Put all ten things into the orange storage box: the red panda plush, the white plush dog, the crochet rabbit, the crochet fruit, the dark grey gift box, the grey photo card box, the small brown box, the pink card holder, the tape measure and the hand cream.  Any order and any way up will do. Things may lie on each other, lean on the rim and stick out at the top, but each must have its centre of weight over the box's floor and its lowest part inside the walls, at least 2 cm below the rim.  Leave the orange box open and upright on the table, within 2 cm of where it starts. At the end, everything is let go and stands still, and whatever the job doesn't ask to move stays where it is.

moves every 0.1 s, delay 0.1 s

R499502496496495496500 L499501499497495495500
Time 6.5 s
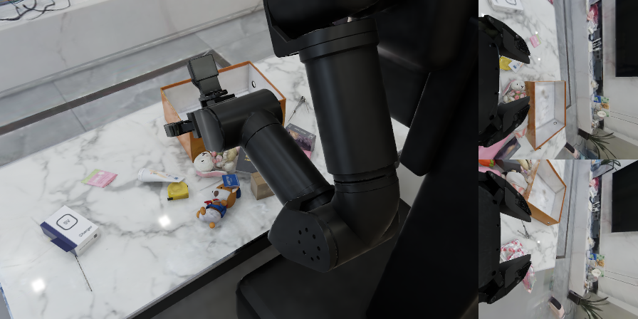C546 R563671521444559558572501569082e649623421 L472676454463561570588500547082e538623341

R499504491493490492500 L498503498495490491500
R498500492492488490500 L496498501495488489500e498516531
R498500491491487489500e510505554 L495499500494487488500e495517537
R496499491492486489500e507503559 L494498501494487488500
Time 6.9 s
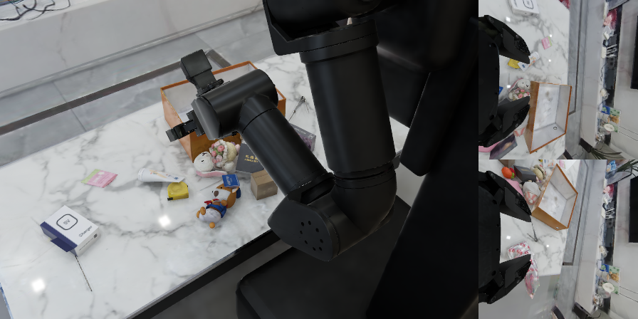C546 R562674515445573539560503580082e651624434 L471678451463574557579493561082e538627350

R498501493493486488500 L495499502494486488500
R496502490491486489500 L493499501493487488500
R497502490491487488500 L493501499493487487500
R497503490492487488500 L492501499493486487500
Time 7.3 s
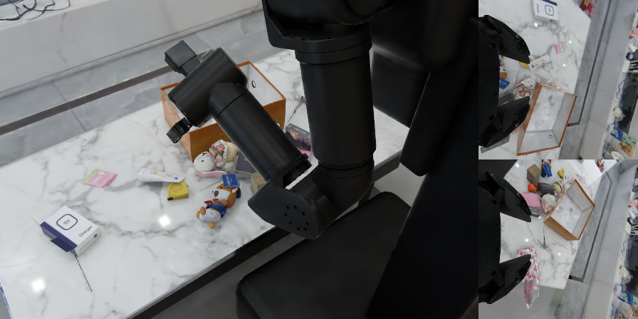C546 R561675509451586518543505590082e651623457 L470679451467585542564487576082e531632363

R500504493493487487500 L495503499493486486500
R503505492491486485500e496457585 L496503500493487486500
R504505491491485483500e486454583 L496503500493487486500e479501521
R504506492491485483500e475456573 L496504500493487486500e437489470
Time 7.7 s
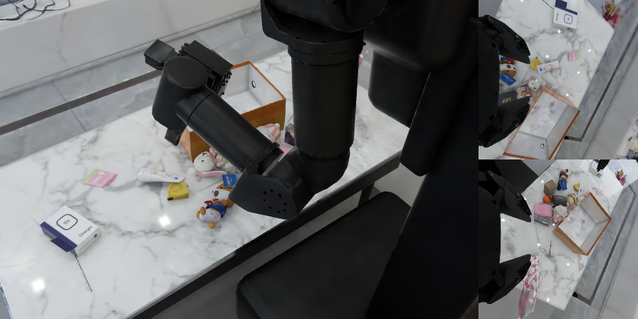C546 R560676502463593500527511596082e648613482 L468680449478594526545486588082e518631369

R503508492492486483500e467462557 L497505499492487487500
R499509485493487485500 L498510491488488487500e400461452
R498510480494487485500 L501513488486487486500e414458475
R496512474496491487500 L495512488486487488500e434462495
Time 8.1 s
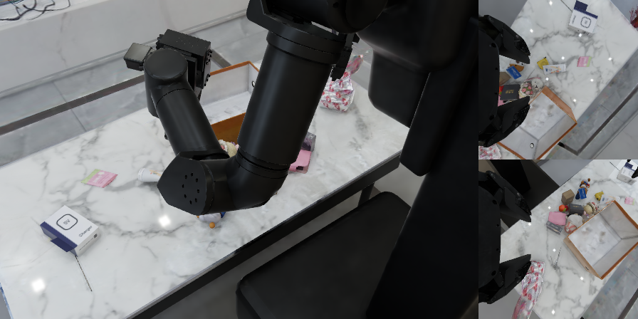C546 R560679495486598483511519598082e636602501 L467682449493599513524489596082e493624360

R495513473499495488500 L494510491488488489500
R495514469502503492500 L490513492492493498500
R493514470506509497500e496499502 L486517491494498507500
R495514472508513500500e512502497 L490517492499504512500e490489492
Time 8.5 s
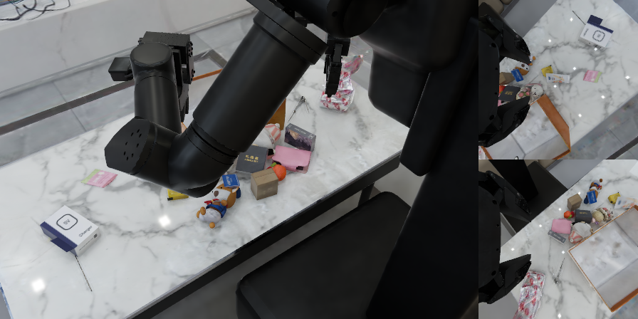C546 R556684483495599486517514598082e626602503 L462687445495600500513500599082e478614359

R496511474508513502500 L494512495502507514500e489486486
R499507480504509502500 L496506494501506510500
R499505482504509503500 L503503497501503503500
R497505488506511504500
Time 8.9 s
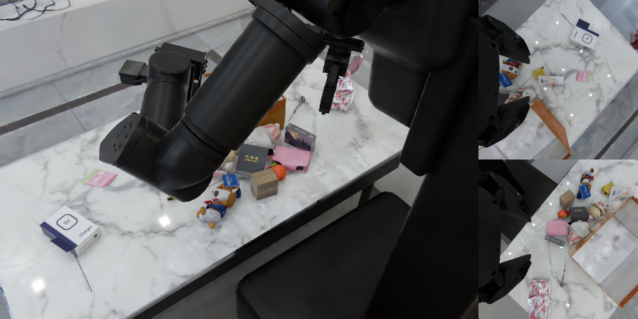C546 R554687477490599498532505595082e630604500 L461690444483598503520500598082e476611357

R498504484504509504500 Le492493501
R499502490502506502500 Le490492502
R499502492502505502500
R498503494503506502500
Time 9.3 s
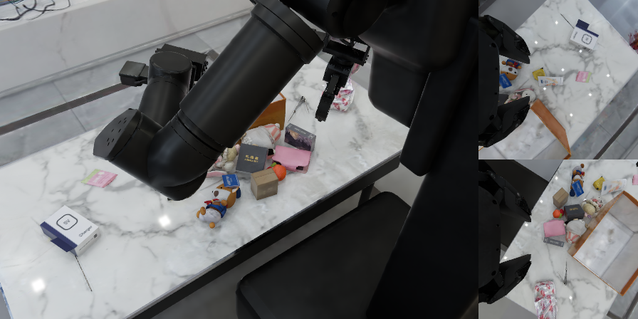C546 R553688472486599504541502591082e634608496 L461690443482598503520500598082e474610356

R499503491502506502500
R499502492502506503500 Le491492502
R498502491502506503500e505502496 Le490490502
R499502493502505502500e502501498
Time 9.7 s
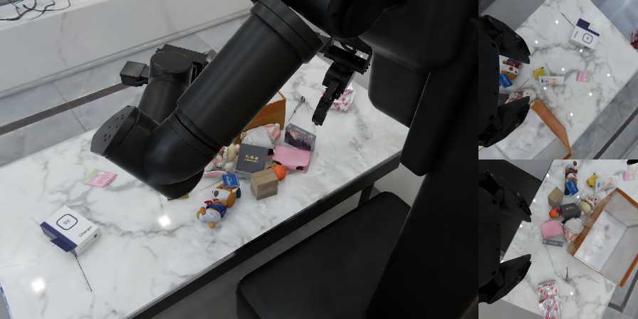C546 R552689469482598509550501587082e636610494 L461690444482598504520500598082e473609356

R501501496
hold
hold
hold
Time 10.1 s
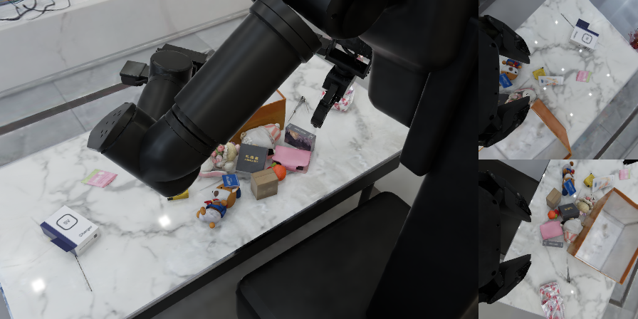C546 R552690468482598510551501586082e637610493 L461690444483598504520500598082e472608356

hold
hold
hold
hold
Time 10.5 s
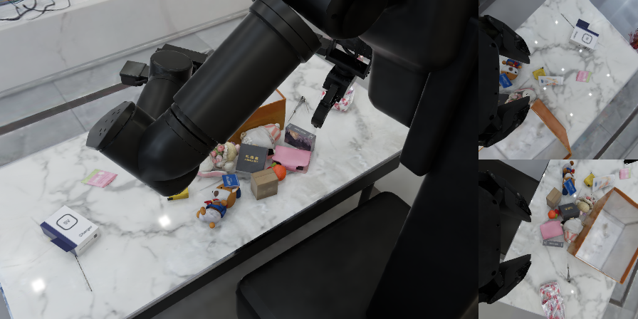C546 R552690468482598510551500586082e637610493 L461690444483598504520500598082e472608357

L492510503499500498480
L484519505499499496480
L478525505498498495483
L477526505498499494491
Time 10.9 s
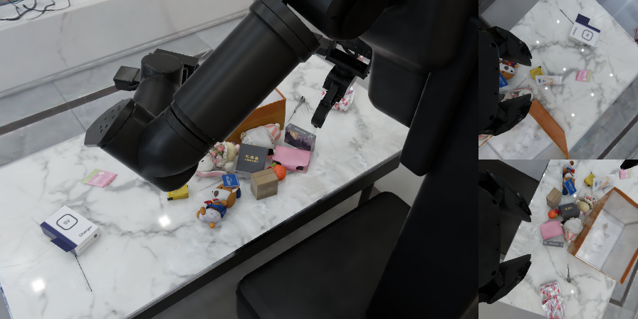C546 R552690468482598510551500586082e637610493 L456696445487599502519500598064e471608361

L478526506498499493500
L477526506498498493500
L482529506499499494500
L486531504499499495500
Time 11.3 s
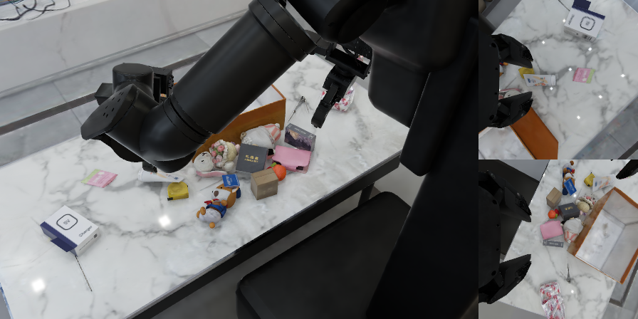C546 R552690468482598510551500586082e637610493 L448707448497600501518500598063e471610371

L493533501499499497500
L497533500
L500527498
L501521498
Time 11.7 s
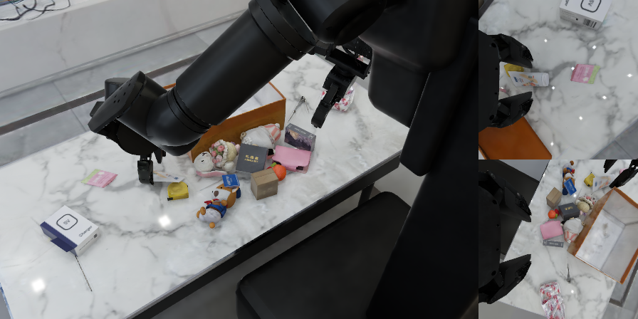C546 R552690468482598510551500586082e637610493 L446720448500600501517500598063e472611380

L500510499499500500460
L501504499499501500460
L500501499500501500462
L500501499500500500479
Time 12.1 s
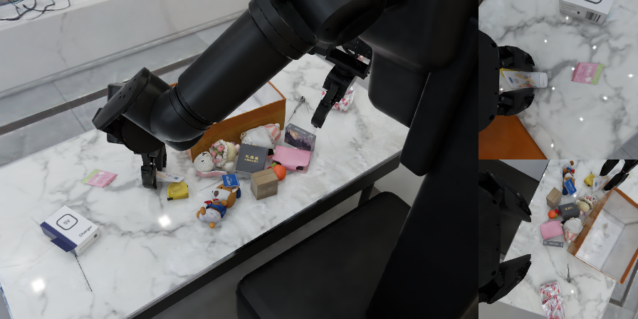C546 R552690468482598510551500586082e637610493 L446722448500600500518500598041e473612383

L500501499499500500478
L500501498499500500479
hold
hold
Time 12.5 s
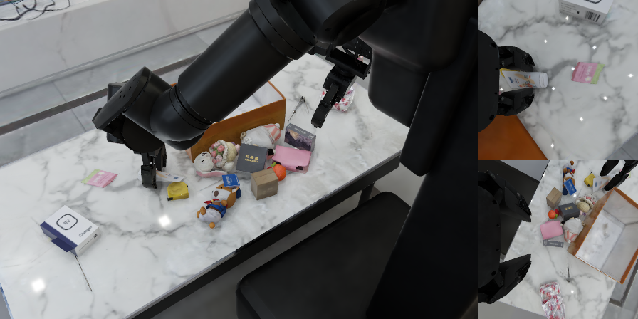C546 R552690468482598510551500586082e637610493 L446722448500600500518500598041e473612382

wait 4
L500492499
L500484499
L499472503
L499463505
L499461505
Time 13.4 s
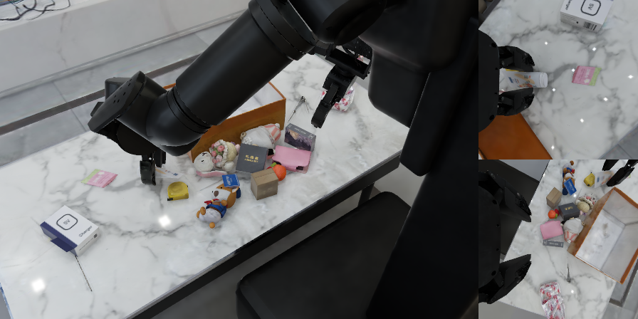C546 R552690468482598510551500586082e637610493 L446713447500600498518502598041e471610377

L499462504
L499477504
L499491504
L500498502
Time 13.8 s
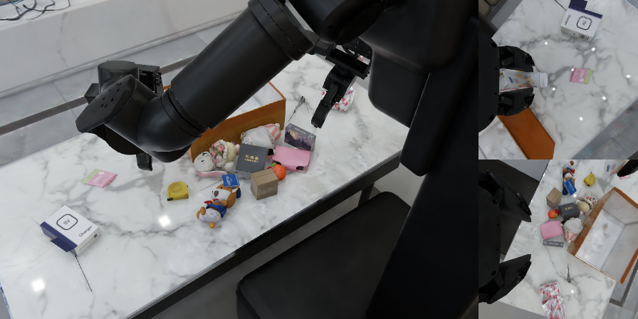C546 R552690468482598510551500586082e637610493 L446704447500600499518501598041e469608373

L500498503
L500498503
L500497503
L500498503
L499499502
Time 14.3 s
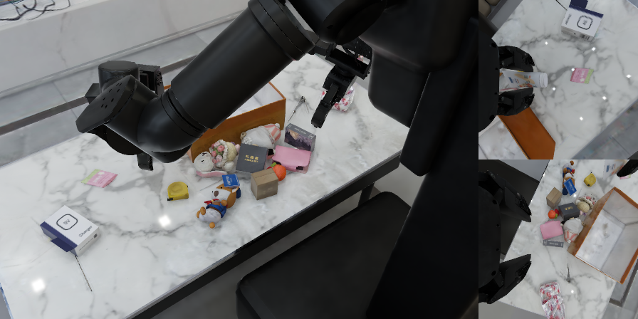C546 R552690468482598510551500586082e637610493 L446704447500600499518501598041e469608373

hold
hold
hold
hold
R496510508503502504467 L502485502
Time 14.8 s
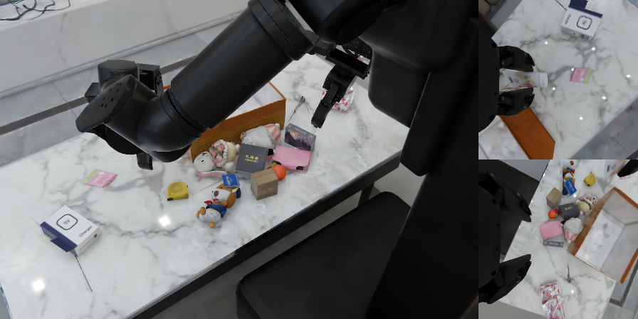C546 R552690468482598510551500586082e638610493 L446704448500600499518501598041e469608372

R493520516506505509467 L504471505501500500490
R494528515508507512471 L510467513503501500490
R493530512509507513484 L515472517504502499490
R498520502504504507500 L513485512503502499490
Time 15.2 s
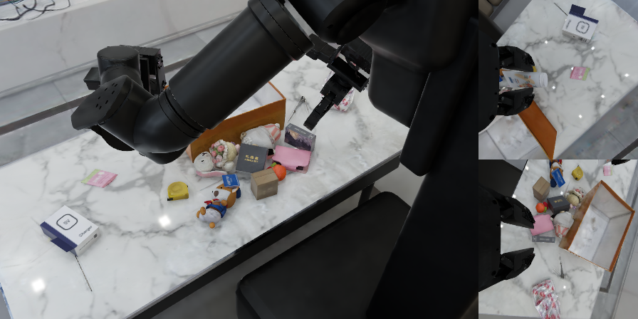C546 R547698476466591525558499581050e642612489 L450692452500600502519498598041e468607371

R497522503503503505500 L513491514
R488526510505504508500 L518492519502501500490e498498508
R490533508502503504500 L525491528504503499490e498499512
R491533507 L523494526503503499490
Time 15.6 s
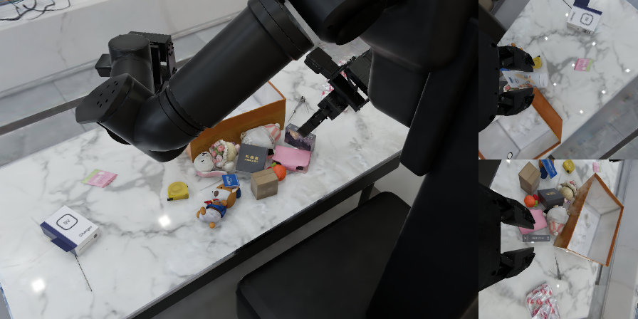C546 R544709478461587530561501579050e642616484 L456689459501600506520494598041e469608373

R490524510 L524498527503502499490
R492518509e490509492 L525500527503502499490
R495510505500500500460e496506494 L525501527503502499490
R499504502500500500460 L524502527503502499490
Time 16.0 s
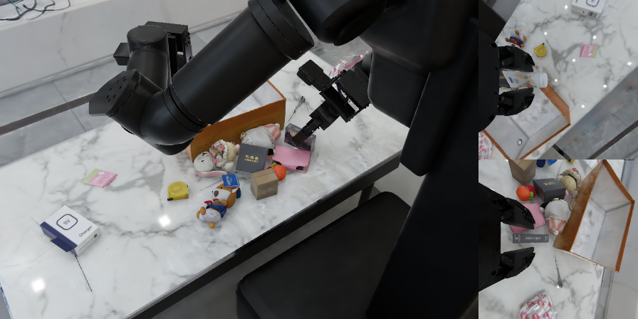C546 R541716481461587530562501579042e639619482 L465688470502599510522490597041e470610379

R500501501500500500466 L524503526503502500490e504502518
R499500499500500500484 L524504526503502500490e504501519
R499500500500500500485 L524503526502502499490
R499500500500500500485 L524503527502502499490
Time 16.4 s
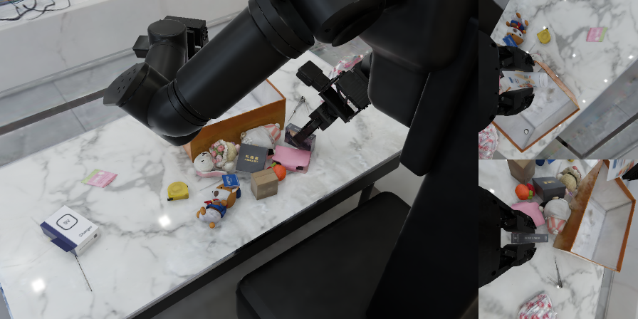C546 R541716482461587530562500579023e639619481 L474690481503599514524486596041e473612387

R501492499500500500485 L523503527503502499490
R502485498 L524503526503502499490
R502473497 L523503525503501500490
R503465497 L523503526503502500490
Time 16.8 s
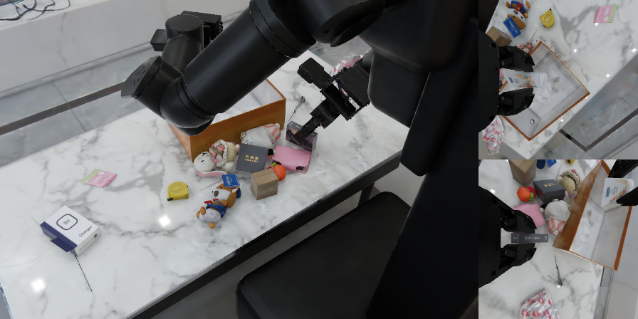C546 R542711481462587530562500579023e640618482 L483691492504598518526481595041e477613394

R500475498 L515502516
R499475499 L514503516
R503470498 L517505521501500500490
R500476500 L518516518
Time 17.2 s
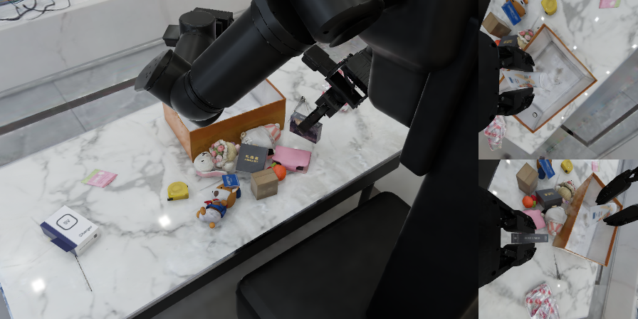C546 R544700479462587530562500579023e643615484 L490692500505598520527479594041e481614401

R498490501 L509527508
L501536499
L502536499
L501521499
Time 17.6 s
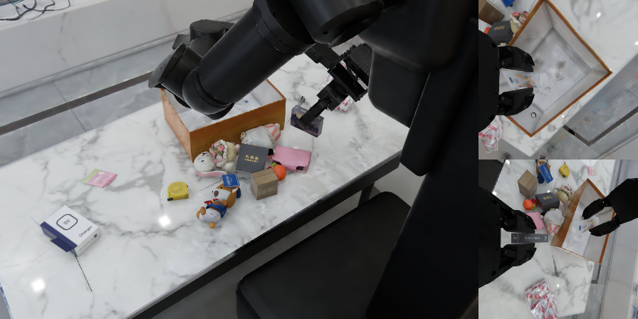C546 R543698479461587530562500579023e644614485 L492704503505598521527478594041e486615406

L501519498
L500520500
L501522498
L501513499
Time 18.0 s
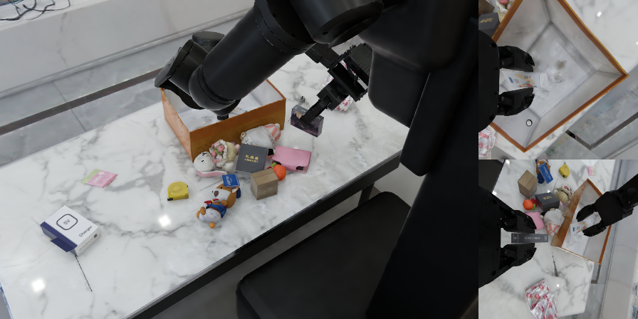C546 R543698479461587530561500579023e644614485 L492712502505598521527479594041e488615409

L501510500
L500511500
L500511498
L501509499
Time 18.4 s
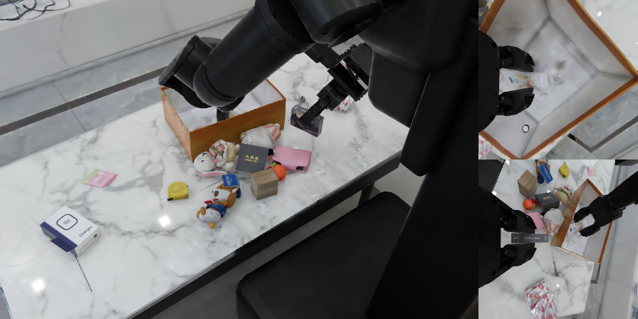C546 R543698479461587530561500579023e644614485 L492716502505598521527479594041e490615412

L501508500e499496506
L501508500e499495506
L499507499
L499506499500501500514
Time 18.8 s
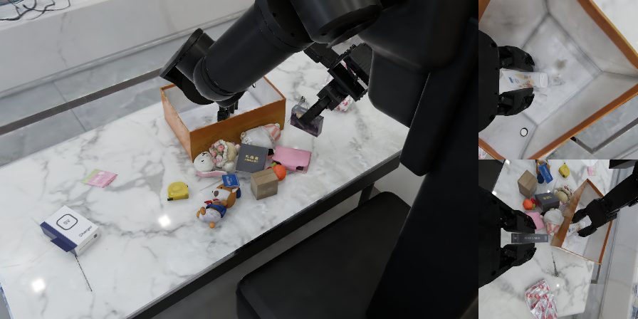C546 R543698479461587530561500579023e644614485 L492719502505598521527479594041e490614413

L501504500500501500511
L500502500500500500509
hold
hold
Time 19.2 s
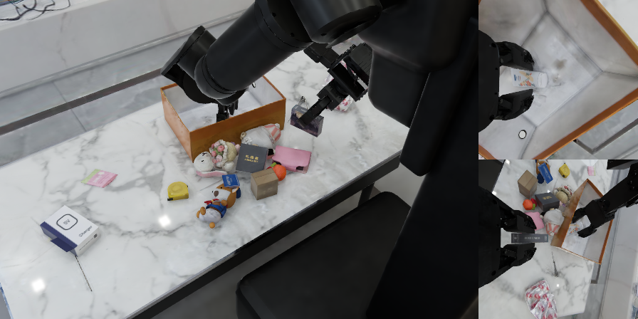C546 R543698479461587530561500579023e644614485 L492720502506598521528478594050e491614414

hold
hold
R497485502 L500489497
R495470504 L500478496
R484464513501501502490 L498462494500503501500
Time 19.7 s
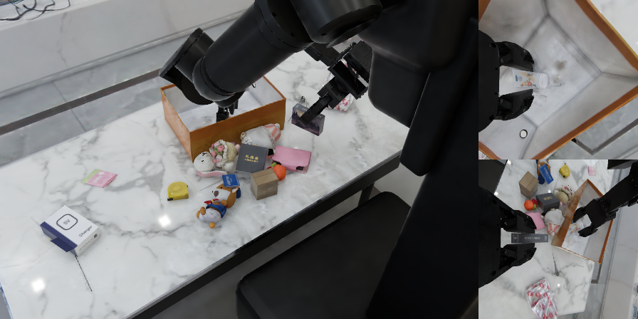C546 R543693480462587530562500579023e644613487 L492716501505598520528479594050e488614411

R479467518502502502490 L498451492500507501500
R478476520502502502490 L495454490501511502500
R478484518 L493462487501513503500
R483491516501502501490 L493470487501512504500
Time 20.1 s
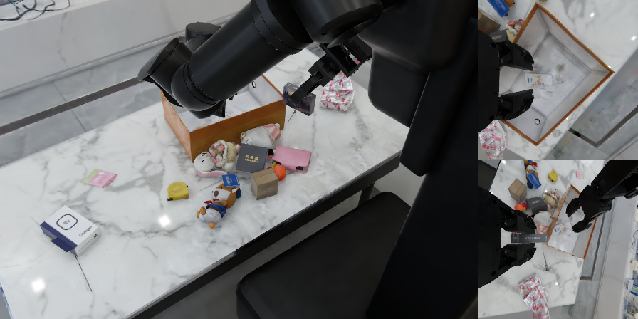C546 R535683486461586532563500578023e639612490 L490699496505598519541481589050e479612402

R480492520501503501490e484505501 L492474483501512504526
R476494523 L490477478500513503526
R472495528501502501490 L486483472499513504521
R472497528502503501490 L485487471500513504509e485492477
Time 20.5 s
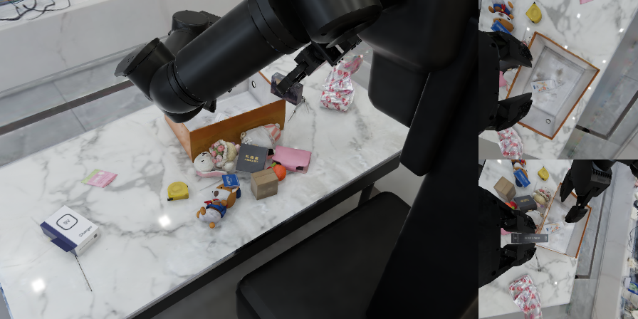C546 R527680495461585534565500576023e632613492 L486690488503598519556483581074e472608394

R473499525502503501490 L486495469500513504500e487493476
R473500526 L484500468500513504500
R473502527501502501490 L484504468499513504500
R474503528501503501490e475503499 L485507467499513504500
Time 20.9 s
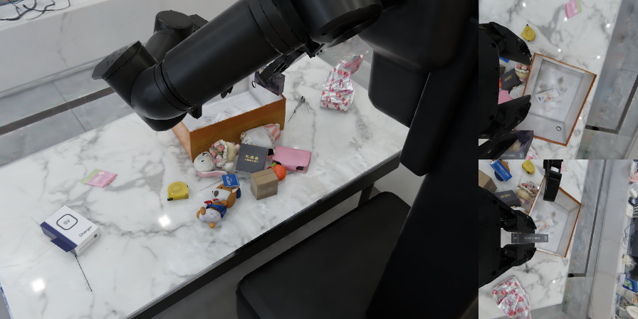C546 R516680505461584537567499574023e622613493 L481689475501598518571486569077e466604385

R475507526501503501490e474504496 L486509469500513504500
R475509525 L486511469500513504500
R476514524501502500490 L486513468499513504500
R477517524502503500490 L486513468499513504500
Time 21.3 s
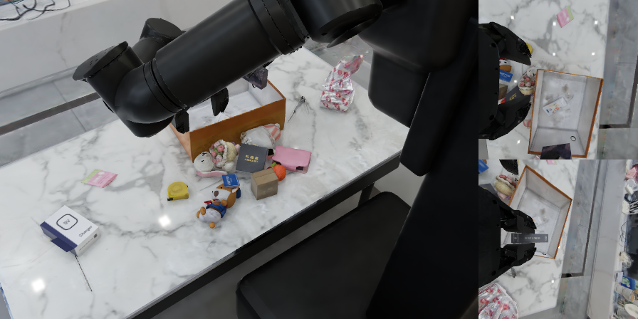C546 R505684515461583539570499572023e612614492 L475694464499598518583490555077e463600378

R481523519501503500490 L486513468499513504500
R483527518501503500490 L487513468499513504500
R487531514 L487513468499513504500
R490534511501502501490 L487513468499513503500
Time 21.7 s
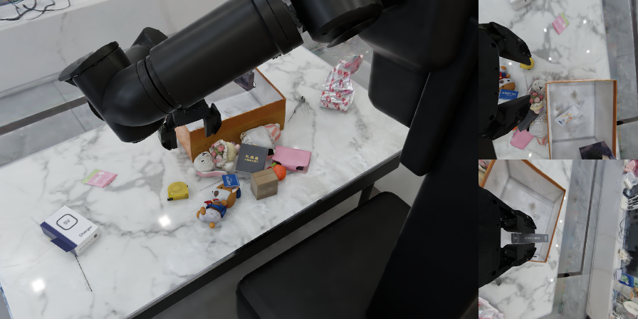C546 R497695522461582542572499569023e601614490 L469699450497598518593496536077e461596371

R495534507 L487512470498512503500e500496484
R499531503 L489510474499510503500e501498485
R500526501 L493508481500507502500
R501520501 L493506483499504502500
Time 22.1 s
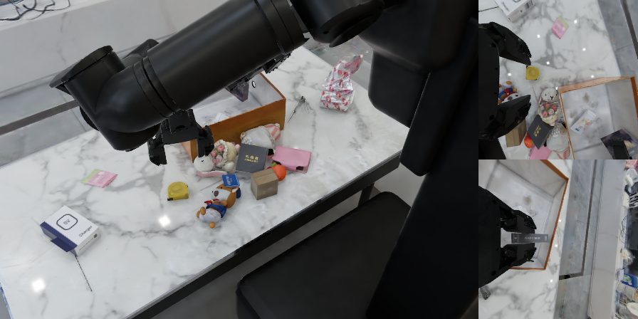C546 R495705524461582543573499569023e596615487 L465703442496598518597499525077e460595366

R501516500 L495505487
R500513499 L497505489500502500500
R500511498 L497504491
R501509498 L498503491
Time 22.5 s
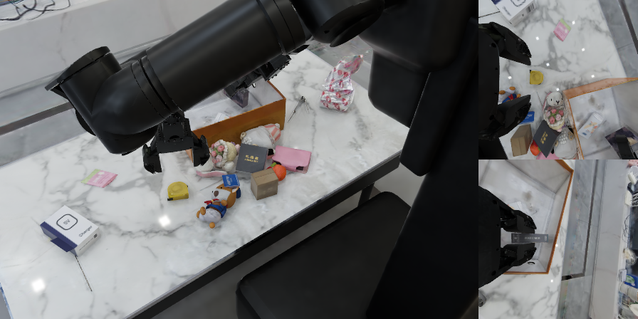C546 R496710525461582543573499569023e594615485 L463705437496598518597500523077e460593363

R500508498 L498503493
R500508498 L498503492
R499506498 L498502494500501500500
R500505499500501500514 L500501497
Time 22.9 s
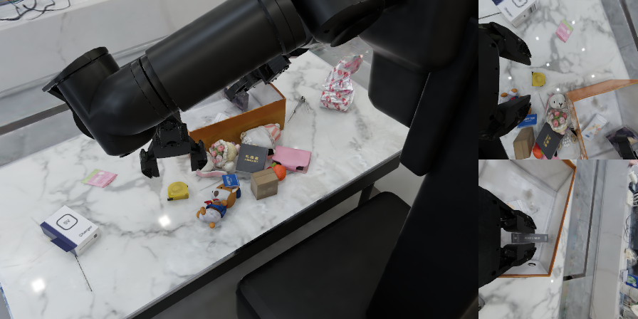C546 R496712524461582543573499569023e592615484 L462706435496598518597500522077e460592362

R499505498500501500512
R500504498500500500510
R501502498
R500501498
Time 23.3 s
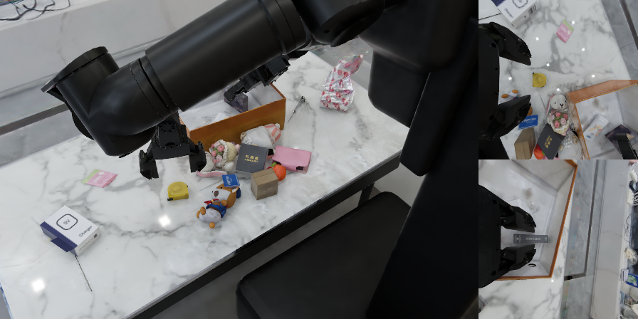C546 R495713524461582543573499568033e591616483 L462706435496598518598500522077e460592361

R500502499
R501502499
hold
hold
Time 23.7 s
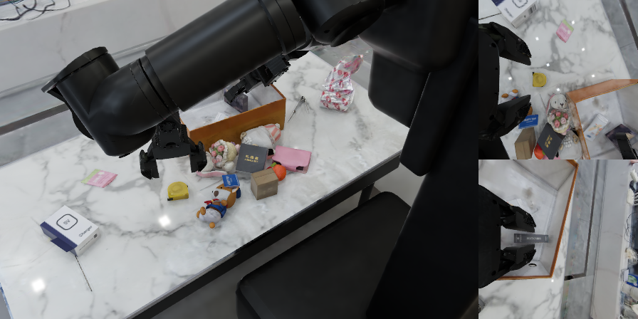C546 R496713524461582543573499568033e592616483 L462706435496598518598500522077e460592361

hold
hold
R500489500 L499509501
R500477500 L499519503
R500467497500499500500 L499522502
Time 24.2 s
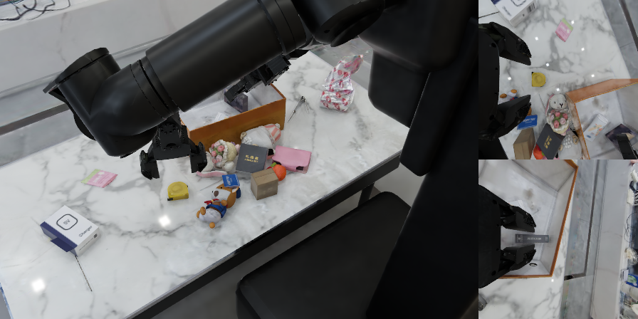C546 R497710524462582543573498568033e594615485 L462709436496598518598500521077e460594363

R501462494499498499500 L499521502
R501461493499497499500 L498519502
R506466488498495499500 L498520502
R512472481497493497500 L498522502
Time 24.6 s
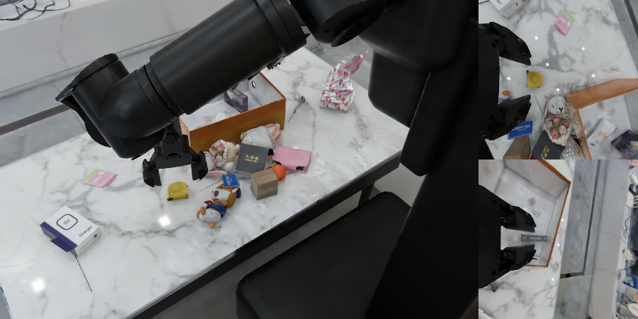C546 R499696520463584540571498571033e600614490 L462717437496598518598500521077e462598366

R509484487499495498500 L499514501
R509488485499496498540 L499510500
R517490479497495496540 L498511501
R521491473497493496540 L498508500500500501460
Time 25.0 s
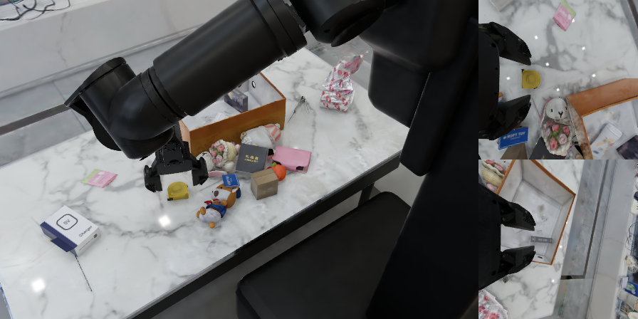C546 R505691513464587535565497576060e606613492 L461722438496598518598500521077e464601368

R521493473497493496522 L499503499499500500460
R522497471497493496510 L499500499499500500460
R521498473497493496500 L498500500500500500475
R522500472497493496500 L499500500500500500484
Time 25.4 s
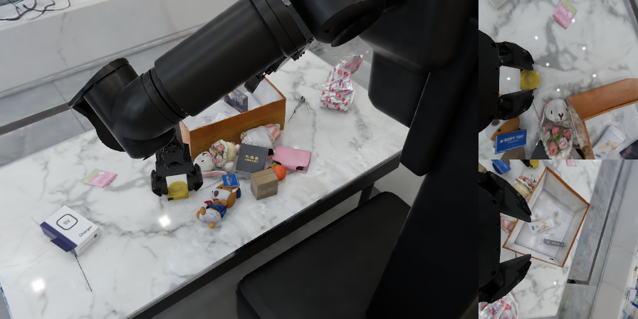C546 R514689502467590528558496582083e613613493 L462723438496598517598500521050e464602369

R523501471497493496500e514506494 L499500500500500500484
R524502471497493495500e514506493 L499492499500500500484
R523501471496494496500 L499484499
R522500473497494496500 L498472500
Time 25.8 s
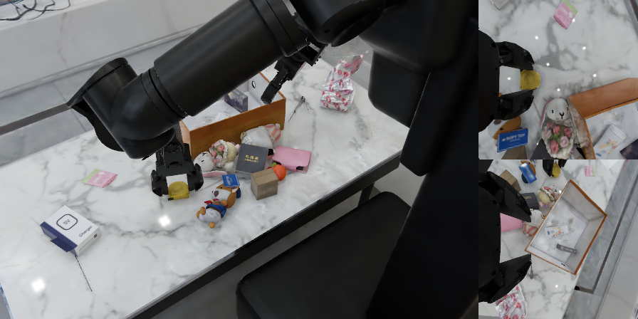C546 R523690491470593521549497587082e618615492 L462721437496599517598500521050e463600368

R523501473497493495500 L499464501
R513500482498495497500 L498476502
R514501483499496498500 L499476502e498494490
R519503478498495497500 L501470499e497491488
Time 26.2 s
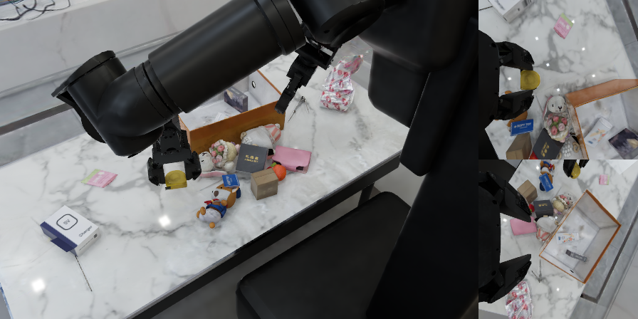C546 R530690483473595517543497590082e622615491 L462710436496599517598500521050e461595364

R524507470496493495500 L500477501
R523508472497493495500 L499492501
R522512474497493495500
R522515474497493495500
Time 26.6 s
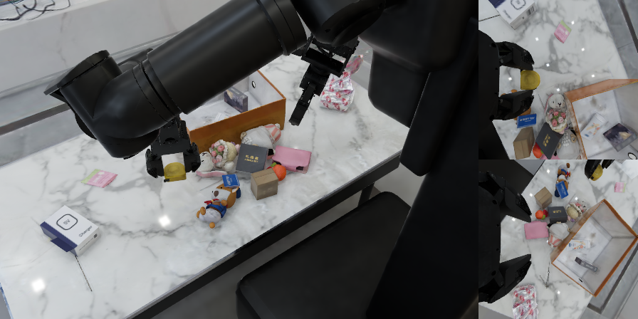C546 R539693472478597510535498594082e625616490 L461704437496598517598500521050e460594362

R513510484498496497500
R510513489498497498500
R508516491498496498500
R511518489498496497500
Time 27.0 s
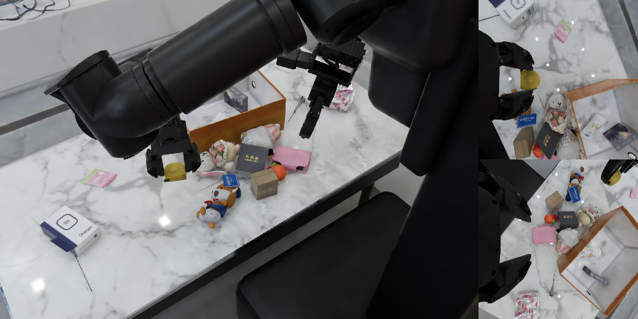C546 R544699466481598506529500596082e626617488 L462704437496598517598500521050e460594362

R507510493e500505494
R503509495
R501510497
R501510498500499499500
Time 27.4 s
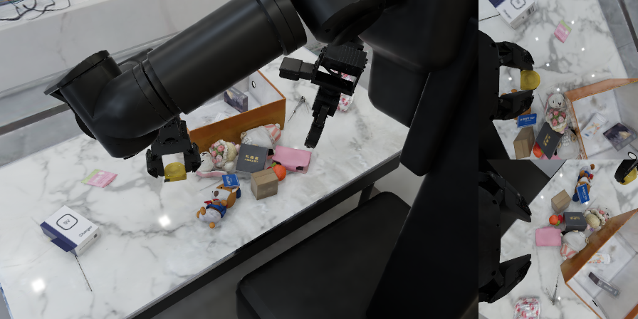C546 R545703464482598505527500596082e626618487 L462704437496598517598500521050e460594362

R502509498
R501508498
R501507499
R501507498
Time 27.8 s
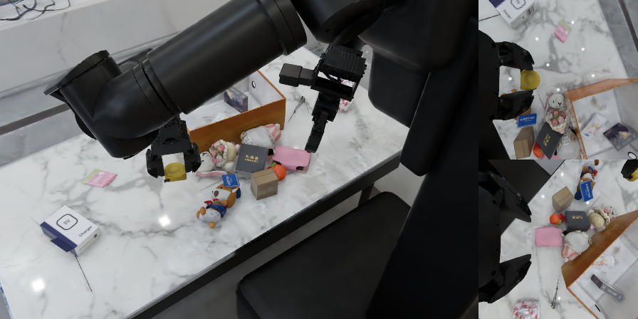C546 R546707464483598505526500596082e626619486 L462704437496598517598500521050e460594362

R501507498
R501504499
hold
hold
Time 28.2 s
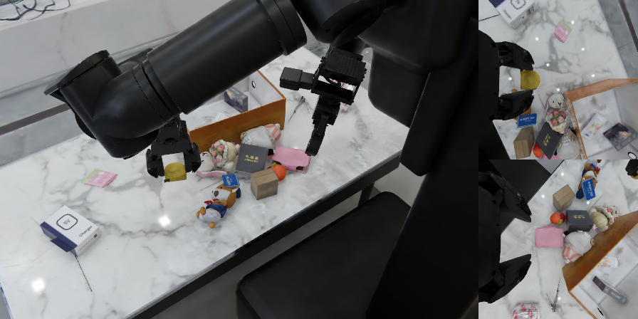C546 R546708464483598505526500596082e625619485 L462704437496598517598500521050e460593362

hold
R498510499 L501485503500502501490
R496519499 L501471507500504501490
R497524499 L501466519502508501490
R497525500 L502469526502510501490
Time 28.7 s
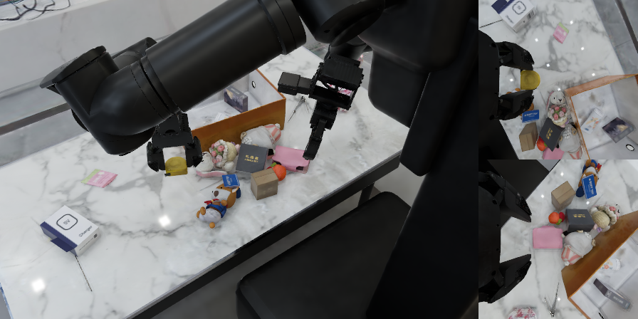C546 R545714463483598505526500596082e624620484 L462696438496598517599501515050e459592363

R499517501 L503480520501507500490
R499516501 L504485524502507500490
R496519503 L504488528501509501490
R497518501 L506489536502511501490
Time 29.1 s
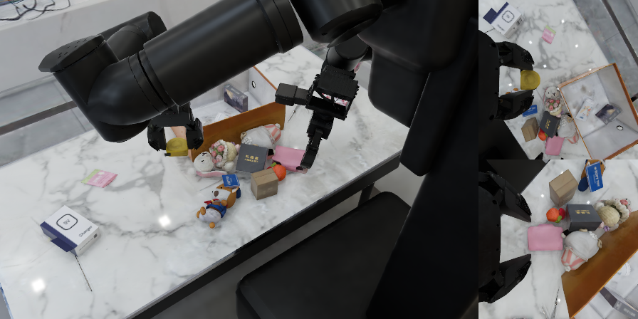C546 R544723463483598504526500596082e621621483 L465689449499598519600501501050e458591371

R498514502 L506491537502511501490
R499508502500500499474 L506495536501511501490
R500503502500500499474 L507497537501511501490
R499500501500500500478 L507498537501511502490
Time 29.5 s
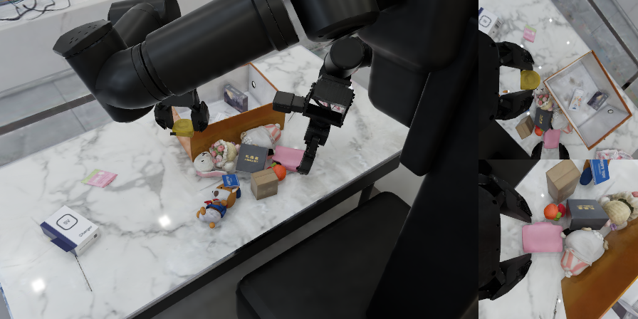C546 R543726464484599504526500596072e619622482 L468688463501598521599502485050e459592383

R500500501500500500485 L506499536501511502490
R500500501500500500485 L506501536501511501490
R500500500500500500485 L506502536501511501490
R500492500 L506505535501511502490
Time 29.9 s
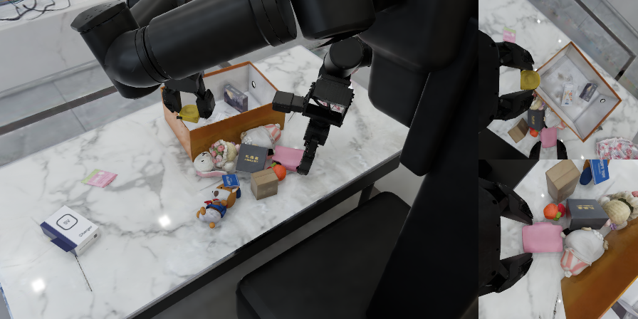C546 R543726464484599504526500596072e619622482 L471688475503598521596503471050e460592395

R501484500 L506507535501511502490
R500472501 L505512532501511501490
R501465500 L504515531501511501490
R499476500e508500499 L501511517500506502490
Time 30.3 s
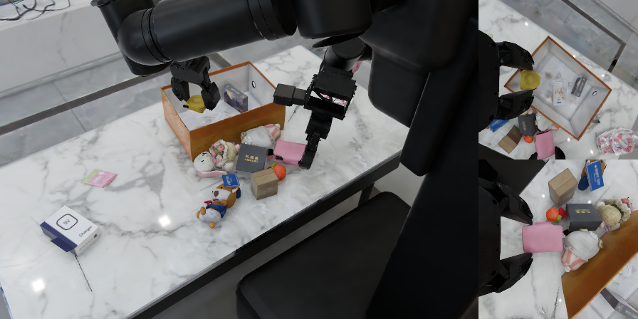C546 R544716464485599504527500596072e621621483 L473693488506597522590504457050e464591406

R499477500e507501497 L501516513500505502490
R502471499 L501524515500507501490
R499478500 L502532511500506500490
R499492502 L501535505
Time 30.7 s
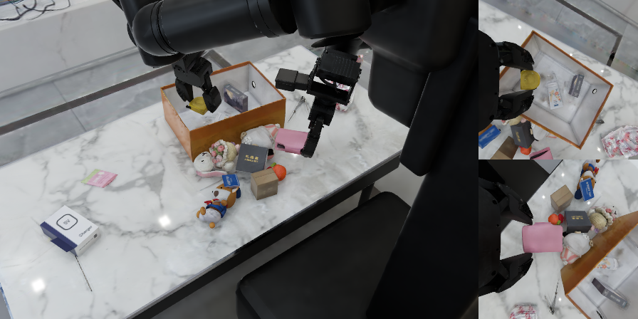C546 R544707464484599504527500596072e623621483 L474701494507597522586506449050e469593412

L499523499
L501520498
L500520502
L501523499
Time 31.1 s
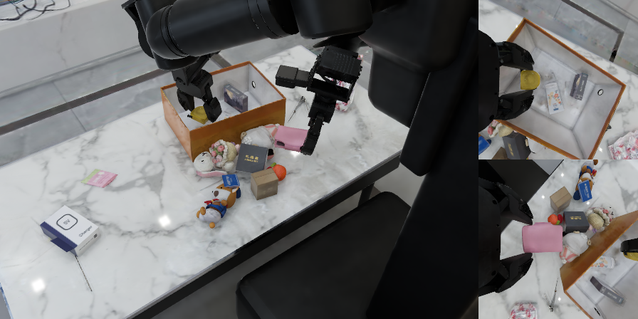C546 R544707464484599504526500596072e624621484 L474711494507597522586506449050e474597416

L501514498
L500511500
L499511501
L500512499
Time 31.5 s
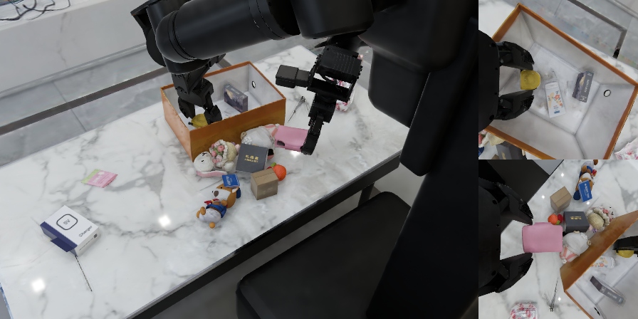C546 R544707464484599504526500596072e624621484 L474715494507597522586506449050e477600417

L500509499
L500508500
L500508501
L500508500
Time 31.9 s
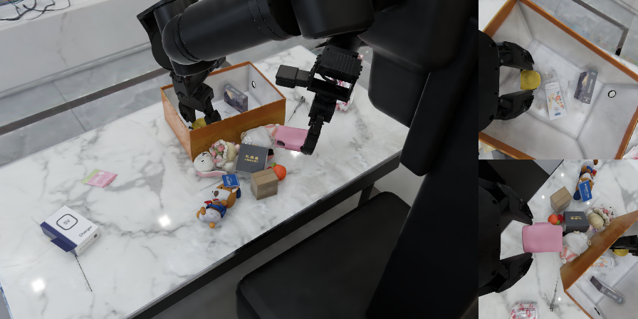C546 R544707464484599504526500596072e624621484 L474719494507597522586505449050e479601418

L500506500500500501514
L500504500500500501512
L500502501500501500511
L499501501500500500505
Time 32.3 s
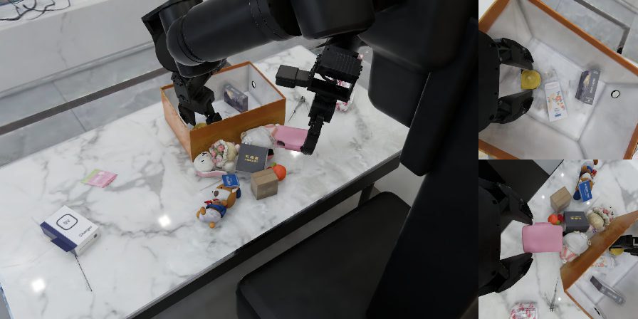C546 R544707464484599504526500596072e624621484 L474721494506597521586506449060e480602419

hold
hold
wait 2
R498486501499502500490 L501489500
R495472503499505501490 L501477500
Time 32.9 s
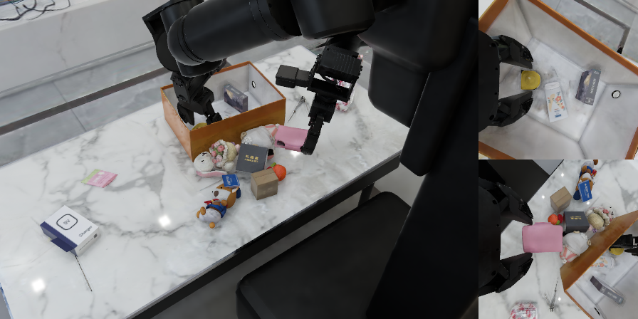C546 R545705463485599503527501596072e624620484 L475720493506598521586506449061e479601418

R485467510499510502490 L500458502
R479468513498513502490 L500446502
R477477514498512502490 L498449499501499500500
R477485515499510502490 L495458494501497500500
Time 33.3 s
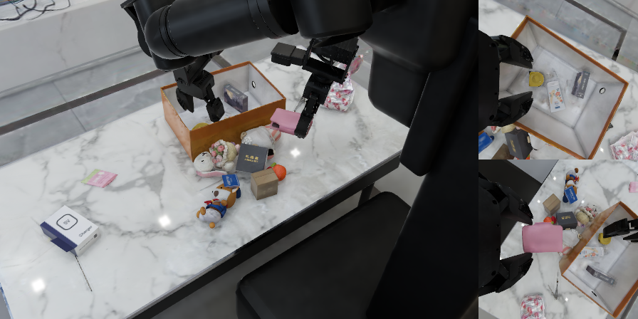C546 R538693467483598503541504591072e622620485 L475702492506598521586506450061e470594413

R482490513499509501490 L494467490501497500500
R477491515499510502490 L493472485501495499521e485495477
R473492518499512502490e483495508 L492474479500493499521e486498473
R470493519498513502490e480493509 L492479472500491499517
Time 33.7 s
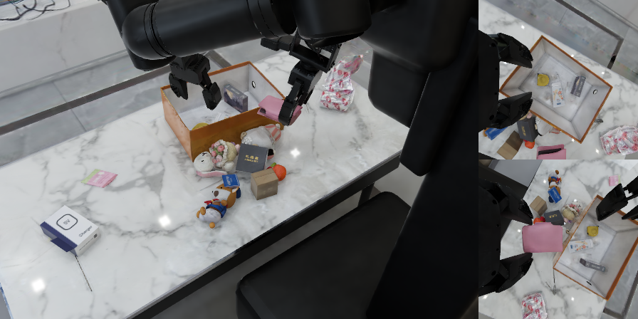C546 R529689473482598504554507584072e617620485 L471691486504598521590505457074e463590404

R470495520498512501490 L494482471500491499508
R470498519498512501490 L496486468500491499500
R470498521498513501490 L498488467500490499500
R471499521498513502490 L501492465499490499500
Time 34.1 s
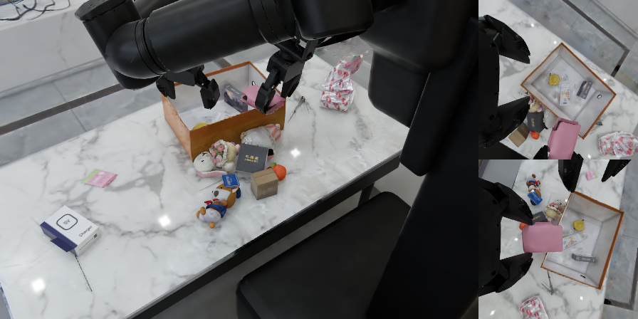C546 R518688480481598504567510573072e609618487 L469685473502598522595505470083e459591392

R470499520498513502490e478492506 L502494465499489499500
R471502520498513501490e477490506 L506497465500489498500
R471504520499512501490 L508499465500488498500e498501467
R474511517499512501490 L514502466499487498500e499500470
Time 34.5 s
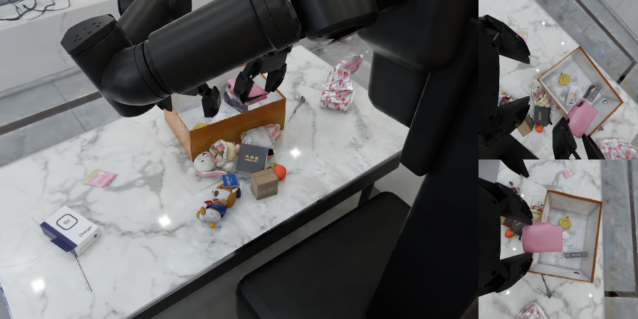C546 R506689487480598505579514560072e600616487 L471683459499598521599504485083e459594379

R476517516498512501490 L517503468499487499500
R484525512499508500490e481494499 L524505472499487498500
R491531509500505500490e485494499 L527506474499487498500
R498534505 L531508478500488498500
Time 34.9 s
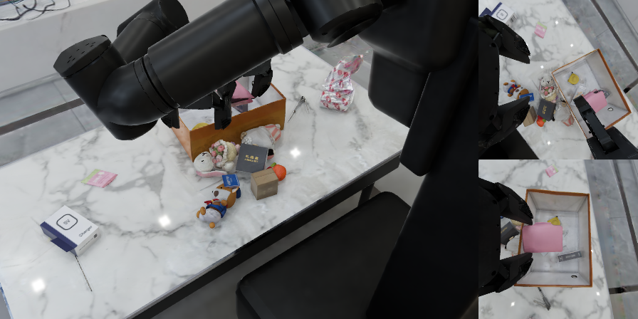C546 R498698492478597505585516550072e592614486 L478684449496598520600503505082e460595369

R501535501 L533509480499489499500
R501532501 L535509484499490499500
R501529501 L537509487499490498500
R500521502 L538510489499491498500
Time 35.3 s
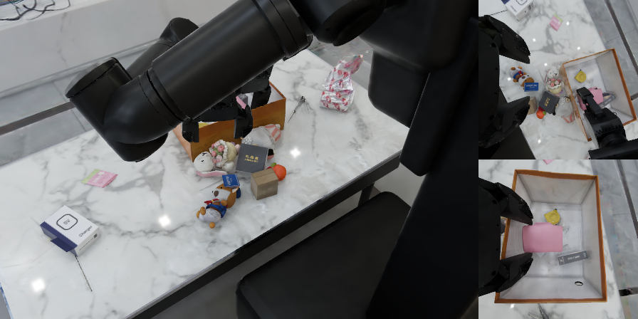C546 R499711492479598505586516549072e588614483 L490687443494598519598502521082e464599363

R500515501 L538510490499491498500
R500508502500500500514 L538510491500491498500
R499505501500500500511 L538509492500492498500
R499502502501500500509 L525506494499496499500
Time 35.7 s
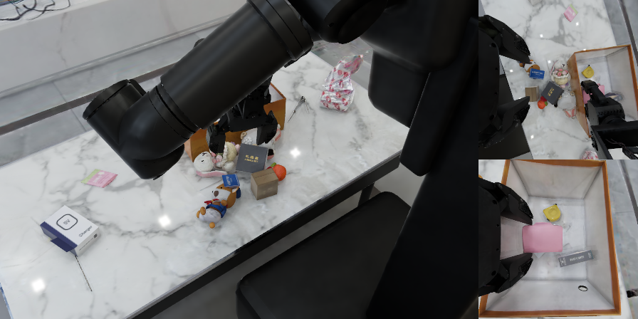C546 R499715492479598505586516549077e586613482 L504691440492598517594501534082e468605361

R498500500501499500505e498495505 L522505496499496499500
Re498495506 L520505497500495500500
R500499504 L524506495500496499500
R500500502 L515504495
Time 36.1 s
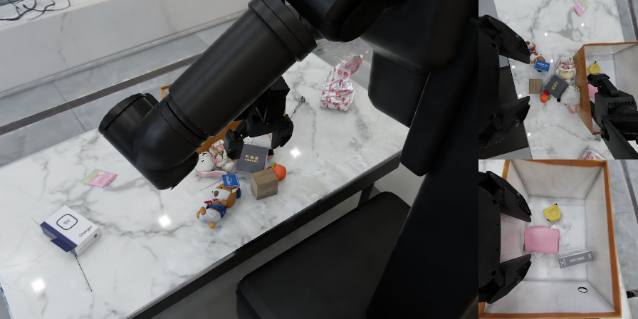C546 R499715492479598506585515550082e585612483 L512693439492598516592501539082e473609361

L510505496500498499500
L508506497
L508507496
L506506496
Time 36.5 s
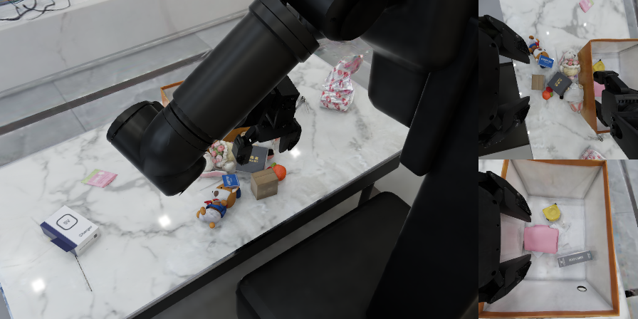C546 R499715492479598506585515550082e585612483 L515695438492598516591500541082e475611360

L505506497
L506506497500499500500
Re499495505 L506506497
Re499495506 L505505497
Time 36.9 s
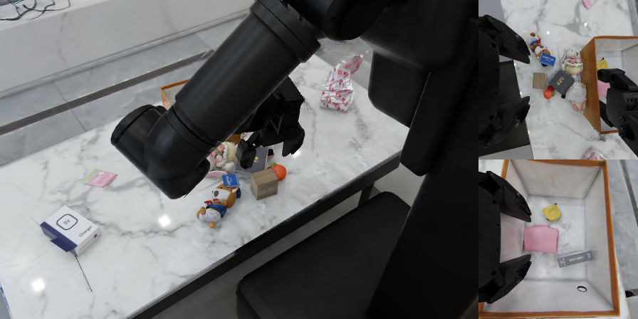C546 R498715491479598505586516549082e585612483 L517697437492598516591501541082e476612359

R501500504 L503503498
hold
hold
hold
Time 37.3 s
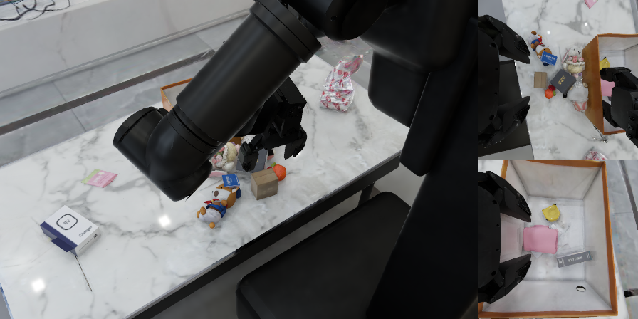C546 R498715492479598506585515550082e585611484 L518698436492598516591501541082e476613359

hold
hold
hold
hold
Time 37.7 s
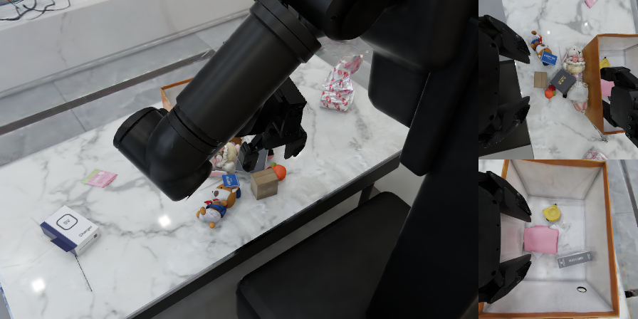C546 R498715492479598506585515550082e586611485 L518698436492598516591500541082e477613359

hold
R501488500 L499509501500501500492
R502476501 L499519502500502500492
R504467500500499501500 L498521502500502500493
R506464497500497501500 L498519503500502500500
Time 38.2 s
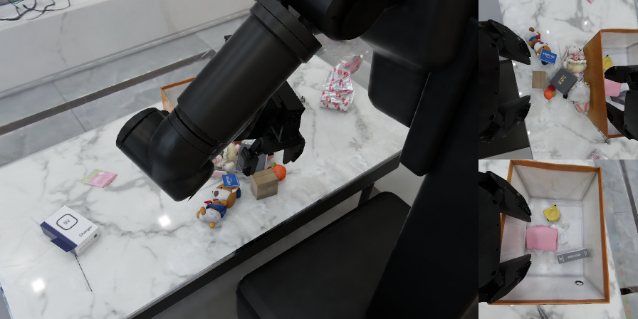C546 R500708493480598506585514550082e590611488 L518704437493598517592500540076e477614360

R508465496500496500500 L498517503
R514470492501494499500 L498519504
R521474492502493499500 L498521504
R528481489501492499500 L498518503
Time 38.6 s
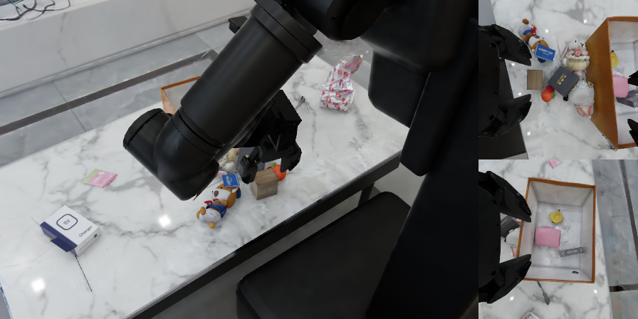C546 R507696492481598507582512556082e599610493 L517712438493598517592500539074e479616362

R531486487501492499500 L499514503
R533491486501492499482 L499507502500501500464
R533494485501492499482 L499502501500501500464
R534497485502492499485 L499500501500501501469
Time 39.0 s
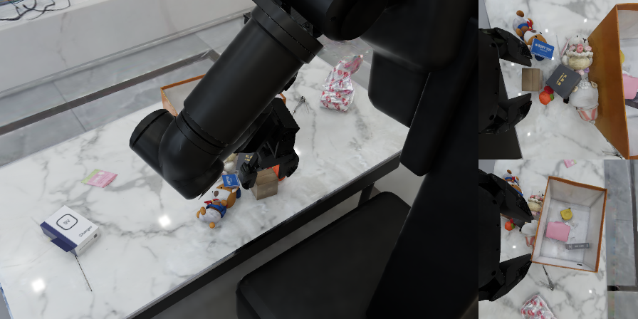C546 R522691488482598507575509565069e613609497 L517715439493598517592500538053e480617363

R534499485502492499493 L499500501500500501483
R535500485501492498500 L499500500500500500489
R535501486501492498500 L499500499500500500489
R534501486502493498500 L499492499500500500489
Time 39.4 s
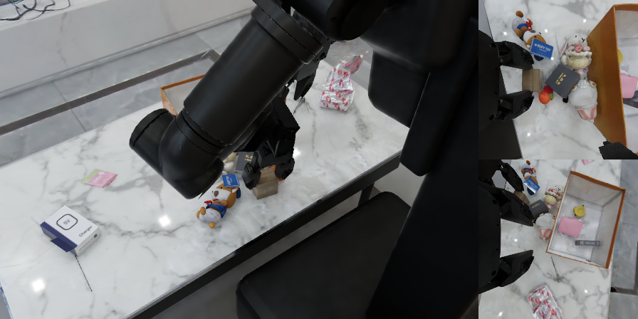C546 R534691484483598508569506572064e622608498 L517715439493598517592500538051e480616363

R535502485502493498500 L500484498
R535501484501492499500 L501472499
R535501486501492499500 L501465499
R521501490501495499500 L500476501
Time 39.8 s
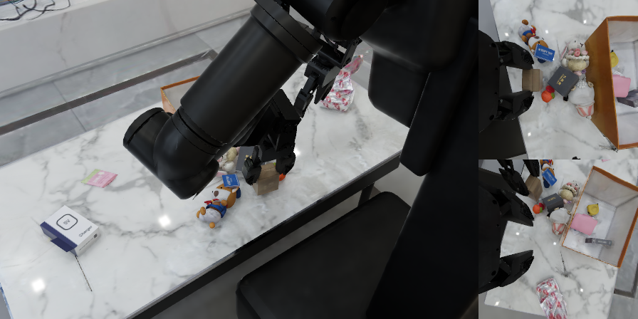C546 R548692479484598509562503578064e632606498 L517706437493598516592500538051e478615362

R518501490500496499500 L500479501e499498496
R520500491501495499500 L499477500e499498496
R523501491501495498500 L501476501
R512501492 L500486501
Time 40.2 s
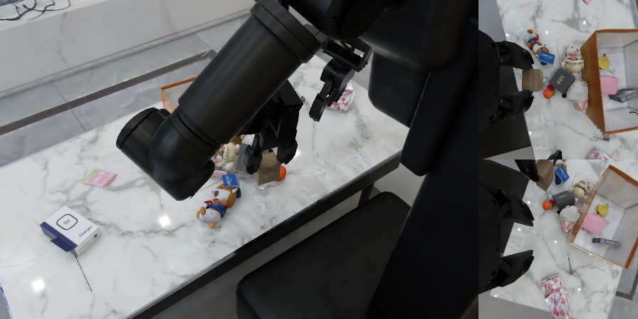C546 R555692476485599509558501582064e638604498 L517698437493598516592500538051e477613360

R510501495 L500495500
R511500496
R512501495
R508500495500499500500 L500498501
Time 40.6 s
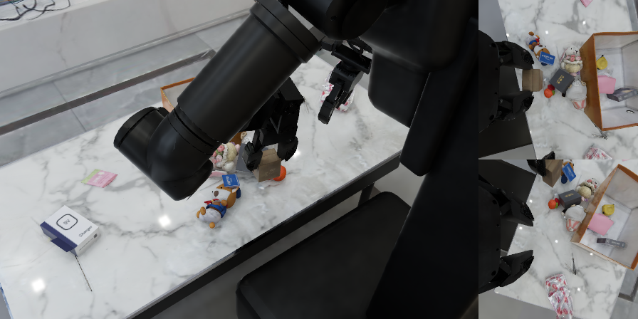C546 R559692475486599509557501582064e641603498 L517697437493598516592500538051e476613359

R508500495 L500498501
R507500496
R508501496
R507501496500499500500
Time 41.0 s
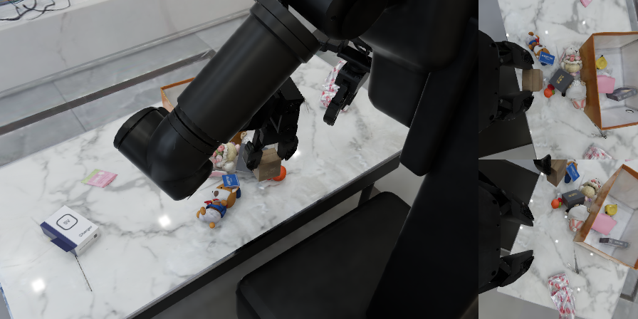C546 R562692474486599509556500583064e644602497 L517696437493598517592500538051e476613360

R505501497 Le496497504
R502500498 Le496497504
hold
hold
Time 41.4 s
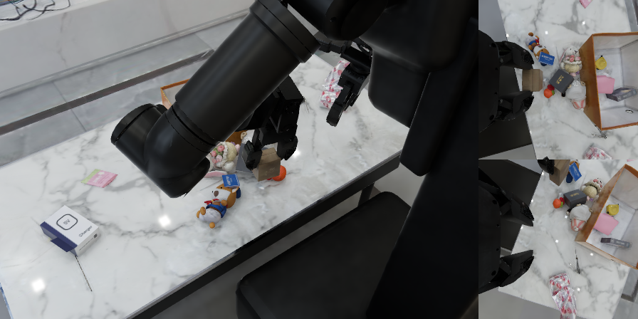C546 R563692474486599509556500583064e645602497 L517696437493598517592500538051e475612360

hold
L499486504
L496472508
L490470520503501501490
L486476528504502502490
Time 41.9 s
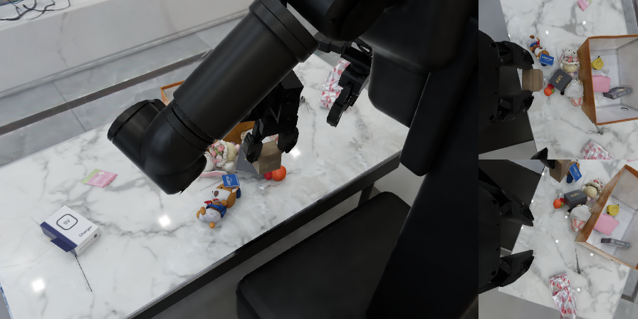C546 R563692473486599509556500583064e645602497 L516688440493598517593500538051e474611363

L485483532504502502490
L484488535504501501490
L483493535503501501490
L482496535503501501490
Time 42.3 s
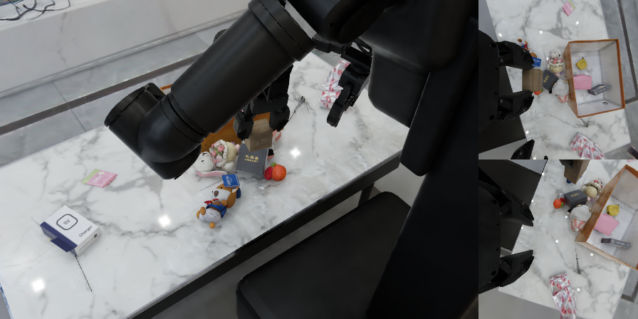C546 R563692473486599509556500583064e644603497 L510683453492597522594499535051e472610370

R491503494 L483497536504501501490e493495524
R482507488 L482497536504501502490e494494524
R475509482 L482498535504502502490
R476510482 L483498535503502502490
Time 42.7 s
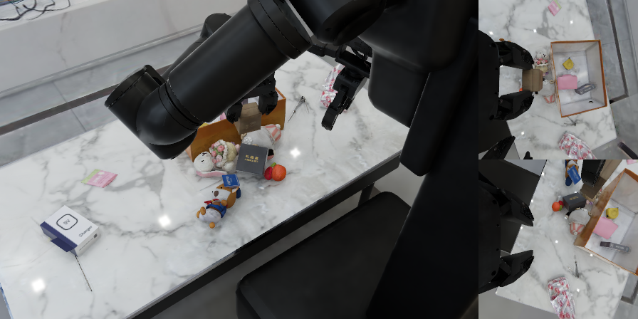C546 R556695469486599509555500583064e638607495 L504682468492596528595498532051e470609380

R475510482 L482498534503501502490
R475510482 L483498536504501501490
R475510483 L482499534503502502490
R475511483 L482499535503502502490
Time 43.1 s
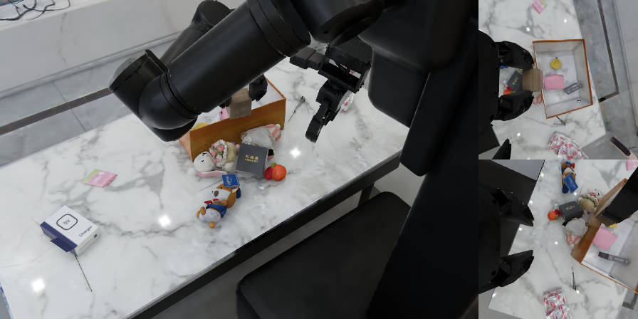C546 R546698461485599509555501583064e627614491 L497682482492594533595498530051e470608389

R475511483 L483501535504501501490
R475510483 L482503534504501502490
R475510483 L482506533503501502490
R475510483 L484506533503502502490
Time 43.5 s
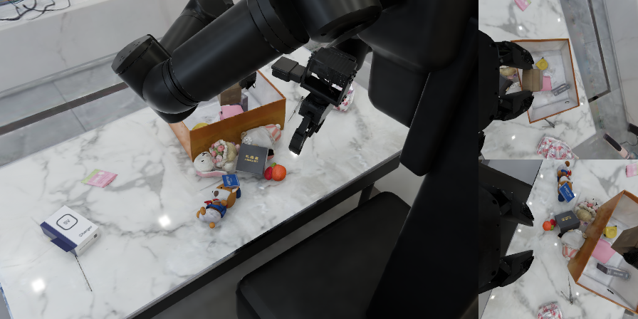C546 R537701455485599509555501583064e618618487 L492683494491592537596498528051e471607397

R475510483 L483510532503502502490
R475510483 L484513531503501502490
R486507491 L484518528503501502490e512501521
R496503498 L486521527503501501490
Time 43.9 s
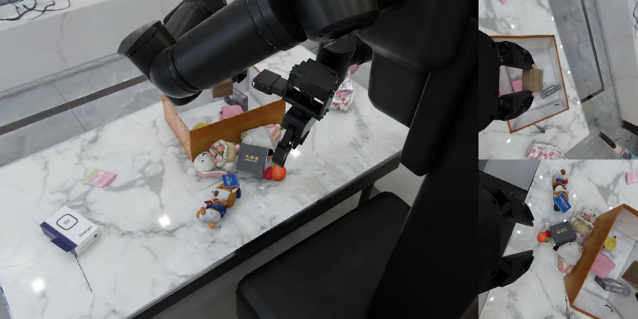C546 R528705448485599509555501583064e609621483 L487688507491590542597498525051e474606405

R500501502e497496506 L488527521502501501490
Re496495507 L489530518503501502490
R499500502 L492531511
L495528505
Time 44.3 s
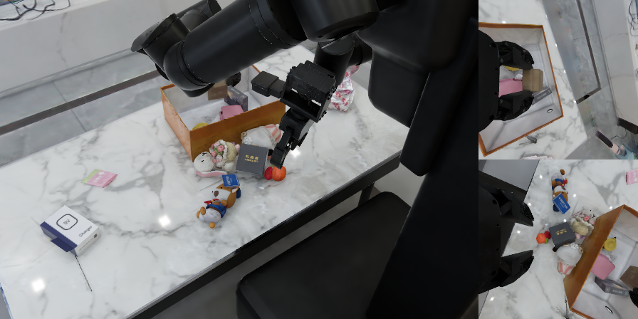C546 R528705449486599509556500583064e608620483 L483699514491588546597498524051e479607411

L497523503500501501490
L497513502
L497511500
L497511500
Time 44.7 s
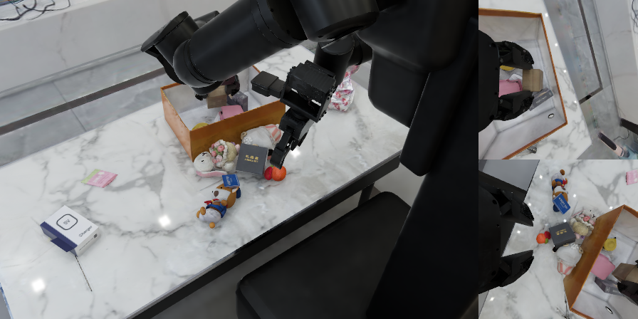C546 R528705449486599509556500583064e607620484 L483706515491588546597498523051e482608414

Re496495506 L498511500
Re496495507 L498510499
L498508500
L498508500
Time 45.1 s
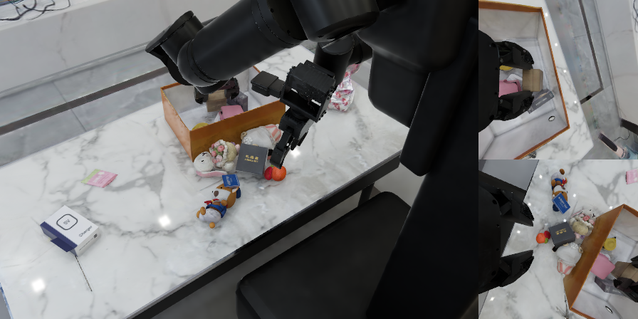C546 R528705449486599509556500583064e607619485 L483710515491588546597498523051e484608415

L498508500
L499507500500500500518
L498505499500499501518
L498503500500499501514
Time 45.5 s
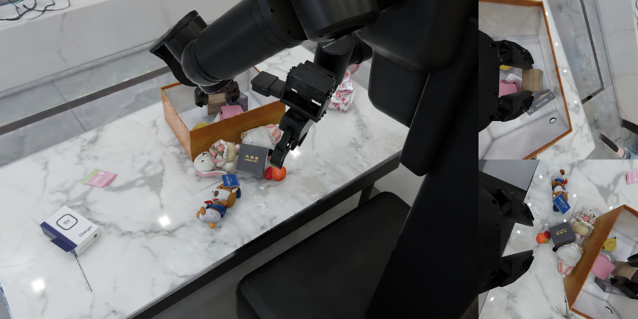C546 R528705449486599509556500583064e607619485 L483712515491588546597498523061e486609416

Re497496504 L499501500500500500507
Re497497504
L497500500
L496500500
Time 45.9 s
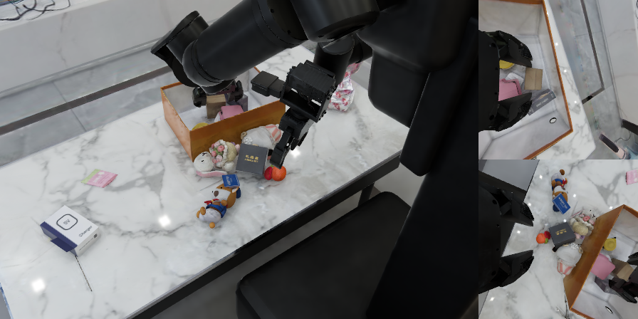C546 R528705449486599509556500583064e606618486 L483713515491588546597498523067e486609416

L497500500
hold
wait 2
R499509501 L499489500
R497518502 L499478500
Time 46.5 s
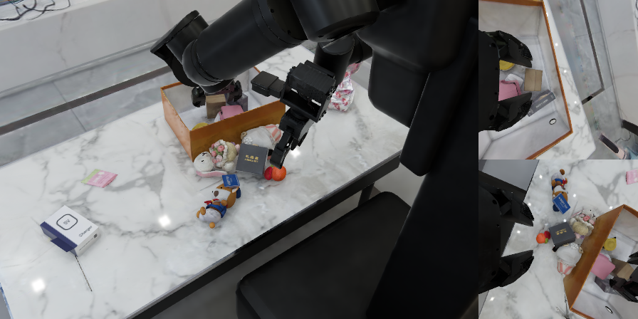C546 R528706449485599509556501583064e605618486 L482712515490588546597499523067e484608415

R497523503500499499500 L500467499501499500500
R498522502 L501463497501497499500
R499519502 L501467495500497498500
R499520502 L501473487500495497500
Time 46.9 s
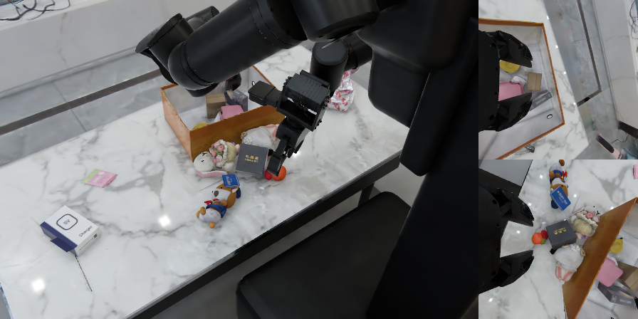C546 R527714451486599509555501583064e603619484 L481699513489588545596498527067e478607409

R498522501 L499475479500493497500
R499520501 L499483471499492497515
R499516501 L499488469499492497515
R500508500500500500460 L500493467499492497512
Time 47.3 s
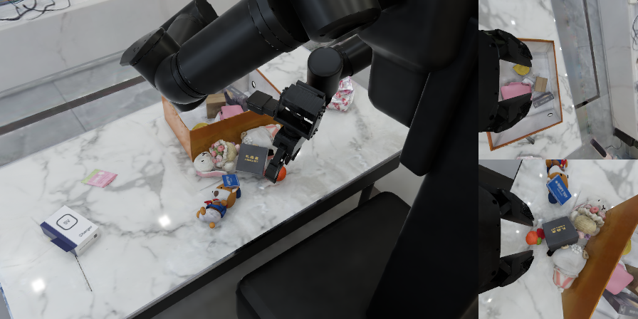C546 R526722451486599509555501584064e601620482 L480691503487589543593496537076e474609399

R501503500500500500460 L499496466499492497506e499511465
R500501499500500500460 L499499465499492496500e501511464
R501501499500500500471 L499501465500491496500
R501501499500500500482 L498503465500491497500
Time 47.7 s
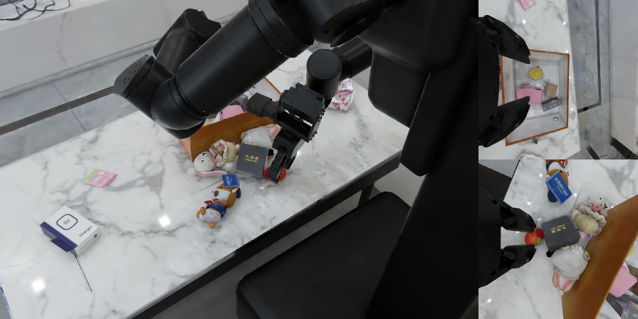C546 R526722451486599509555501584029e600620482 L478690490485590541587493548082e473611386

R500501499500499500482 L500504465499492497500
R500500499500499500482 L499504464498492497500
L498503465499492497500
R501492500 L498503465499492497500
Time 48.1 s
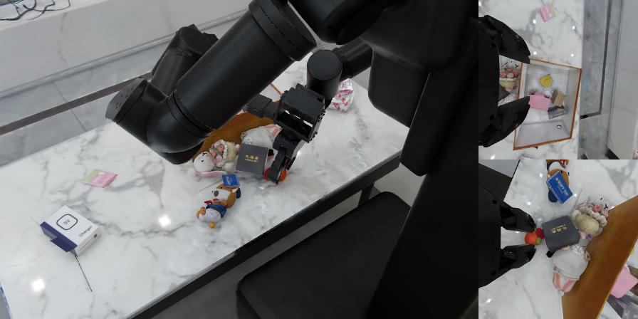C546 R526722451486599508555501584029e601620482 L477691476484591538581490558082e473612373

R501484500 L498504464499491497500
R500472500e510500504 L499503465499491497500
R498465500e511499505 L499504465499492497500
R497476497 L500502478499496498500
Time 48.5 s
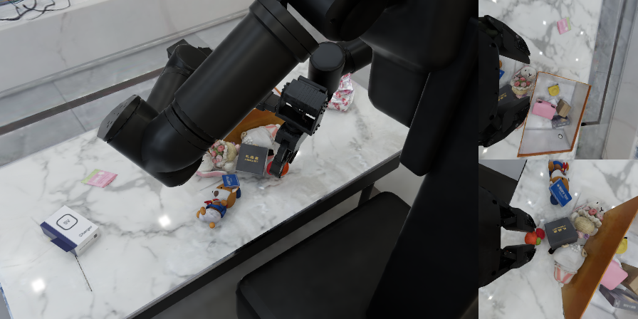C546 R527713451486599509554500584029e603619483 L476692463483592535572488568082e473609361

R498479498 L500502480499496498500
R501478500 L500500481500495498500
R499477500 L499502478499495499500
R498485500 L501502487
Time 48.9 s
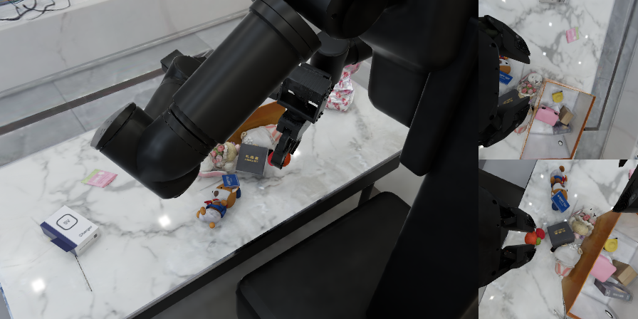C546 R527705450486599509554500584029e605619485 L475693455482593533568487573082e472607354

R498494501 L502501489
R499498501 L501500490
L500500489500499499500
Re496495506 L500500491e503498491
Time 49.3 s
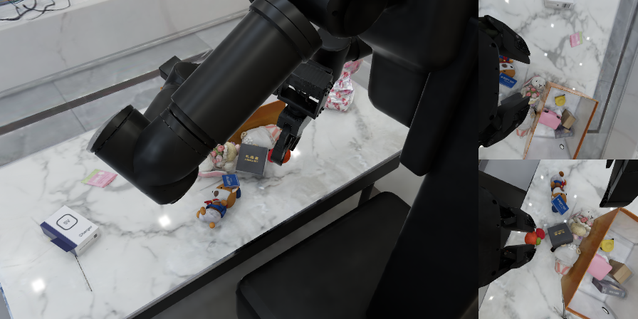C546 R527704450486599508554501584029e605618486 L475693451482593532567487573082e472605351

Re495494507 L500500492e503499492
R499500502 L501501493
L501500493
L501500493
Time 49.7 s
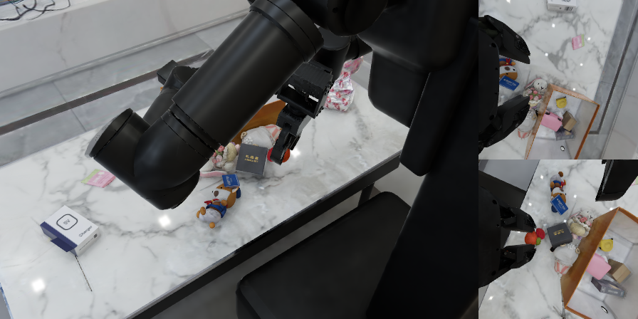C546 R527704450486599509554501584029e605617487 L474693448483593532566487574082e473604348

L501500496
hold
hold
hold
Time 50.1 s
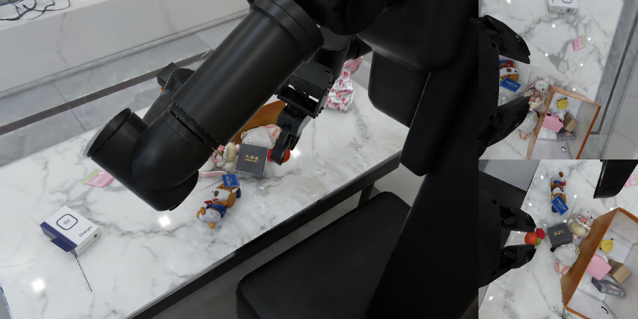C546 R527704450486599508554501584029e605616488 L474694447483593532566487574082e473603347

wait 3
R498495512501498500490
R496490523501496499490
R493487533502491498490
R491486535503487498490
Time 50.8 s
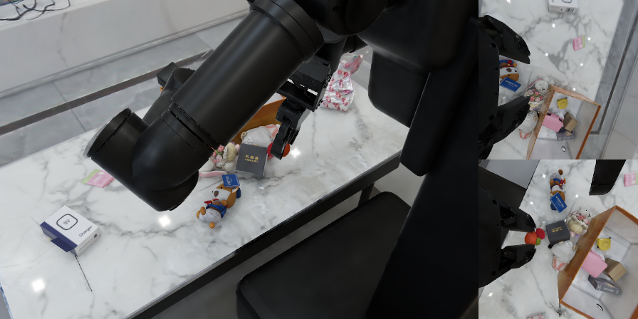C546 R526701457487599508548499588029e603613492 L475693447483593532566487574082e473603347

R491485537503485498490
R492486536503485498490
R492486536504485498490
R492486534503484497490
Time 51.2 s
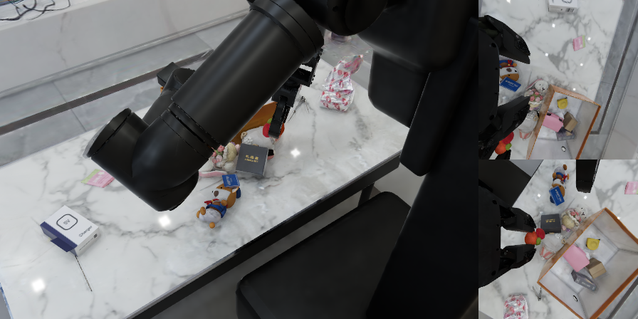C546 R523695472489599508525495597029e596602499 L475693447483593532566487574082e473604348

R492486535503484497490 L510503507
R492485537504484497490 L520506514
R494486536504484497490 L529508519
R493487535503485498490 L528509520
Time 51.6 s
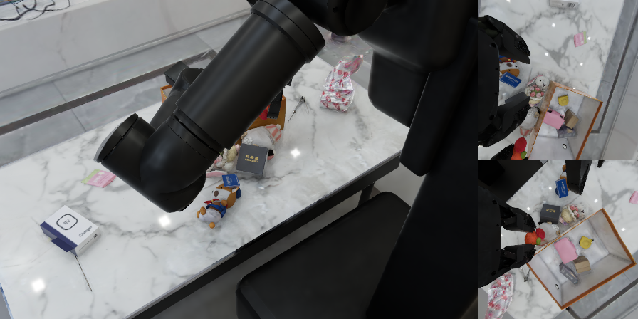C546 R520690486490599510502491600029e589592503 L482695452482593532566487574082e477610352

R493489536503485497490 L529509521
R493490535503485497490 L529510520
R493493535503484497490 L518506512
R495497536504484497490 L506503504
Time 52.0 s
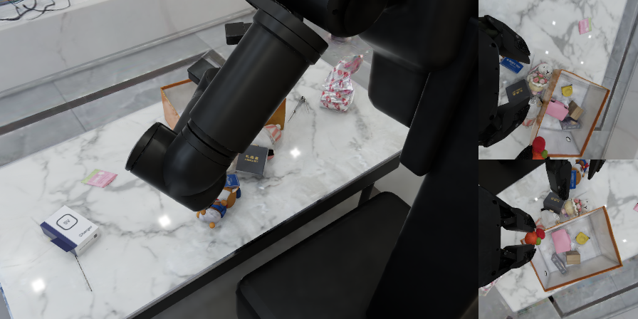C546 R518687498491599510483488598029e584584505 L492698458483593533567486573082e481616356

R495505534504485497490 L498501500
R495512532503485497490
R498522525503485496490
R499528520503486497490
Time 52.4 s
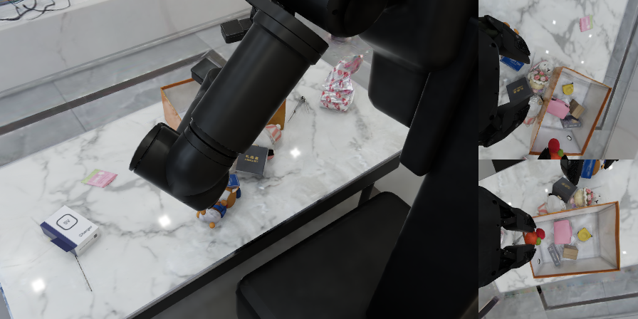C546 R515691511492599513462485591029e580580504 L491698459483593533566486574082e482616357

R501534510502492498490e495521489
R503536506501497498490e497529487
R503525496
R499520496
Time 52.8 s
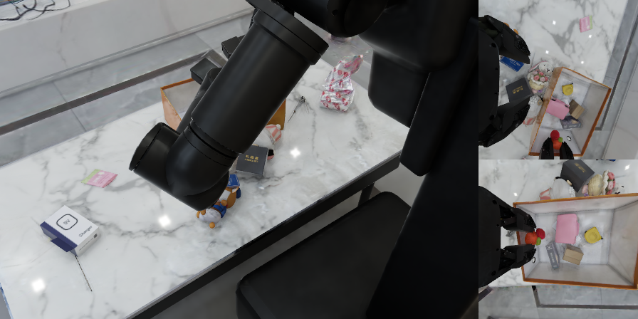C546 R516703513494599513454485588029e577585500 L491698459483593532566487574082e482616357

R499521500
R502524498
R502515498
R500511499e503513494
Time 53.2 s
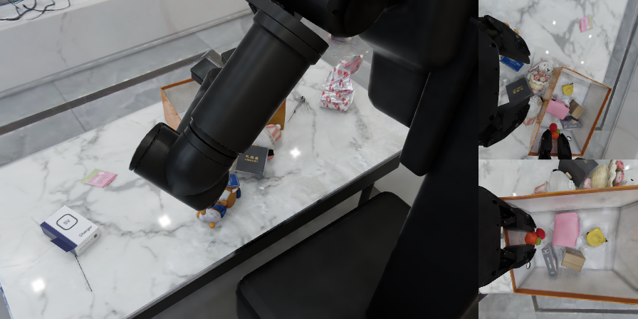C546 R515711514493599514454485587029e576591496 L491698458483593532566487574082e482616357

R499511499e503514493
R501513495
R500510497
R499508498
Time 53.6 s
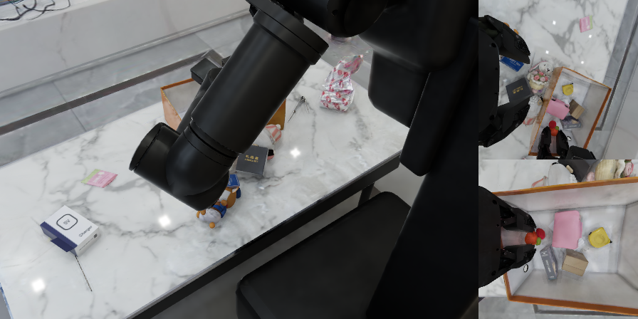C546 R515715514493599513454485588029e576595494 L491698458483593532566487574082e482616357

R500508498
R500508498
R500507498500499500521e503509495
R500506499500499500521e504509496
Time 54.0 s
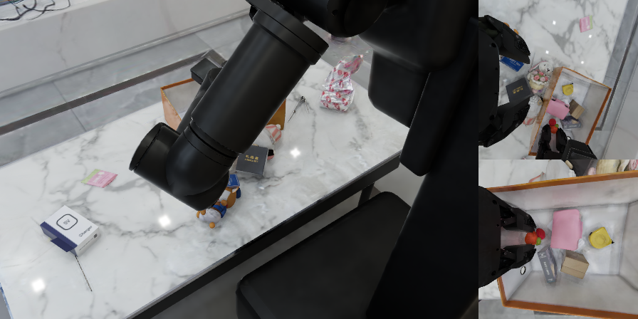C546 R515717514493599514453484587031e576596492 L491698458483593532566487574082e482616357

R501504496499501500518
R501501498500501500508
hold
hold
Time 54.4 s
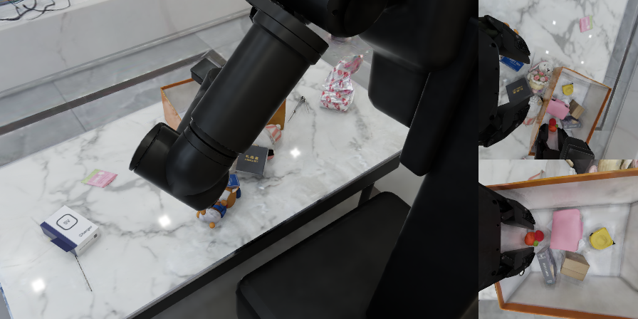C546 R515718514493599514454485587049e577598492 L491698458483593532566487574082e482616357

hold
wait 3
R500489499 L499509504500499500500
R501478498 L499517507500498500500
R498467499 L499520507
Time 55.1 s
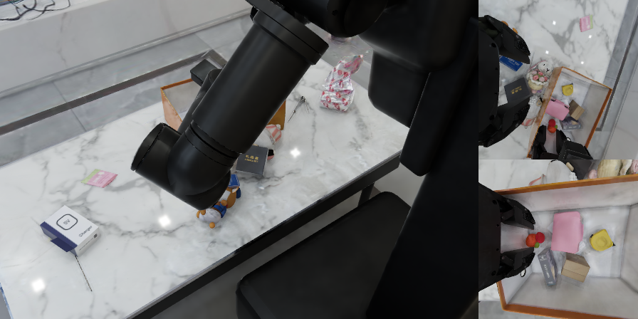C546 R516714513494599514454485588049e578596494 L490702460482593532565487575082e483618359

R497462497 L498518507
R497462497 L496517506
R498462496500504502500e513492513 L497518507
R500463496500510502500e514498509 L497520507
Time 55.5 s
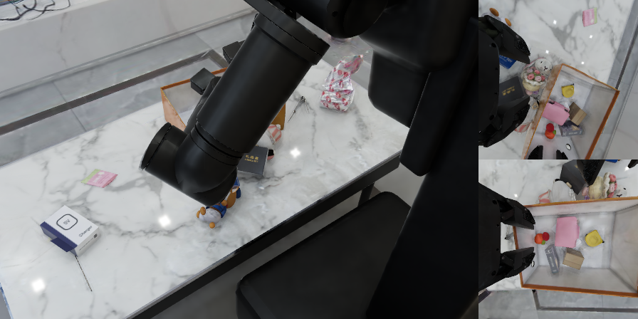C546 R517700513494599515456484589049e582591500 L489709462482593532565487575082e485620362

R501472493498516503533 L497518506
R502479492498518504533 L497514505
R506485493498519504526 L499507502500499500460
R507486491498519504511 L500502501500499500460
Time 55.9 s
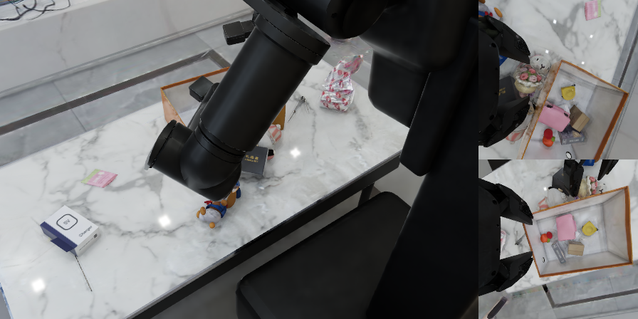C546 R519690511494599515480483597080e587594501 L488715464482593532565487575079e486621365

R509489490497520504500e512518493 L500500500500500500460
R511491489497520504500e512512498 L500500500500500500466
R513492497499521503500 L500500499500500500481
R514495496499521503500 L500501499500500500485
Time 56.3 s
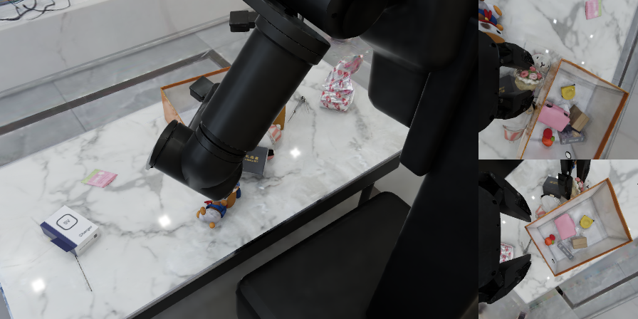C546 R523685507493598516508485599082e593602498 L488714465482593532564487575048e486622365

R516499491497520503500 L500493498500500500485
R516500490497520503500e526512498 L501485497500500500485
R516501492498520503500e531505505 L502473497
R517502494500518501500 L503464498501500499460
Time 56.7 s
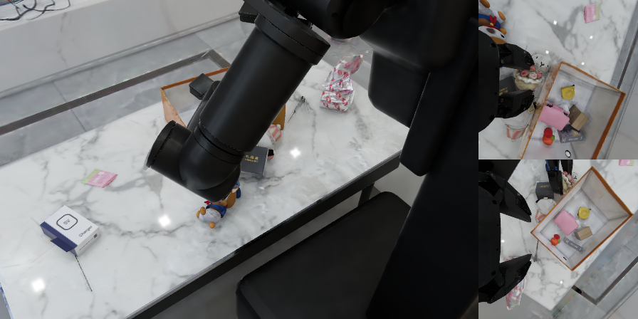C546 R529685504493599515537489592082e602609495 L489709463481593531564487576046e486621364

R509502492500510501500 L502475500501500500460e500498493
R509502492499511502500 L501477500501500500460e501499494
R512500494499517503500e527501502 L504471498
R517503491499520503500e532501502 L502477501
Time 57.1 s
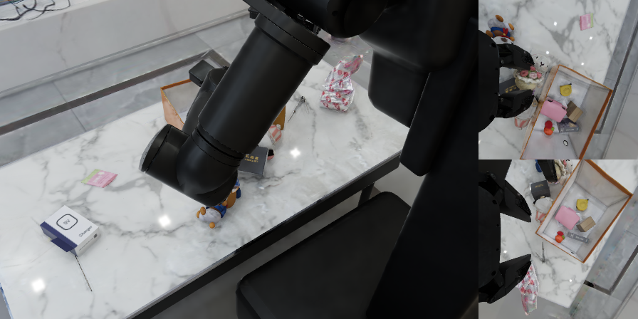C546 R534685501493599515555491583082e612612495 L489698462482593531564487576046e485619361

R516503490500518502500 L500491502
R515503487498518503500
R515502489498519503500
R516502491499519503500e527501495
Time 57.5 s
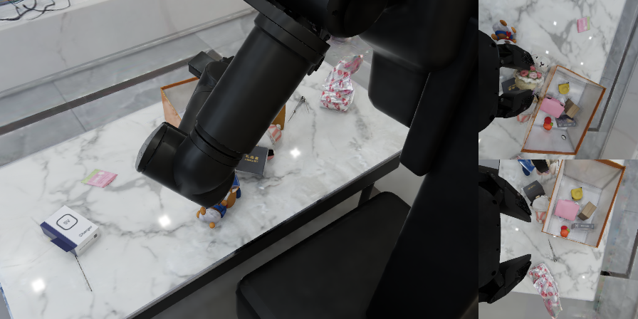C546 R540686498494599516576494565082e623613493 L489696462482593532564487576046e484619360

R515502489499519503500e526499497
R516503489499519503500
R514503488499517503500
R510502492499511502500
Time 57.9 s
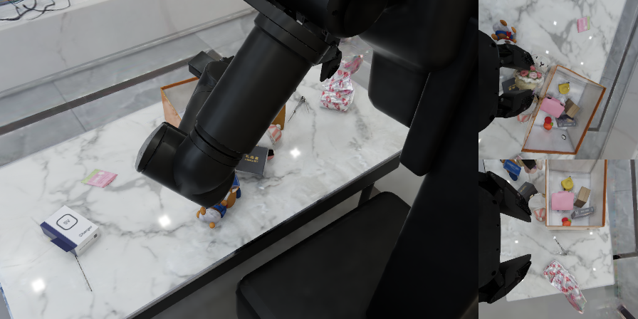C546 R546687494494599516591498541082e633614490 L489696462482593532564487576046e484619360

R506504495499506501500e508496503
R505506498500505501500e505493506
R505506498500504500500
R503505496500504501500
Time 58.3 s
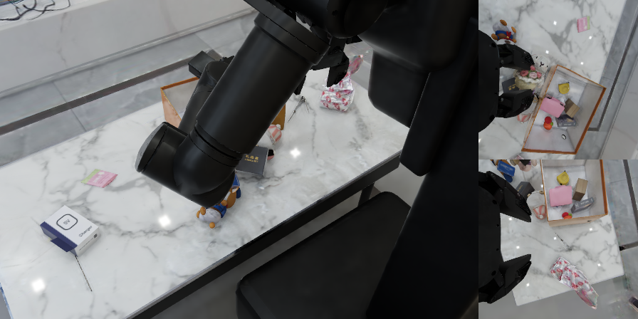C546 R549689494495599516594499534082e636614489 L489696462482593532564486576045e484619360

R504506497500504501500
R505506496499504500500e504496503
R504505498499503500500e503494506
R501502499
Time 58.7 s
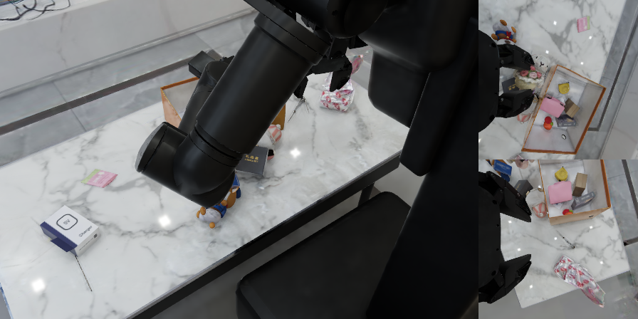C546 R550691493495599516595500530082e637613489 L489696462482593532564486576045e484619360

hold
hold
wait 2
L500485501
L500469503
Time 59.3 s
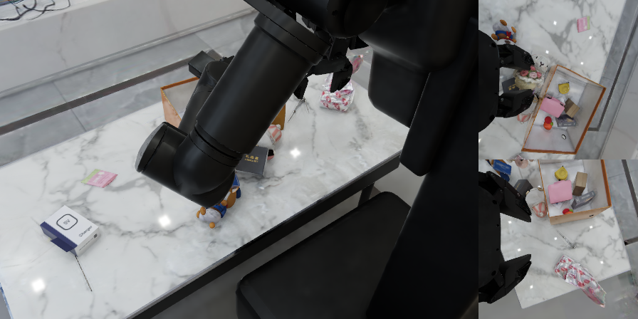C546 R550691492495599516595500530082e637613490 L490695462482593531564487576045e483618360

L499458514501502501490
L498456522502502502490
L499466531503502502490
L500477534503502502490
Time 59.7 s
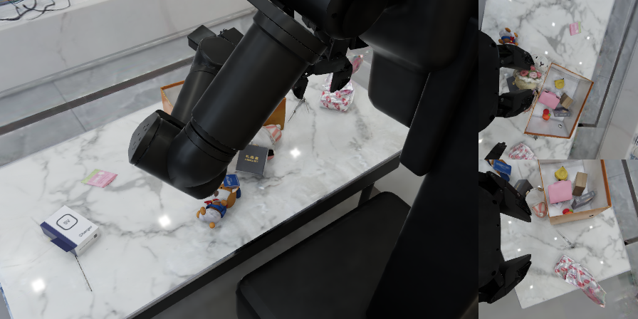C546 R550691492495599516595500530082e637613490 L490679469481592534566487574045e481618366

L500490535
L500497537
L500503537501501501490
L500505537501501502490
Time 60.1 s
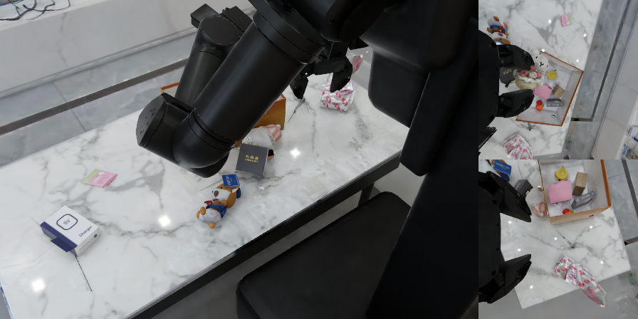C546 R550691492495599516595500530082e637613490 L490678485480591535567486573045e483620380

L500509535501501502490
L501511536501502502490
L499512534
L500512534501501501490
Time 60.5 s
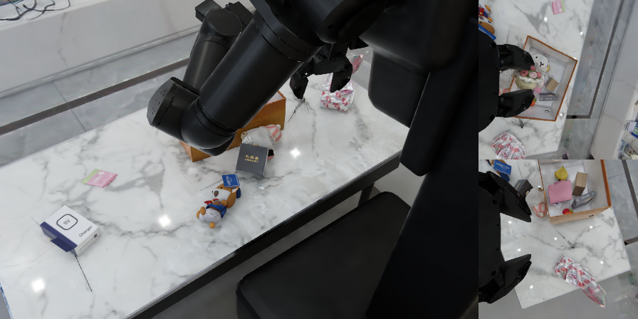C546 R550691492495599516595500530082e637613490 L490682497479591537569487571045e485620391

L500511535501501502490
L500512534501501502490
L500511535501502502490
L499512533
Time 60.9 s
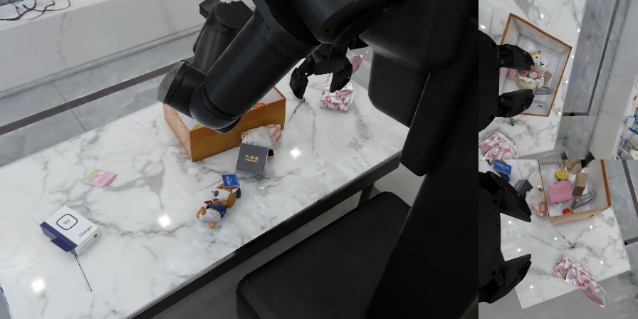C546 R550691492495599516595500530082e637613490 L490687510479590539571487570045e488618402

L499507521
L500508517
L498513517
L500513517501501501490e503490519
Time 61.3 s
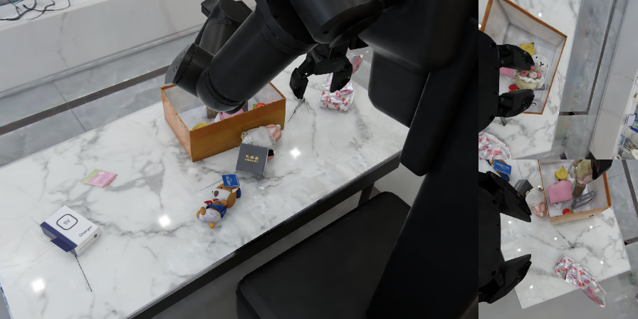C546 R550691492495599516595500530082e637613490 L490691519479589539571487569045e491616411

L499506510e498492511
L498508503
L498511501
L499512500
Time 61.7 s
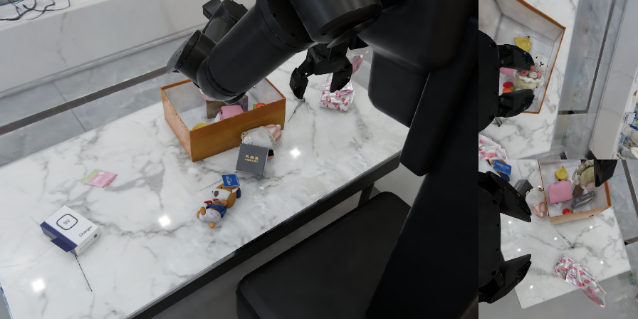C546 R550691492495599516595500530082e637613490 L490694521478589540572487568045e491614414

L500509500
L499508500
L499508500e498496505
L499508500e498495505
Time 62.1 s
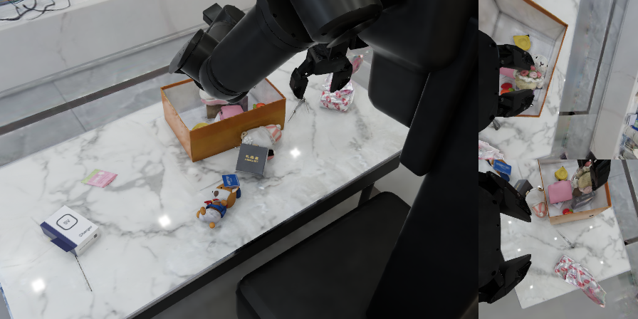C546 R550691492495599516595500530082e637613490 L490698522478589540572486569044e492614415

L499506500499500501532
L499506499499499501532
L499506497499500500529
L500503499500500500515
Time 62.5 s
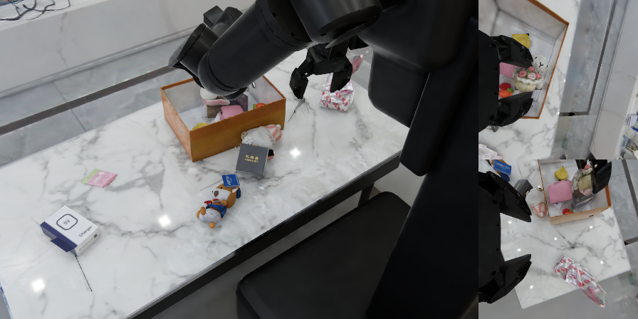C546 R550691492495599516595500530082e637613490 L490699522478589540572487569071e492613416

L499501499500500500505
L499501499
hold
hold
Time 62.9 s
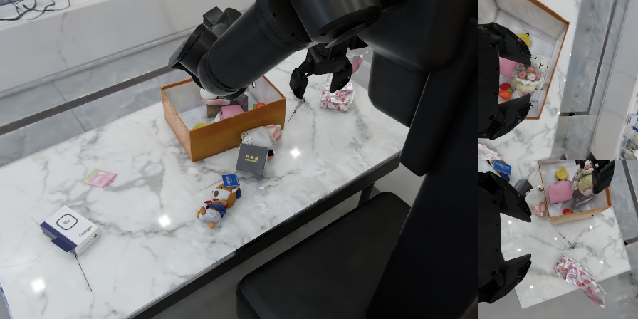C546 R550691492495599516595500530082e637613490 L490699522478589540572487569076e491613416

hold
L499490499
L498479499
L498466495500502501500
L499459491501504501500
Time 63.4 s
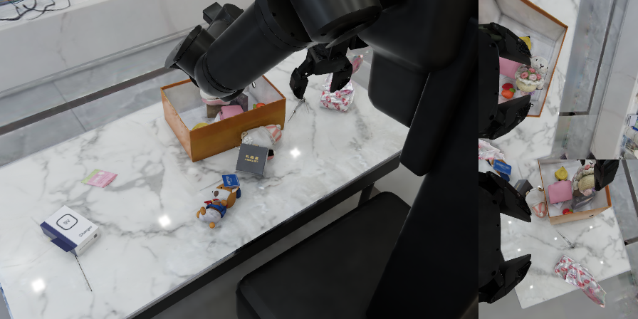C546 R550691492495599516595500530082e637613490 L490693520478589539572488568076e488613413

L502468483503508502506
L504482474503511502506
L506497466502513503505
L507502466502513503500
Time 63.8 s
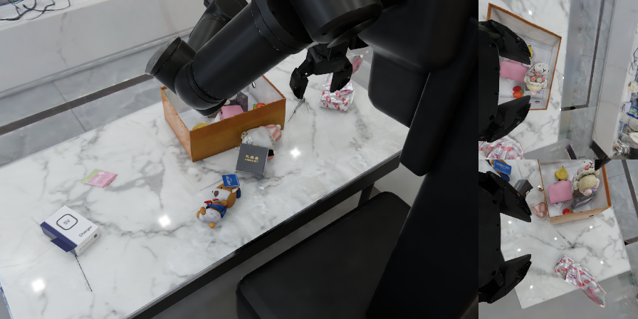C546 R550691492495599516595500530082e637613490 L491683511481587546581488557081e480613402

L508507466502513503500
L508509466503513503500
L507510466502513503500
L508511465502513503500
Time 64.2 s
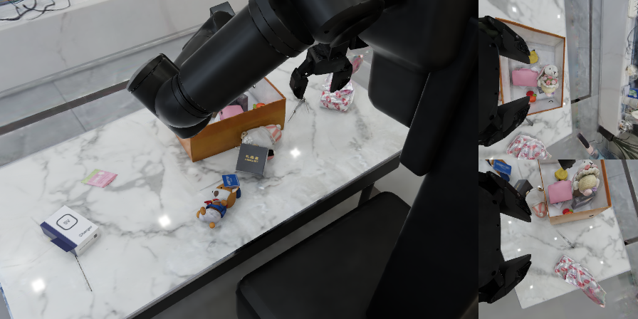C546 R550691492495599516595500530082e637613490 L495687497488584553592489538082e474612387

L508510467502513503500
L508511466502513503500
L507510467502513503500
L507510466502513503500
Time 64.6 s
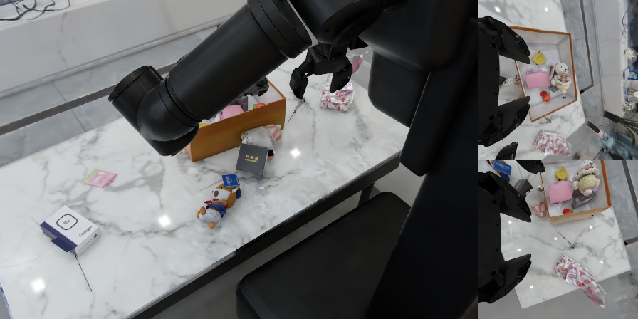C546 R550691492495599516595500530082e637613490 L498690485494582557597492522082e470609376

L508510466503513503500e496493469
L508510466503513503500e497492470
L508511466502513503500
L507510467502513503500
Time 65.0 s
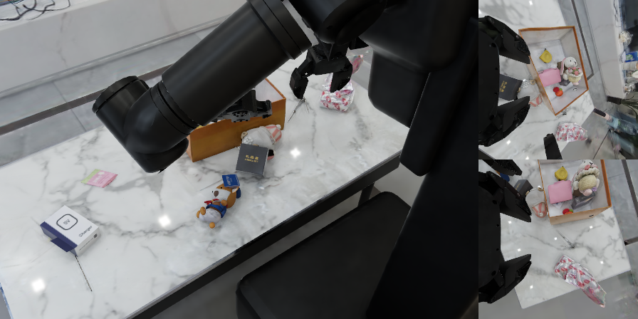C546 R550691492495599516595500530082e637613490 L501694473502579561600496503082e468605365

L508510466502513503500
L508510466502512503500
L505506479501507502500
L505506481501506501500
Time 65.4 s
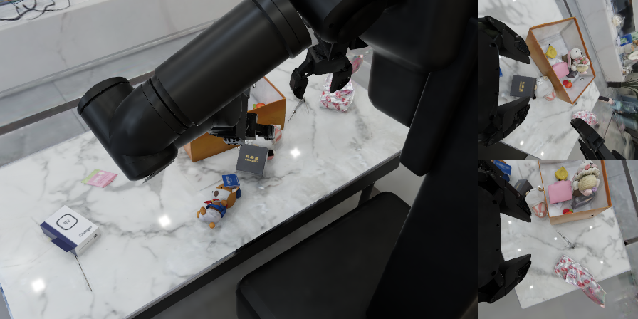C546 R550691492495599516595500530082e637613490 L504698460508578562599500487082e466600357

L505504483502507501500
L505508478501507502500
L504504487501504501500
L503503490
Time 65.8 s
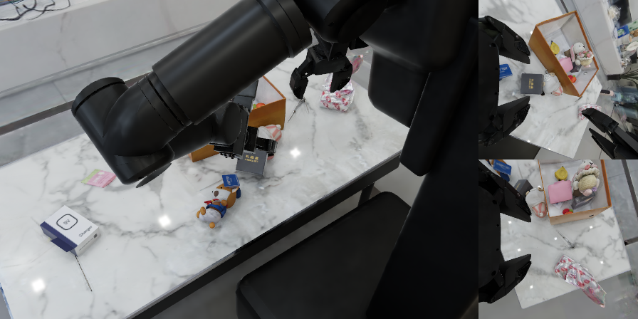C546 R550691492495599516595500530082e637613490 L506699454512577563598502479082e466598353

L502502491500502500500
L503503489
L502502491
L503502492
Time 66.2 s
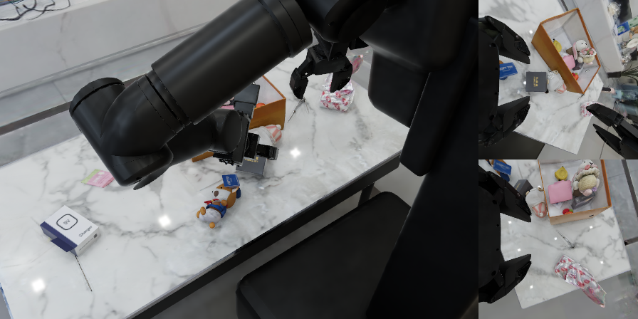C546 R550691492495599516595500530082e637613490 L506700451513577563597502477082e466597352

L502501493500501501500
L502501493
L501501494
L501501497
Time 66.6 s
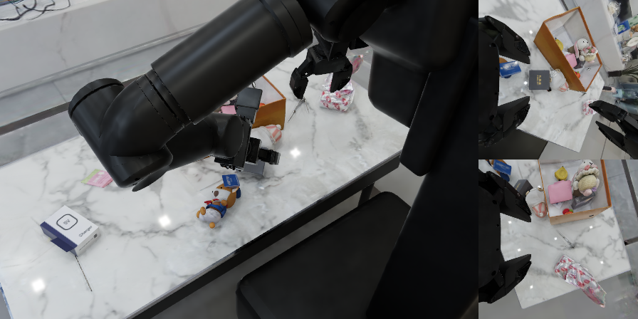C546 R550691492495599516595500530082e637613490 L507701448513577563597502476082e466596351

hold
hold
hold
L501510508501500499500
L502520515
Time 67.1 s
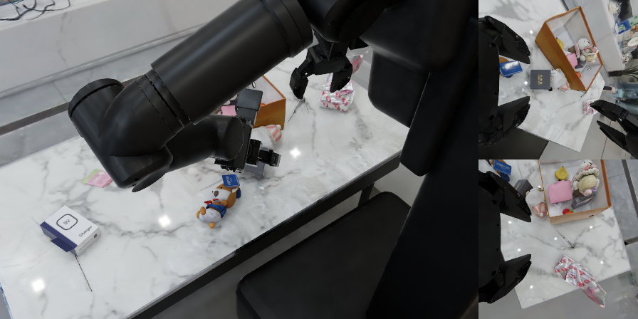C546 R550691492495599516595500530082e637613490 L507702449514576563597502476082e467598352

L503527519500500499500
L505527522
L505526524
L505526523
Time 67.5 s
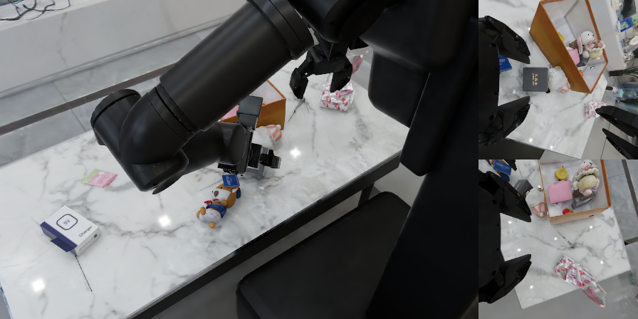C546 R550691492495599516595500530082e637613490 L509713457515576563597501476082e471606358

L503521518
L502517514
L500509507500500499471
L500503503499500499471
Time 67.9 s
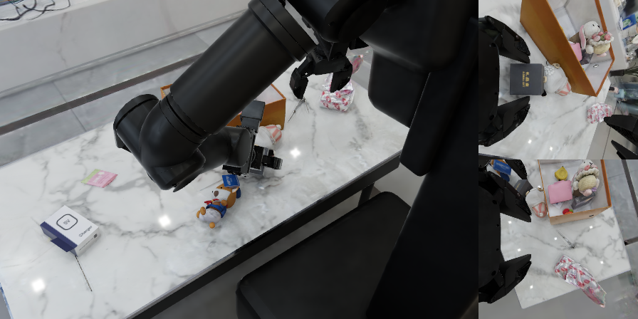C546 R550691492495599516595500530082e637613490 L511720463516576563597500476080e474612364

L498500501499500500474
L498500501500500501482
L499500501500500500481
L500500500500500500481
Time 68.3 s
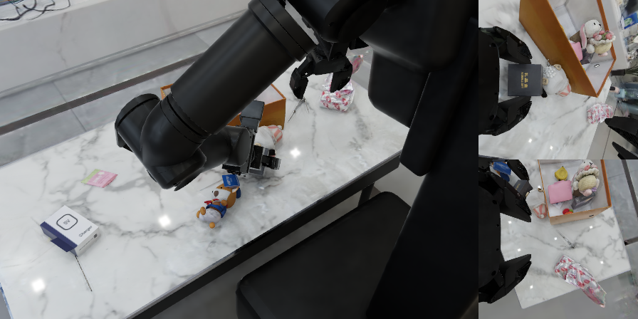C546 R550691492495599516595500530082e637613490 L511720463515577562597500476072e474612364

L500499500
L499499501
hold
hold
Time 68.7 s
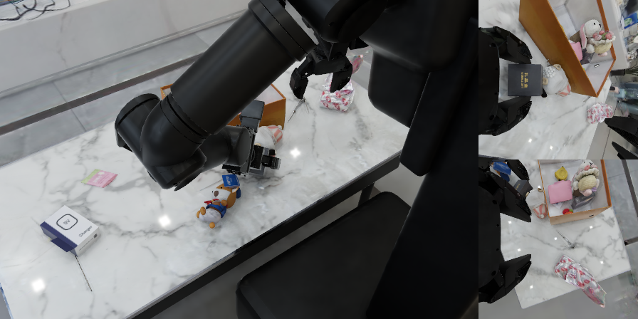C546 R550691492495599516595500530082e637613490 L511720463515577562597500476072e474611364

L500492498
L499484496
L497473494
L496466493e490484482
L497462493e490482481
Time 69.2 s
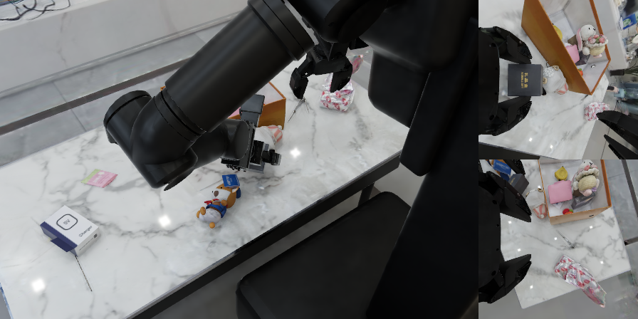C546 R550691492495599516595500530082e637613490 L510710460515577562597500476072e471607360

L498462492
L499477495
L499492499
hold
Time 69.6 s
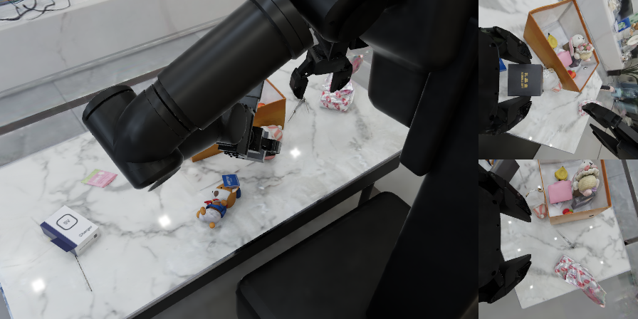C546 R550691492495599516595500530082e637613490 L510701458515577562597500476072e467601356

hold
L497486503499501502490
L494473506497503503490
L486469517495505505490
L479475522494507507490
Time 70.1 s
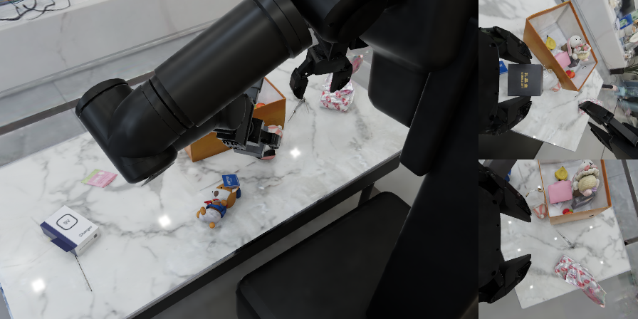C546 R550691492495599516595500530082e637613490 L507695459515581557596502472072e465600359

R491504494e491499505 L477481528494508508490
R482507488e482503503 L476487529493507508490
R476510483 L474493529493507507490
R476511483 L473496529493507507490
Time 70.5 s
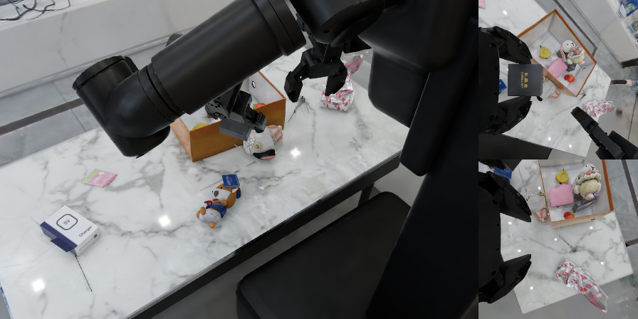C546 R544693488494599516595501530082e631614490 L498690468512588546592508461072e462599372

R477512483 L472498528493507508490
R476511484 L474499527493507508490e502499541
R476511484 L473500527492507508490e503496542
R476511484e472505495 L474500526492507508490
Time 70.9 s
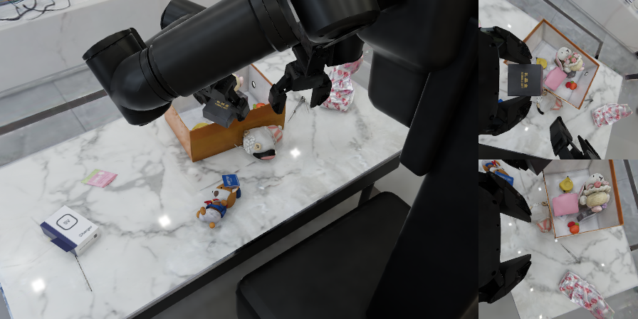C546 R534697481494599515595501530082e621619486 L488690478507594534586511450072e462597388

R477512484e472503496 L474500527493507509490
R476512484 L473501526492507509490
R476512483 L474506525492507508490
R476512484 L472508525492507508490
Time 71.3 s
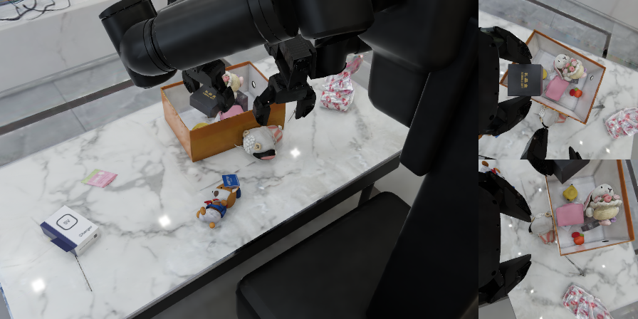C546 R524702474495599515595501530082e610621483 L478691488500597523579514440072e465593405

R476512484 L476516520492507508490
R476511484 L479521518493506508490
R486507491e482497498 L487529510496504505490
R497503499e492494506 L493533504498502503490
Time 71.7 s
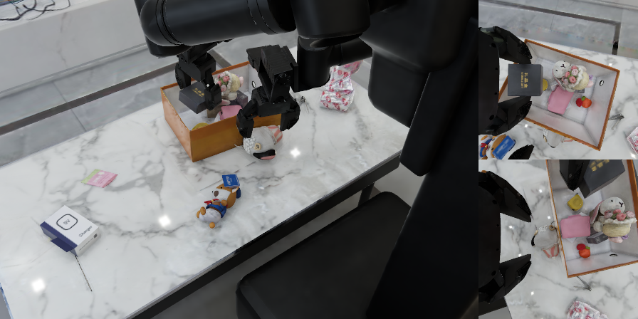C546 R515705467494599514595501530082e601622479 L471699496493599516572516433072e472592418

R502501504 L497534497
R501501502 L501530497
L500523498
L499514498
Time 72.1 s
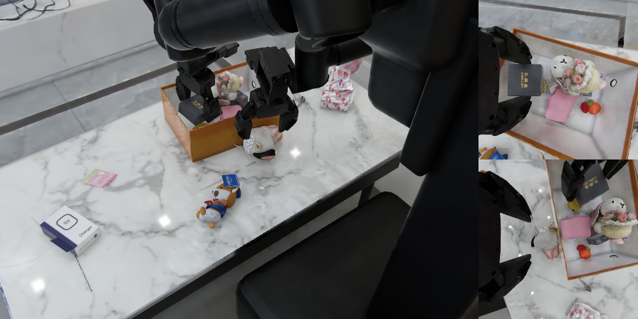C546 R515706469495599516595500530082e599620480 L470711495493599514572515432072e478597421

Re496494508 L499511498
Re496492510 L499511500
R500500502 L500512499
R501500499 L500511498
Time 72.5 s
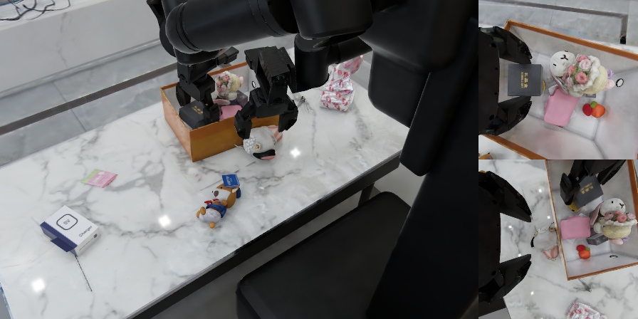C546 R515706469495599516595500530082e598619482 L470714495493599514572515432072e481599422

L500509498
L500509499
Re495492509 L500508500
Re495491510 L500507499500500500514
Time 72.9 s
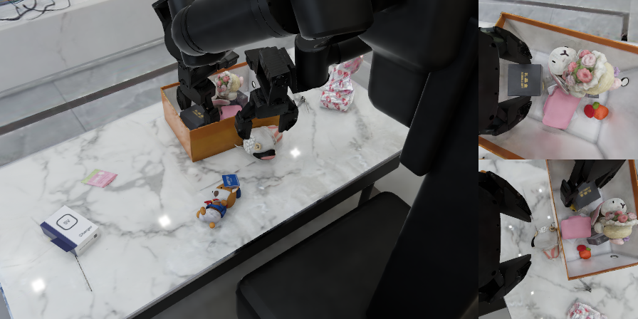C546 R515706468495599515596500529082e598619482 L470717495492599514572515433072e483600423

R500500503 L500505498500500500511
L500503499500500500509
L500502500500500500506
hold
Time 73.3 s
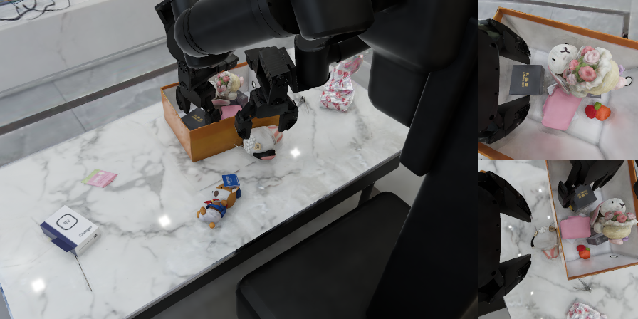C546 R515706468495599516595500530082e597617484 L470718495493599515572515433082e484601423

hold
hold
hold
hold
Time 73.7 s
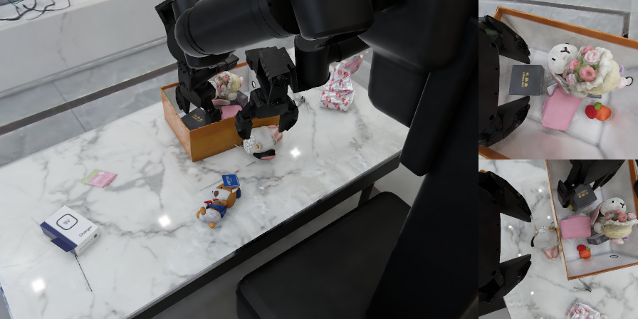C546 R515706469495599516595500530082e597617484 L470718495493599514572515433082e483601423

hold
L500489499
L501477498
L501466498
L502462497500499499500
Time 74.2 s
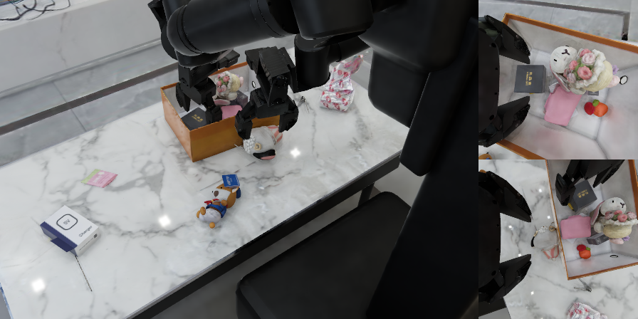C546 R515706469495599516595500530082e597617485 L471711493492599514572515433082e478598421

L502463497
R501508500500499500500e496495505 L503465491501498498500
R502516501500498500500e495496504 L505467484501498497500
R503514503 L503477485
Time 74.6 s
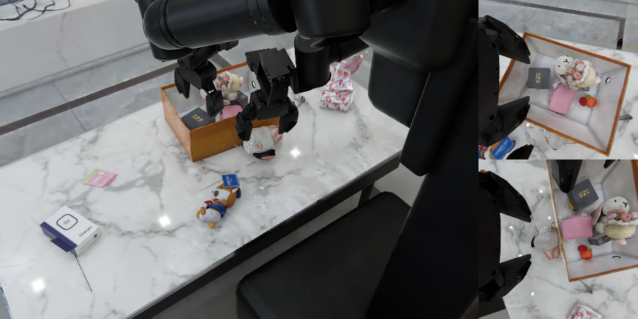C546 R516709469494599515595501531082e596616485 L473698489495599513574513434082e470592415

R501517502501497500500 L503482483501498499500
R498523502500496500500 L505484475500497498500
R501526503 L505488468500497497500
R501525503 L506492467500498497500e487505466
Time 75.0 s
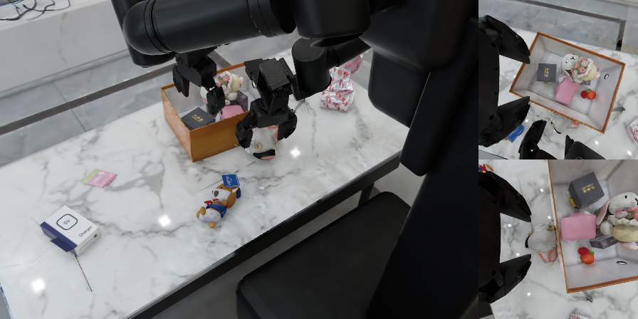C546 R515717470493599516594501534082e594616484 L474692480497599514577512437082e463590405

R501520502 L507498464500498497500e490507466
R501516501 L507501464500497497500
R501509500500500500460 L506503464500497497500
R501504498500500500460 L506505465500497497500
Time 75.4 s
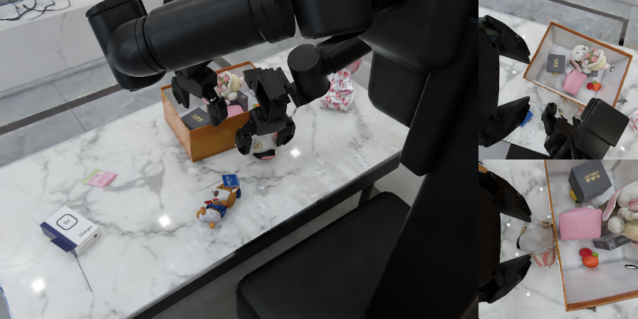C546 R515723471494599516594501534079e592617481 L476691467500599515579509440082e460592392

R501501498500500500460 L506507464500497497500
R500500499500500500470 L506508464500497497500
R500500499500500500481 L506509465500498497500
R500501499500500500482 L506510465500498497500
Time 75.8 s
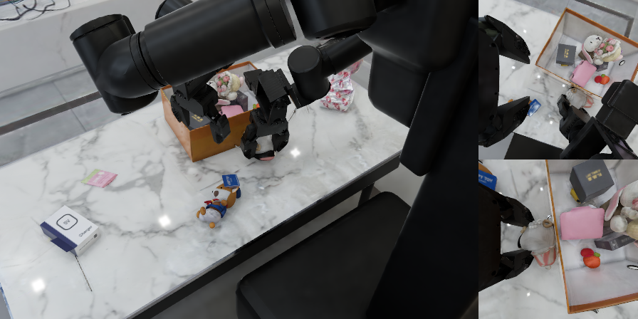C546 R515723471494599516594501534052e592617481 L478694453503599515582506443082e458592380

R500493499500500500482 L506509465499497498500
R501484499 L506509464499497498500
R500472498 L507509465500498497500
R498464499 L505509464500498497500
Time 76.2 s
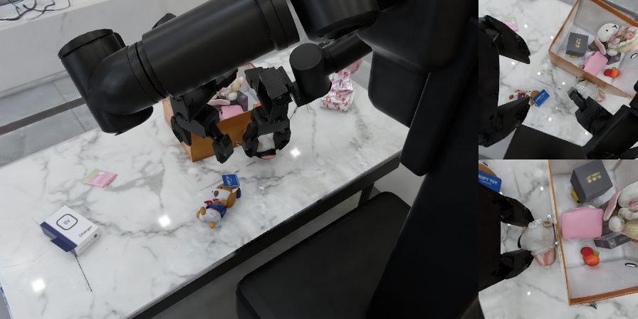C546 R517718471495599516594500534052e594617483 L480698440506599515584504446082e458591369

R496475498 L504506477
R496478499e505498504 L504505480499498499500
R500478499 L505505481500498498500
R498477498 L504506477
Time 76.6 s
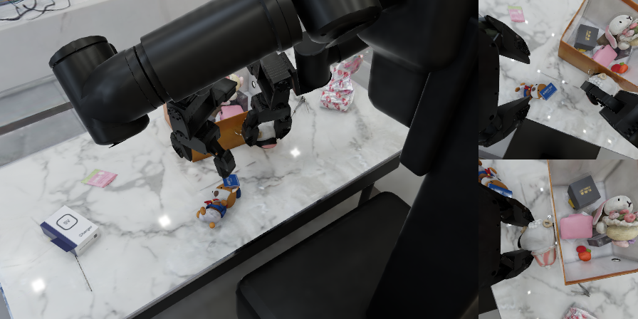C546 R516708470494599516594500534052e596615486 L482700431508599515586501448082e458589362

R498486498 L502503485
R498493501 L503502488
R500498501 L502502490
Re495494506 L502503488
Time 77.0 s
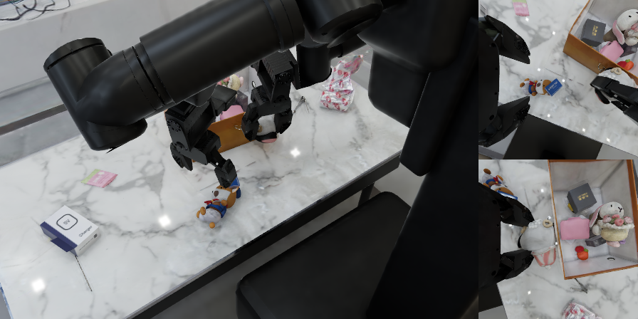C546 R516705470494599516594501534052e597615487 L482702426508598515586501449082e458587358

Re495492507 L502503490
R499498502 L502502491
L502502491
L502502491500499499500
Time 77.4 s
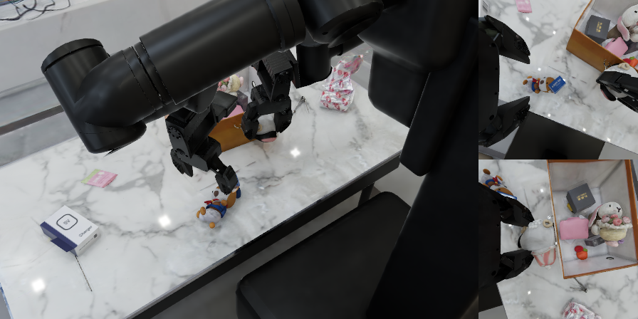C546 R515704470494599516594501534052e596613489 L483703423508598515586501449082e459586356

L502502492
L501501495
Re496495504 L501500498
Re496495504
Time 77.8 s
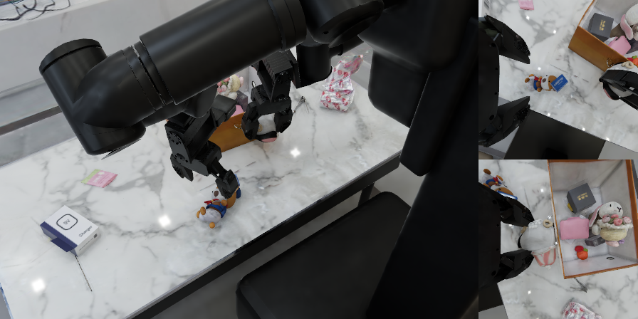C546 R516704470494599515594501534052e596613489 L483703421509598515586500449082e459586355

hold
hold
hold
hold
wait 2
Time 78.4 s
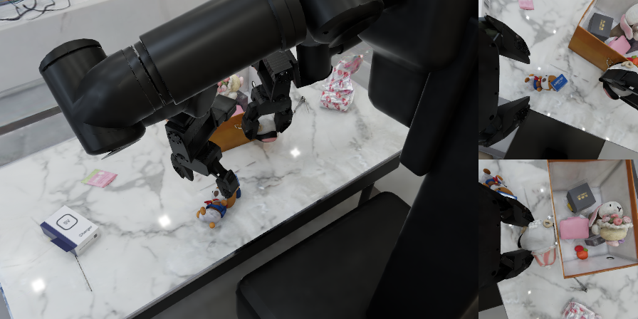C546 R516704470494599516594500534052e595612490 L483703421509598515586500449082e459586355

hold
R499485501498499500490 L507502505
R499471502496499501490 L514504510
R497475505 L513504509
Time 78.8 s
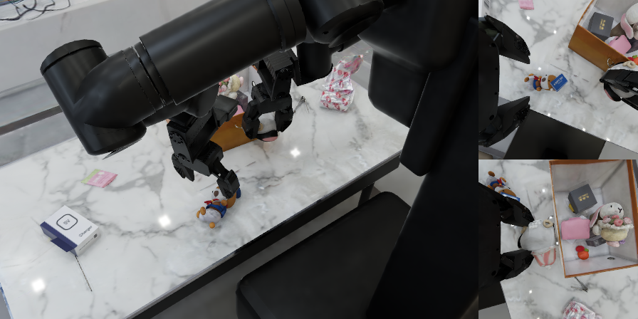C546 R516699470494599513594502535052e596610492 L486704422509598515586500449082e459587356

R496476508497499502490 L511504508
R495471509495498501490 L511505509
R493468516496499502490e503479520 L515504512
R488477522496499503490e500478518 L507503507
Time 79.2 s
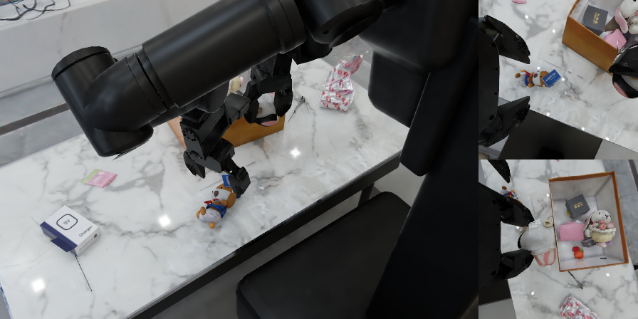C546 R514688472491599506593506536052e598605497 L491705426509598515586500449082e460591359

R486486530495498502490 L501501502
R485498536495499502490
R483505539496499502490
R487513535495499501490
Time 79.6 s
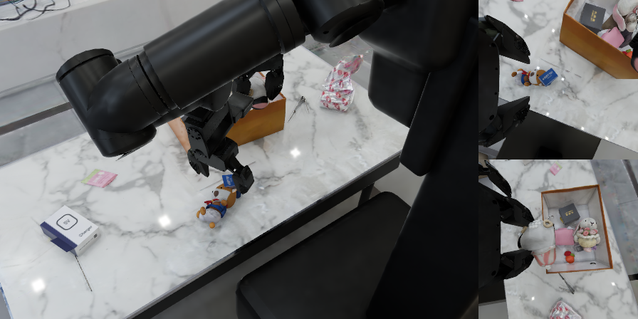C546 R508687483488599498591512539052e595599502 L492705426509598515586500449082e460592361

R486515534495499502490
R491525526497500501490
R496532518
R501534506
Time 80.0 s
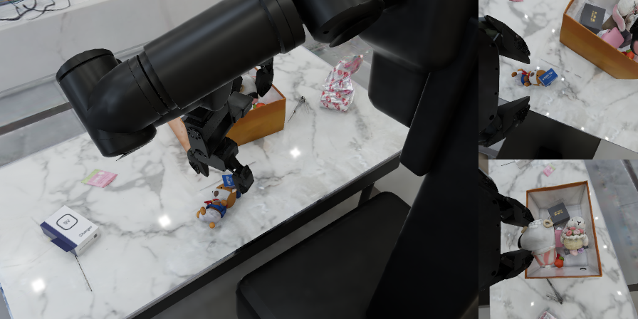C546 R502695492485599492590517539052e590598500 L492705426509598515586500449082e460592361

R504530503
R504525501
R503515501
R503513501
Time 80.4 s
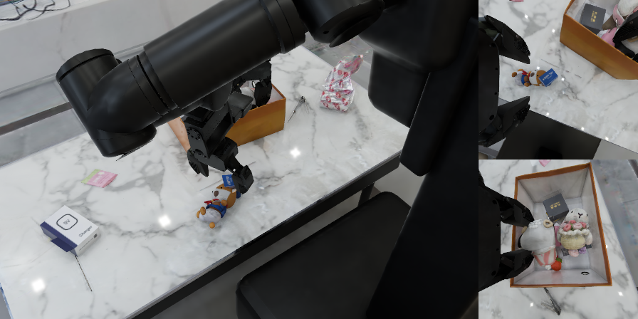C546 R503704493486599493591516539052e585600496 L492705426509598515586500449082e460592361

R502513501
R503513500
R503511501
R502509501
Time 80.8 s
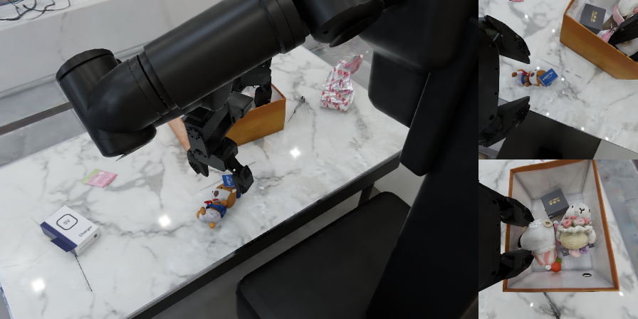C546 R503708493486599493591516539052e583601494 L491705426509598515586500449082e460592361

R502509500
R502509500
R503508500499500500527
R504508500499500499527
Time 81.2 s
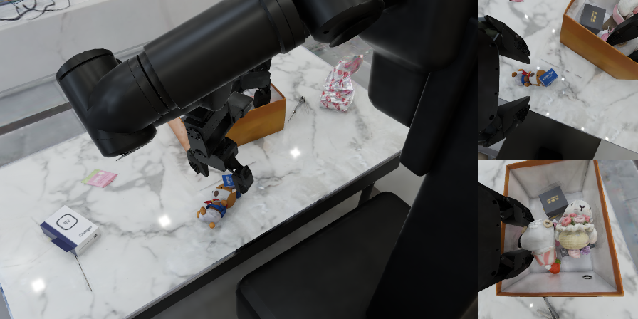C546 R502710493485599492591517539054e582602492 L491705426509598515586500449082e460592361

R504506500500500499522
R501502499500500500510
R502501500
R503502501
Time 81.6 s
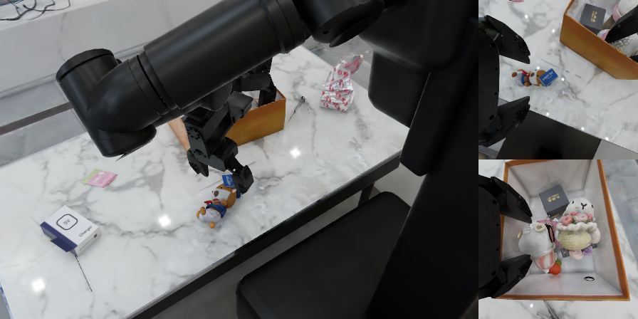C546 R503712493486599492591516539078e581602491 L491705426509598515586500449082e460592361

R502502501
hold
hold
hold
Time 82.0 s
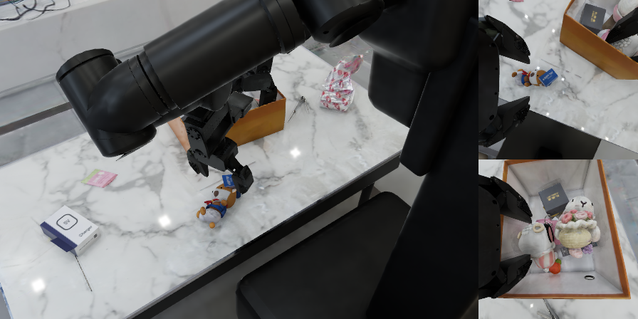C546 R503712493486599492591516539078e583602493 L491705426509598515586500449082e460593361

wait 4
R501489500 L497509501500498500500
R502478501 L494518502500496500500
R503468503501500500500 L497523503500495500500
R504463504502500501500 L500522504500496500500
R505466502 L503519504500497499500
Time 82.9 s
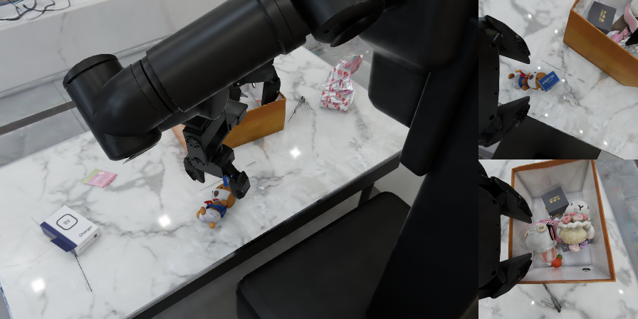C546 R506702494487599494591514538078e589600498 L489713427507599516589500455082e462596362

R511471505503500502500 L503520504
R517474508505500502500 L503523504
R522478511506500502500e536500511 L505520502
R523480511505499502500e535500508 L504516501
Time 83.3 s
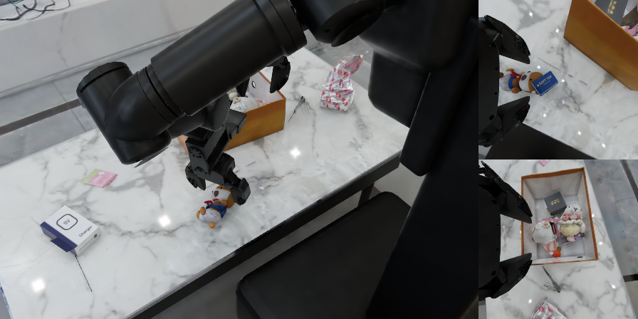C546 R513692499485599501591513539078e601597504 L490721429507598516590500456082e464600365

R526485510504500501500 L503508501500500500460
R527488513505500501500 L502503501500500500460
R527490512505500502500 L502500501500501500460
R528491512506500501500 L502500501500501500460
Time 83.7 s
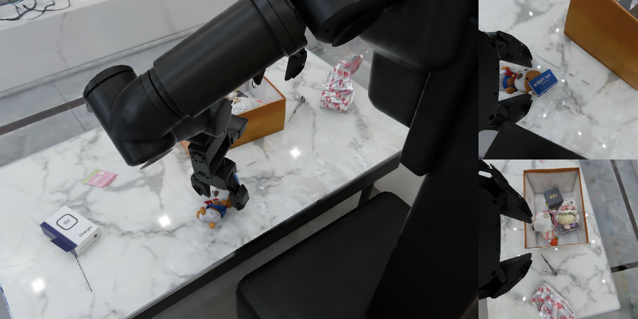C546 R524687505483598508591512540078e615596507 L490723429507598516590500456049e465602366

R528491512505500501500 L501500501500500500472
R528491512505500501500 L502500501500500500478
R530491514505501501500e533496498 L502500501500500500478
R529491512505501501500e533497496 L502500501500500499478
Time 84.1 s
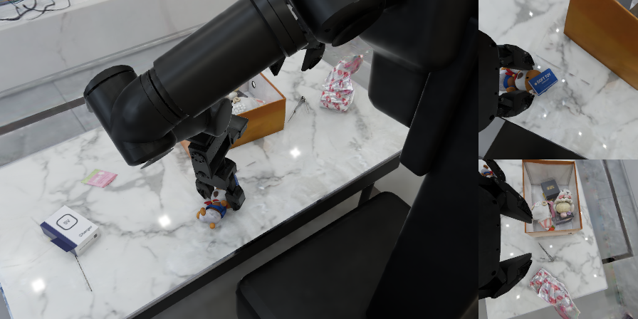C546 R536684511482597516591510540078e627593508 L490723429507599516590501456045e465602366

R529492512505500501500 L501492500
R528491512505500501500 L500484500
R525492512505500501500 L498475500
R521493510504500501500 L497473501
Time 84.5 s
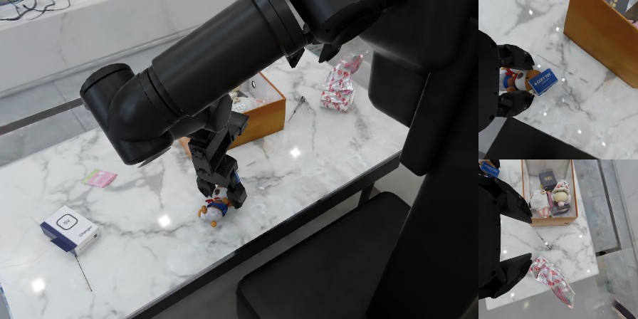C546 R547681517481595523591508541078e639590507 L491718428508599515590499456045e464600364

R517494507503500501500 L497476501
R510496504 L498485501e499496493
R508497503 L498488501e500498493
R508497503 L499489499
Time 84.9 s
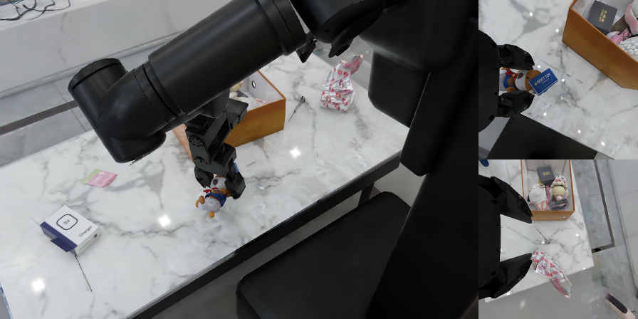C546 R552680519480595526591508541078e645587506 L490711428508598516590500456045e462597362

R510497505 L499489499
R507497503 L499490500
R506497503501500500500 L499491501
R505497503 L498491501
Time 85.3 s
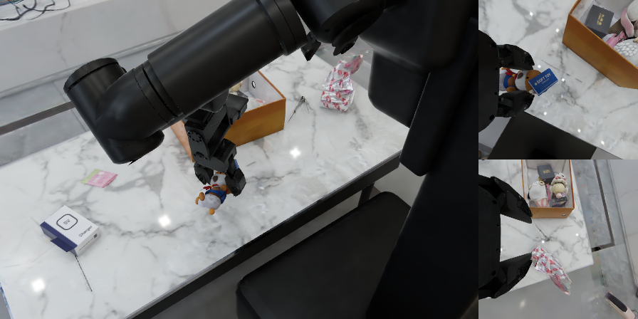C546 R556679521481594526591507541078e647586506 L490707428508598515590499456045e462596361

R505497503 L499492500
R506498503 L498492501
R503498502 L499495501
L498497501
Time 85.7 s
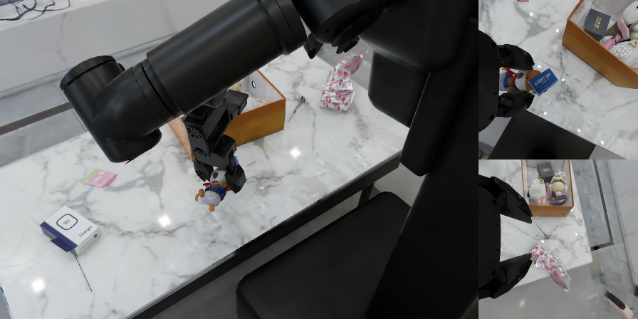C546 R558678522481594527591507541078e649585506 L490705428508598515590499456045e461594360

hold
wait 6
L500485504500502500490
L499470507500504501490
L496465520501507501490
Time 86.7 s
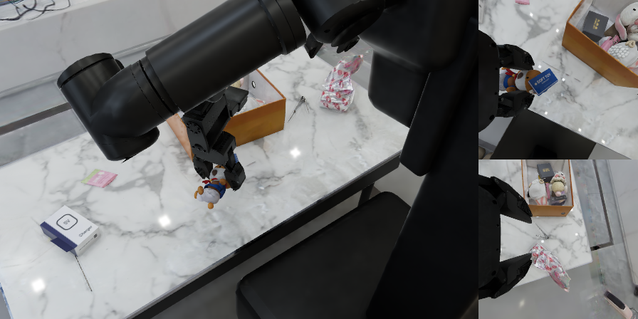C546 R557678522480594527591507541078e649584506 L490699429508599515589500454045e460593362

L496469527501509500490
L494476534502509501490
L495483535501509501490
L495489536500509500490
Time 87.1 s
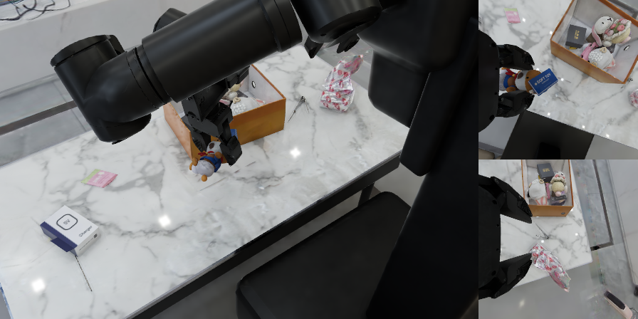C546 R557678522480594527591507541078e649584506 L489689440510598514582500443045e458590369

L493493537500509501490
L492496538501509501490
L493498537501509501490
L492500537500509501490
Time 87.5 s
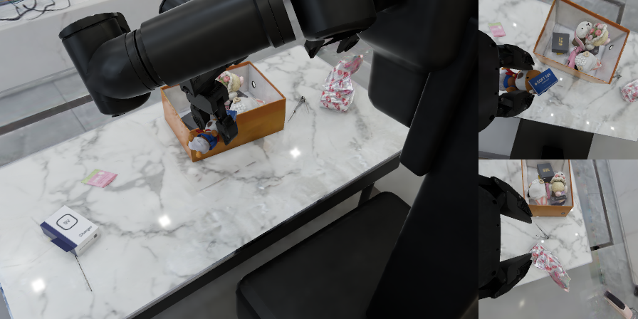C546 R557678522480594527591507541078e649584506 L486687454512598513574500433045e457589382

L493500537500509501490
L493500537500509501490
L493500536500509501490
L493501537500509501490
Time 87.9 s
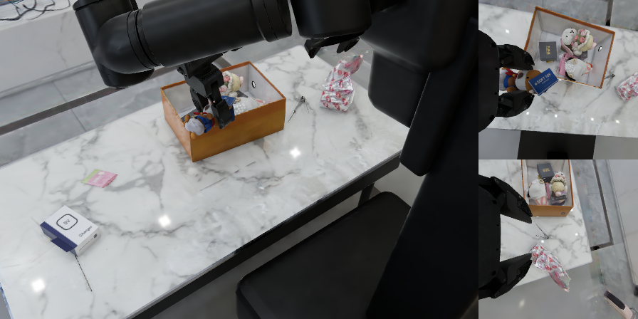C546 R557678522480594527591507541078e649584506 L484687468513599511565500424045e458587394

L492501537500509501490
L492501536500509501490
L492500536500509501490
L493504536500508501490
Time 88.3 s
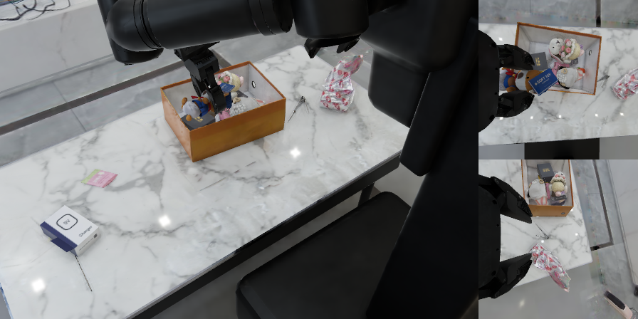C546 R557678522480594527591507541078e649584506 L482687483514599509554500416044e462586406

L493508535500507501490
L495520524500505501490
L496529514
L499534503
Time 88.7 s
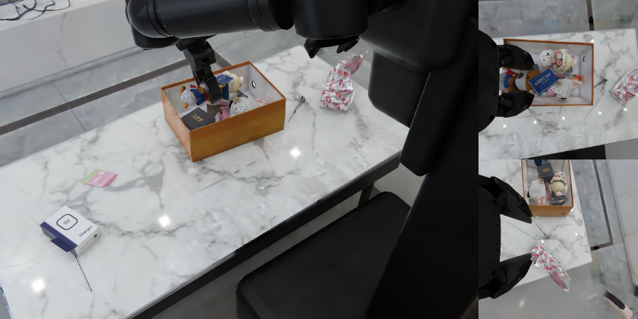C546 R557678522480594527591507541078e649584506 L480693494514599509548501412044e468588415

L500531499e516521505
L500525498e514518503
L501515498
L501512499
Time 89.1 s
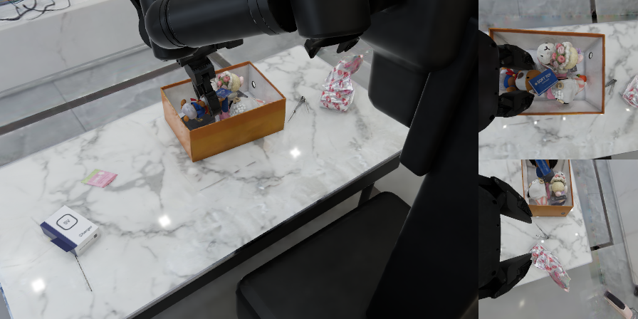C546 R557678522480594527591507541078e649584506 L480703493514599508548500412044e473594418

L500512501
L501513499
L501510499
L500509499
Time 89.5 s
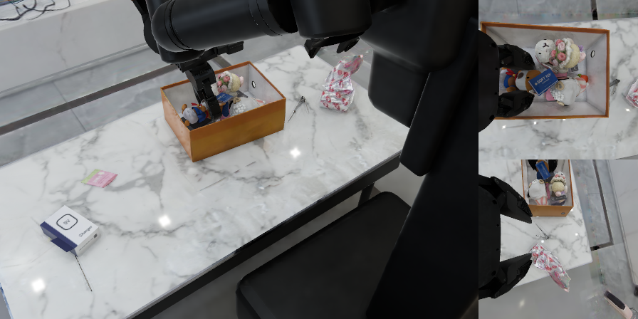C546 R557678522480594527591507541078e649584506 L480706494514599508548501412044e475596419

L500509499
L500510499
L500508499499501500522
L500506499499501500522
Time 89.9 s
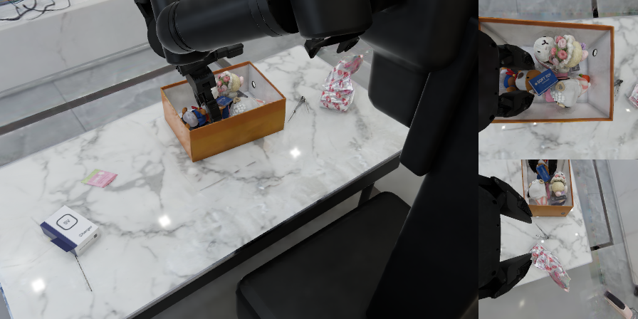C546 R557678522480594527591507541078e649584506 L480709494514599508548500412046e477597419

L500504499500500500519
L501503498500500500509
L500502498
hold
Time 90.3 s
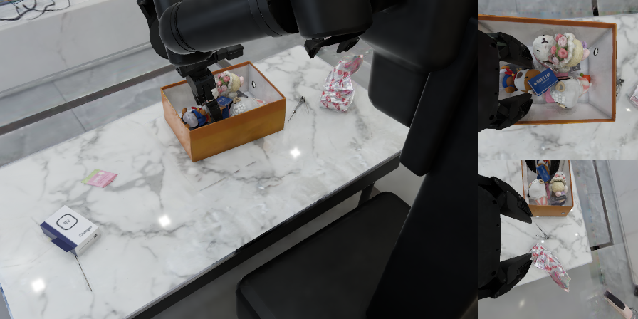C546 R557678522480594527591507541078e649584506 L480710494514599508548500412065e477597420

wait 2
L500490499
L500478499
L502462495
L505452489
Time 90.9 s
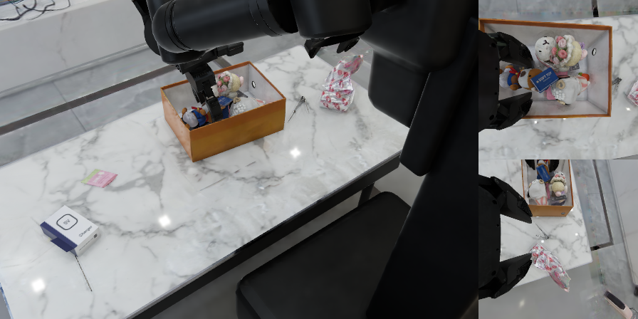C546 R557678522480594527591507541078e649584506 L480703492514599507548500412065e472594416

L509450479
L513453472
L514458470
L513460472
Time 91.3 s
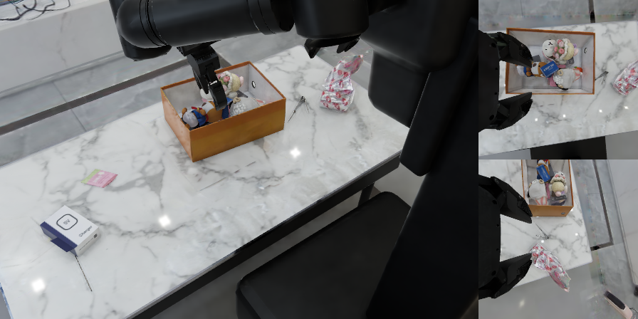C546 R557678522480594527591507541078e649584506 L485685481514599507548499412065e462586406

L506476485
L502491497e498501494
Le501505498
hold
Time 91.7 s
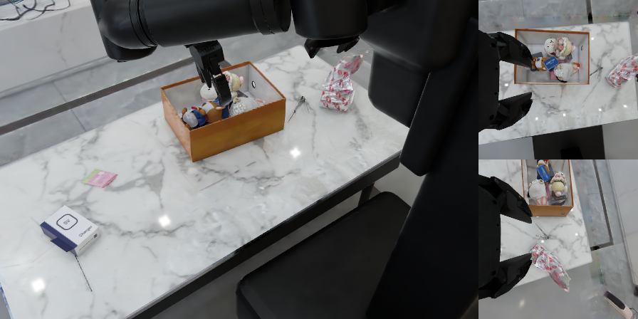C546 R557678522480594527591507541078e649584506 L486678478514599508548500412065e458583401

hold
hold
hold
hold
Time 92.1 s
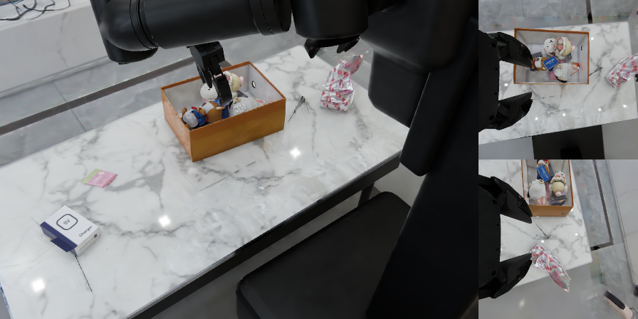C546 R557678522480594527591507541078e649584506 L486679478514599508548500412065e458583401

hold
hold
hold
hold
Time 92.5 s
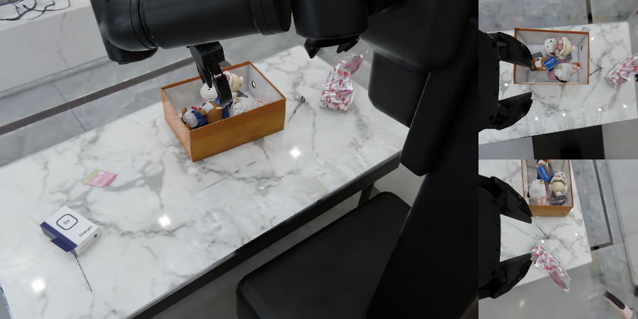C546 R557678522480594527591507541078e649584506 L486678478514599508548500412065e458583401

hold
hold
hold
hold
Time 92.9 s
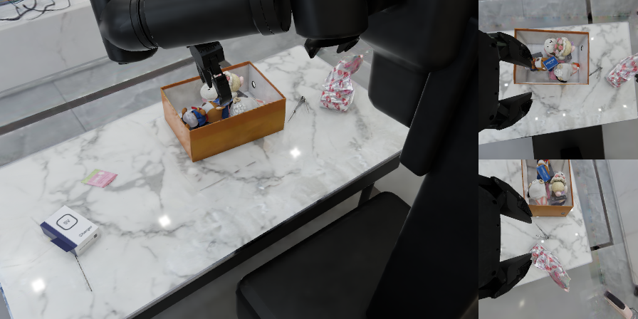C546 R557678522480594527591507541078e649584506 L486678478514599508548500412065e458583401

done
